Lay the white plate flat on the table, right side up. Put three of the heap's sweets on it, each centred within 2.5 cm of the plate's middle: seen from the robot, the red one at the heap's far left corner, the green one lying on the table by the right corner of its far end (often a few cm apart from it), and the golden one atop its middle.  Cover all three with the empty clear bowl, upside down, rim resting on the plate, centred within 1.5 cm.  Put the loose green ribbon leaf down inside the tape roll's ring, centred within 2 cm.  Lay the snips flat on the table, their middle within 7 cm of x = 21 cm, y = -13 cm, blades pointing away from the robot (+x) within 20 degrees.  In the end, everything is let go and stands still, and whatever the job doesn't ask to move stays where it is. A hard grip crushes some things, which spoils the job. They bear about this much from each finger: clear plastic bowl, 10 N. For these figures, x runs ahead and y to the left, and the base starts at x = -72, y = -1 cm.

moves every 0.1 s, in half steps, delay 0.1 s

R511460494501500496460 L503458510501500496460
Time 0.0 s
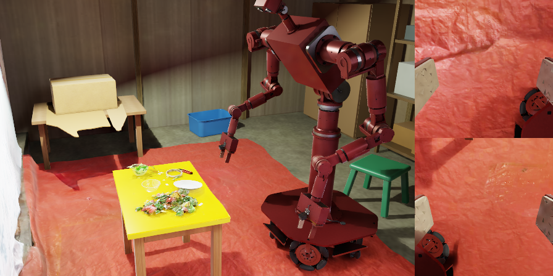C520 R525735800476597490463501593074e603636836 L604738613479597492463500593074e682635638 E500563

R536428484504500489460 L500416517502502494460
R539416483504498489481 L503404520503502493472
R540414481503498488492 L505404521501502492483
R541416482503500486500 L503402520501502492494
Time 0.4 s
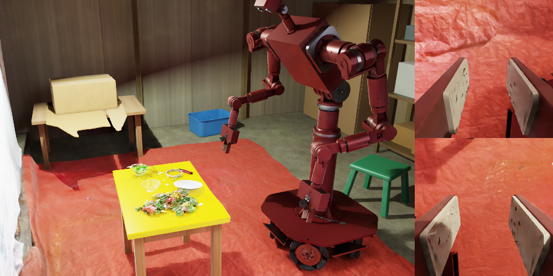C520 R529717798481598493463500593031e605635836 L605719618484599494462499592023e684634639 E500563

R540416481505500487500 L503402520503502493500
R538414480504498489500 L503404520503502493500
R535412482504498489500 L502404522501502492500
R535414482504500489500 L500402522501502492500
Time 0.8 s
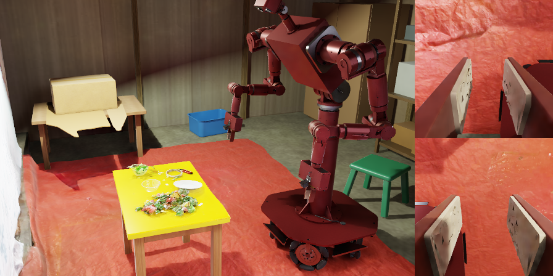C520 R535697795488599497464499593031e605636833 L607699623491600497462499593022e682634641 E500563

R536414480503500488500 L499402519502502494500
R525452486501498492500 L498444510
R511492494 L496484500
R510504495 L497498497
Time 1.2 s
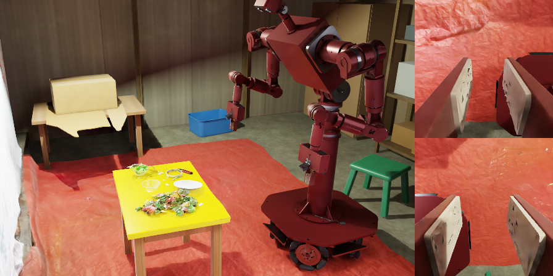C520 R537685793490599498464498593031e601637830 L606687625493600498463499593021e677636643 E500563

R512504496
R512506496
R512506496
R508502497
R504502500
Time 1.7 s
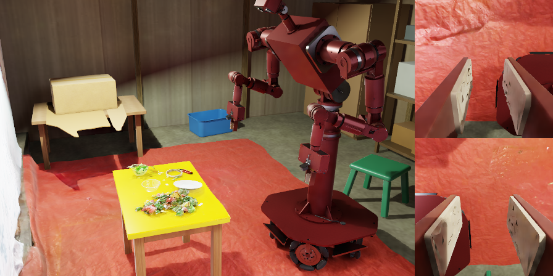C520 R538685793491600498464499593031e602637830 L606687625493600498463499593021e677636643 E500563

hold
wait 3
B505499499
B510498499
B514498499
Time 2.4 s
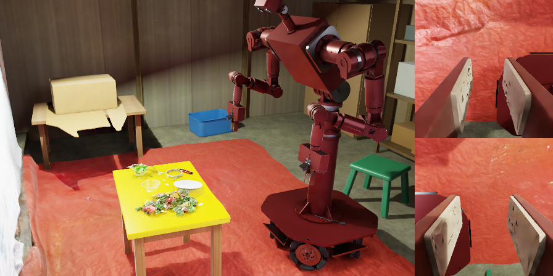C520 R538686793492600498464499593031e601637829 L606687625493600498463499593021e676636642 E500563

B518497499
B519496499
B519496498
B519496498
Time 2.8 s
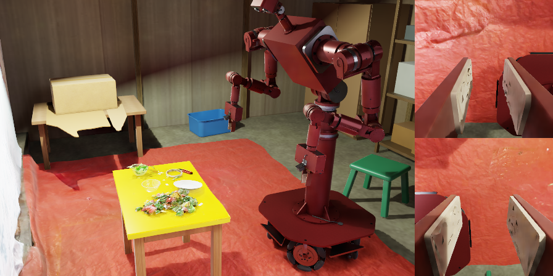C520 R533686792492600498464499593031e597637828 L601687624493600498463499593021e672636641 E500563

B518496498
B518496499
B518495498
B519495498
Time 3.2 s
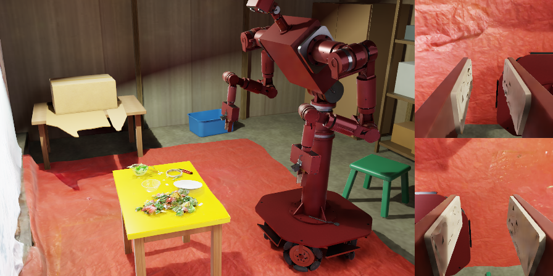C520 R529686791492600498464499593031e593637828 L597686623493600498463499593021e668636640 E500563

B519495498
B519496498
B519496499
B519496499
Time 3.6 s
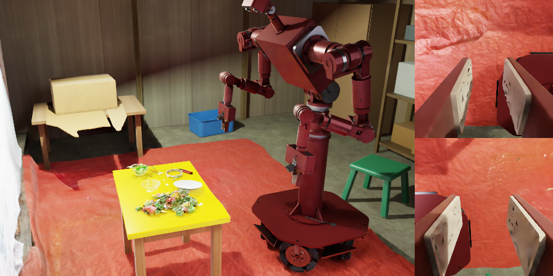C520 R524686791492600498465499594031e588637827 L591686622493600498464499593021e662636639 E500563

B518496499
B519496498
B518496498
B519496498
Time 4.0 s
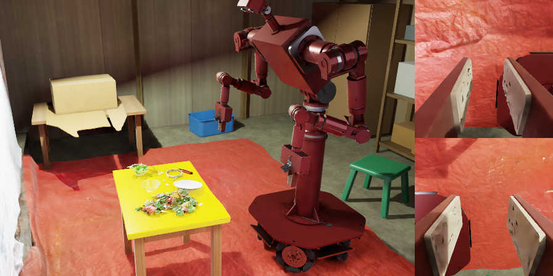C520 R519686790492600498465499594031e583637826 L586686621493600498464499593021e657636638 E500563

B519496498
B519496499
B519495498
B518495498
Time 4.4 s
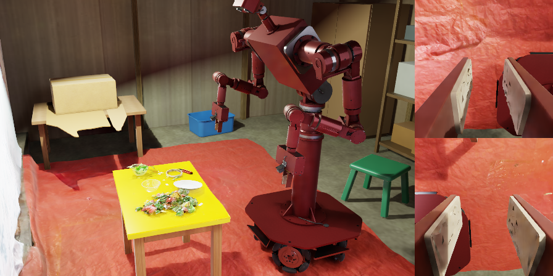C520 R515686789492600498465499594031e579637825 L580686621493600498464499593021e651636637 E500563

B518495498
B518496498
B519496499
B519496499
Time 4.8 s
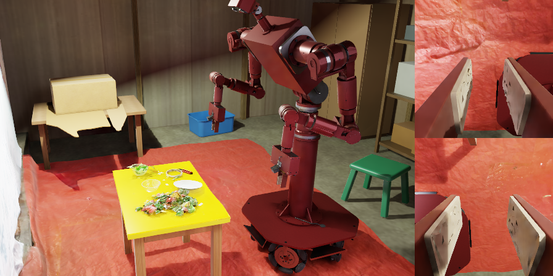C520 R510686789492600498466499594031e574637824 L575686620493600498464499593021e646636636 E500563

B519496498
B519496498
B519496498
B518496498
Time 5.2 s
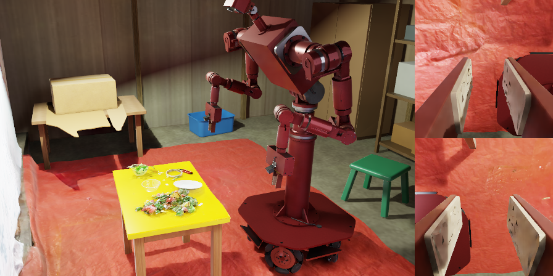C520 R505686788492600498466499594031e569637823 L570686619493600498465499594021e641636635 E500563

B518496499
B518495499
B519495498
B519495498
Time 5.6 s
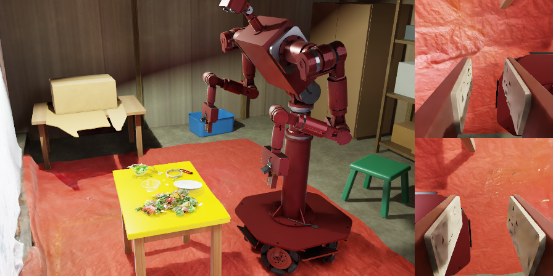C520 R501686788492600498466499594031e565637823 L566686618493600498465499594021e637636634 E500563

B519496498
B519496498
B519496499
B519496499
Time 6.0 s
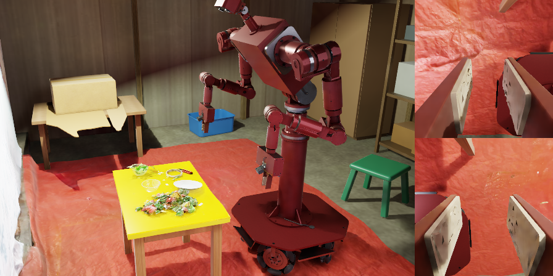C520 R496686787492600498466499594031e560637822 L560686618493600498465499594021e631636633 E500563

B519496499
B518496498
B518496498
B518496498
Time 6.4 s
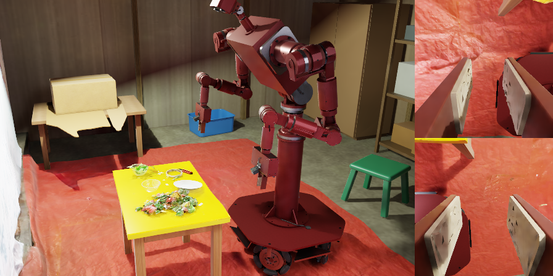C520 R491686786492600498467499594030e555637821 L554686617493600498465499594021e626636632 E500563

B518496498
B519495498
B519495498
B519495499
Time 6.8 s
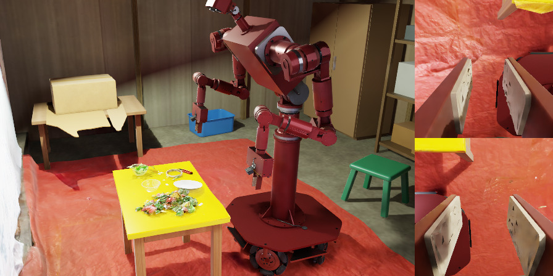C520 R486686786492600498467499594030e551637820 L549686616493600498466499594021e621636631 E500563

B519496499
B519496498
B519496498
B519496498
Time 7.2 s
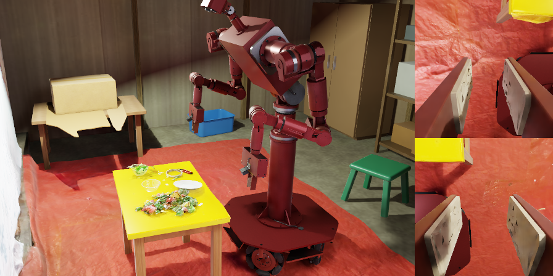C520 R482686785492600498467499594030e547637820 L545686615493600498466499594021e616636630 E500563

B518496498
B518496499
B518496499
B518496499
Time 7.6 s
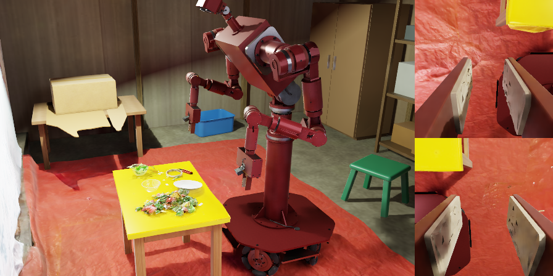C520 R477686785492600498467499595030e542637819 L539686615493600498466499594021e610636629 E500563

B519496498
B519495498
B519495498
B519495498
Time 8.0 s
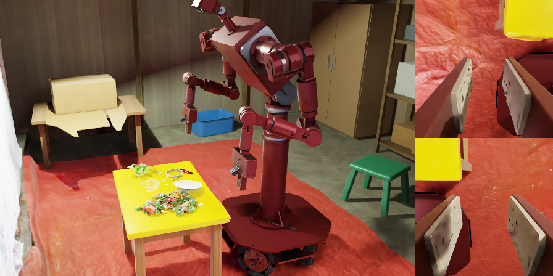C520 R472686784492600498468499595030e537637818 L534686614493600498466499594021e605636628 E500563

B519496498
B519496499
B519496499
B518496499
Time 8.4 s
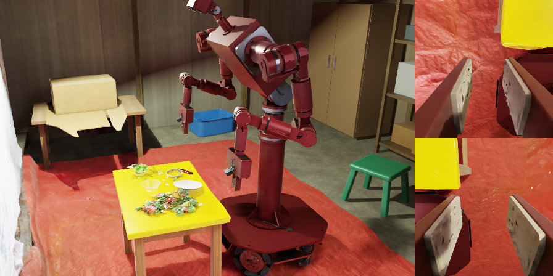C520 R467686784492600498468499595030e532637818 L528686613493600498467499594021e600636627 E500563

B518496498
B518496498
B519496498
B519496498
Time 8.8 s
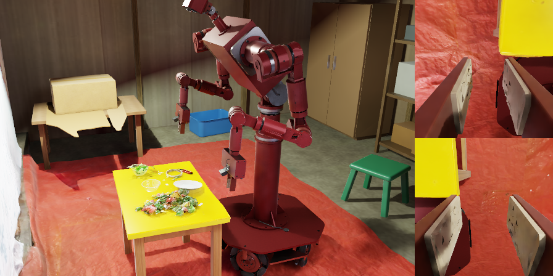C520 R463686783492600498468499595030e528637817 L523686613493600498467499594021e595636626 E500563

B519496498
B519496499
B519495499
B518495498
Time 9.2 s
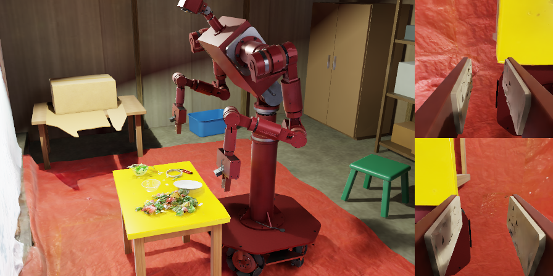C520 R459686783492600498468499595030e524637816 L519686612493600499467499594021e590636626 E500563

B518495498
B518496498
B519496498
B519496498
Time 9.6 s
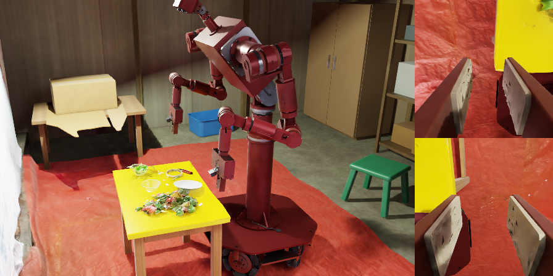C520 R453686783492600498469499595030e518637816 L513686611493600499468499595021e584636625 E500563

B519496499
B519496499
B519496498
B519496498
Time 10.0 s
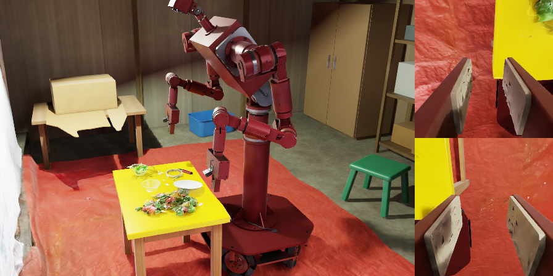C520 R449686782492600498469499595030e514637815 L507686611493600499468499595021e579636624 E500563

B519496498
B518496498
B518496499
B518495499
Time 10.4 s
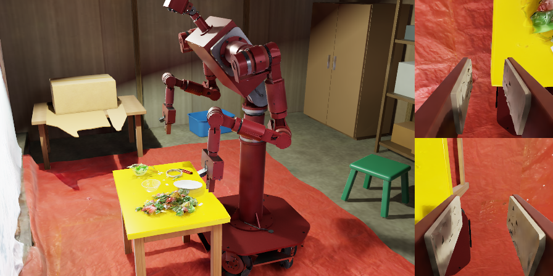C520 R444686781492600499469499595030e509637814 L502686610493600499468499595021e574636623 E500563

B519495498
B519495498
B519496498
B519496498
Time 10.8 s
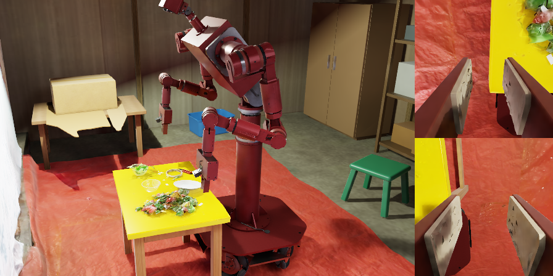C520 R440686781492600499470499595030e505637814 L498686610493600499468499595021e569636622 E500563

B514497499
B509498499
hold
hold
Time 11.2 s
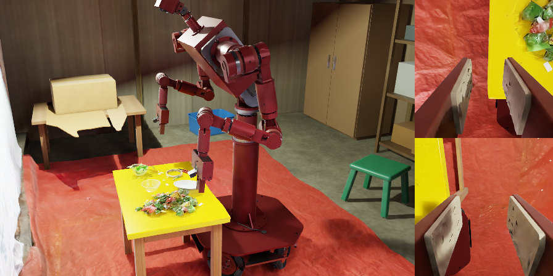C520 R436686781492600499470499595030e502637813 L494686609493600499469499595021e565636622 E500563

hold
hold
E500626
E500626
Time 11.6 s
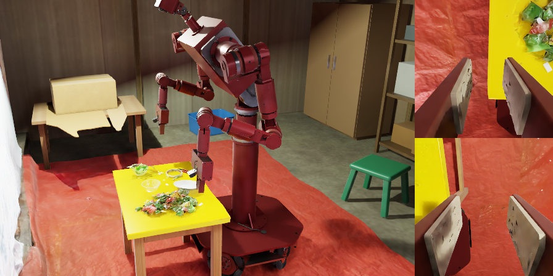C520 R436686781492600499470499595030e501637813 L493686609493600499469499595021e565636622 E500566

E500583
E500523
hold
hold
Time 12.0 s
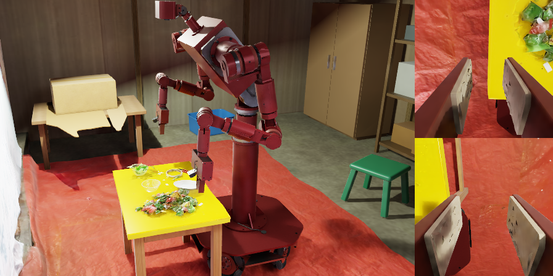C520 R436686781492600499470499595030e501637813 L493686609493600499469499595021e565636622 E500588

R504510482499498497500e499502489
R518534438499488491500e498508461
R538558382498474487500e498510428
R555568335496460486500e497510405
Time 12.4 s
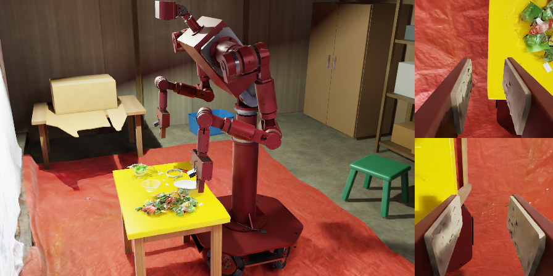C520 R441693768498600498461502592030e501638804 L493686609493600499469499595021e565636622 E500588

R565562311499450491500e496504394
R566546313503444499500e494498395
R561528328503442505500e491492403
R544512367501450509500e493490424
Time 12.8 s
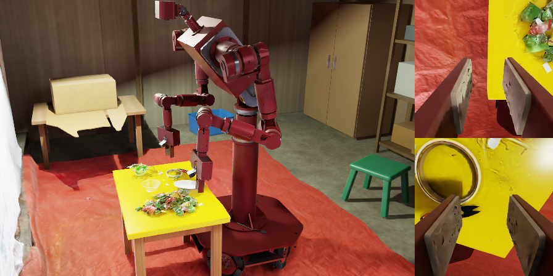C520 R455704730502600499428502569030e500639785 L493687609493600499469499595021e565636622 E500588

R526502420502470507500e496492455
R510498468501490503500e497496482
R500498494
R500500500
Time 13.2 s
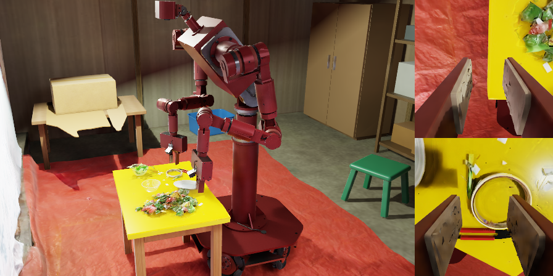C520 R459704718500600500419500559030e499638777 L493687609493600499469499595021e565636622 E500588

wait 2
R500510494499496502500e496500499
R498534479499488502500e485502493
R498560466500480500500e471504485
R498572461500476500500e466504483
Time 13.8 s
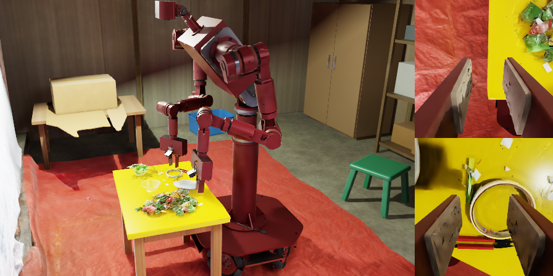C520 R458712716499600500415499552030e497638776 L493687609493600499469499595021e565636622 E500588

R497566470500478500500e468504483
R499542483500486500500e478502489
R500516494e491500495
R499502496
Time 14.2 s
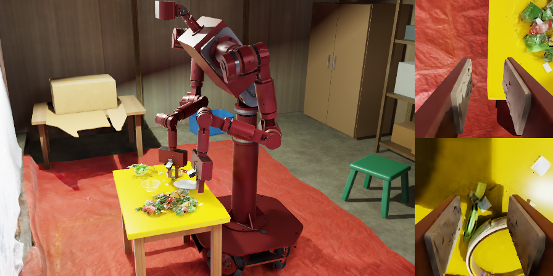C520 R457721712499600500410499543030e492639774 L493687609493600499469499595021e565636622 E500588

hold
hold
hold
R500502500
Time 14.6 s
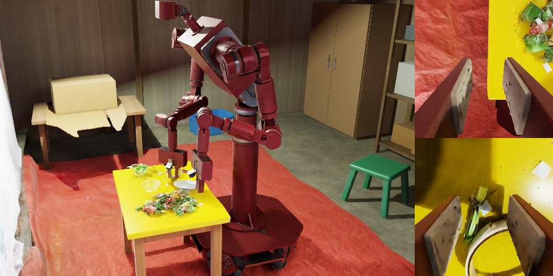C520 R457721711499600500410499543030e492639774 L493687609493600499469499595021e565636622 E500588

R500504500
R500506500
R502506501e484508512
R502504501e479508512
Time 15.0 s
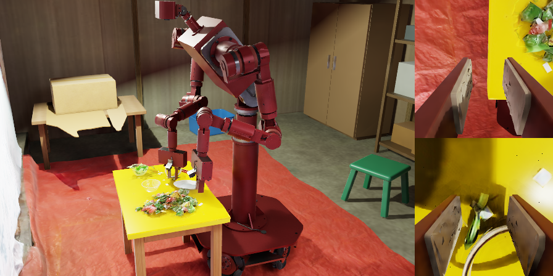C520 R458722710499600499409499542030e491639773 L493687609493600499469499595021e565636622 E500588

R497504501
R497506501
R500506500
R500504500
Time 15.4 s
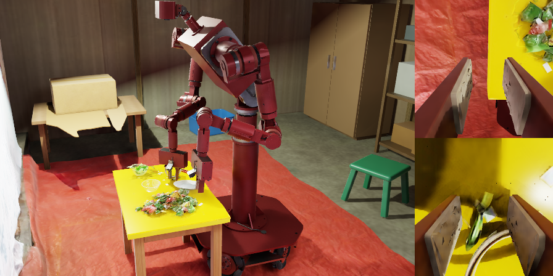C520 R458723710499600500409499542030e489640775 L493687609493600499469499595021e565636622 E500588

Re484506510
R500504500e480506510
R498504499
R500502500
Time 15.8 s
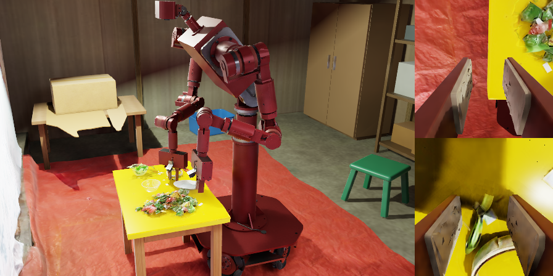C520 R458724710499600500409499542030e487640775 L493687609493600499469499595021e565636622 E500588

R500504500
R500506500
hold
R500500500
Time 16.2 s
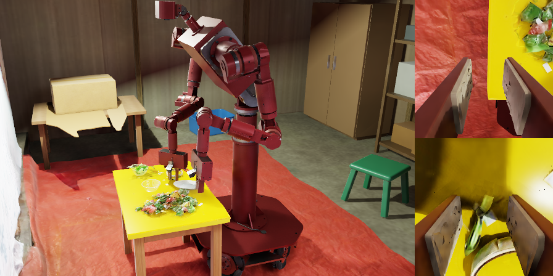C520 R458724710499600499409500542030e487640776 L493687609493600499469499595021e565636622 E500588

hold
R502500501
R502498501
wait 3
R500500500
R500498500
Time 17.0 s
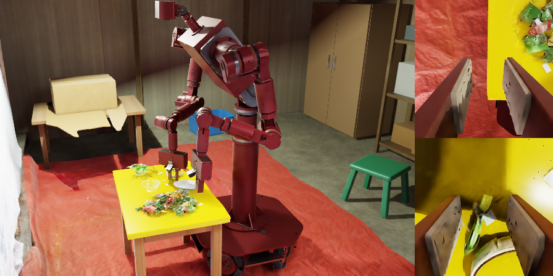C520 R458724710499600499409499542030e487640776 L493686609493600499469499595021e565636622 E500588

R500498500500500500470
R500500500500500500470
R500500500500500500489
R500498500500500500489
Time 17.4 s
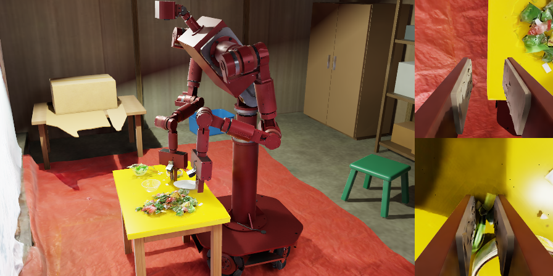C520 R458724710499600499409500542011e487640776 L493686609493600499469499595021e565636622 E500588

R500498500500500500489
R500478500
R500456500
R496458518489500507490e507510550
R494468534479500512490e522516591
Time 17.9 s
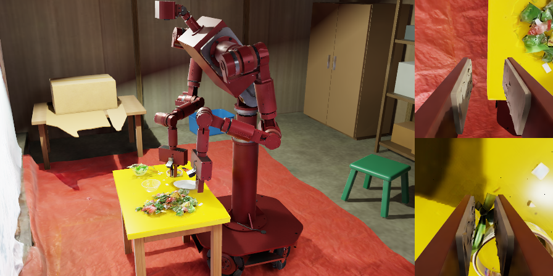C520 R457717711497600496409499542011e488641781 L493686609493600499469499595021e565636622 E500588

R494474544479498514490
R494472544477500514490
R494472544477500514490
R492474544479500514490
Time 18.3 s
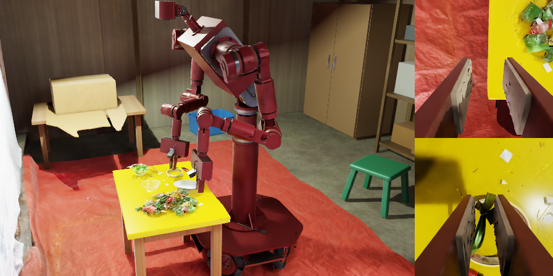C520 R456712719488597481409497542011e493642798 L493686609493600499469499595021e565636622 E500588

R496486526489500507490
R501498511
hold
hold
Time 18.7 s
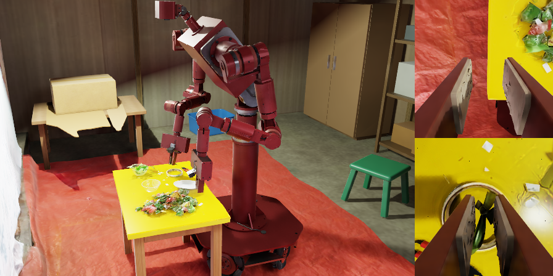C520 R455709725483595475410495543011e496641809 L493686609493600499469499595021e565636622 E500588

hold
R503510499
R503522499
R503528499499500502490
R503528499
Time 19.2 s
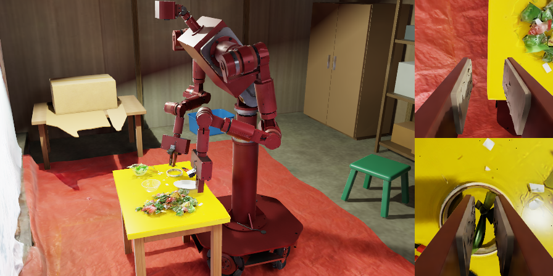C520 R455712724482595474410495543011e496641809 L493686609493600499469499595021e565636622 E500588

R503520499
R502520501
R500524500
R500528500
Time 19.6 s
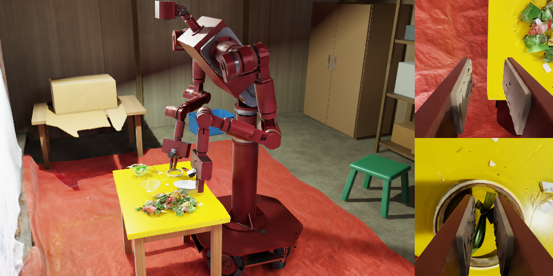C520 R455718724482595474410494542011e496641809 L493686609493600499469499595021e565636622 E500588

R500516500500500500514
R500504500500500500510
hold
hold
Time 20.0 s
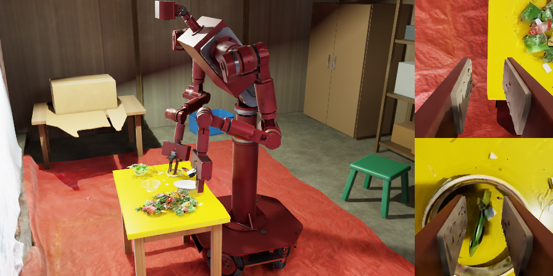C520 R455720725482595474410494542022e495641809 L493686609493600499469499595021e565636622 E500588

hold
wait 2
R500482500
R500464500
R502452513509510492500
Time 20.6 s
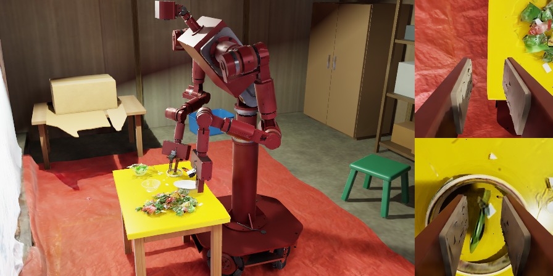C520 R455717724482595474410494542021e496641807 L493686609493600499469499595021e565636622 E500588

R505444525517520485500
R505440525520524483500
R502438526521526481500
R503440524519524481500
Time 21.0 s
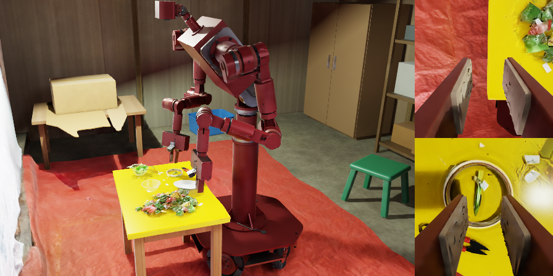C520 R457704731492599491418498557021e497641800 L493686609493600499469499595021e565636622 E500588

R503438524520524483500
R502464513511514491500
R500492500
hold
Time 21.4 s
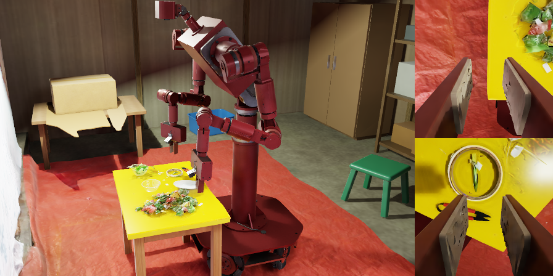C520 R457696732499600499424500565021e495641791 L493686609493600499469499595021e565636622 E500588

hold
hold
L496504511501502498500e495502503
L489516541504506495500e484504512
L478532577504514493500e474506521
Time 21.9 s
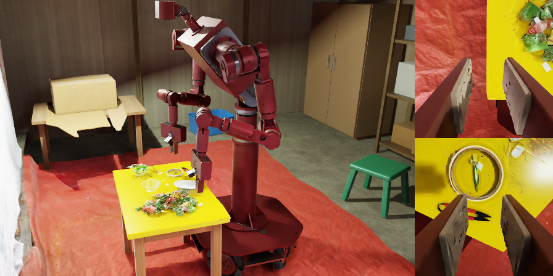C520 R457696732499600499424500565021e495641791 L492687611494600499471499596021e563637622 E500588

L469542610505522491500e463508530
L468544635505526491500e455508536
L468542654502532492500e448506544
L469536662500538494500e442502549
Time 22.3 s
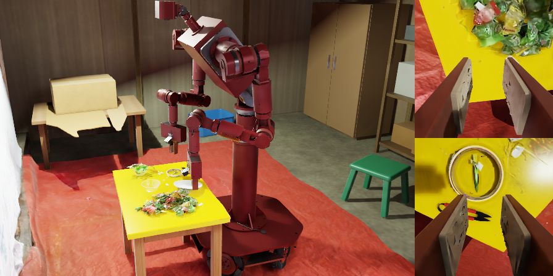C520 R457696732499600499424500565021e495641791 L486698641502600503491497600021e553638630 E500588

L472528661495540496500e437500551
L477522650492540499500e439494552
L481516632488538505500e444490551
L479508613485534508500e447488548
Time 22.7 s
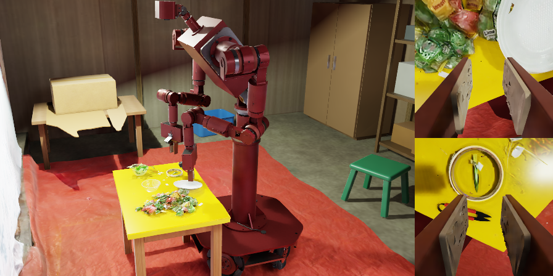C520 R457696732499600499424500565021e495641791 L482703673503600496520503598021e542637641 E500588

L482502591484532510500e453486544
L483498568486526510500e461486536
L485498546489518507500e473488527
L490498526492510504500e482492517
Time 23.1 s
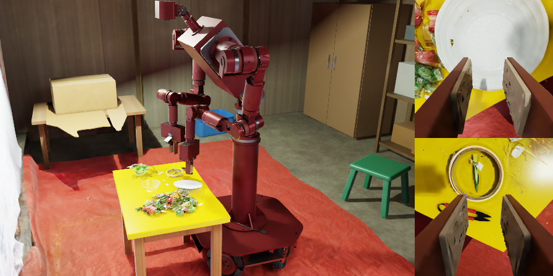C520 R457696732499600499424500565021e495641791 L478703688495599486538515591021e534635648 E500588

L495498509e494498505
hold
hold
hold
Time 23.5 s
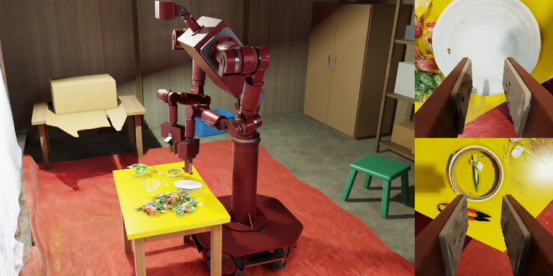C520 R457696732499600499424500565021e495641791 L478703690494599485539516591021e532634650 E500588

hold
L500522500e501502498
L500572500e499502496
L505604497e499502496
L508584494e501502496
L504534495e503502497
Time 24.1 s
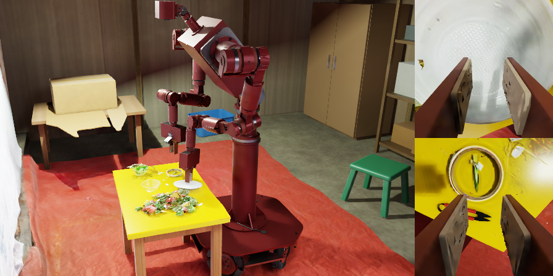C520 R457696732499600499424500565021e495641791 L478718689494599484539517591021e531634650 E500588

L500506500
hold
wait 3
L500502500501502503500
L501504498
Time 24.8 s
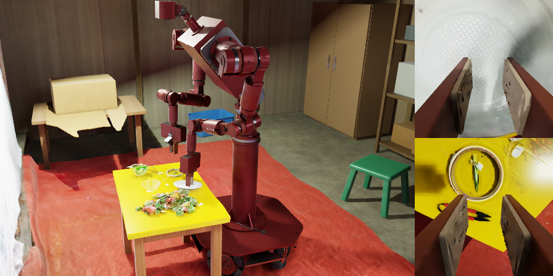C520 R457696732499600499424500565021e495641791 L478721689493599485539516591021e531634649 E500588

L501504498
L497504501e479506481
L498504499e474508477
L497502495
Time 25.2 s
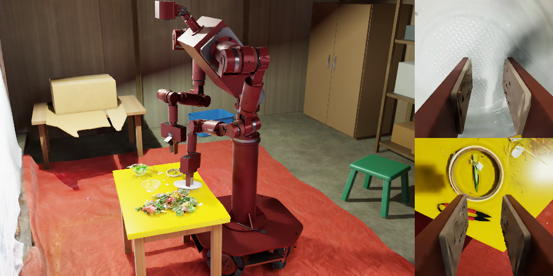C520 R457696732499600499424500565021e495641791 L478721689493599485539516591021e530635647 E500588

L500504500
L500504500
L500502500e480504483
hold
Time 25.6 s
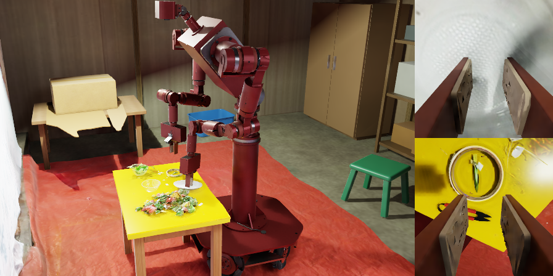C520 R457696732499600499424500565021e495641791 L479722689493599485539516591021e528636646 E500588

L500500500
hold
hold
hold
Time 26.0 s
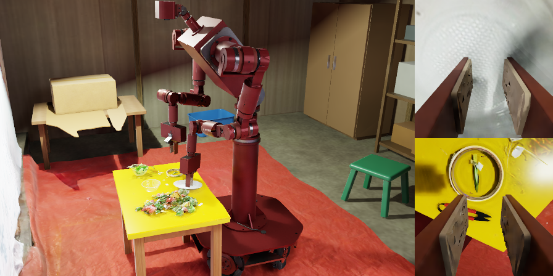C520 R457696732499600499424500565021e495641791 L478722689493599485539516591021e526636644 E500588

L503500509
L507498517
L508498521
L508500521e484496503
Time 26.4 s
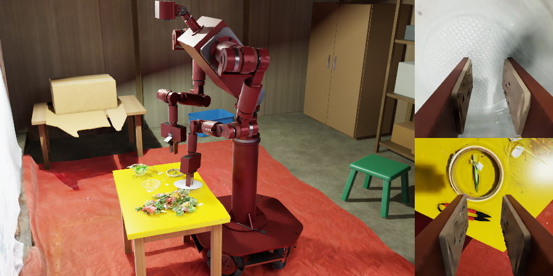C520 R457696732499600499424500565021e495641791 L479722692493599485539517590021e525635646 E500588

L508500521e479496502
L505500518
L508500521
L508498521
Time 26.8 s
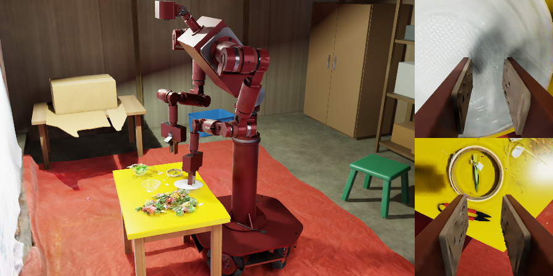C520 R457696732499600499424500565021e495641791 L481722696493599485539517590021e523635647 E500588

L503474509e487500494
L498450499e486506479
L484434484510500495500
L475422473518498491500
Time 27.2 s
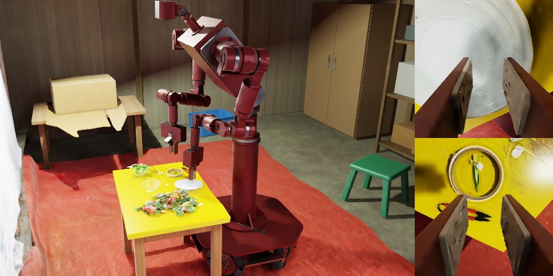C520 R457696732499600499424500565021e495641791 L481712697495599488540513591021e521635644 E500588

L470422469519498492500
L469422471521500492500e471510447
L483456482512500495500e475504467
L494490494
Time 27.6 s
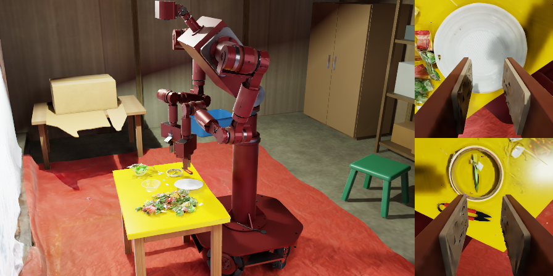C520 R457696732499600499424500565021e495641791 L475698691500600501539499592021e519638635 E500588

hold
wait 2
L500506500498498499500e503500505
L499524504496496501500e510498516
L500546506492492504500e519496527
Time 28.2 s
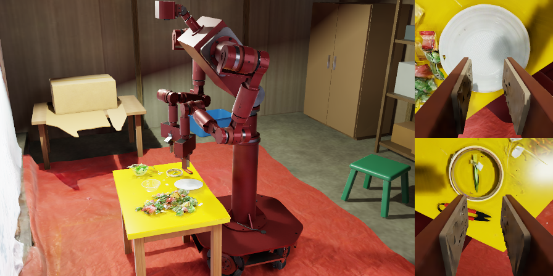C520 R457696732499600499424500565021e495641791 L475700691500600499538501592021e519637637 E500588

L504562506488490505500e526494538
L511568506486492506500e530490545
L517566505486496506500e530488545
L522558503486500504500e527488540
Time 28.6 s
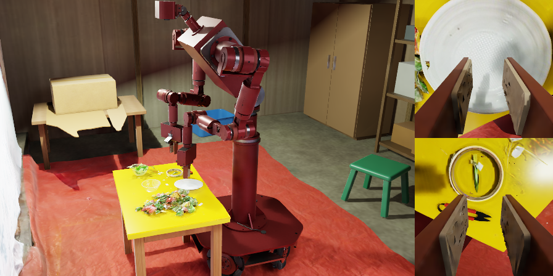C520 R457696732499600499424500565021e495641791 L477715692496599489533512594021e524636644 E500588

L522544505491500503500e521490532
L513526504e513494519
L503508503e504498508
hold
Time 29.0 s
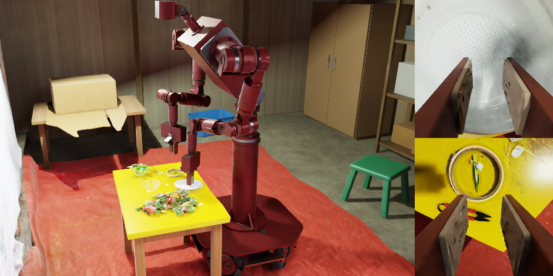C520 R457696732499600499424500565021e495641791 L480721692495599485532516593021e527634649 E500588

hold
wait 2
L500502500498502499500
L501504498
hold
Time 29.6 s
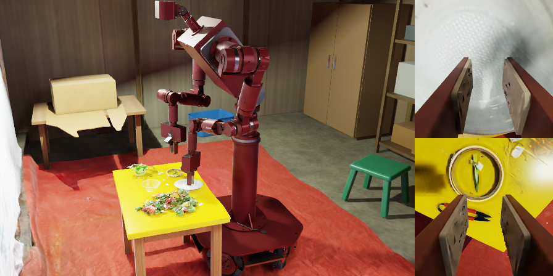C520 R457696732499600499424500565021e495641791 L480721692495599484533517593021e526634649 E500588

L500504500e482504484
L500504500e476504482
L497504497
L499504497
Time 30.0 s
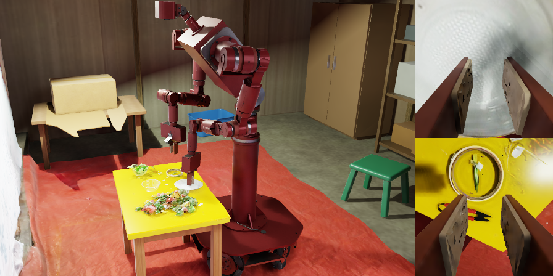C520 R457696732499600499424500565021e495641791 L480722693495599484533517593021e524635647 E500588

L501504498
Le483502488
L498502499e478502484
L497506497
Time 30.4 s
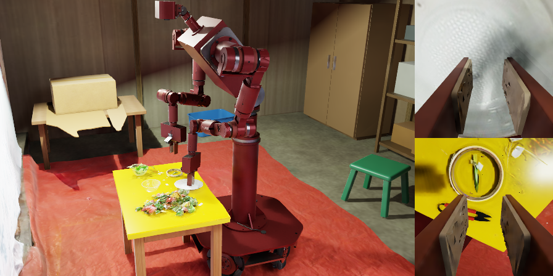C520 R457696732499600499424500565021e495641791 L480722693495599484533516593021e522635646 E500588

L499504497
L500500500
hold
L501498498
hold
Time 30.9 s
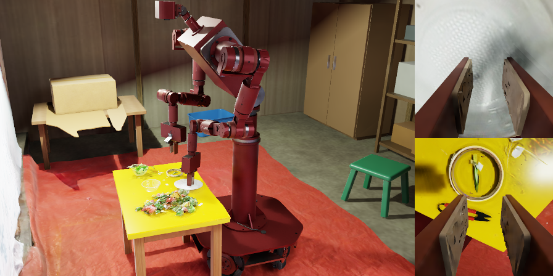C520 R457696732499600499424500565021e495641791 L480722693495599484533516593021e521635646 E500588

hold
hold
L502498507
L505498516
L507500519
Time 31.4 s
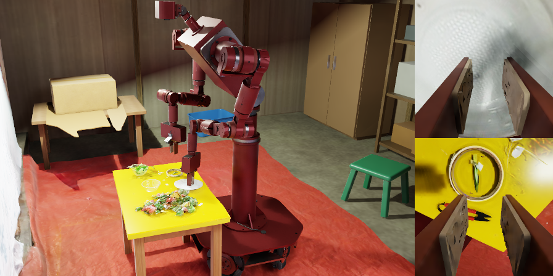C520 R457696732499600499424500565021e495641791 L480722694495599484533517593021e521634646 E500588

L507500519e486494506
L507498519e482494505
L503498518
L501474509
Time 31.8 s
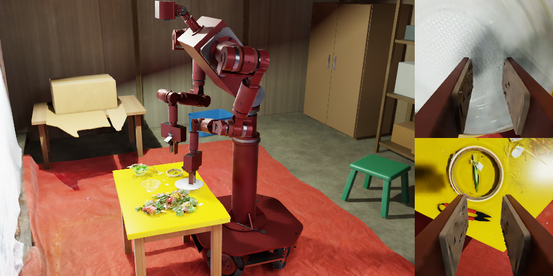C520 R457696732499600499424500565021e495641791 L482722697495599484533517593021e519634648 E500588

L499450497
L486434485509500497500
L473422473519500493500e477520428
L467418464521498494500e468516423
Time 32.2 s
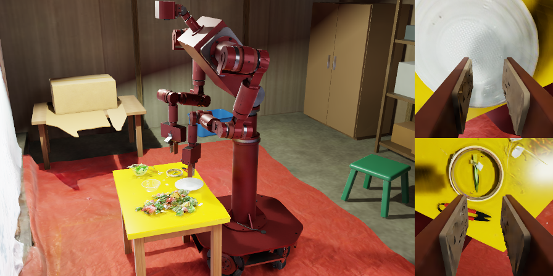C520 R457696732499600499424500565021e495641791 L480710697497599489533511594021e519635644 E500588

L468418462521500494500
L481454479512500495500
L496490494
hold
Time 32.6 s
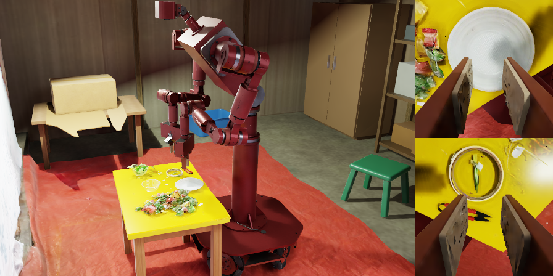C520 R457696732499600499424500565021e495641791 L475698691500600500533500594021e515637632 E500588

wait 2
L499504491500502500500e502502492
L496516467501508498500e510508474
L495528436501516498500e521512454
L493536410503520499500e531514436
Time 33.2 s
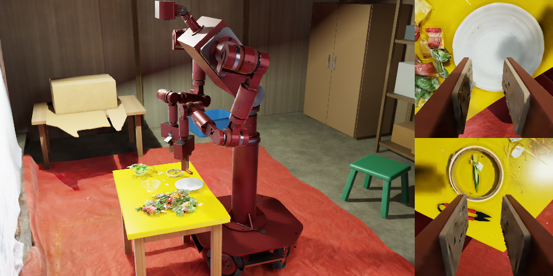C520 R457696732499600499424500565021e495641791 L474701684501600501540499592021e517638627 E500588

L492538394503522499500e536514427
L492532388500522500500e537508430
L491526390497520501500e536504434
L493518412497516503500e527502448
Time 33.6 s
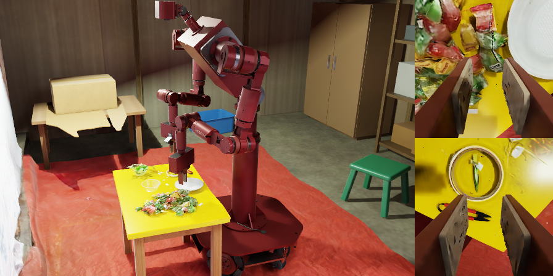C520 R457696732499600499424500565021e495641791 L472708661501600501555498583021e524641614 E500588

L497510444499510502500e519500466
L499504477e508500488
L499502496
hold
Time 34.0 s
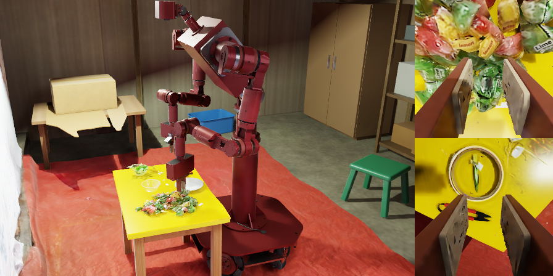C520 R457696732499600499424500565021e495641791 L471709654500600501559499581021e527641609 E500588

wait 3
L502502501
L503504499
L501506498
L501506498
L500504500
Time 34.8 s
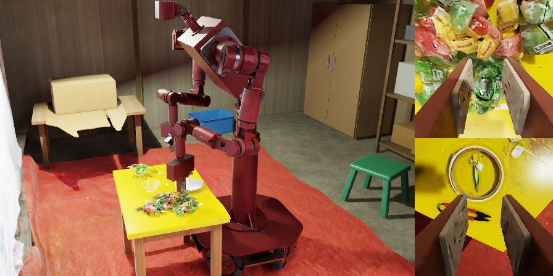C520 R457696732499600499424500565021e495641791 L472710654500600501559499581021e527641609 E500588

L503504499
L503504499
L501504498
L501506498
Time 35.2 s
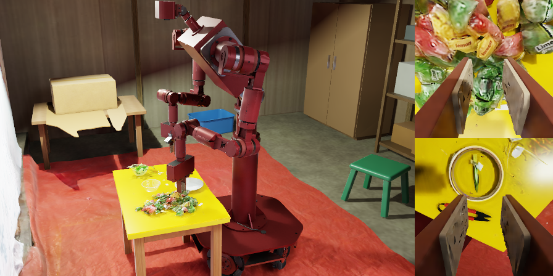C520 R457696732499600499424500565021e495641791 L472711654500600501559499581021e527641608 E500588

L503506499
L502504501
L501504498
L501506498
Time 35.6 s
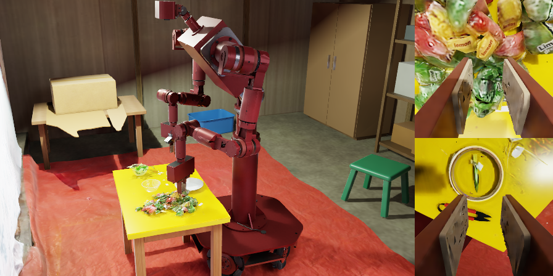C520 R457696732499600499424500565021e495641791 L472712654500600501559499581021e528641608 E500588

L501506498
hold
L503504499
L503504499
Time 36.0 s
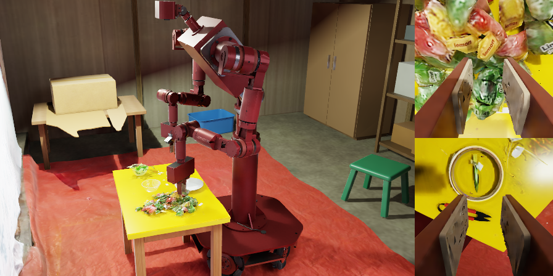C520 R457696732499600499424500565021e495641791 L472713653500600501559499581021e528641608 E500588

L501504498497502501500
L500506500
L500506500
L503504499
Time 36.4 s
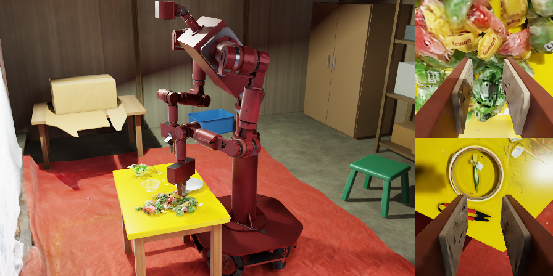C520 R457696732499600499424500565021e495641791 L472714653500600500559500581021e528641608 E500588

L503504499
L501504498
L501504498
L503504499
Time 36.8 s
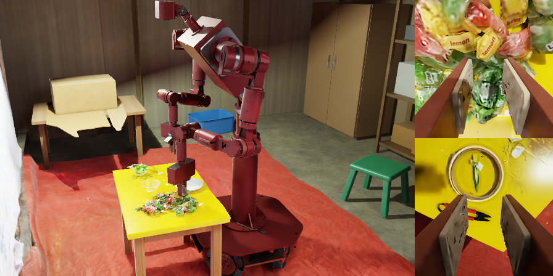C520 R457696732499600499424500565021e495641791 L473714653500600500559500581021e528641608 E500588

L503506499
L500506500
L500504500
L501504498
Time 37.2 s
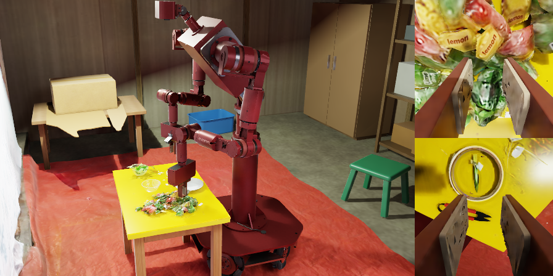C520 R457696732499600499424500565021e495641791 L473715653500600500559500581021e529641608 E500588

L503504499
L501504498
hold
hold
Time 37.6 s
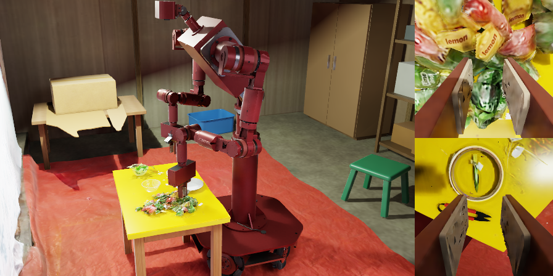C520 R457696732499600499424500565021e495641791 L473716653500600500559500581021e529641608 E500588

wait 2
L501504503501500498495
L501506503503500499495
L501506504502500501494
L502504507500500500495
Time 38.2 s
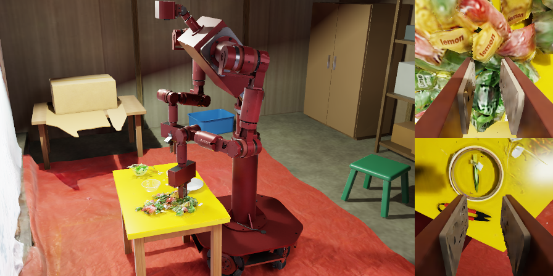C520 R457696732499600499424500565021e495641791 L473717653500600501559499580014e529641608 E500588

L500502506
L496500505
L497498503500500500495
L497500501500500500495
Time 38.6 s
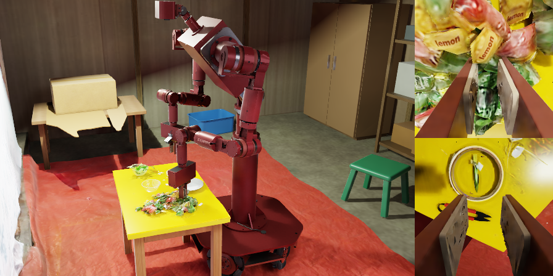C520 R457696732499600499424500565021e495641791 L473718653501600500559499581009e528641608 E500588

L500500500500500500495
L500500500500500500495
hold
hold
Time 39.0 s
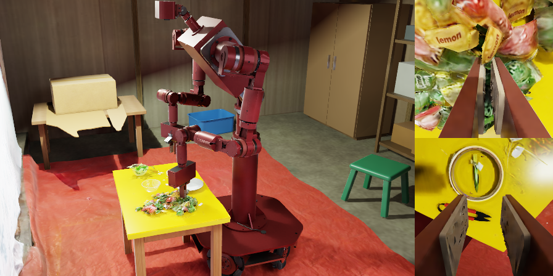C520 R457696732499600499424500565021e495641791 L473718654501600500559499581003e528641609 E500588

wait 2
L499484502500500500506
L499470502
L500446500
L501424498
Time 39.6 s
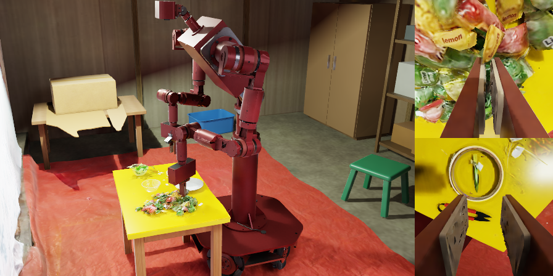C520 R457696732499600499424500565021e495641791 L473711654501600501560499580003e528641609 E500588

L500456500
L499490497
hold
hold
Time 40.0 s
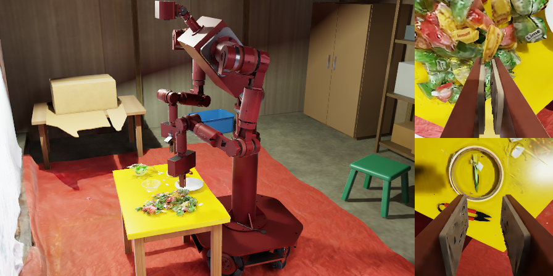C520 R457696732499600499424500565021e495641791 L473705654501600501560499580003e528641609 E500588

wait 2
L501500504503492499500
L501500509504484499500
L505500518505478497500
L509498526508474496500
L505498518505486497500
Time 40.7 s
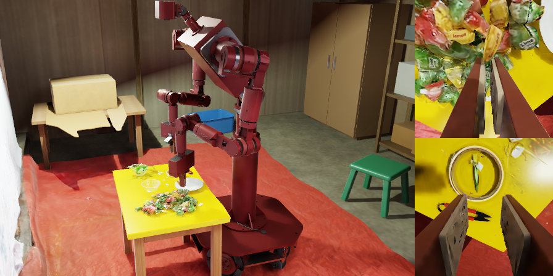C520 R457696732499600499424500565021e495641791 L474705657502600505546495589003e529641612 E500588

L505500518503486497500
L505500525505480497500
L506500527507478498500
L506500527505478497500
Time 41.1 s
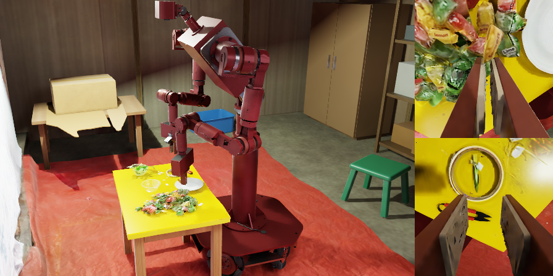C520 R457696732499600499424500565021e495641791 L475705661503600508536491593003e531641616 E500588

L507500530505480497500
L505502529505482497500
L505502523505486497500
L505500523505484497500
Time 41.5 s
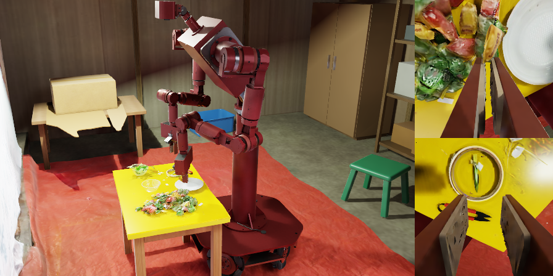C520 R457696732499600499424500565021e495641791 L476705668504599513521487597002e533641621 E500588

L507502525505482497500
L507502530505482497500e502500507
L506502527503484497500e499500504
L507504525503484497500
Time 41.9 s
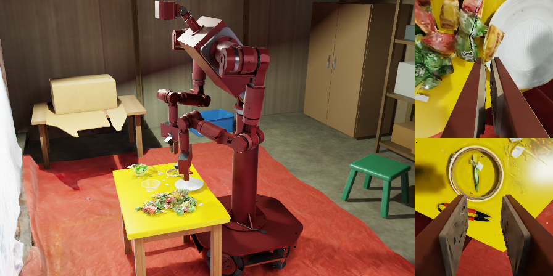C520 R457696732499600499424500565021e495641791 L478706673504599516507483598002e535641624 E500588

L506504527505482497500
L508504528505482497500
L507502525505484497500e503500503
L505502525505486497500e499500497
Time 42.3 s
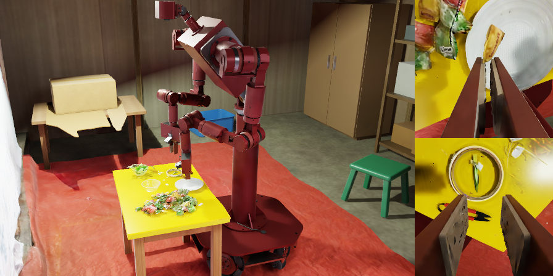C520 R457696732499600499424500565021e495641791 L479706679504598521493480598002e536641626 E500588

L504504520503486499500
L505504518503486499500
L505504518504488499500
L503504516503488499500e498500493
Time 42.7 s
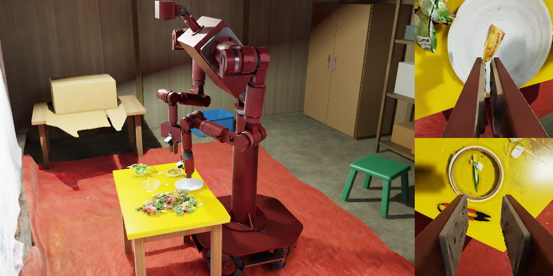C520 R457696732499600499424500565021e495641791 L479707683502597523483477596002e537641627 E500588

L503502509503492499500e491502489
L500502506503494499500
L501502511503490499500
L503502511503490499500
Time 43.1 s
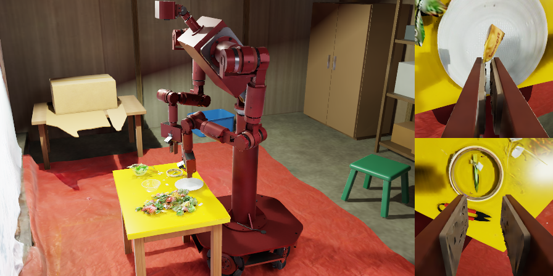C520 R457696732499600499424500565021e495641791 L480707686501597525476476594002e538641627 E500588

L503502509503490499500
L503502509503492499500e493502489
L503502509503494499506e490502484
L499502504501494498500
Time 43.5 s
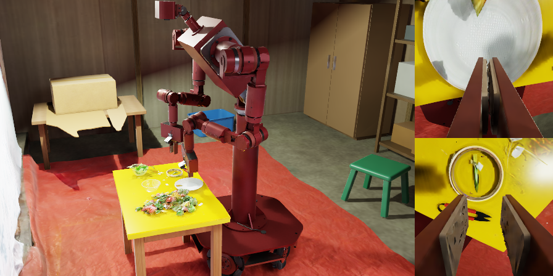C520 R457696732499600499424500565021e495641791 L481708688501596527470475592000e538641627 E500588

L500502506501494498500
L501500504502496501500
L501500504502494501500
L501502504501492498500e495502488
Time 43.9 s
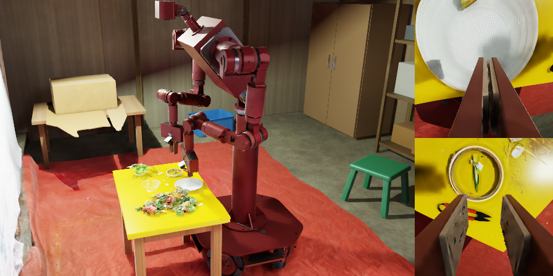C520 R457696732499600499424500565021e495641791 L480708689500596528467474590000e538641626 E500588

L501502504501492498500e492502485
L499500502502494501500
L501500504502494501500
L501502504503492499500
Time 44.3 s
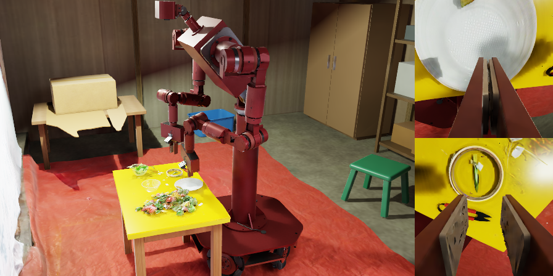C520 R457696732499600499424500565021e495641791 L481708690499596529461473588000e538641625 E500588

L501502504503492499500
L501500504503492499500
L501500504503494499500e495502490
L501502503501496498500e492502487
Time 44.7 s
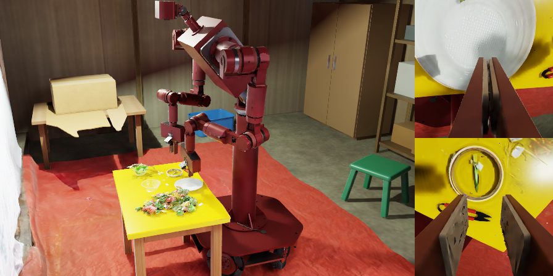C520 R457696732499600499424500565021e495641791 L481708691499595531456472585000e539641626 E500588

L501502503503482497500
L501500504508468496500
L503500503509468497500
L502500501508470496500
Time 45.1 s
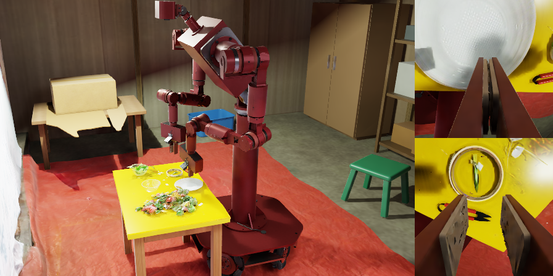C520 R457696732499600499424500565021e495641791 L481708692495594535440469574000e542640625 E500588

L500500500506474495500e518498495
L500500500505478497500e513498492
L501502498503488499500
hold
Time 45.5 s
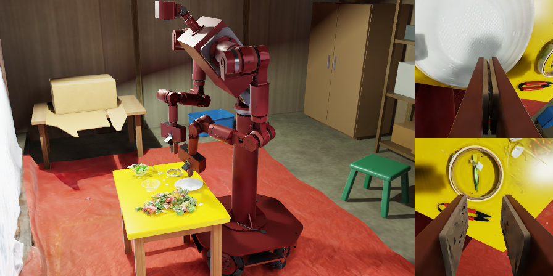C520 R457696732499600499424500565021e495641791 L481708692492593537428469562000e546640625 E500588

hold
hold
L493502496486506504538
L486504491474512509538
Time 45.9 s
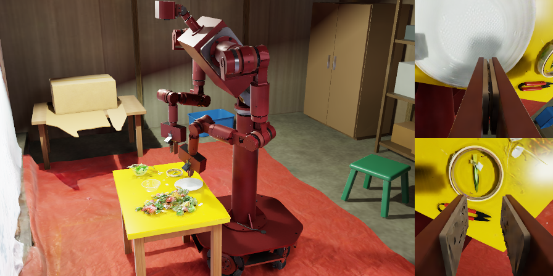C520 R457696732499600499424500565021e495641791 L481709691492594533430471565023e546640626 E500588

L489502496483508507514
L490502497484506505500
L490504493479508508500
L489502494481508507500e470502503
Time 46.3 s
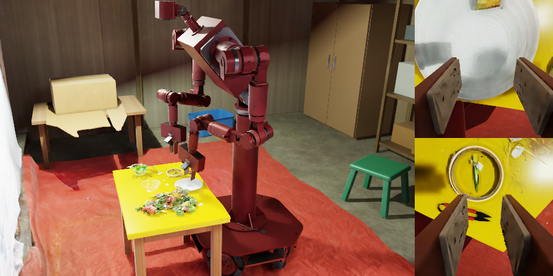C520 R457696732499600499424500565021e495641791 L478710690488597520436477573038e542640629 E500588

L489504494482508505500e466502500
L487502494481508507500
L491502495483506507500
L493502496486506506500
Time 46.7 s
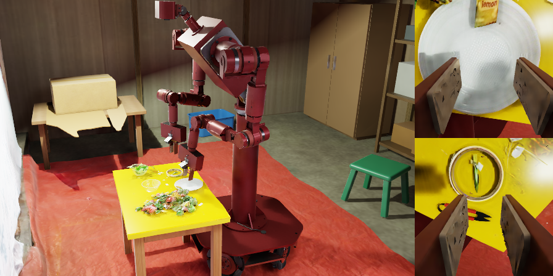C520 R457696732499600499424500565021e495641791 L477711689485599507440485579038e536640631 E500588

L493502496486506504500e474500502
L493502496489504503500e471500499
L491500495489504503500
L492500498491504503500
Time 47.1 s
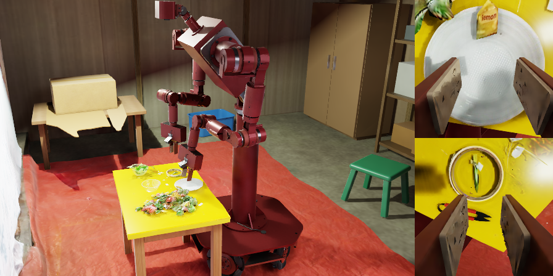C520 R457696732499600499424500565021e495641791 L475711688482598500443490582038e533640632 E500588

L494500498491504503500
L495502496491504503500
L496502499495502503500e480500496
L496500499495502503500e478500495
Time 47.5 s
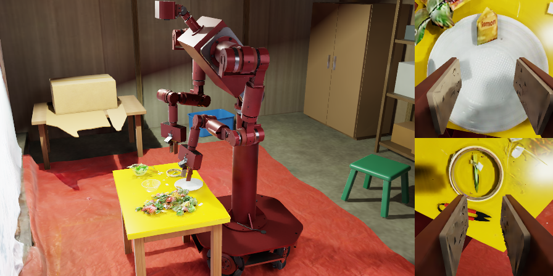C520 R457696732499600499424500565021e495641791 L474711688480598494446494584038e530639634 E500588

L495500496491504503500
L495502496491504503500
L494502498493504502500
L495500496491504501500
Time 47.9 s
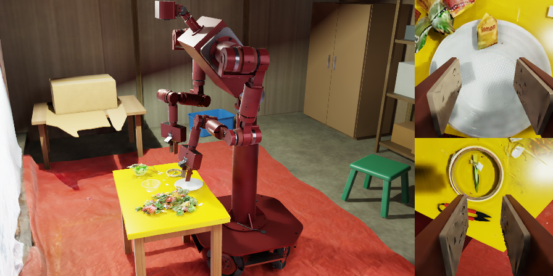C520 R457696732499600499424500565021e495641791 L474712687478597489448498585038e528639634 E500588

L495500496491502503500
L494500498492502504500e479498502
L496500499493504502500e476498496
L497500497
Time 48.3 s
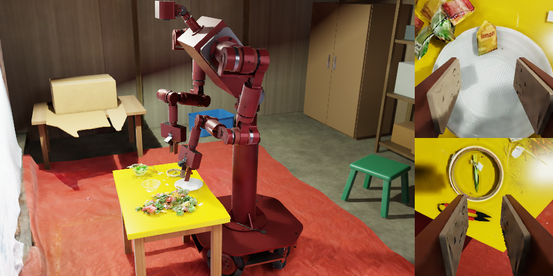C520 R457696732499600499424500565021e495641791 L473712686476595483450503587038e525638636 E500588

hold
hold
hold
L494508498499496502495
L490516497499492504495
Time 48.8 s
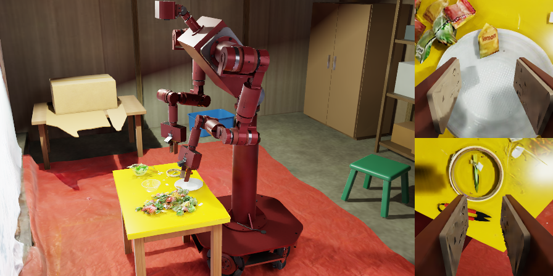C520 R457696732499600499424500565021e495641791 L472713686476595482449503586035e524638636 E500588

L490516497498492506500
L492514498498494506500
L492512498499496504500
L494512498499496504500e484498497
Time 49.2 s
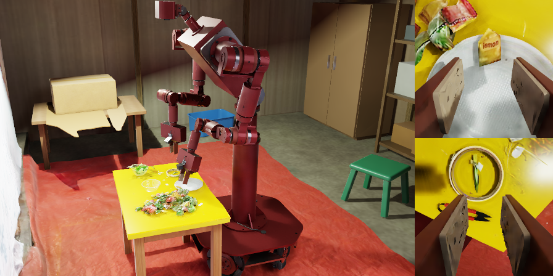C520 R457696732499600499424500565021e495641791 L471716685473594479445503584034e523638637 E500588

L494510498499496504500e482498496
L492508498499496502500
L494508498499496502500
L494508498
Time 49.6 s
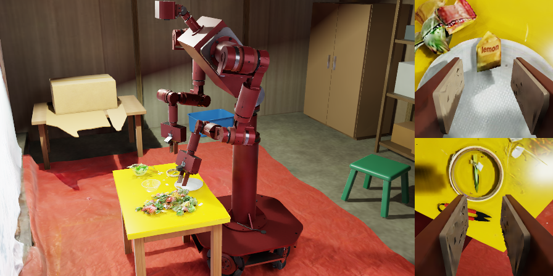C520 R457696732499600499424500565021e495641791 L470718685472593478442502582034e521637637 E500588

L497508497499498502500
L498504499
L498504499
L496506499e485498495
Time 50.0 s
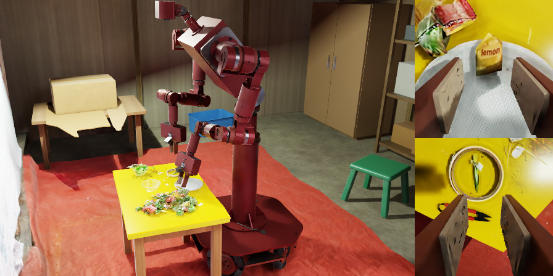C520 R457696732499600499424500565021e495641791 L469719685471593477442502581034e520637638 E500588

L498506499e483498495
L497504497
L499504497
L498504499
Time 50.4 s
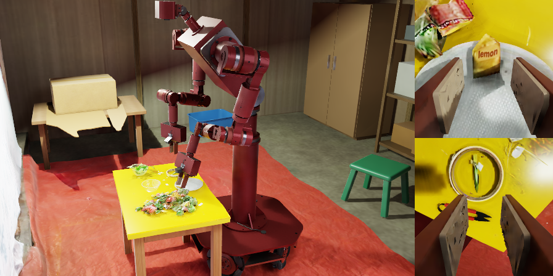C520 R457696732499600499424500565021e495641791 L468720685471593478442501581034e518637637 E500588

L498504499
L498504499
L498504499
hold
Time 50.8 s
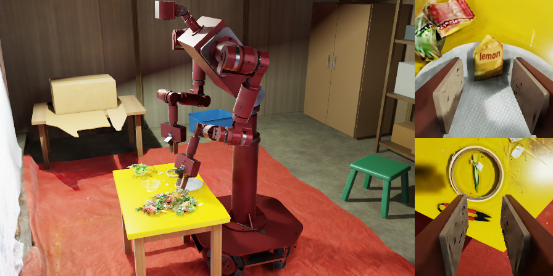C520 R457696732499600499424500565021e495641791 L468721684471593477442502581034e518637637 E500588

L498502499e485498493
L499504497e483498493
L497504497
L498504499
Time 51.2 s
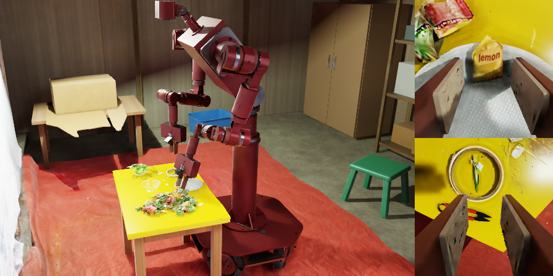C520 R457696732499600499424500565021e495641791 L468722684471593477442502581034e516637636 E500588

hold
hold
hold
hold
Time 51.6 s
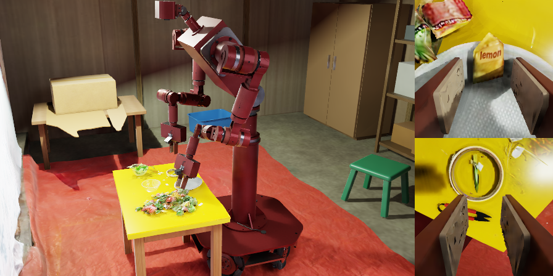C520 R457696732499600499424500565021e495641791 L468722684471593477442501581033e516637636 E500588

hold
L500498500
L500498500500498500495
L501500498500498500495
L500500500500500500493
L500500500500500500493
L500500500500500500493
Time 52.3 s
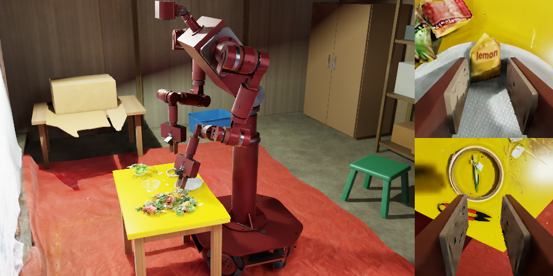C520 R457696732499600499424500565021e495641791 L468722684471593477441501581024e516637636 E500588

L500500500500500500493
L498500499500500500493
L500500500500500500493
L500500500500500500493
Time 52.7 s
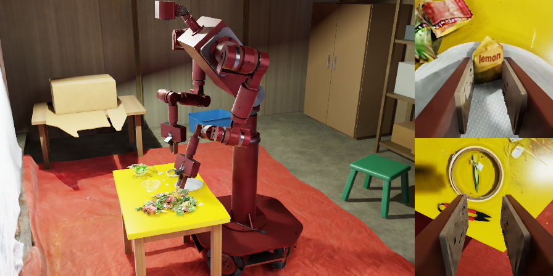C520 R457696732499600499424500565021e495641791 L468722684471593477441501581019e516637636 E500588

L500500500500500500495
L500500500499500502506
L503488503
L507476504
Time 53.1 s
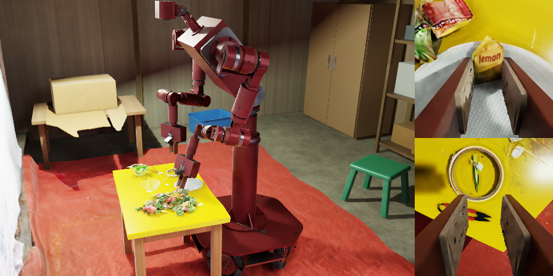C520 R457696732499600499424500565021e495641791 L468722684471593477441501581019e516637636 E500588

L513482511504500493500
L518490516510498488500
L522492517510498488500
L522494517510498488500
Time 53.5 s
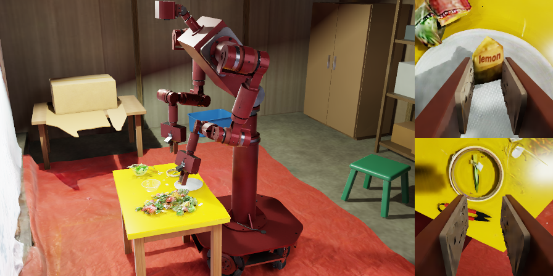C520 R457696732499600499424500565021e495641791 L470718687476595481441501581019e516637635 E500588

L513496511506498494500e488500492
L512496508506500494500e486498491
L513494511507500492500
L515496513507498492500
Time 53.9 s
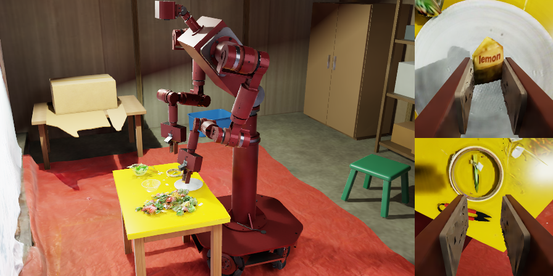C520 R457696732499600499424500565021e495641791 L474717690482598487440500580019e516637634 E500588

L513496511507500492500
L512496510507500492500
L512496510504498493500
L508496507504498495500
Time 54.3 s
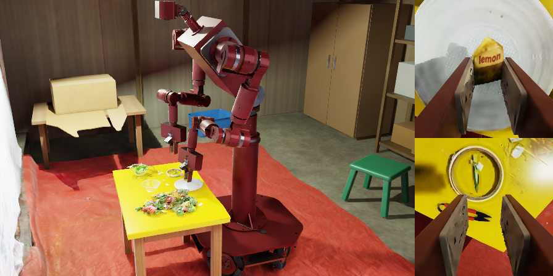C520 R457696732499600499424500565021e495641791 L477716692488599491440500580019e516637633 E500588

L508496507e488498492
L508498507503500497500e486498491
L505498504504500495500
L507498504
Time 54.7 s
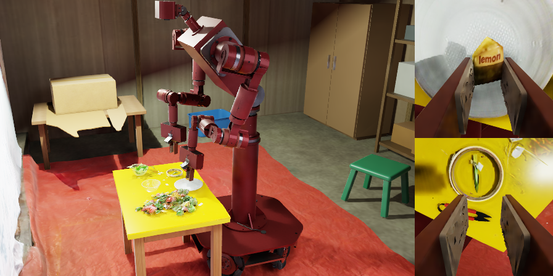C520 R457696732499600499424500565021e495641791 L479715694493600494439500579019e514637633 E500588

L506498506503500497500
L507498504
L505498504503500497500
L505498504
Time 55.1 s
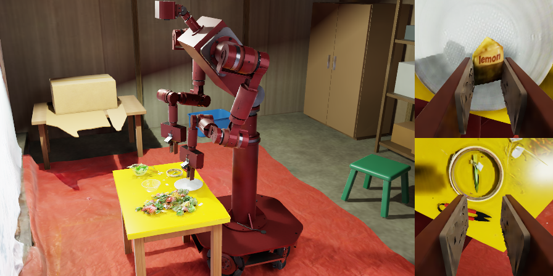C520 R457696732499600499424500565021e495641791 L480715695495600497439500580019e514637632 E500588

L503498503501500496500
L503500503e485498495
L503500503503498499500e486498491
L501498503
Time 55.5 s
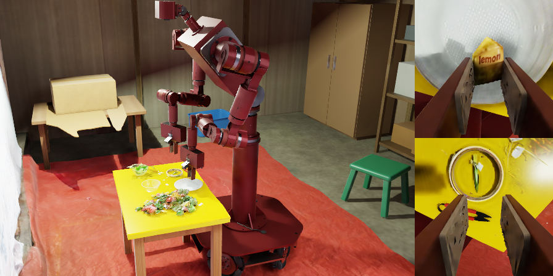C520 R457696732499600499424500565021e495641791 L481714696497600498439500579019e513637632 E500588

L504498501501500498500
L504498501
L503498503503500499500
L503500503
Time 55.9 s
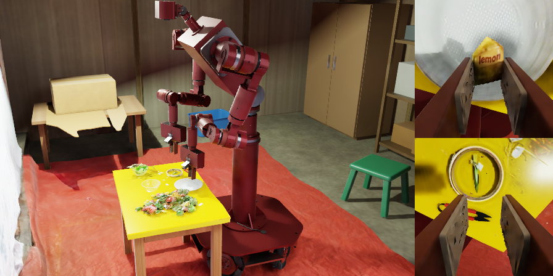C520 R457696732499600499424500565021e495641791 L482714696498600499439500579019e512637631 E500588

L503500503501500496500
L505500504e487498496
L504500501e488498492
hold
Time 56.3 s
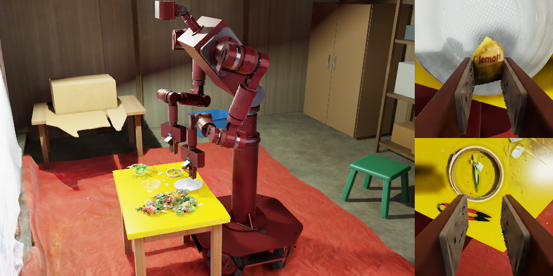C520 R457696732499600499424500565021e495641791 L483714697500600500439500579019e511637631 E500588

hold
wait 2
L498506499
L498510499
L498510499503500499500
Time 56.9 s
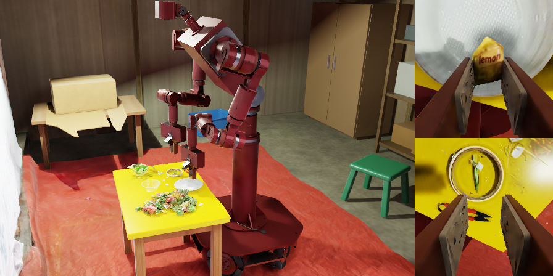C520 R457696732499600499424500565021e495641791 L483715697500600500439500579019e511637631 E500588

L499512497
L499510497
L498508499
L498508499
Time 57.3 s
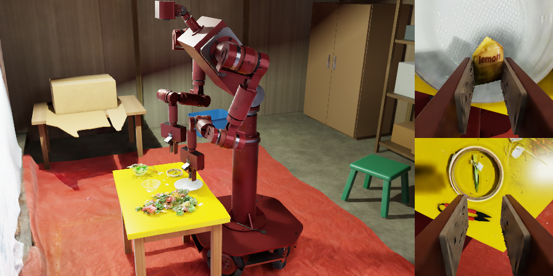C520 R457696732499600499424500565021e495641791 L482717696500600501439499579019e510637630 E500588

L499508497
L499506497e487496496
L500506500e487496496
L496506499
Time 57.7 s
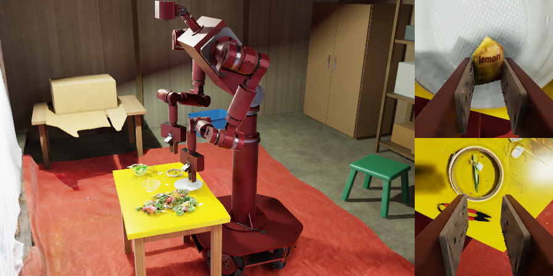C520 R457696732499600499424500565021e495641791 L482719696500600501439499579019e509636630 E500588

L498504499
L500504500
L501504498
L499504497
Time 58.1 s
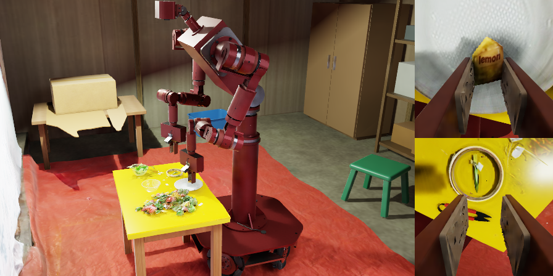C520 R457696732499600499424500565021e495641791 L482719696500600501439499579019e509636630 E500588

L498504499
L500504500
L500506500
L500506500e489496496
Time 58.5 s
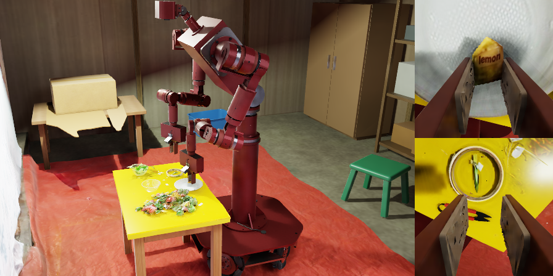C520 R457696732499600499424500565021e495641791 L482721696500600501439499579019e508636629 E500588

L500504500e487496496
L496502499
hold
hold
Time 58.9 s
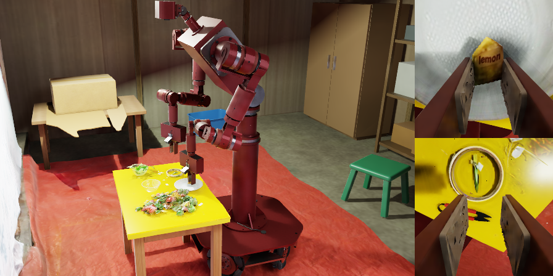C520 R457696732499600499424500565021e495641791 L482721696500600501439499579019e507636629 E500588

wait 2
L500502500
L500504500
hold
L500504500
L500504500
L500502500
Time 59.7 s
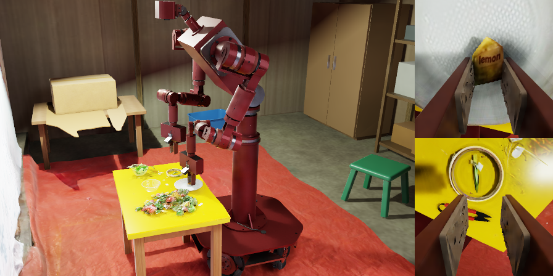C520 R457696732499600499424500565021e495641791 L481722696500600501439499579019e507636629 E500588

L500504500
L501506498
hold
L500502500e488496498
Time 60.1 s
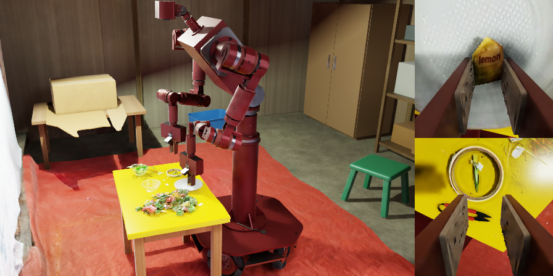C520 R457696732499600499424500565021e495641791 L481723695500600501439499579019e507636629 E500588

L500504500e487496500
L498502499
hold
hold
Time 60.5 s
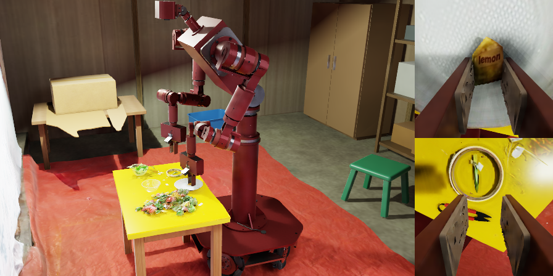C520 R457696732499600499424500565021e495641791 L482723696500600501439499579019e506635629 E500588

L500498500
hold
L503500505
L505500510
L505500512
L505498512
L506498513
L506500513
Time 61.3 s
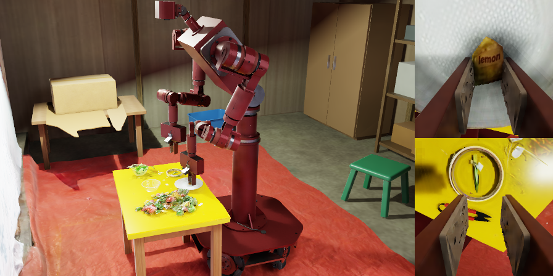C520 R457696732499600499424500565021e495641791 L482723698500600501439499579019e506635631 E500588

L504498508
hold
L500498500500500500514
L500498500500500500507
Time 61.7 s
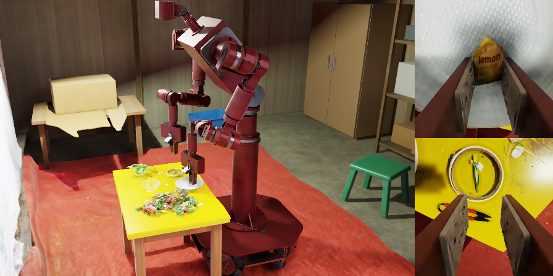C520 R457696732499600499424500565021e495641791 L483723699500600501439499579028e506635632 E500588

hold
hold
hold
hold
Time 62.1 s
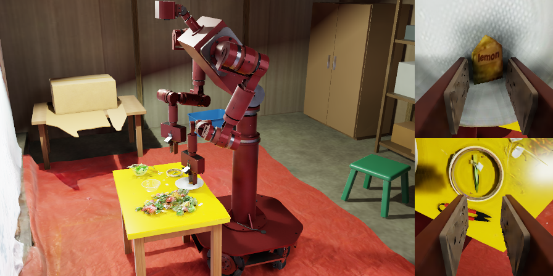C520 R457696732499600499424500565021e495641791 L483723699500600501439499579026e506635631 E500588

hold
L500478500
L500456500
L486444477506492506500
L475438454511484512500
L470436442510480514500
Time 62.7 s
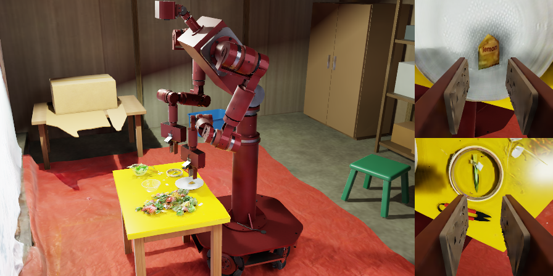C520 R457696732499600499424500565021e495641791 L481711695496600506435493576026e507636624 E500588

L472434449512482514500
L471438447510482514500
L471436445511480512500
L483464467506490506500
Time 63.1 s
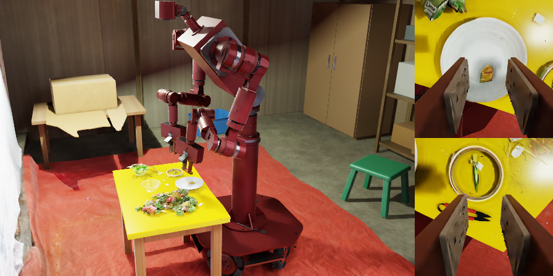C520 R457696732499600499424500565021e495641791 L475699686486598512427482566026e510638611 E500588

L497492491
hold
hold
L489510482502498501500e508500482
L461536433507494498500e522496444
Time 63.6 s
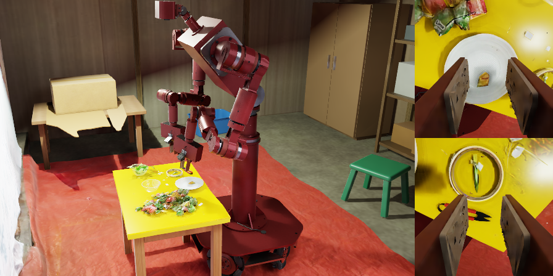C520 R457696732499600499424500565021e495641791 L473697682483598514425478563026e513637603 E500588

L425558367509490497500e539490403
L400558313511484504500e551478380
L393538283510480514500e557468380
L403514291505482518500e553466399
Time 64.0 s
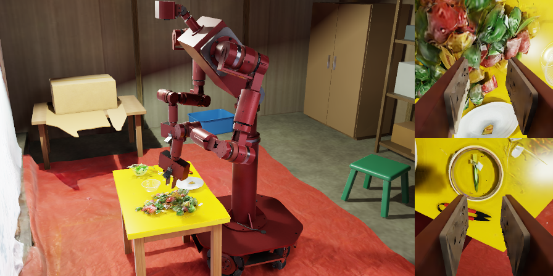C520 R457696732499600499424500565021e495641791 L456706652480596519421473555026e520635588 E500588

L439500357501488515500e535474438
L478498443500494506500e514488475
L497500489
hold
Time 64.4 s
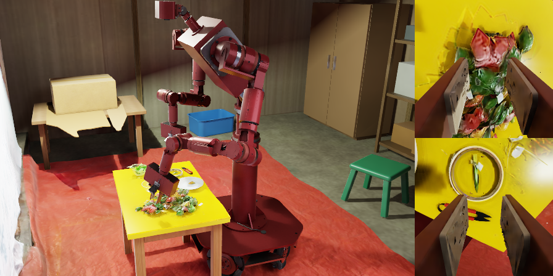C520 R457696732499600499424500565021e495641791 L445707627471594518420466549026e526630575 E500588

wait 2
L490522493e496502505
L476562478500494500500e488508517
L474566475500492500500e488508519
L487530488e493504508
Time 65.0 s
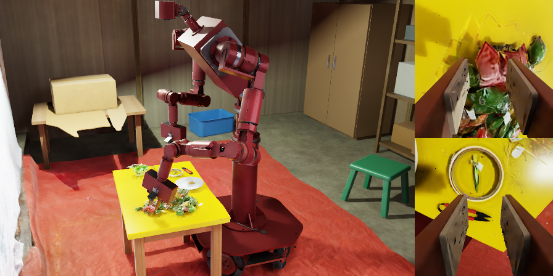C520 R457696732499600499424500565021e495641791 L442717624471594517418466546026e525631577 E500588

L497506497
hold
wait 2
L499502502
L499504502
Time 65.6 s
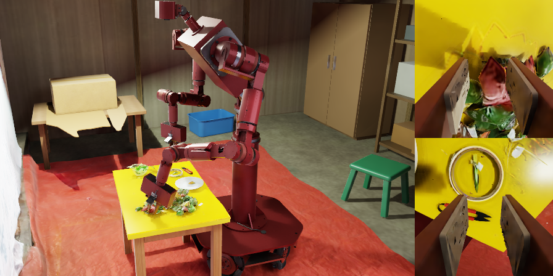C520 R457696732499600499424500565021e495641791 L442718624471594517418466546026e525632578 E500588

hold
L497502501
L497504501
hold
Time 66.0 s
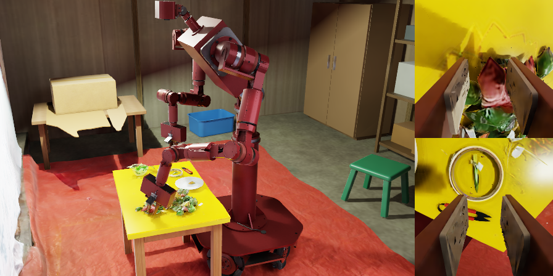C520 R457696732499600499424500565021e495641791 L441719624471594517418466546026e524632578 E500588

L499504502
L499504502
hold
L497504501
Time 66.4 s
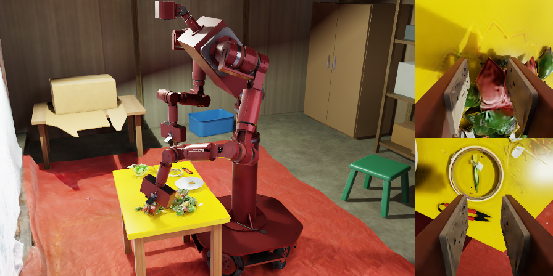C520 R457696732499600499424500565021e495641791 L441719624471594517418466546026e524632579 E500588

L497504501
L497502501
L500500500
hold
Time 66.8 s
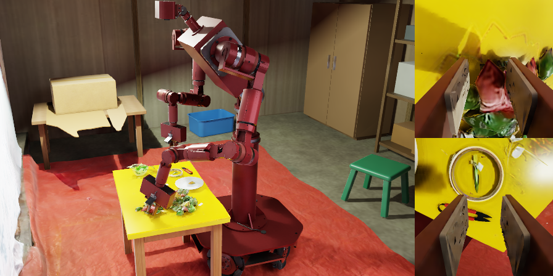C520 R457696732499600499424500565021e495641791 L441720624470594517418466546026e524632579 E500588

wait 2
L500502500
hold
L500500500500500500495
L500500500500500500495
L500500500500500500493
L500500500500500500493
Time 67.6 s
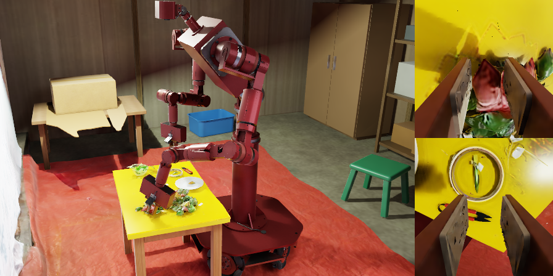C520 R457696732499600499424500565021e495641791 L441720624470594518418465546019e524632579 E500588

L500500500500500500493
L500500500500500500495
L500500500500500500495
L506480496500500500506
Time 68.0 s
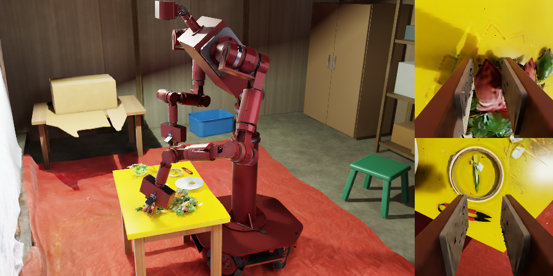C520 R457696732499600499424500565021e495641791 L441720624470594518418465546019e524632579 E500588

L513460494
L521440519497492495500
L528428551495484488500
L527422566496484486500
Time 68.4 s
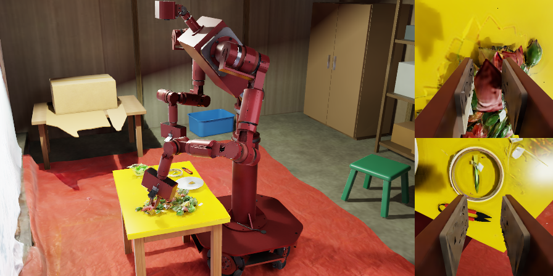C520 R457696732499600499424500565021e495641791 L444710627473595515415469542019e525632579 E500588

L528424562495484488500
L527422566497484489500
L527422566498484487500
L527422566495484488500
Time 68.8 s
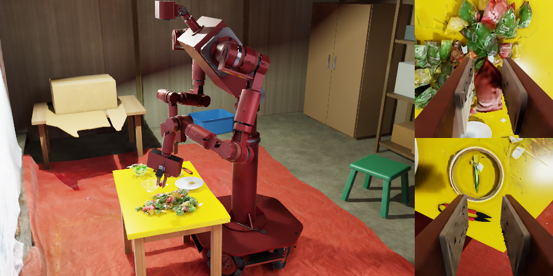C520 R457696732499600499424500565021e495641791 L452692642483598509407481530019e519636590 E500588

L527422566495484488500
L514456536498492493500
L503486511
hold
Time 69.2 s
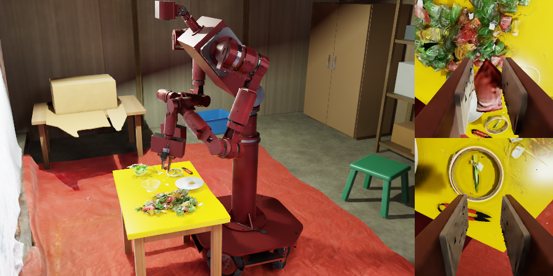C520 R457696732499600499424500565021e495641791 L455682650487599506404486524019e512637600 E500588

hold
hold
L501510509501498498500e503502509
L507532532501492496500e511508533
L516558562501488492500e520514563
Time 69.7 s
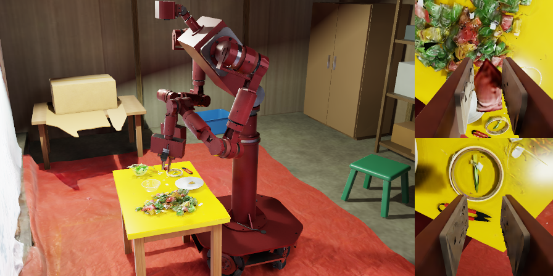C520 R457696732499600499424500565021e495641791 L455685653489599505403488521019e514638605 E500588

L531578588499486489500e528514589
L544584606499484489500e536510604
L554582612497486489500e540504612
L559570611497490491500e540494610
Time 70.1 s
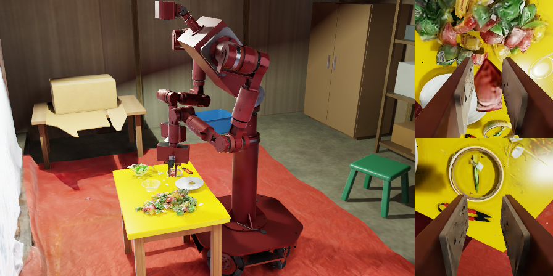C520 R457696732499600499424500565021e495641791 L462700670495600503401495511019e519640620 E500588

L557554602496494492500e536488596
L550536581497496495500e529486574
L529518547e518490542
L513506519e507496517
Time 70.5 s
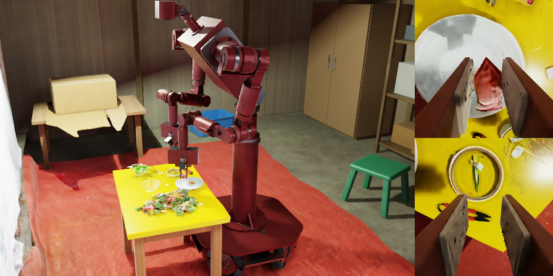C520 R457696732499600499424500565021e495641791 L474711690500600501400500507019e525638639 E500588

L503500505
hold
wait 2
L498512499
L497524501
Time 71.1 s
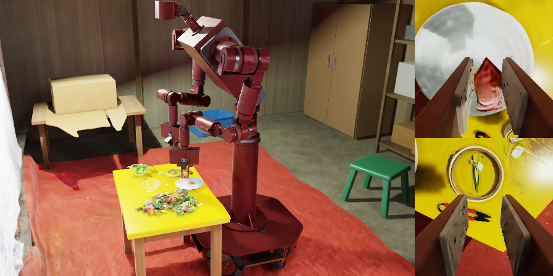C520 R457696732499600499424500565021e495641791 L474712690500600501400500507019e525637640 E500588

L497528501
L496528501e472500483
L496522501e469500479
L495524496
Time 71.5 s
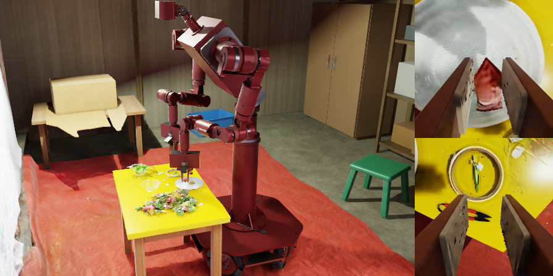C520 R457696732499600499424500565021e495641791 L474717691500600501400500506019e523637639 E500588

L500526500
L500516500
L500504500498498499514e487500494
L500500500498498499507e487500494
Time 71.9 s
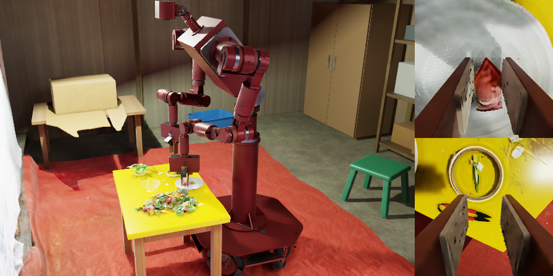C520 R457696732499600499424500565021e495641791 L474721691500600501400500506028e521637637 E500588

hold
hold
hold
hold
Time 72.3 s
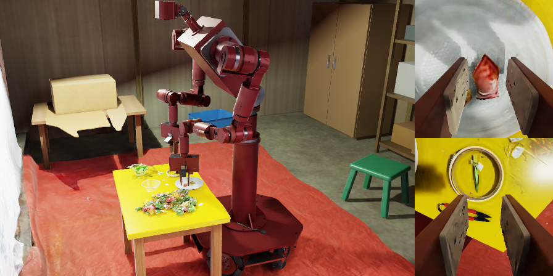C520 R457696732499600499424500565021e495641791 L473721691500600500400500506026e520637637 E500588

hold
L500478500
L500456500
L481440479500516500528
L463432457499532502527
L457430451499536504506e449500444
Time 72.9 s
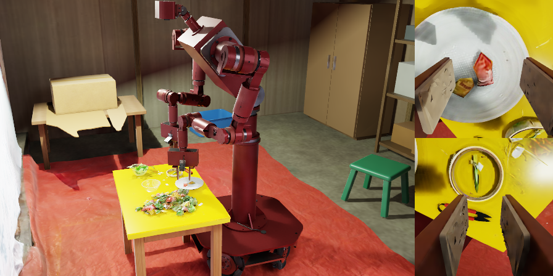C520 R457696732499600499424500565021e495641791 L471711688500600500401500515051e518638634 E500588

L457430451499536502500e441494441
L455430450497536501500
L456432452497534503500
L457430450499534504500
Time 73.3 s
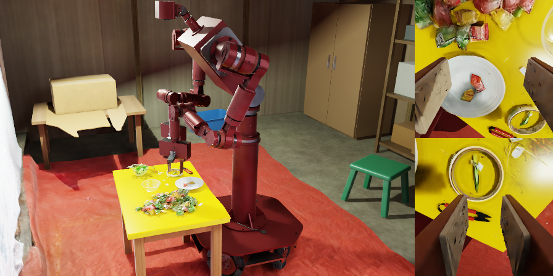C520 R457696732499600499424500565021e495641791 L461694676498600499410499545054e506636622 E500588

L457430451499536502500
L476462471499520502500e462484469
L492490491e482492486
hold
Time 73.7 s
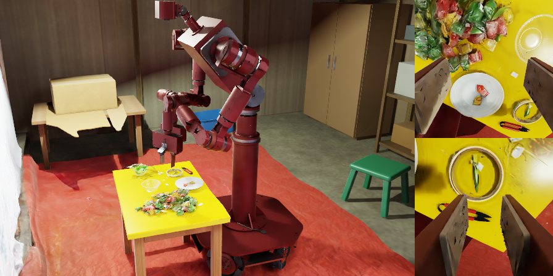C520 R457696732499600499424500565021e495641791 L456685669497600499419498558054e499634616 E500588

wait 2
L498500499e497498501
L492500499500502500500e499500502
L486502498500506500500e499500504
L478502495501510503500e501500503
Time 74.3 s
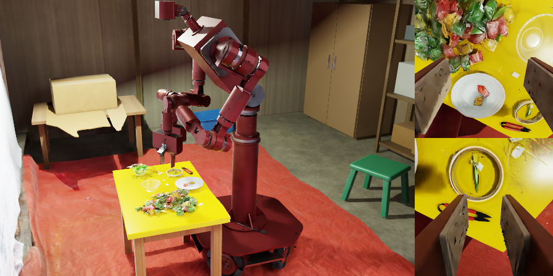C520 R457696732499600499424500565021e495641791 L455686669497600499420498560054e499634616 E500588

L471504493503512503500e503502503
L470506490503514503500e505502504
L464508488501516504500e504502506
L461510485501520504500e504502506
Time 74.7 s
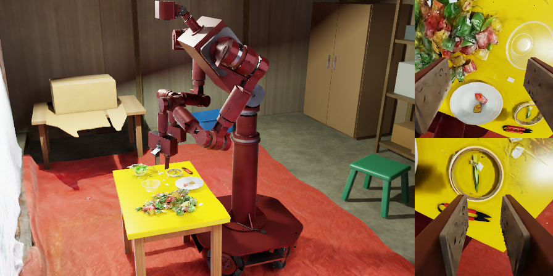C520 R457696732499600499424500565021e495641791 L447687667494600501428495569054e500634617 E500588

L460510481503522505500e504502506
L459512476501522504500e506504506
L460516475499524504500e506502508
L460518473500524506500e508504509
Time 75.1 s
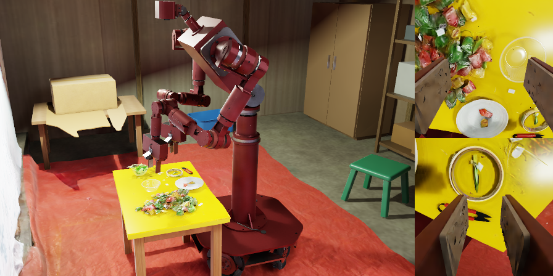C520 R457696732499600499424500565021e495641791 L438689662491600503442492581054e501635618 E500588

L464520468498526506500e510504507
L467524466497528503500e508504509
L469526465497528503500e505502510
L476526465497528503500e508504509
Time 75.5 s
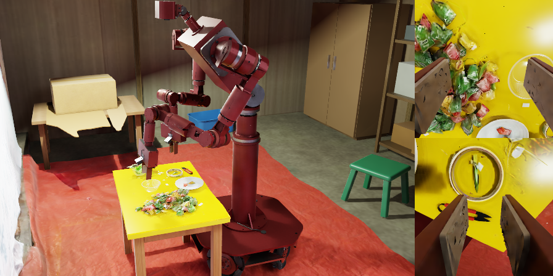C520 R457696732499600499424500565021e495641791 L431694655488599504461492592054e502635620 E500588

L481530462496528501500e510504509
L484532463496528501500e508504509
L490530467496528501500e510504509
L494532467496526501500e510504509
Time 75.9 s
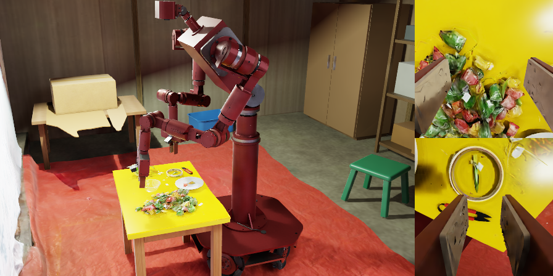C520 R457696732499600499424500565021e495641791 L428700648488599503480494598054e504636622 E500588

L497532470496526501500e508504507
L500530473496524499500e506502508
L502528475496522499500e506502508
L502526480496520499500e506502506
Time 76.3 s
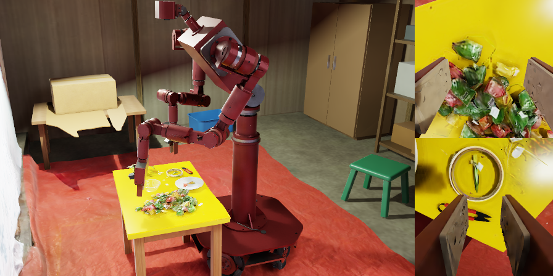C520 R457696732499600499424500565021e495641791 L427708641488599502502498600054e506637624 E500588

L505522485498516499500e504502506
L504516487498512499500e504502506
L503512490499510497500e501500504
L501508496501506498500e499500502
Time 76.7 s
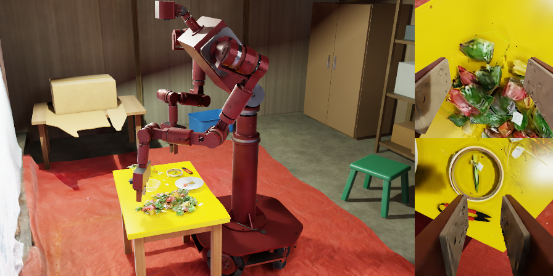C520 R457696732499600499424500565021e495641791 L429712638490599502513499599054e507637625 E500588

Le502500501
hold
hold
hold
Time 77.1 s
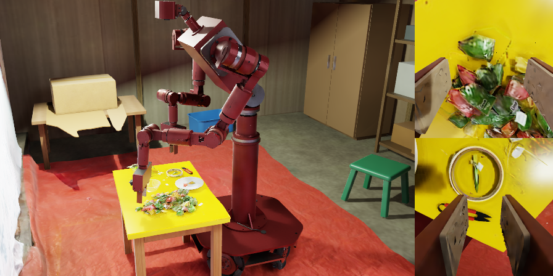C520 R457696732499600499424500565021e495641791 L429712638490599503513499599054e506637625 E500588

hold
L494510498e495498496
L483536494499504502500e481494486
L475552488e471490478
L482542484e474490483
L490518491e486494491
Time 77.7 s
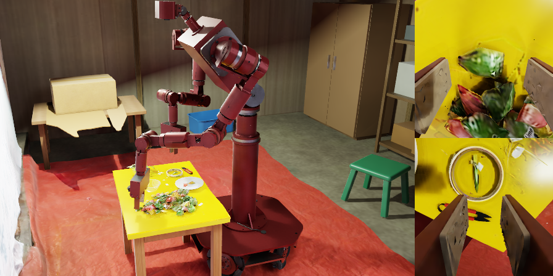C520 R457696732499600499424500565021e495641791 L425721636490599502516499599054e503636623 E500588

L496502499
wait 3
L500502500
L501504498499500497500
L500504500
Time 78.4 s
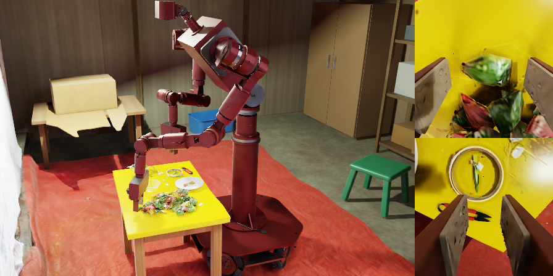C520 R457696732499600499424500565021e495641791 L425722636490599502515500599054e502635621 E500588

L498502499e493496481
L500504500e495498477
L499504497
L498504499
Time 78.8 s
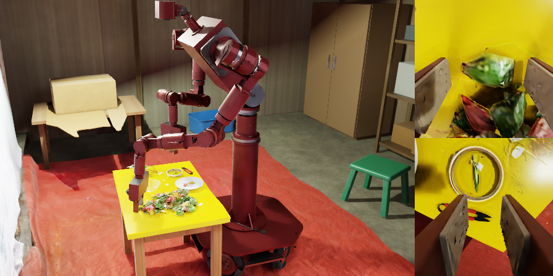C520 R457696732499600499424500565021e495641791 L425722636491600502516500599054e500635619 E500588

L498504499
L500504500
L500504500e495498482
L499504502e494496479
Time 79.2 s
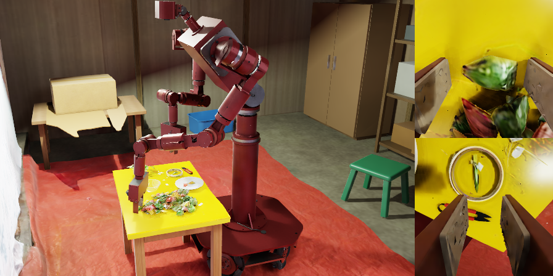C520 R457696732499600499424500565021e495641791 L425723636491600502515499599054e500635618 E500588

L499502497
L498502499
L498504499
L500504500
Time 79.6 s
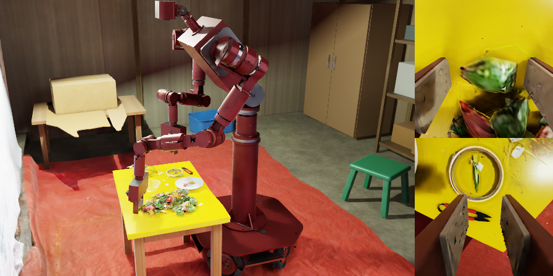C520 R457696732499600499424500565021e495641791 L425724636491600502515500599054e499634617 E500588

L500500500
hold
hold
hold
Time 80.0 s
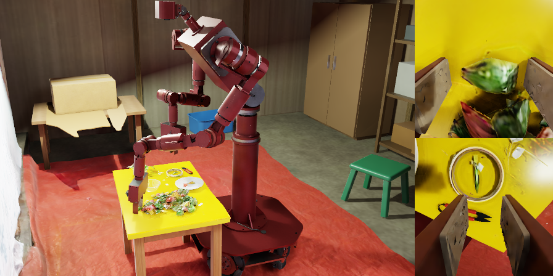C520 R457696732499600499424500565021e495641791 L425724636490600502515500599054e499634617 E500588

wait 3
L500498500500500500495
L500498500500500500495
L500500500500500500493
L500500500500500500493
L500500500500500500493
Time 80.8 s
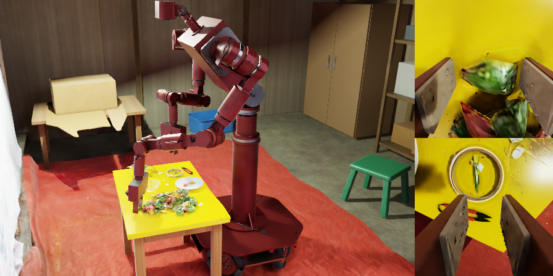C520 R457696732499600499424500565021e495641791 L424724636490599502515500599045e499634617 E500588

L500500500500500500493
L500498500500500500493
L500500500500500500493
L500500500500500500493
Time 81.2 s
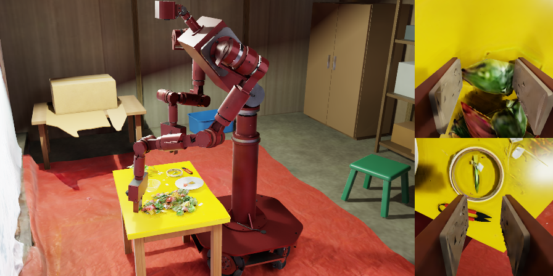C520 R457696732499600499424500565021e495641791 L424724636490599502515500599034e499634617 E500588

L500500500500500500493
L500500500500500500493
L500500500500500500495
L500500500500500500495
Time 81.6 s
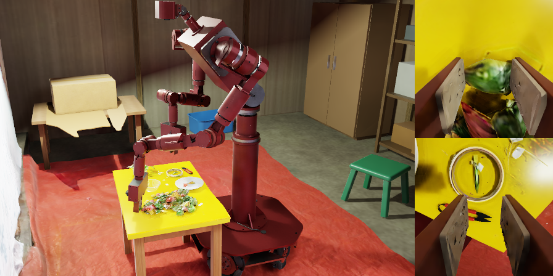C520 R457696732499600499424500565021e495641791 L425724636490600502515500599032e499634616 E500588

L503478499500500500506
L504456499
L523438520500510500500e520508477
L543426541500520500500e530510478
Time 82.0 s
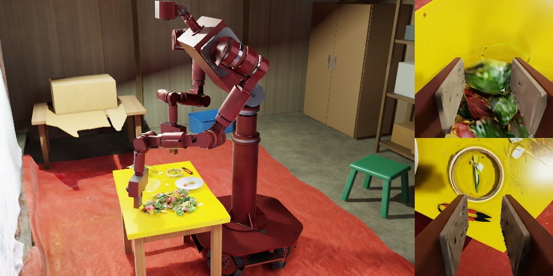C520 R457696732499600499424500565021e495641791 L426715638490599502518500598032e502635615 E500588

L548424547500524500500
L550428546500524500500
L551426550500524500500
L552426548500524500500
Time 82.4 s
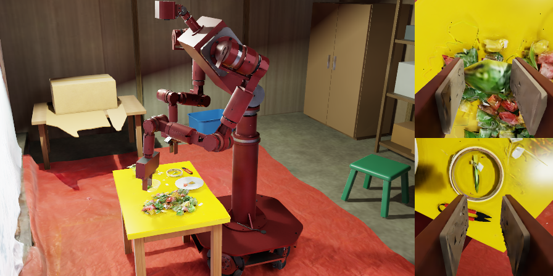C520 R457696732499600499424500565021e495641791 L437699648491599504536500593032e507637614 E500588

L549424549500524500500
L547424551502524501500e495498503
L528456530500514500500e493496496
L507492504
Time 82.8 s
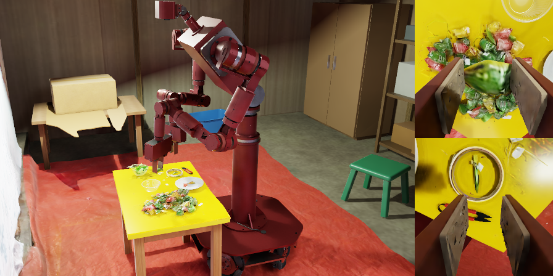C520 R457696732499600499424500565021e495641791 L447685657492599506550499586032e508637615 E500588

hold
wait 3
L511516512500502500500e514504509
L544556546501508498500e548514534
L586594586499516497500e589518562
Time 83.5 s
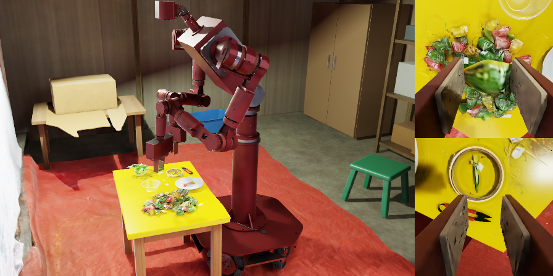C520 R457696732499600499424500565021e495641791 L448688659492600505551500586032e511638617 E500588

L622608617499524497500e616514584
L637594630502528501500e624502586
L625566620504528501500e606492574
L583534581504520501500e566488549
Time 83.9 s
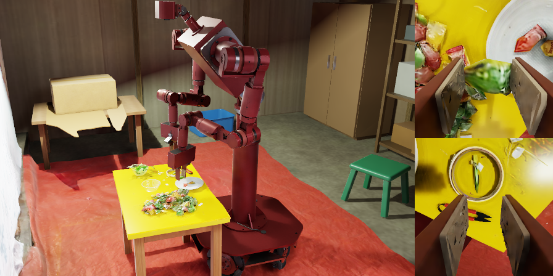C520 R457696732499600499424500565021e495641791 L476710686493599507568499573032e532640632 E500588

L534512530502506501500e525494519
L507502504
hold
hold
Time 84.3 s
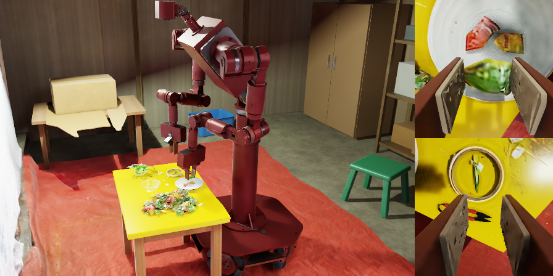C520 R457696732499600499424500565021e495641791 L480711690493599508570499571032e539639637 E500588

hold
L502512501
L502524501
L503526499499500497500
L501526498e476504482
L500516500e476506477
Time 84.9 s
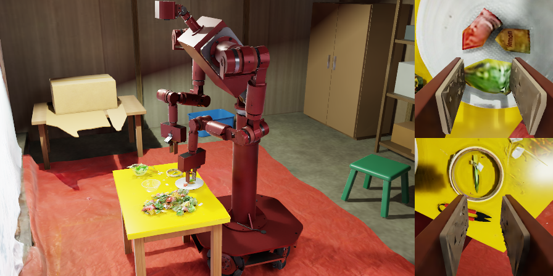C520 R457696732499600499424500565021e495641791 L480716690494599508570499572032e538639636 E500588

L497518497
L497524501
L499514502500500500514
L499502502500500500507
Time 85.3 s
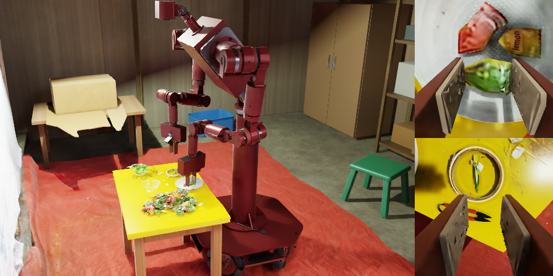C520 R457696732499600499424500565021e495641791 L480720689494600507570499571041e535639634 E500588

hold
hold
hold
hold
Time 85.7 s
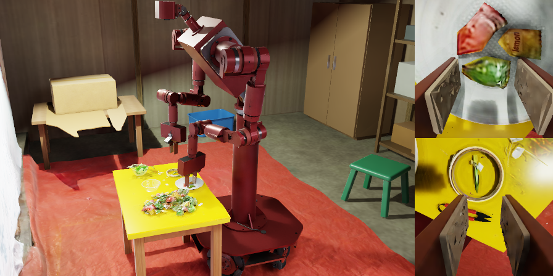C520 R457696732499600499424500565021e495641791 L480720690494600507570499571039e535639633 E500588

hold
L501476498
L504450495
L512450475501484498500e510504476
L519460454499466497500e522504469
L522464446497464497500
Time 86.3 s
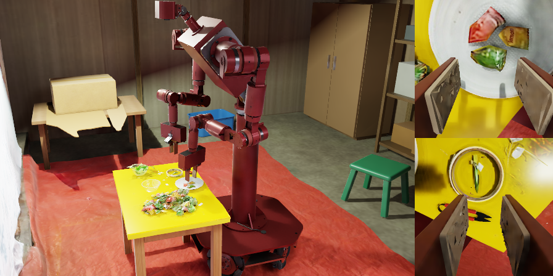C520 R457696732499600499424500565021e495641791 L482710685493600507560499580039e538640631 E500588

L523462449499464496500
L521462448499462496500
L521464448499462497500
L523462449499462497500e532498485
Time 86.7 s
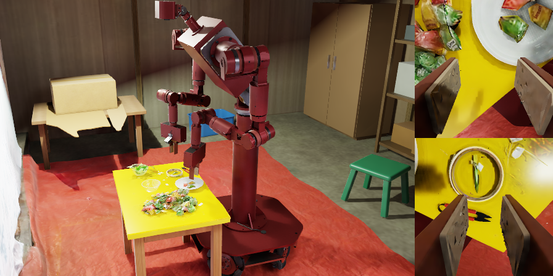C520 R457696732499600499424500565021e495641791 L486702674494600504535498594039e546640628 E500588

L522462450499464496500e526498485
L521462448499464496500
L521462448499462496500
L521462448499462496500
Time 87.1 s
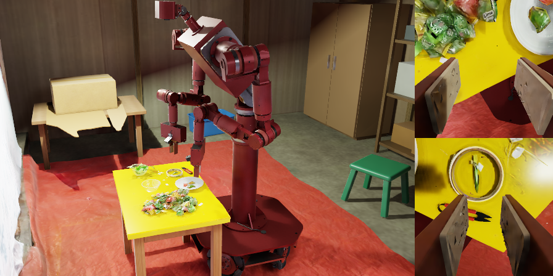C520 R457696732499600499424500565021e495641791 L490693663497600503507498600039e553638627 E500588

L523462449499464497500
L523462449499464497500
L520462450499462496500
L521460448499462496500
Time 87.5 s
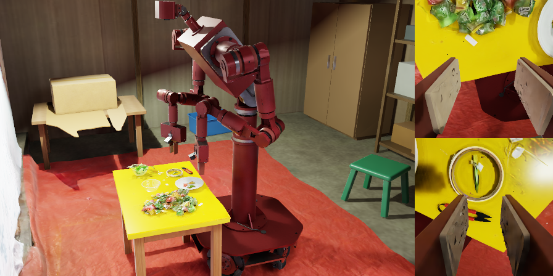C520 R457696732499600499424500565021e495641791 L494686653498600501482499598039e558637628 E500588

L522460450499462496500
L513478473499478497500
L502496494
hold
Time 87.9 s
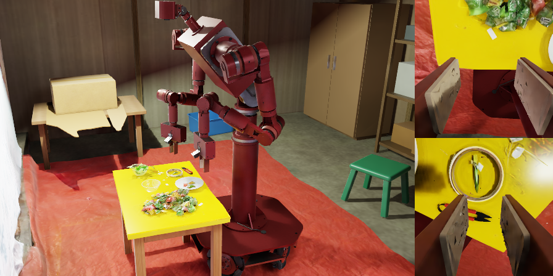C520 R457696732499600499424500565021e495641791 L498680645501600500462500593039e561636630 E500588

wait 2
Re500500500
R497502497499502502500e499500502
R494506492497508503500e499500504
R492508487495512503500e499500504
R490510484494514504500e498500506
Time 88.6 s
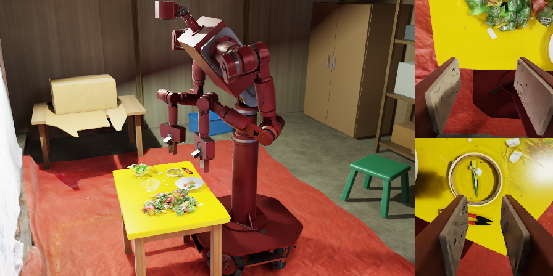C520 R456697731497600498427500568021e495641791 L498680645501600500462500593039e561636630 E500588

R490512480492518506500e499502508
R486514477490520505500e499502510
R486516472487522506500e497502510
R486518470486526506500e498502512
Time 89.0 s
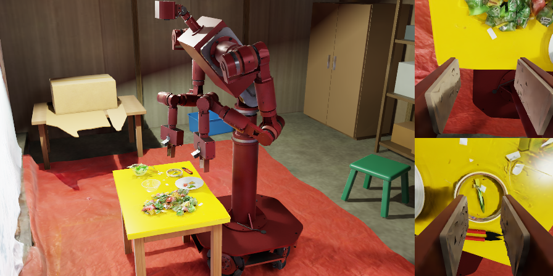C520 R453700725491599490440503580021e494642793 L498680645501600500462500593039e561636630 E500588

R487518469486528506500e499502510
R488518467484530505500e497502510
R486518464480532502500e496502511
R487518462479534501500e496502513
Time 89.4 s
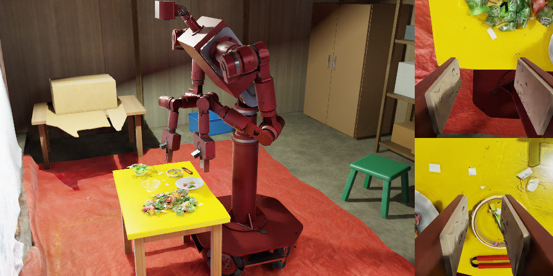C520 R450703718485597480460513591021e494642796 L498680645501600500462500593039e561636630 E500588

R489516461477534501500e496502513
R489516461475536498500e496502513
R491516462474538496500e496502513
R493514462472538495500e496502513
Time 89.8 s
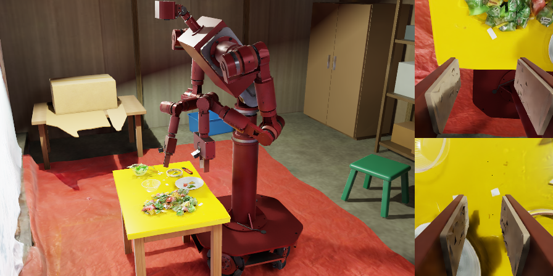C520 R448706710479593468484529594021e493642798 L498680645501600500462500593039e561636630 E500588

R495514465471538493500e495502515
R495512465471538491500e495502515
R496508465470536488500e496500513
R498506466469536486500e495500515
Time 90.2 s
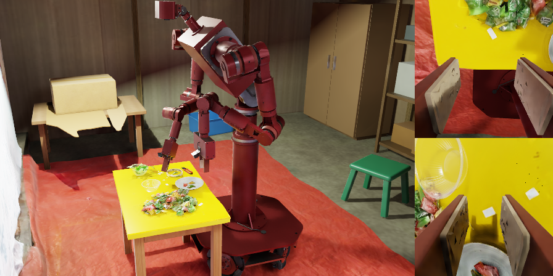C520 R447709701474584453517552584021e492643802 L498680645501600500462500593039e561636630 E500588

R499506470468536483500e495500515
R500504475468534483500e496500518
R501502477468534481500e494500517
R502502480469534479500e495500515
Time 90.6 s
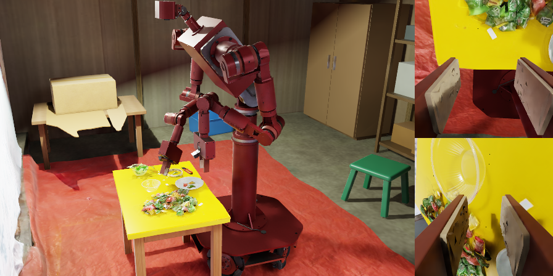C520 R447710695471576442542565563021e491643805 L498680645501600500462500593039e561636630 E500588

R502498482467532479500e498500514
R503498484469528479500e497500516
R502498488469526478500e495500515
R503496490472524476500e496500513
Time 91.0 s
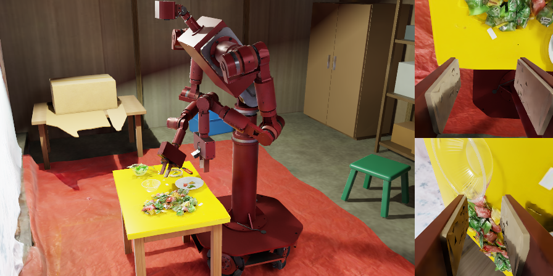C520 R448709691468564430568567530021e491643808 L498680645501600500462500593039e561636630 E500588

R502496494472524476500e496500513
R501494496473522479500e496500513
R503494499475520479500e496500511
R503494499477518480500e497500510
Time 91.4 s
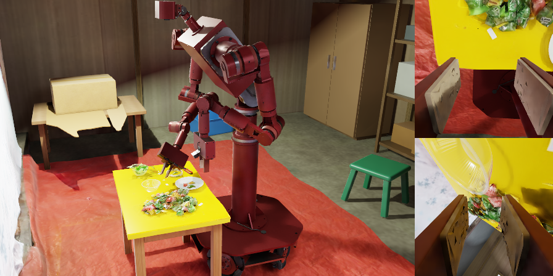C520 R448708690466555424582557504021e490642811 L498680645501600500462500593039e561636630 E500588

R502496501480514483500e497500510
R502496501482512486500e498500508
R501496503484512484500e498500508
R501496503487508487500e498500508
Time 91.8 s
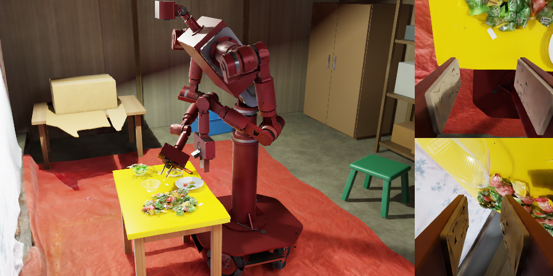C520 R449707690465548420589545488021e489642813 L498680645501600500462500593039e561636630 E500588

R501496503490506493500e498500506
R499496502492506493500e501500503
R500498500495502496500e499500502
Re497500501
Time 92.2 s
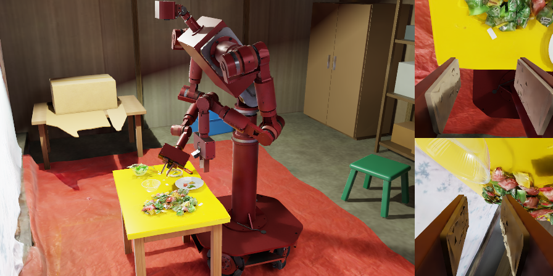C520 R449706690464545418590540482021e489642813 L498680645501600500462500593039e561636630 E500588

hold
hold
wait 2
R496506492
R491514482
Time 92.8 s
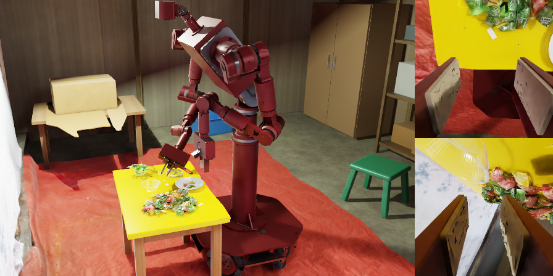C520 R448707691464545418590539482021e488643813 L498680645501600500462500593039e561636630 E500588

R490516478
R490514478
R490514478
R490514480501502498500
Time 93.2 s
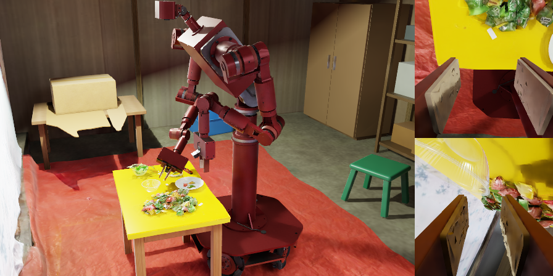C520 R446711687464546419590540483021e486643809 L498680645501600500462500593039e561636630 E500588

R488514477
R493510483
R493508483
R492512480
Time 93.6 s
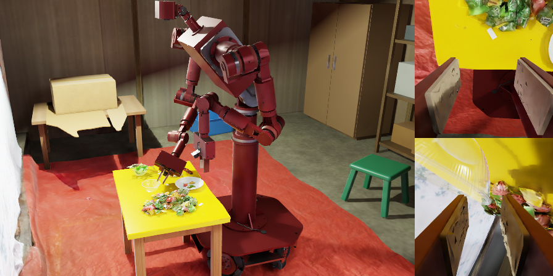C520 R444714683464546419590539482021e484644803 L498680645501600500462500593039e561636630 E500588

R490510478
R492510480
R493508483
R497502491499500502485
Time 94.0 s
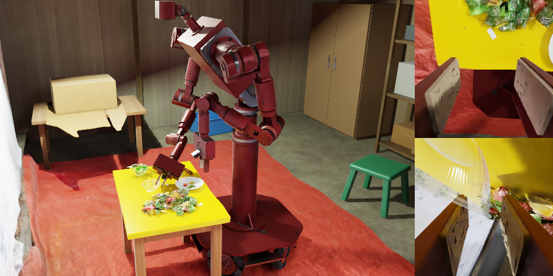C520 R442716679464546419590539482021e482644798 L498680645501600500462500593039e561636630 E500588

R499500497500500500485
hold
hold
hold
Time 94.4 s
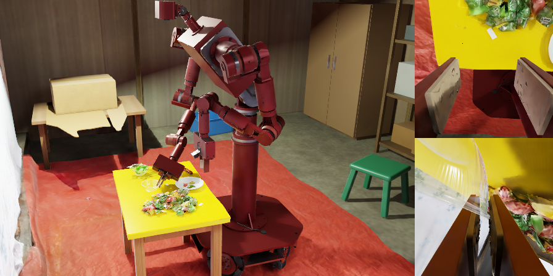C520 R442716678464546419590539482005e481644798 L498680645501600500462500593039e561636630 E500588

hold
R500484500
R500470500
R499458502
R499446502
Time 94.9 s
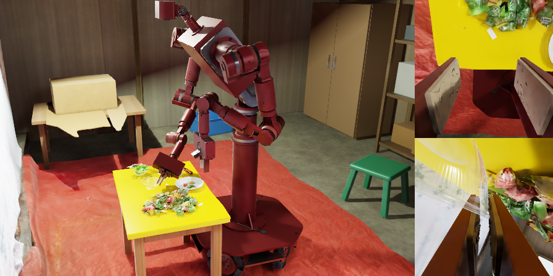C520 R443711677464546419590539482005e482644799 L498680645501600500462500593039e561636630 E500588

R499468502
R499494502
hold
hold
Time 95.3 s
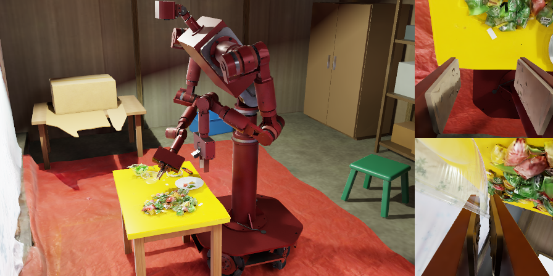C520 R443705677464545418590539482005e484644801 L498680645501600500462500593039e561636630 E500588

hold
R505496504504492514500
R509494505510484528500
R510496507511484531500
R510492507511484531500
R510494507512484529500
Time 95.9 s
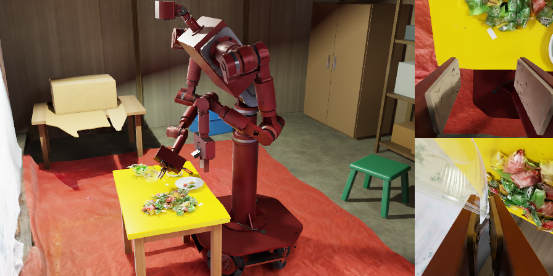C520 R445705679464545418583556494005e485644803 L498680645501600500462500593039e561636630 E500588

R509494505512484529500
R511494506511484531500
R510492507511484531500
R510494507511484531500
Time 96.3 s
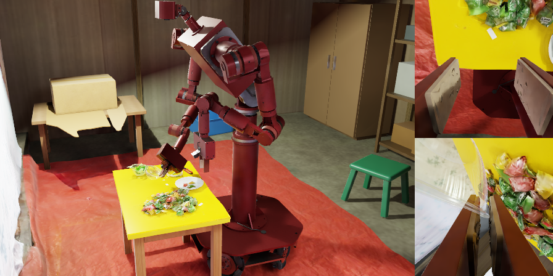C520 R447704680464544418567573509005e487644805 L498680645501600500462500593039e561636630 E500588

R511494506511484531500
R511494506511486531500
R510494507509486530500
R510496507509484530500
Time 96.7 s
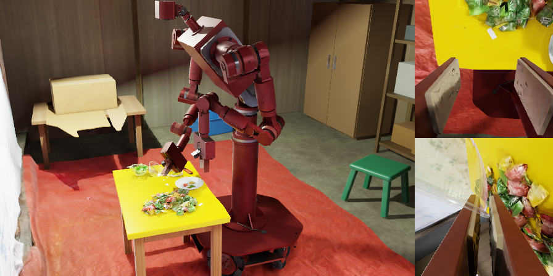C520 R450702681463542417543587524005e490643807 L498680645501600500462500593039e561636630 E500588

R509496505511484531500
R510496507513486531500
R513496506511486531500
R513498506511486531500
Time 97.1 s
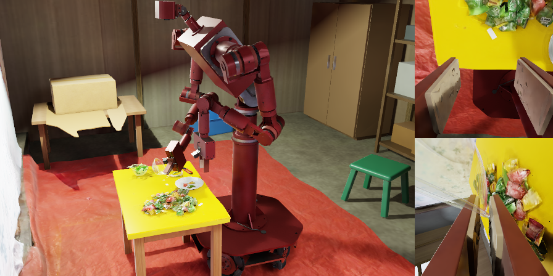C520 R452702683463540416518591536005e492642808 L498680645501600500462500593039e561636630 E500588

R509496505511486531500
R511496506512486529500
R510498507511486531500
R510500507511486531500
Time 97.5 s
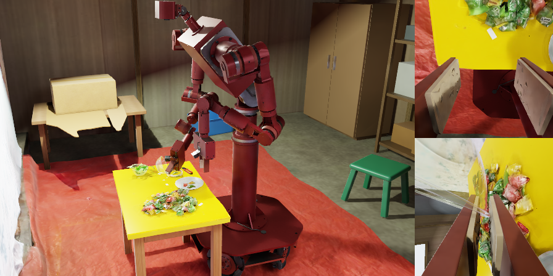C520 R454701684463539416495590544005e495642809 L498680645501600500462500593039e561636630 E500588

R511500506511486531500
R511500506511486531500
R510500507511486531500
R511500506511486531500
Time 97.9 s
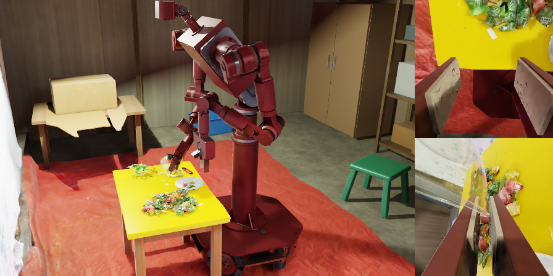C520 R456701686463537415466580550005e500640810 L498680645501600500462500593039e561636630 E500588

R511502506513486531500
R511502506511486531500
R510502507510488533500
R513504506511488531500
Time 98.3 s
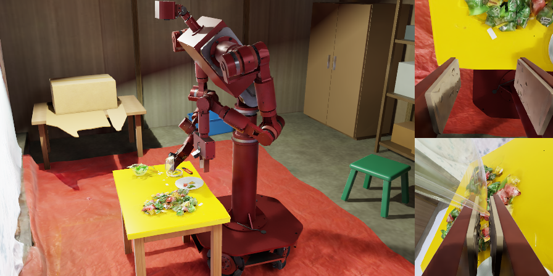C520 R457701687463536414445565552005e505639809 L498680645501600500462500593039e561636630 E500588

R513504504512488529500e526490490
R511504506511488531500
R513504506511488531500
R511504506511488531500
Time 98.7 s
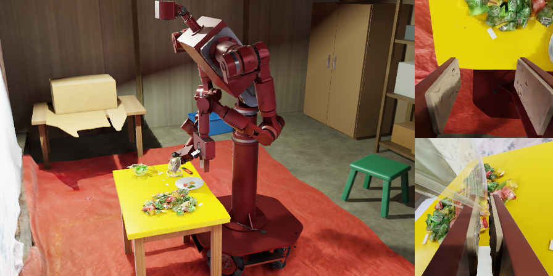C520 R460702689462534414424542550005e513635805 L498680645501600500462500593039e561636630 E500588

R511504506511488531500
R510506507511488531500
R510506507510488528500
R505502504505494516500
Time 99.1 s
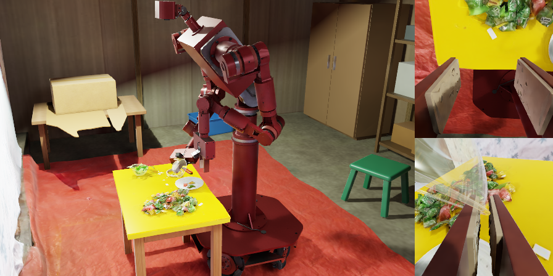C520 R462704691462533413412518545005e517633802 L498680645501600500462500593039e561636630 E500588

R506502502505494516500
R508504502508492521500
R507504504507494519500
R507504504507494517500
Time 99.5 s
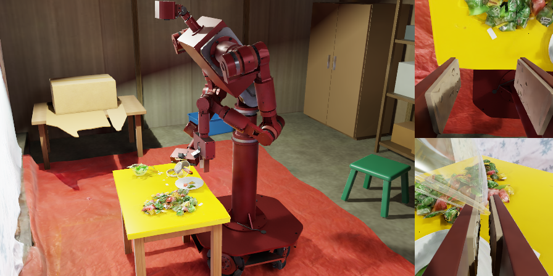C520 R463704691462532413409505542005e518633800 L498680645501600500462500593039e561636630 E500588

R506504502507494517500
R506502502505494516500
R506502502504496514500
R503502503505496512500
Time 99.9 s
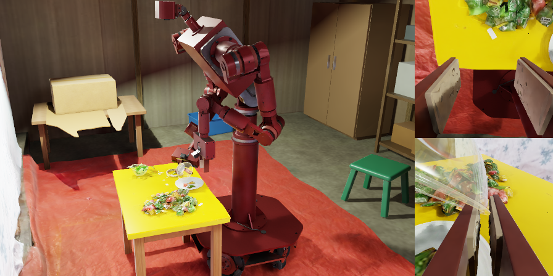C520 R465705692462531413408489537005e519632799 L498680645501600500462500593039e561636630 E500588

R503502503505496512500
R503504503505496512500
R504502501503496509500
R504502501503496509500
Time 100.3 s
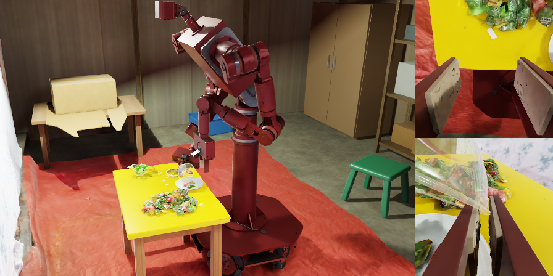C520 R465706692462530413408480534005e520631798 L498680645501600500462500593039e561636630 E500588

R504502501503496509500
R504502501503496509500
R503502503503498509500
R501502503503498509500
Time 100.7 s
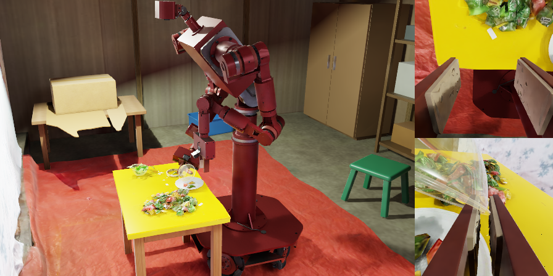C520 R466706693462530413409473531005e520631797 L498680645501600500462500593039e561636630 E500588

R504502501503496509500
R504502501505496512500
R503502503505496512500
R502500501503498505500
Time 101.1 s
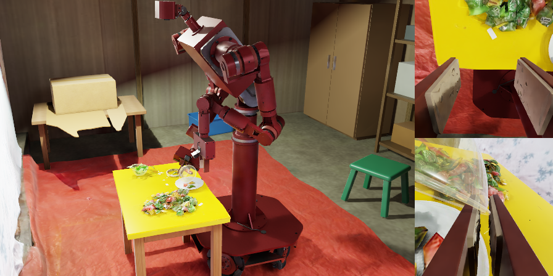C520 R467707693462530412410465527005e520631797 L498680645501600500462500593039e561636630 E500588

hold
hold
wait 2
R501512498
R502524494
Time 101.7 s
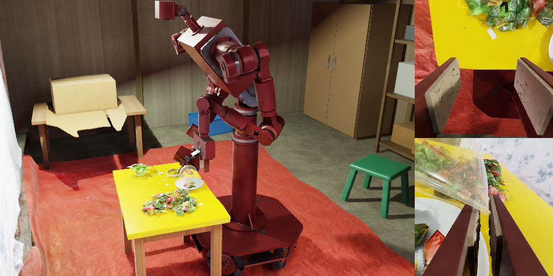C520 R467708693462530413411464526005e520631796 L498680645501600500462500593039e561636630 E500588

R502526494
R500526494
R500526494
R501526492
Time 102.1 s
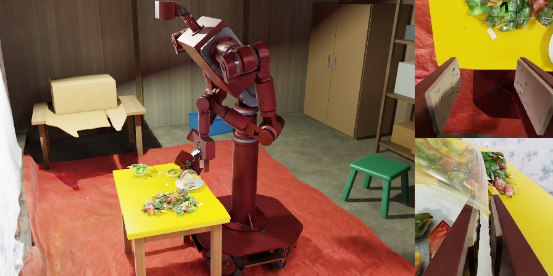C520 R468714692462530413411464526005e517633792 L498680645501600500462500593039e561636630 E500588

R499514496498502499511
R498502499498500499511
hold
hold
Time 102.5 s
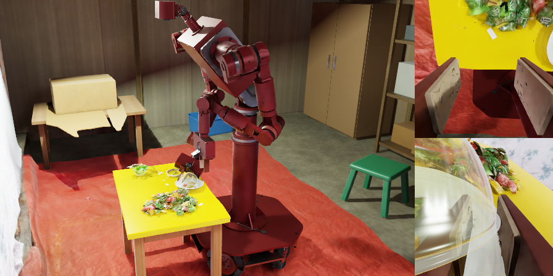C520 R468716692462530413411464527015e514634790 L498680645501600500462500593039e561636630 E500588

hold
hold
R496498501
R494498500
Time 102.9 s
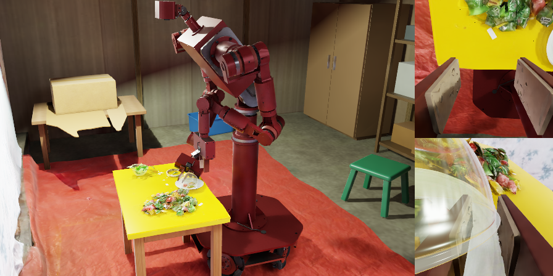C520 R468716692462529412411464527015e515633791 L498680645501600500462500593039e561636630 E500588

R496502511509500497500
R496506524519500493500
R502506520514500496500
R500504519514500496500e505500544
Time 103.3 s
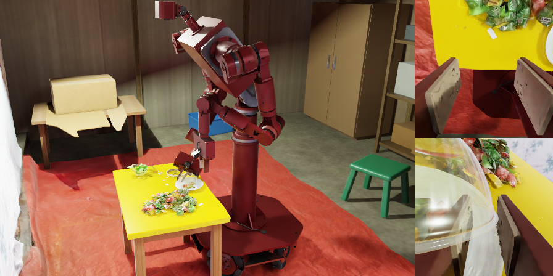C520 R466715694462537415410465525015e517633795 L498680645501600500462500593039e561636630 E500588

R498504525518500491500e494506563
R500502519512498495500
R498500518511498499500
R496496526514500496500
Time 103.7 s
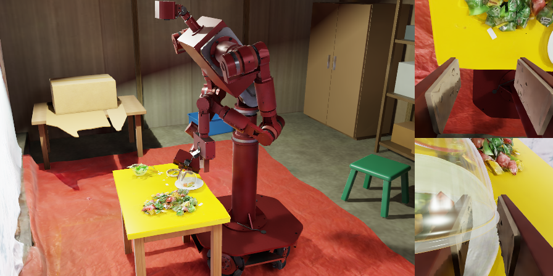C520 R467716698465547419408468522015e517633803 L498680645501600500462500593039e561636630 E500588

R496496520511498499500
R494494519505498504500
R500494525e515490511
R500496519
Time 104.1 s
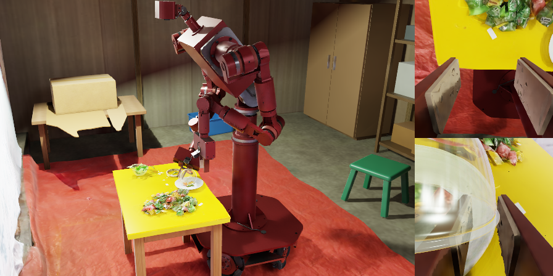C520 R466715703465551422407468520015e519632808 L498680645501600500462500593039e561636630 E500588

R500480521
R496460530
R498440539
R498426546
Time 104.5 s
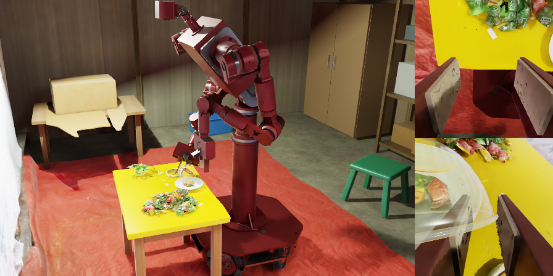C520 R465708710465552422407467519015e526626811 L498680645501600500462500593039e561636630 E500588

R498422552500498500522
R496420558500498500522
R499456535502500501505
R501492509
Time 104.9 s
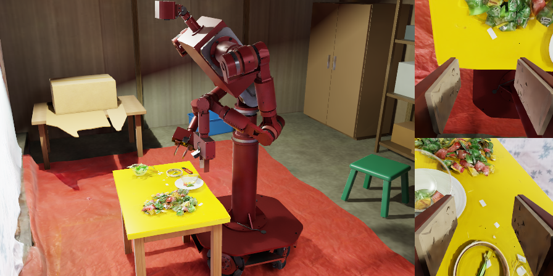C520 R464692719465551421408467520038e535617813 L498680645501600500462500593039e561636630 E500588

R500500500
hold
hold
hold
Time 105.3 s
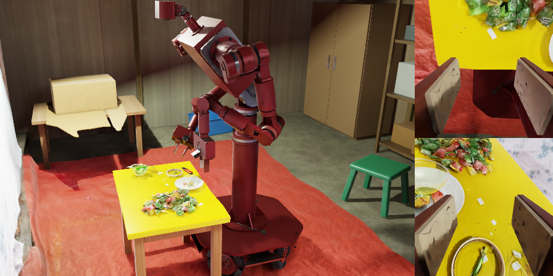C520 R464693719465552422408467519038e536616814 L498680645501600500462500593039e561636630 E500588

hold
hold
hold
R494498498498502499500e498502499
R482492498496508499500e499502497
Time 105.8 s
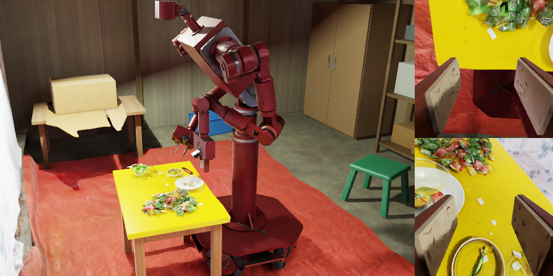C520 R464693719465551422407467519038e536616814 L498680645501600500462500593039e561636630 E500588

R463484497492518499500e499502491
R442478498486530498500e498504487
R428474502483538494500e497506484
R419472510481544494500e496508480
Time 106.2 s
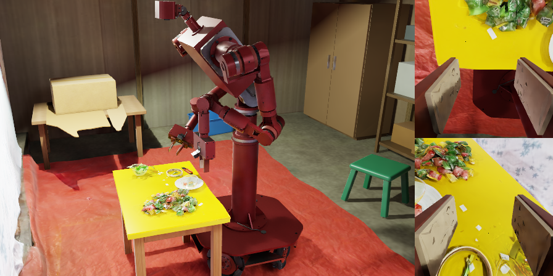C520 R453688719451545426413472541037e536617811 L498680645501600500462500593039e561636630 E500588

R412472520479550493500e495508475
R407478535476558488500e494510473
R411488547476564484500e495510471
R422500559475566479500e493510468
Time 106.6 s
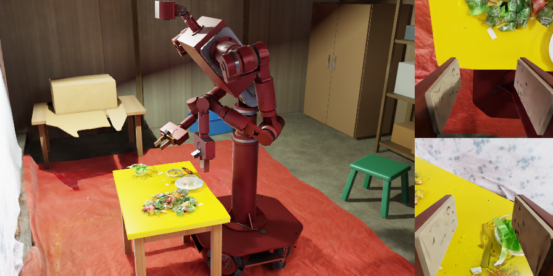C520 R433683727426539446438489578037e535619806 L498680645501600500462500593039e561636630 E500588

R436512568474566475500e495508465
R456526570476568471500e492508466
R476542574475570467500e490510465
R500554565476568463500e491508463
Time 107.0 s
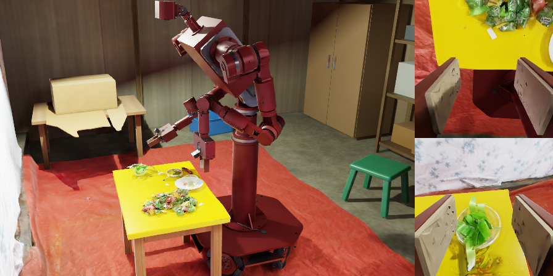C520 R423689742415549479485515598037e533621799 L498680645501600500462500593039e561636630 E500588

R526564555476566459500e491508463
R550568539477562455500e490506465
R570566523478556451500e490504465
R585562502479550449500e491504468
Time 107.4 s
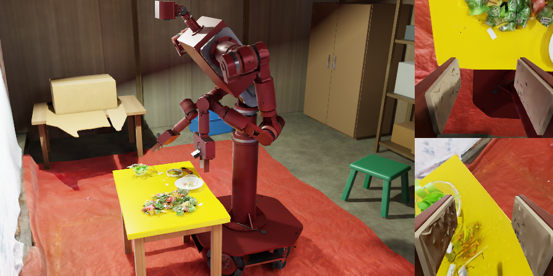C520 R433703751434575505538528588037e531622792 L498680645501600500462500593039e561636630 E500588

R595552484480544452500e491504470
R602540472482540452500e491502470
R602528464484532453500e490502472
R596516455483528455500e492502474
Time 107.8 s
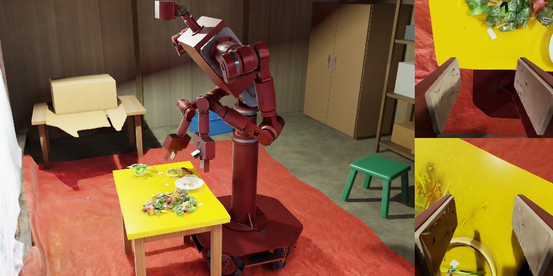C520 R454713747467594509571518568037e530623786 L498680645501600500462500593039e561636630 E500588

R588506455486522460500e492502479
R575500457488516467500e493500481
R560494463490512474500e494500486
R543492472493510481500e495500488
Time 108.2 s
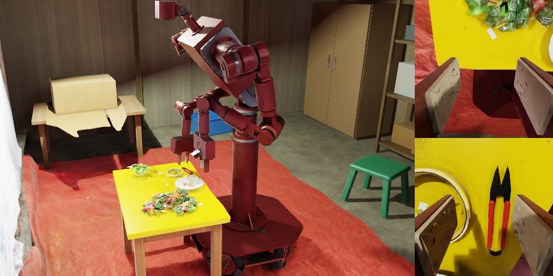C520 R471714738494600502582504557037e528623782 L498680645501600500462500593039e561636630 E500588

R524496485497506489500e498500493
R508498494e499500497
hold
hold
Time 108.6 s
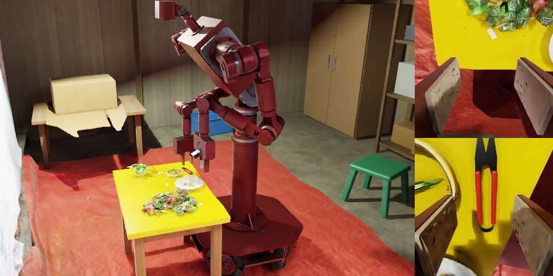C520 R474713736499600501584501555037e528623780 L498680645501600500462500593039e561636630 E500588

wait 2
R502512501500498500500
R502524501
R501528503499498502500e476528534
R501526503e472532541
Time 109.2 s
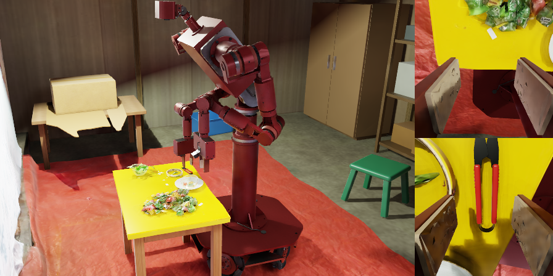C520 R474717735499600500584501554037e526625782 L498680645501600500462500593039e561636630 E500588

R498520506500496500500
R499518502
R500524500
R498528499e477520520
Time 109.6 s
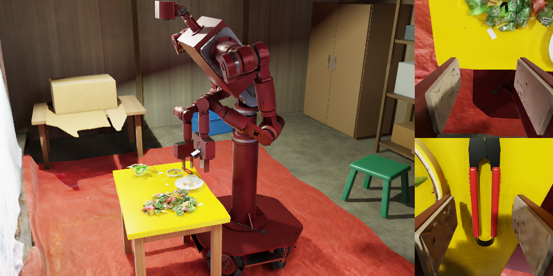C520 R475721735499600500583501556037e522629786 L498680645501600500462500593039e561636630 E500588

R497516501500500500462e479516519
R497504503500498500462
R500500500500500500479
R500500500500500500480
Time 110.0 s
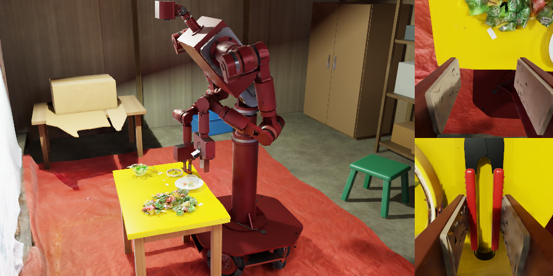C520 R474724735499600499583501555021e520630788 L498680645501600500462500593039e561636630 E500588

R500500500500500500479
R500478500
R500456500
R489454490500484500490
R478456478500468500490e465522504
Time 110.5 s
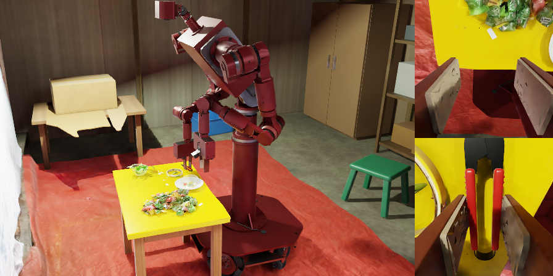C520 R474718736500600501580500560021e519631788 L498680645501600500462500593039e561636630 E500588

R469456471499464502490e451530503
R470456469499464502490
R480476485499480502490
R495494496
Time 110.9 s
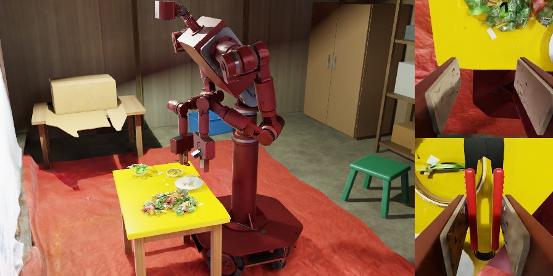C520 R469710731499600500565500576021e513634788 L498680645501600500462500593039e561636630 E500588

hold
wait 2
R494504494500496500490e492502493
R480512479500488500490e475510481
R458520459498474499490e450516465
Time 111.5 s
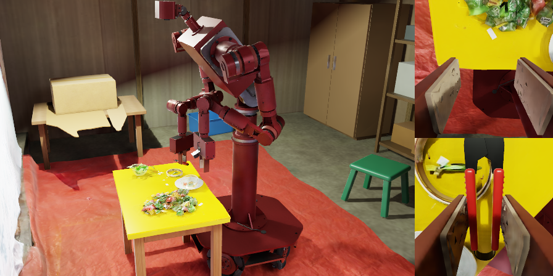C520 R467710730499600500563501578021e511635786 L498680645501600500462500593039e561636630 E500588

R439522441498464499490e430518450
R426522428498456499490e415514439
R417518419497448501490e402508431
R411510417499446502490e397500429
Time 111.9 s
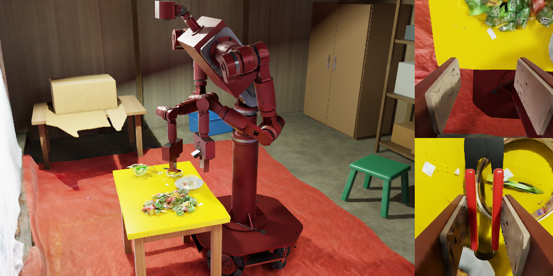C520 R452716715499600499531501595021e493638774 L497680645501600500463500593039e560636630 E500588

R412500419499446502490e397490429
R416492423499448502490e402480433
R427486433501454503490e414474439
R440484445502460501490e429472448
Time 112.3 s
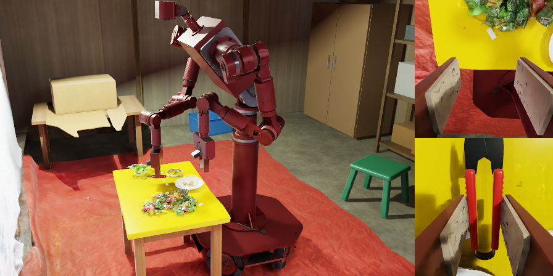C520 R437716701499600500496500600021e476636762 L497680645501600500463500593039e560636630 E500588

R454484460500470500490e447476462
R472488476499482502490e471486480
R490496491500494500490e490494493
hold
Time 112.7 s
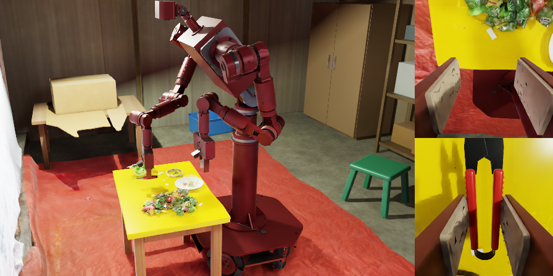C520 R429713694499600500477500597021e466632755 L497680645501600500463500593039e561636630 E500588

hold
hold
hold
R499510502
R499524502
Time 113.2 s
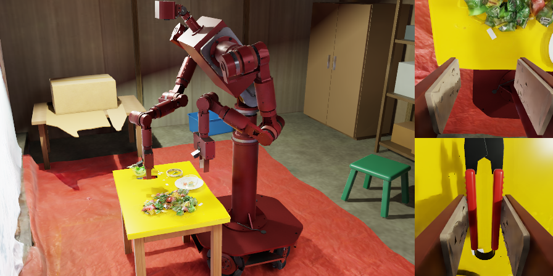C520 R429714694499600500477500597021e466631755 L497680645501600500463500593039e561636630 E500588

R499528502501498503490
R500522500
R500522500
R498526499
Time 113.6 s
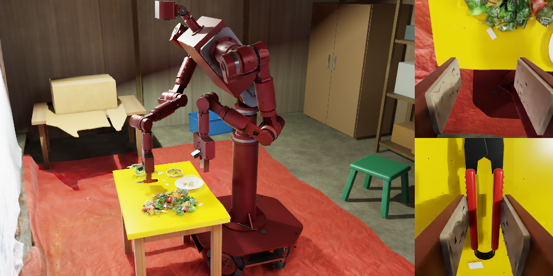C520 R429719694499600500476499597021e465631755 L497680645501600500463500593039e561636630 E500588

R498526499
R500514500500502500514
R500504500500502500507
hold
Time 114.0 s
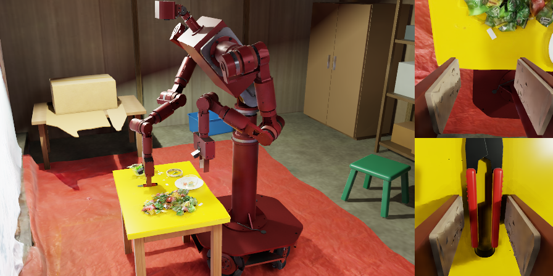C520 R429723694498600500477499597029e464631754 L497680645501600500463500593039e561636630 E500588

hold
hold
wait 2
R500478500
R500456500
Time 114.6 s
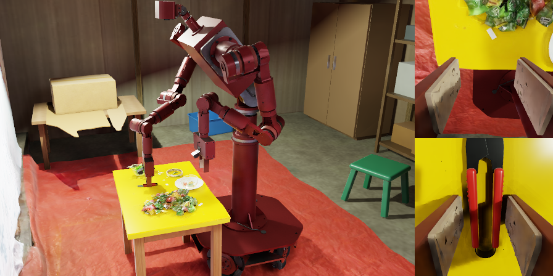C520 R429721694499600501477499597028e465631754 L497680645501600500463500593039e561636630 E500588

R506434502500500500512
R513420504500500500512
R515418507
R517418507
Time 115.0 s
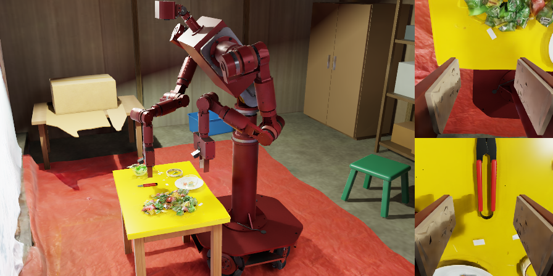C520 R431705694499600500478500597040e468632755 L497680645501600500463500593039e561636630 E500588

R517416507
R515416507
R510452503
R503490499
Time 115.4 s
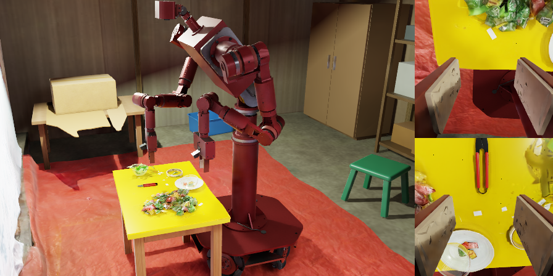C520 R434690695499600500478500598040e471632755 L497680645501600500463500593039e561636630 E500588

hold
hold
hold
hold
R512500502495508496482
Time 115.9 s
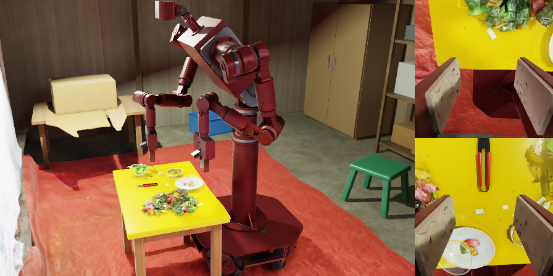C520 R434690695499600500478500597040e472632755 L497680645501600500463500593039e561636630 E500588

R525500502490518493482
R529502501488520490494
R529502501488520490500
R529502501490522493500e517512524
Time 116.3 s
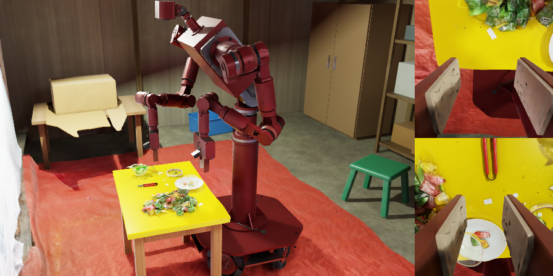C520 R440690695504600492490508599023e477634758 L497680645501600500462500593039e561636630 E500588

R529502501490522493500e514514528
R527502502490518491500
R529502501489520490500
R529502501488522492500
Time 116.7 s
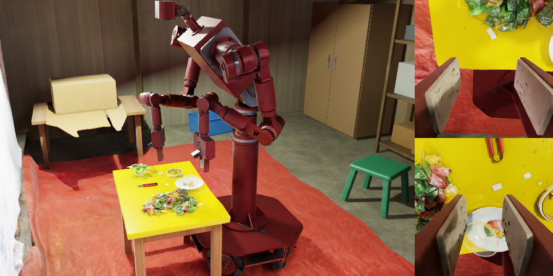C520 R446690695509598483507517598023e481636763 L498680645501600500462500593039e561636630 E500588

R529502501490520493500e518514535
R529504501490520491500e511516539
R527504502488520492500
R528504503488520492500
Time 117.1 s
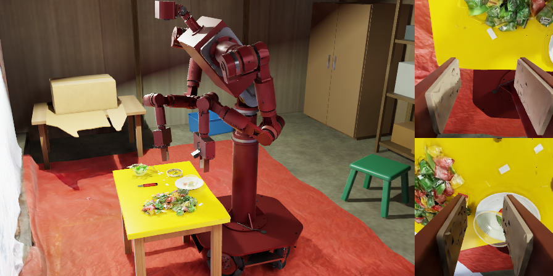C520 R451690695511596474522523595023e486638768 L498680645501600500462500593039e561636630 E500588

R528504503490520491500e524508535
R529504501490522491500e519510540
R527504500490520493500
R528506503488520492500
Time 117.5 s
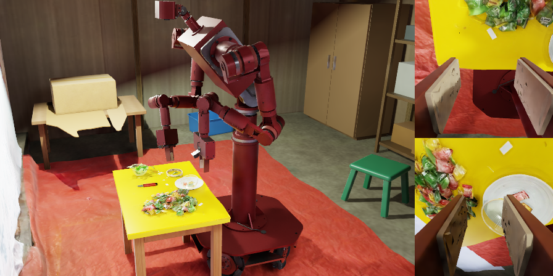C520 R458691695512592463540529587023e493639776 L498680645501600500462500593039e561636630 E500588

R528506503489520490500
R528506503490522491500e530500539
R529506501490522493500e526500542
R528508503490518493500
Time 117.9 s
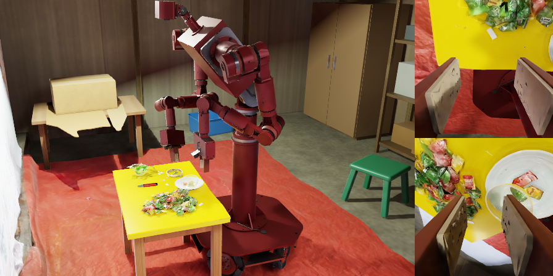C520 R463692695511589455554533578023e500638782 L498680645501600500462500593039e561636630 E500588

R516504501494510494500
R517504499493512496500
R523506499490518493500
R530508503490520491500e535490536
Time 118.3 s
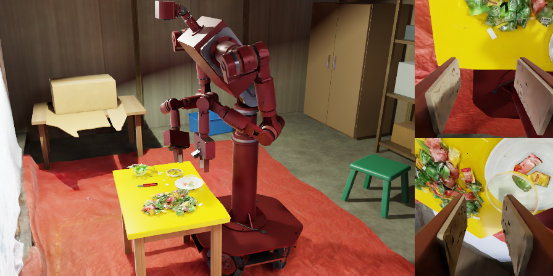C520 R468694695510584447565535568023e507637787 L498680645501600500462500593039e561636630 E500588

R516504503495512496500e512498527
R516506501493512496500
R523506501490518493500
R528508503490520491500
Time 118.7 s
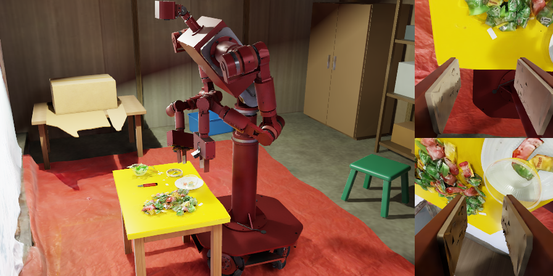C520 R472694695506580440574536557023e513635793 L498680645501600500462500593039e561636630 E500588

R518506502496512494500
R516506501493512496500
R523508501490518493500
R528512503490520491500
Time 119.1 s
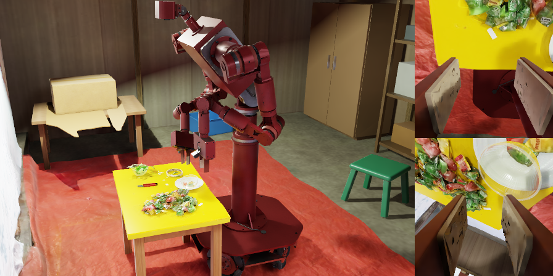C520 R476695695503576435582536545023e520631796 L498680645501600500462500593039e561636630 E500588

R516506501496512494500
R516506501495512496500
R521508500492516493500e520488523
R524510504492516493500e517488525
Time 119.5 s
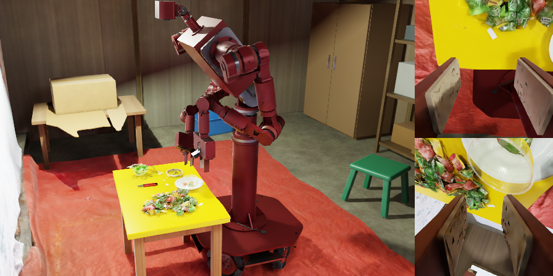C520 R479697695499573431587535535023e525628799 L498680645501600500462500593039e561636630 E500588

R518506502493514496500
R518506502494512494500
R516506501494512494500
R516508501493512496500
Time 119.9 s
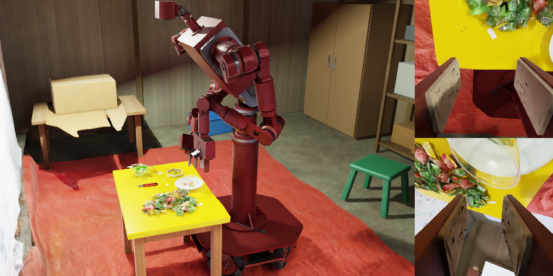C520 R483698695494568427592532522023e528626803 L498680645501600500462500593039e561636630 E500588

R514506502495510496500
R512506502497508497500
R511504499497508497500
R508502501497506497500
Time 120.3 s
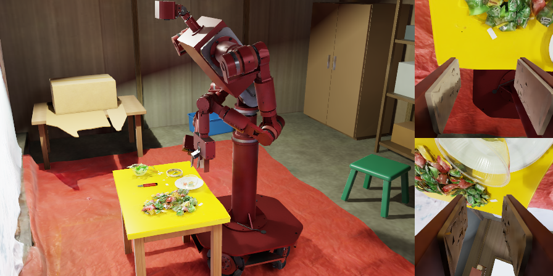C520 R486700695490566426594530514023e529625806 L498680645501600500462500593039e561636630 E500588

R508502501497506497500
R506504500497506497500
R506504500497504497500
R506504500498504499500
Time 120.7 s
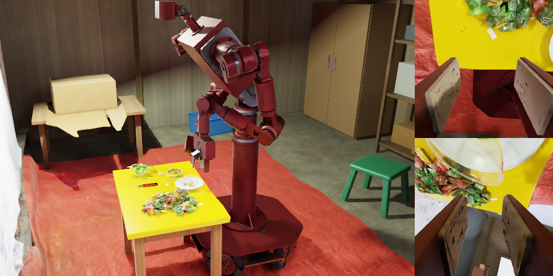C520 R488700695489564424596528510022e530624807 L498680645501600500462500593039e561636630 E500588

R506502502498504499500
R506502502498504499500
R506502502498504499500
R504502499499504497500
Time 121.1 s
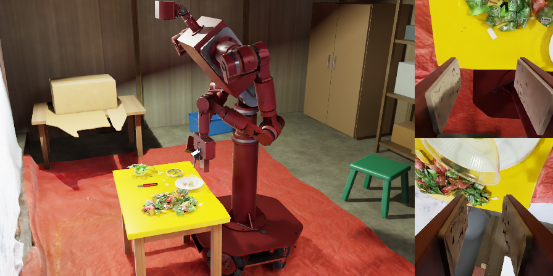C520 R489700695487563424596528507022e529624808 L498680645501600500462500593039e561636630 E500588

R504502499
R504502499498504499500
R504502501
R506502502499502497500
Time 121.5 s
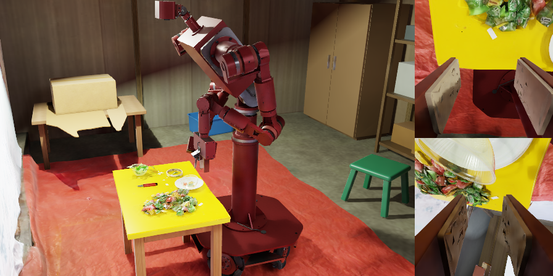C520 R490701695486563423596527504022e529624809 L498680645501600500462500593039e561636630 E500588

R504502501497504497500
R504502501
R504502501498502499500
R503502499498504499500
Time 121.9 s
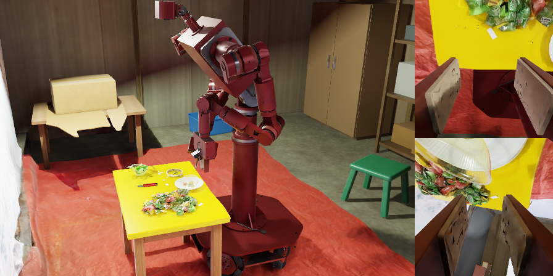C520 R491701695485561423597526502022e528625811 L498680645501600500462500593039e561636630 E500588

hold
hold
hold
hold
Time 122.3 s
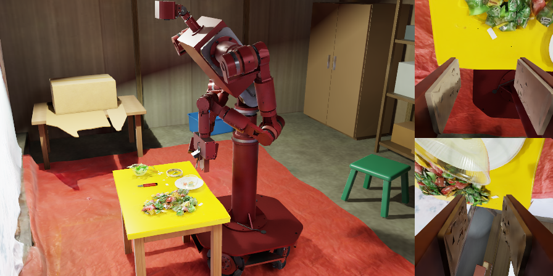C520 R491702695484561423597525500022e528625811 L498680645501600500462500593039e561636630 E500588

hold
R501508492
R499516483501500503500
R496520480503500503500
R496516480503500503500
R497516482
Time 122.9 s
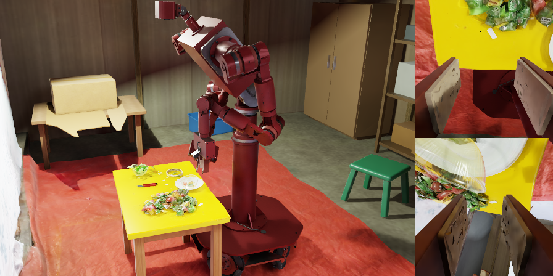C520 R491706693484563424596527501022e526627808 L498680645501600500462500593039e561636630 E500588

R499514483501500503500
R499512485
R498510487501500503500
R497510489
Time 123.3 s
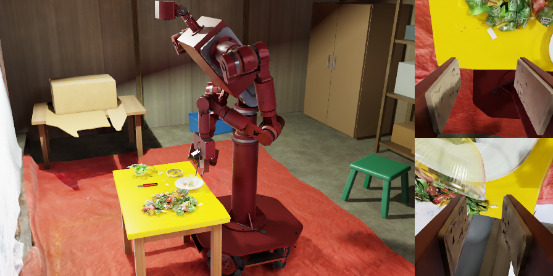C520 R490709690482563425596528501022e525628804 L498680645501600500462500593039e561636630 E500588

R499510489501500503500
R498506493
R498504493
R498504493
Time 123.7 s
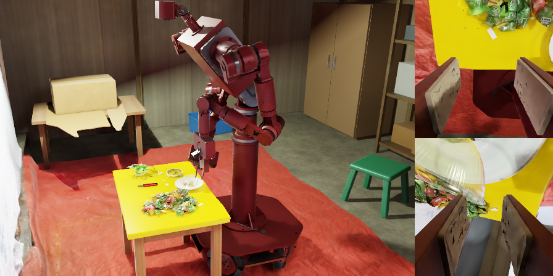C520 R490711688482564425596529501022e524629802 L498680645501600500462500593039e561636630 E500588

R498506493
R498506493
R498504493
R498504493
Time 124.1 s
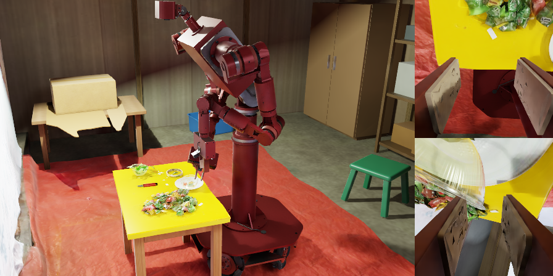C520 R490712687482564425595530502022e523630801 L498680645501600500462500593039e561636630 E500588

R497504495
R497504495
R499502496
R499502496
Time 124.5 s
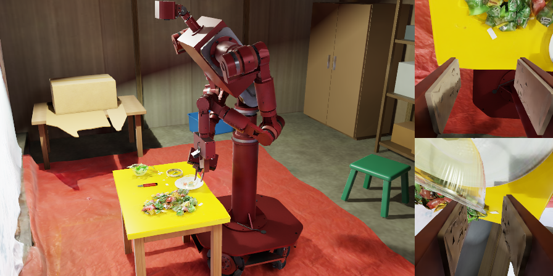C520 R490713686482564425595530502022e522631800 L498680645501600500462500593039e561636630 E500588

R497502495
R497504495
R499504497
R499502497
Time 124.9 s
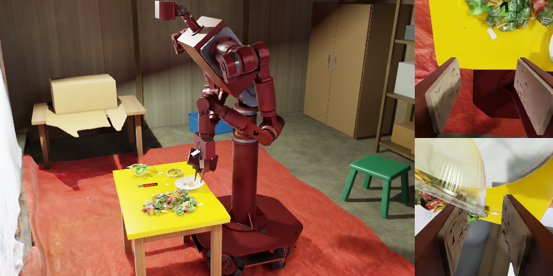C520 R489713685482564425595530502022e521631799 L498680645501600500462500593039e561636630 E500588

R499502496
R499502496
R499502496
R499502496
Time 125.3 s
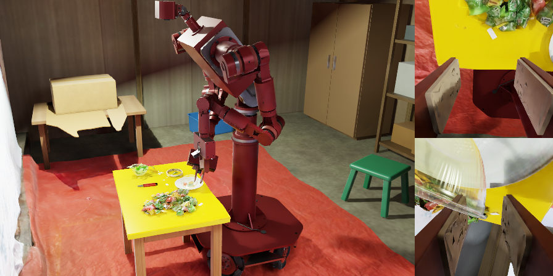C520 R489714684482564425595530502022e520632799 L498680645501600500462500593039e561636630 E500588

R499502497
hold
hold
hold
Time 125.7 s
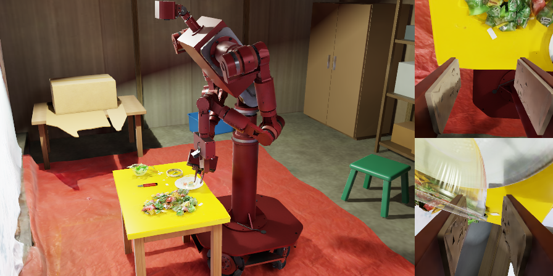C520 R489714684482564425595530502022e520632798 L498680645501600500462500593039e561636630 E500588

hold
R498498499
R499494497
R501494498500500500484
R500498500500500500484
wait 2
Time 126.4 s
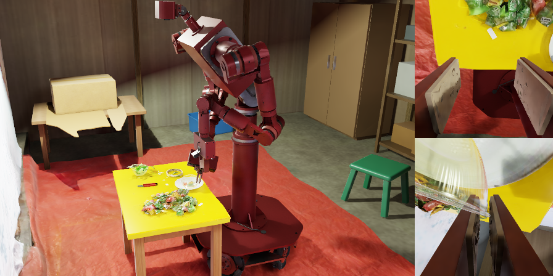C520 R490714684482564425596529502005e521631798 L498680645501600500462500593039e561636630 E500588

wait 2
R500484500
R500470500
R500456500
R500446500
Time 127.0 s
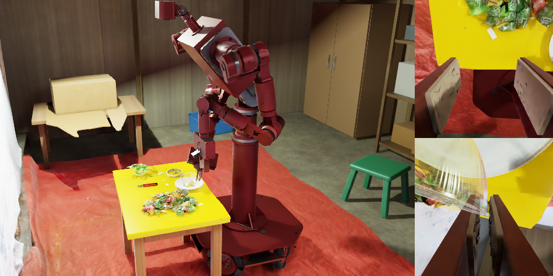C520 R489708684482564425596529502005e526628797 L498680645501600500462500593039e561636630 E500588

R503466499
R502492501
hold
hold
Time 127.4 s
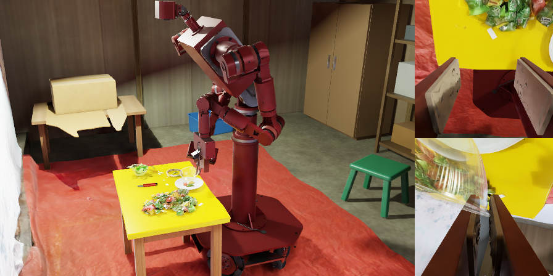C520 R489703683482563425596529501005e530624796 L498680645501600500462500593039e561636630 E500588

R496498501502490513500
R491494503502482526500
R491494503503480530500
R490496505502478532500
R488494505502478532500
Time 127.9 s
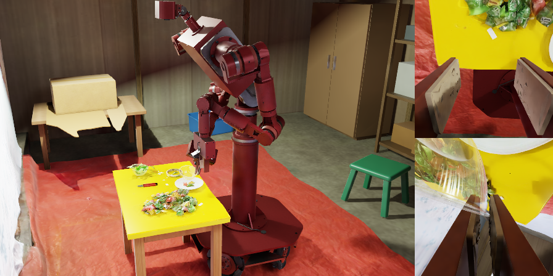C520 R488703683480562424588545514005e528626799 L498680645501600500462500593039e561636630 E500588

R488496505504480533500
R491496503505480531500
R490494505505480531500
R488494505502480532500
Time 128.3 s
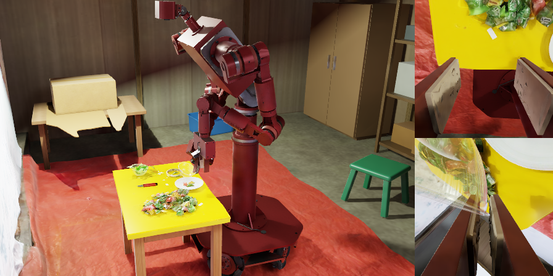C520 R486701684478559422569566530005e522630804 L498680645501600500462500593039e561636630 E500588

R489496503502480532500
R488498505504480533500
R490498505505480531500
R490498505506482533500
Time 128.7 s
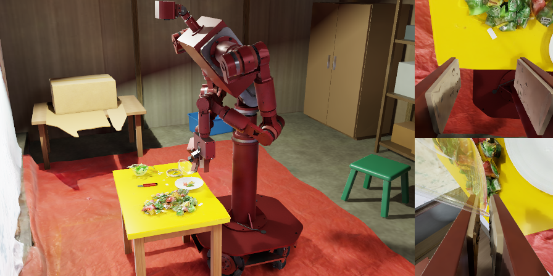C520 R484700685476555420546579541005e518633808 L498680645501600500462500593039e561636630 E500588

R488498505506482533500
R489498503505482531500
R489498503505482531500
R490498505506482533500
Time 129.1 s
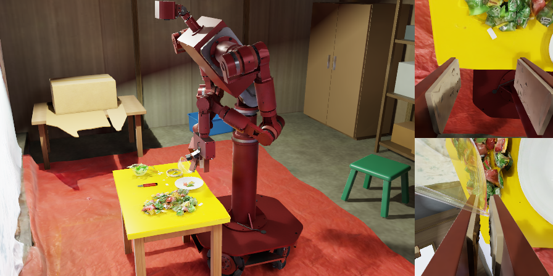C520 R482700686474552419519585549005e514634810 L498680645501600500462500593039e561636630 E500588

R490500505506482533500
R491500503504484533500
R488500505504484533500
R490502505506484533500
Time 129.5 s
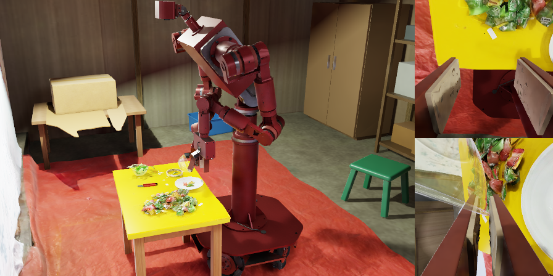C520 R479699686471548417491585553005e512635812 L498680645501600500462500593039e561636630 E500588

R490502505508484534500
R491502503506484533500
R488504505506484533500
R488504505508484534500
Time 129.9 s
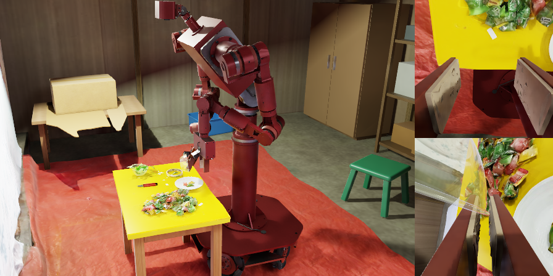C520 R477699687469545416463576554005e510636813 L498680645501600500462500593039e561636630 E500588

R489504503508486534500
R491504503507486532500
R490506505506486533500
R491506503508486534500
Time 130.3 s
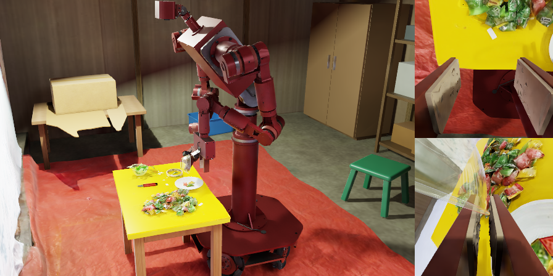C520 R475700688468541415439560552005e508637813 L498680645501600500462500593039e561636630 E500588

R492506504508486534500
R488506505508486534500
R490506505509488532500
R491508503508488534500
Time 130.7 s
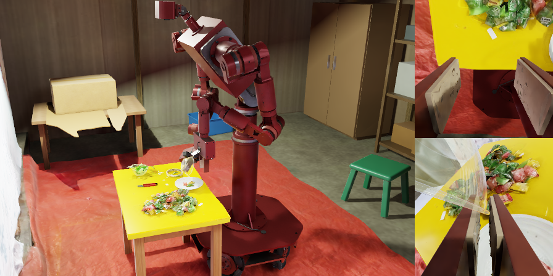C520 R473702690466538414421538548005e508637813 L498680645501600500462500593039e561636630 E500588

R491508503508488534500
R493504502505494518500
R495504503503494516500
R493504502505492525500
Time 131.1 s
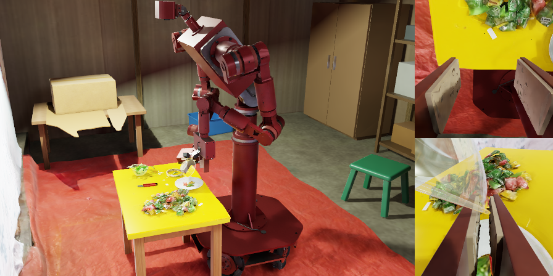C520 R471704690465536414412520544005e509637812 L498680645501600500462500593039e561636630 E500588

R495506503506494521500
R495506503505494518500
R495504503504494520500
R495504503505494518500
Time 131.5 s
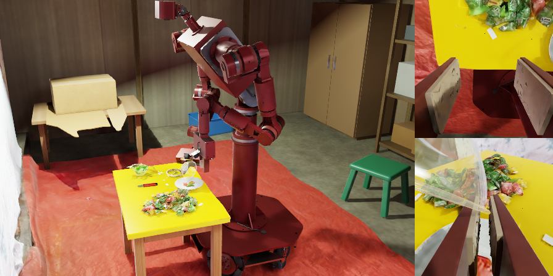C520 R470705691463533413408503540005e510636810 L498680645501600500462500593039e561636630 E500588

R496504501504494514500
R496504501504496514500
R496502501504496514500
R496502501505496512500
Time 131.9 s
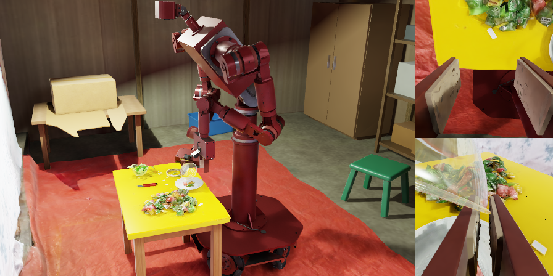C520 R469706691463532413407492537005e510636809 L498680645501600500462500593039e561636630 E500588

R495504503503498511500
R497504503503498511500
R497502501503496509500
R497502501503496509500
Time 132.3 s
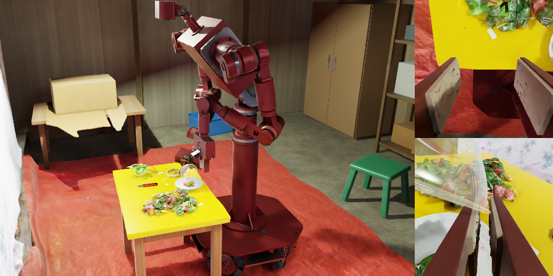C520 R469706692462531413407484534005e511636807 L498680645501600500462500593039e561636630 E500588

R497504501503498511500
R496504501503498511500
R497502501503496511500
R496502501503496511500
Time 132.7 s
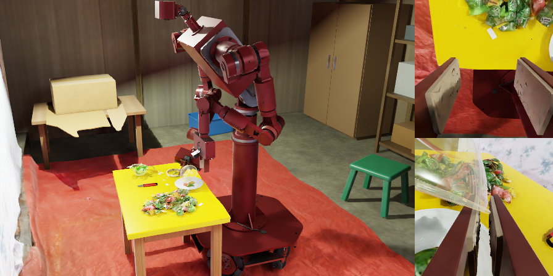C520 R468707692462530413408475531005e511636806 L498680645501600500462500593039e561636630 E500588

R496504501503498511500
R497502501502498507500
hold
hold
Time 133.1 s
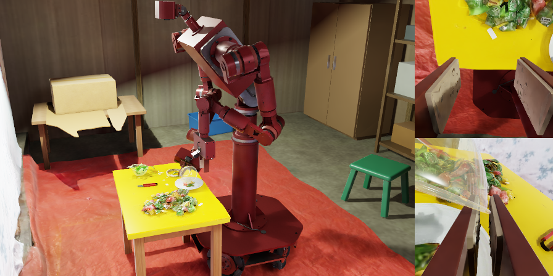C520 R468708692461529413410469530005e511636805 L498680645501600500462500593039e561636630 E500588

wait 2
R500510500
R501520503
R501524503
R499522502
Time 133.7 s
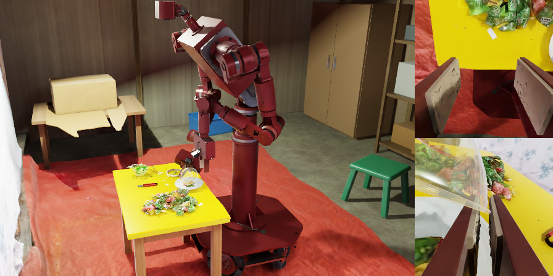C520 R468711693462530412409469529005e510637804 L498680645501600500462500593039e561636630 E500588

R499522502
R501522503
R497510501500500500511
R491498501500500500511
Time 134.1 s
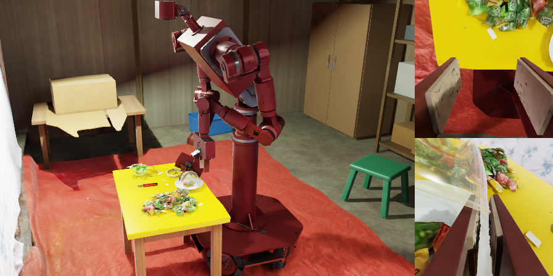C520 R468716693462530412409469529012e508638801 L498680645501600500462500593039e561636630 E500588

R491496503499500502511
R491498503499500502508
R496500507515504492500
R501502511530506486500
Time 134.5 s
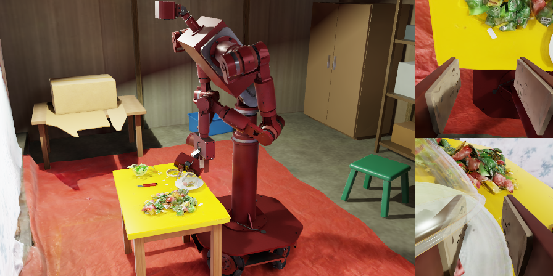C520 R465714693461534414409470530023e509637803 L498680645501600500462500593039e561636630 E500588

R507502519534506486500
R505502523534508486500
R506502527533508483500
R506502527531506483500
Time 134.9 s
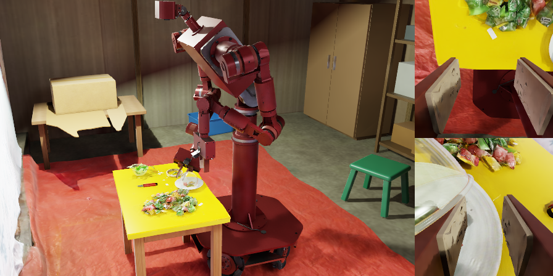C520 R467715697462556426408473528023e510636809 L498680645501600500462500593039e561636630 E500588

R501502517518502491500
R502500513515502492500
R504500520520504490500
R504500520520506490500
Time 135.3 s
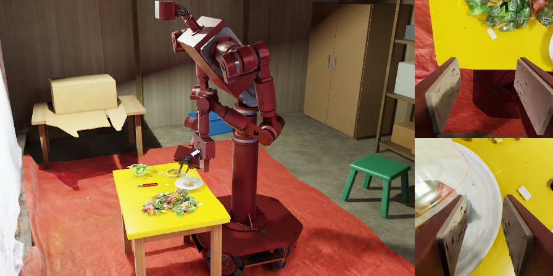C520 R468716702465572440406478527023e506638812 L498680645501600500462500593039e561636630 E500588

R501498511510504495500
R499496508508502494500
R502500513513502492500
R502498513513504492500
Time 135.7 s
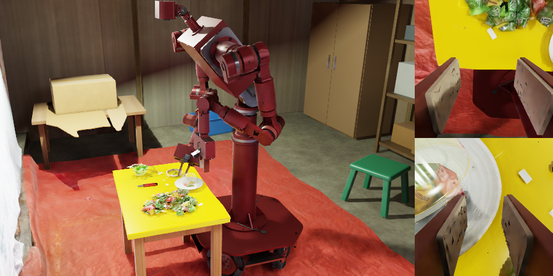C520 R468716705468578447406480527023e506638812 L498680645501600500462500593039e561636630 E500588

R502498513513504494500
R503498511511502493500
R500498506506500496500
R500498506
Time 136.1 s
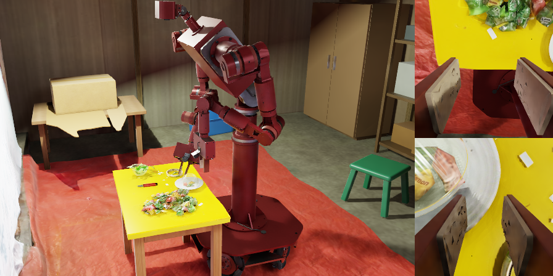C520 R469716708471584454405482527023e506638810 L498680645501600500462500593039e561636630 E500588

R501498509
R501498509
R502498507
R500498506
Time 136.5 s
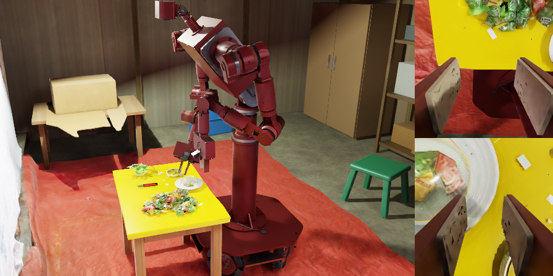C520 R469715708471584454405482527023e506638810 L498680645501600500462500593039e561636630 E500588

R500498506
R501500504
R503500505
R500498506
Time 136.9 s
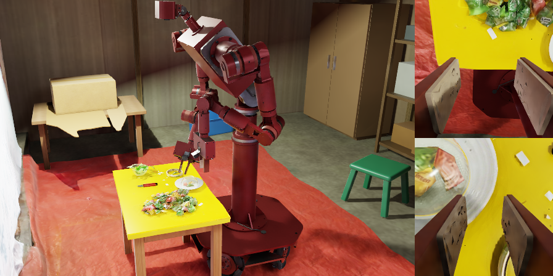C520 R469715709471584454405483527023e507638811 L498680645501600500462500593039e561636630 E500588

R501498504
R501500504
R501500504
R500500506
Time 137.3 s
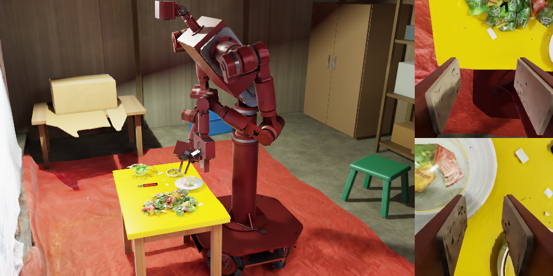C520 R469714710471584454405482527023e507637812 L498680645501600500462500593039e561636630 E500588

R501498504
R501498504
R501498504
R501500504
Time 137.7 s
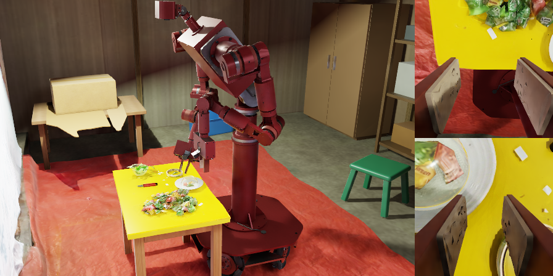C520 R469714711471584454405482527023e507637813 L498680645501600500462500593039e561636630 E500588

hold
hold
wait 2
R501474511
R502450520
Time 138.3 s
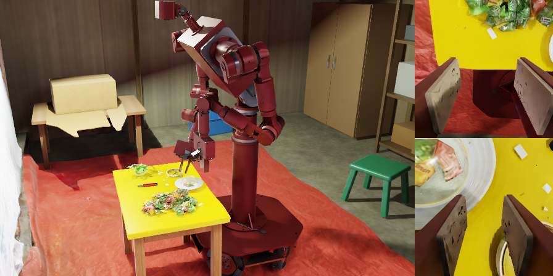C520 R469712712471584454405482527023e508636815 L498680645501600500462500593039e561636630 E500588

R506434533500500500517
R506422546500500500517
R508420553
R509422551
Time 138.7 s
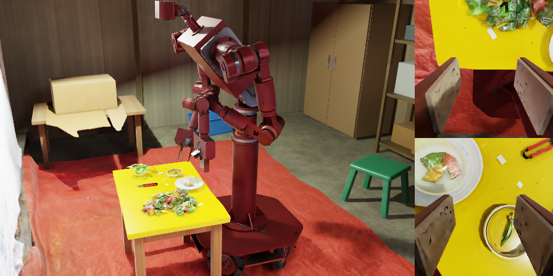C520 R470698719471584454405482527040e510634822 L498680645501600500462500593039e561636630 E500588

R505456529
R501492509
hold
hold
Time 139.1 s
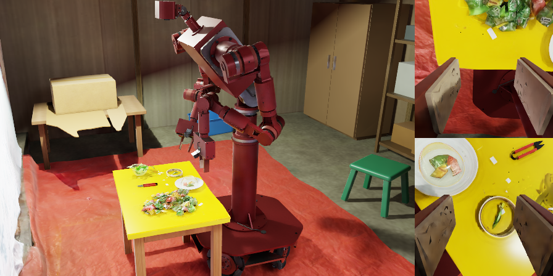C520 R471690724471583453405482527040e512631828 L498680645501600500462500593039e561636630 E500588

hold
hold
hold
hold
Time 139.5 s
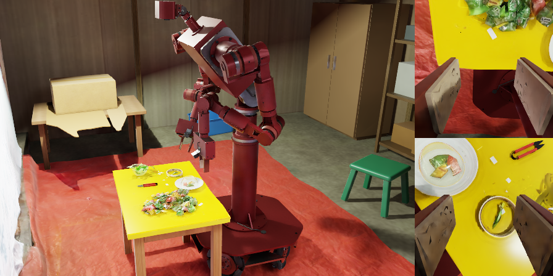C520 R471690724471584453405482527040e512631828 L498680645501600500462500593039e561636630 E500588

hold
hold
hold
hold
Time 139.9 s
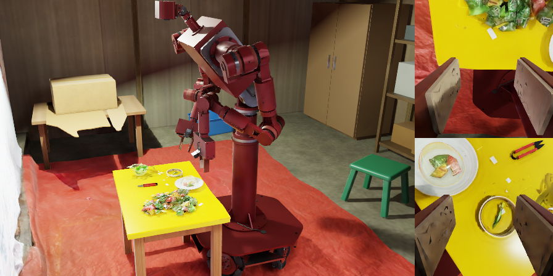C520 R471690724471584453405482527040e512631828 L498680645501600500462500593039e561636630 E500588

hold
hold
hold
hold
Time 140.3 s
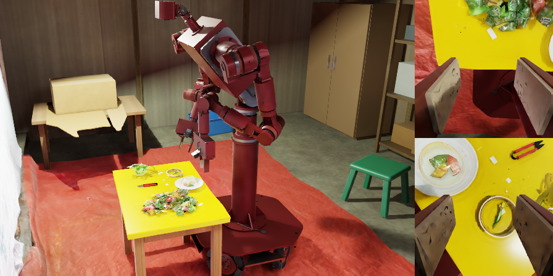C520 R471690724471584453405482527040e512631828 L498680645501600500462500593039e561636630 E500588

done
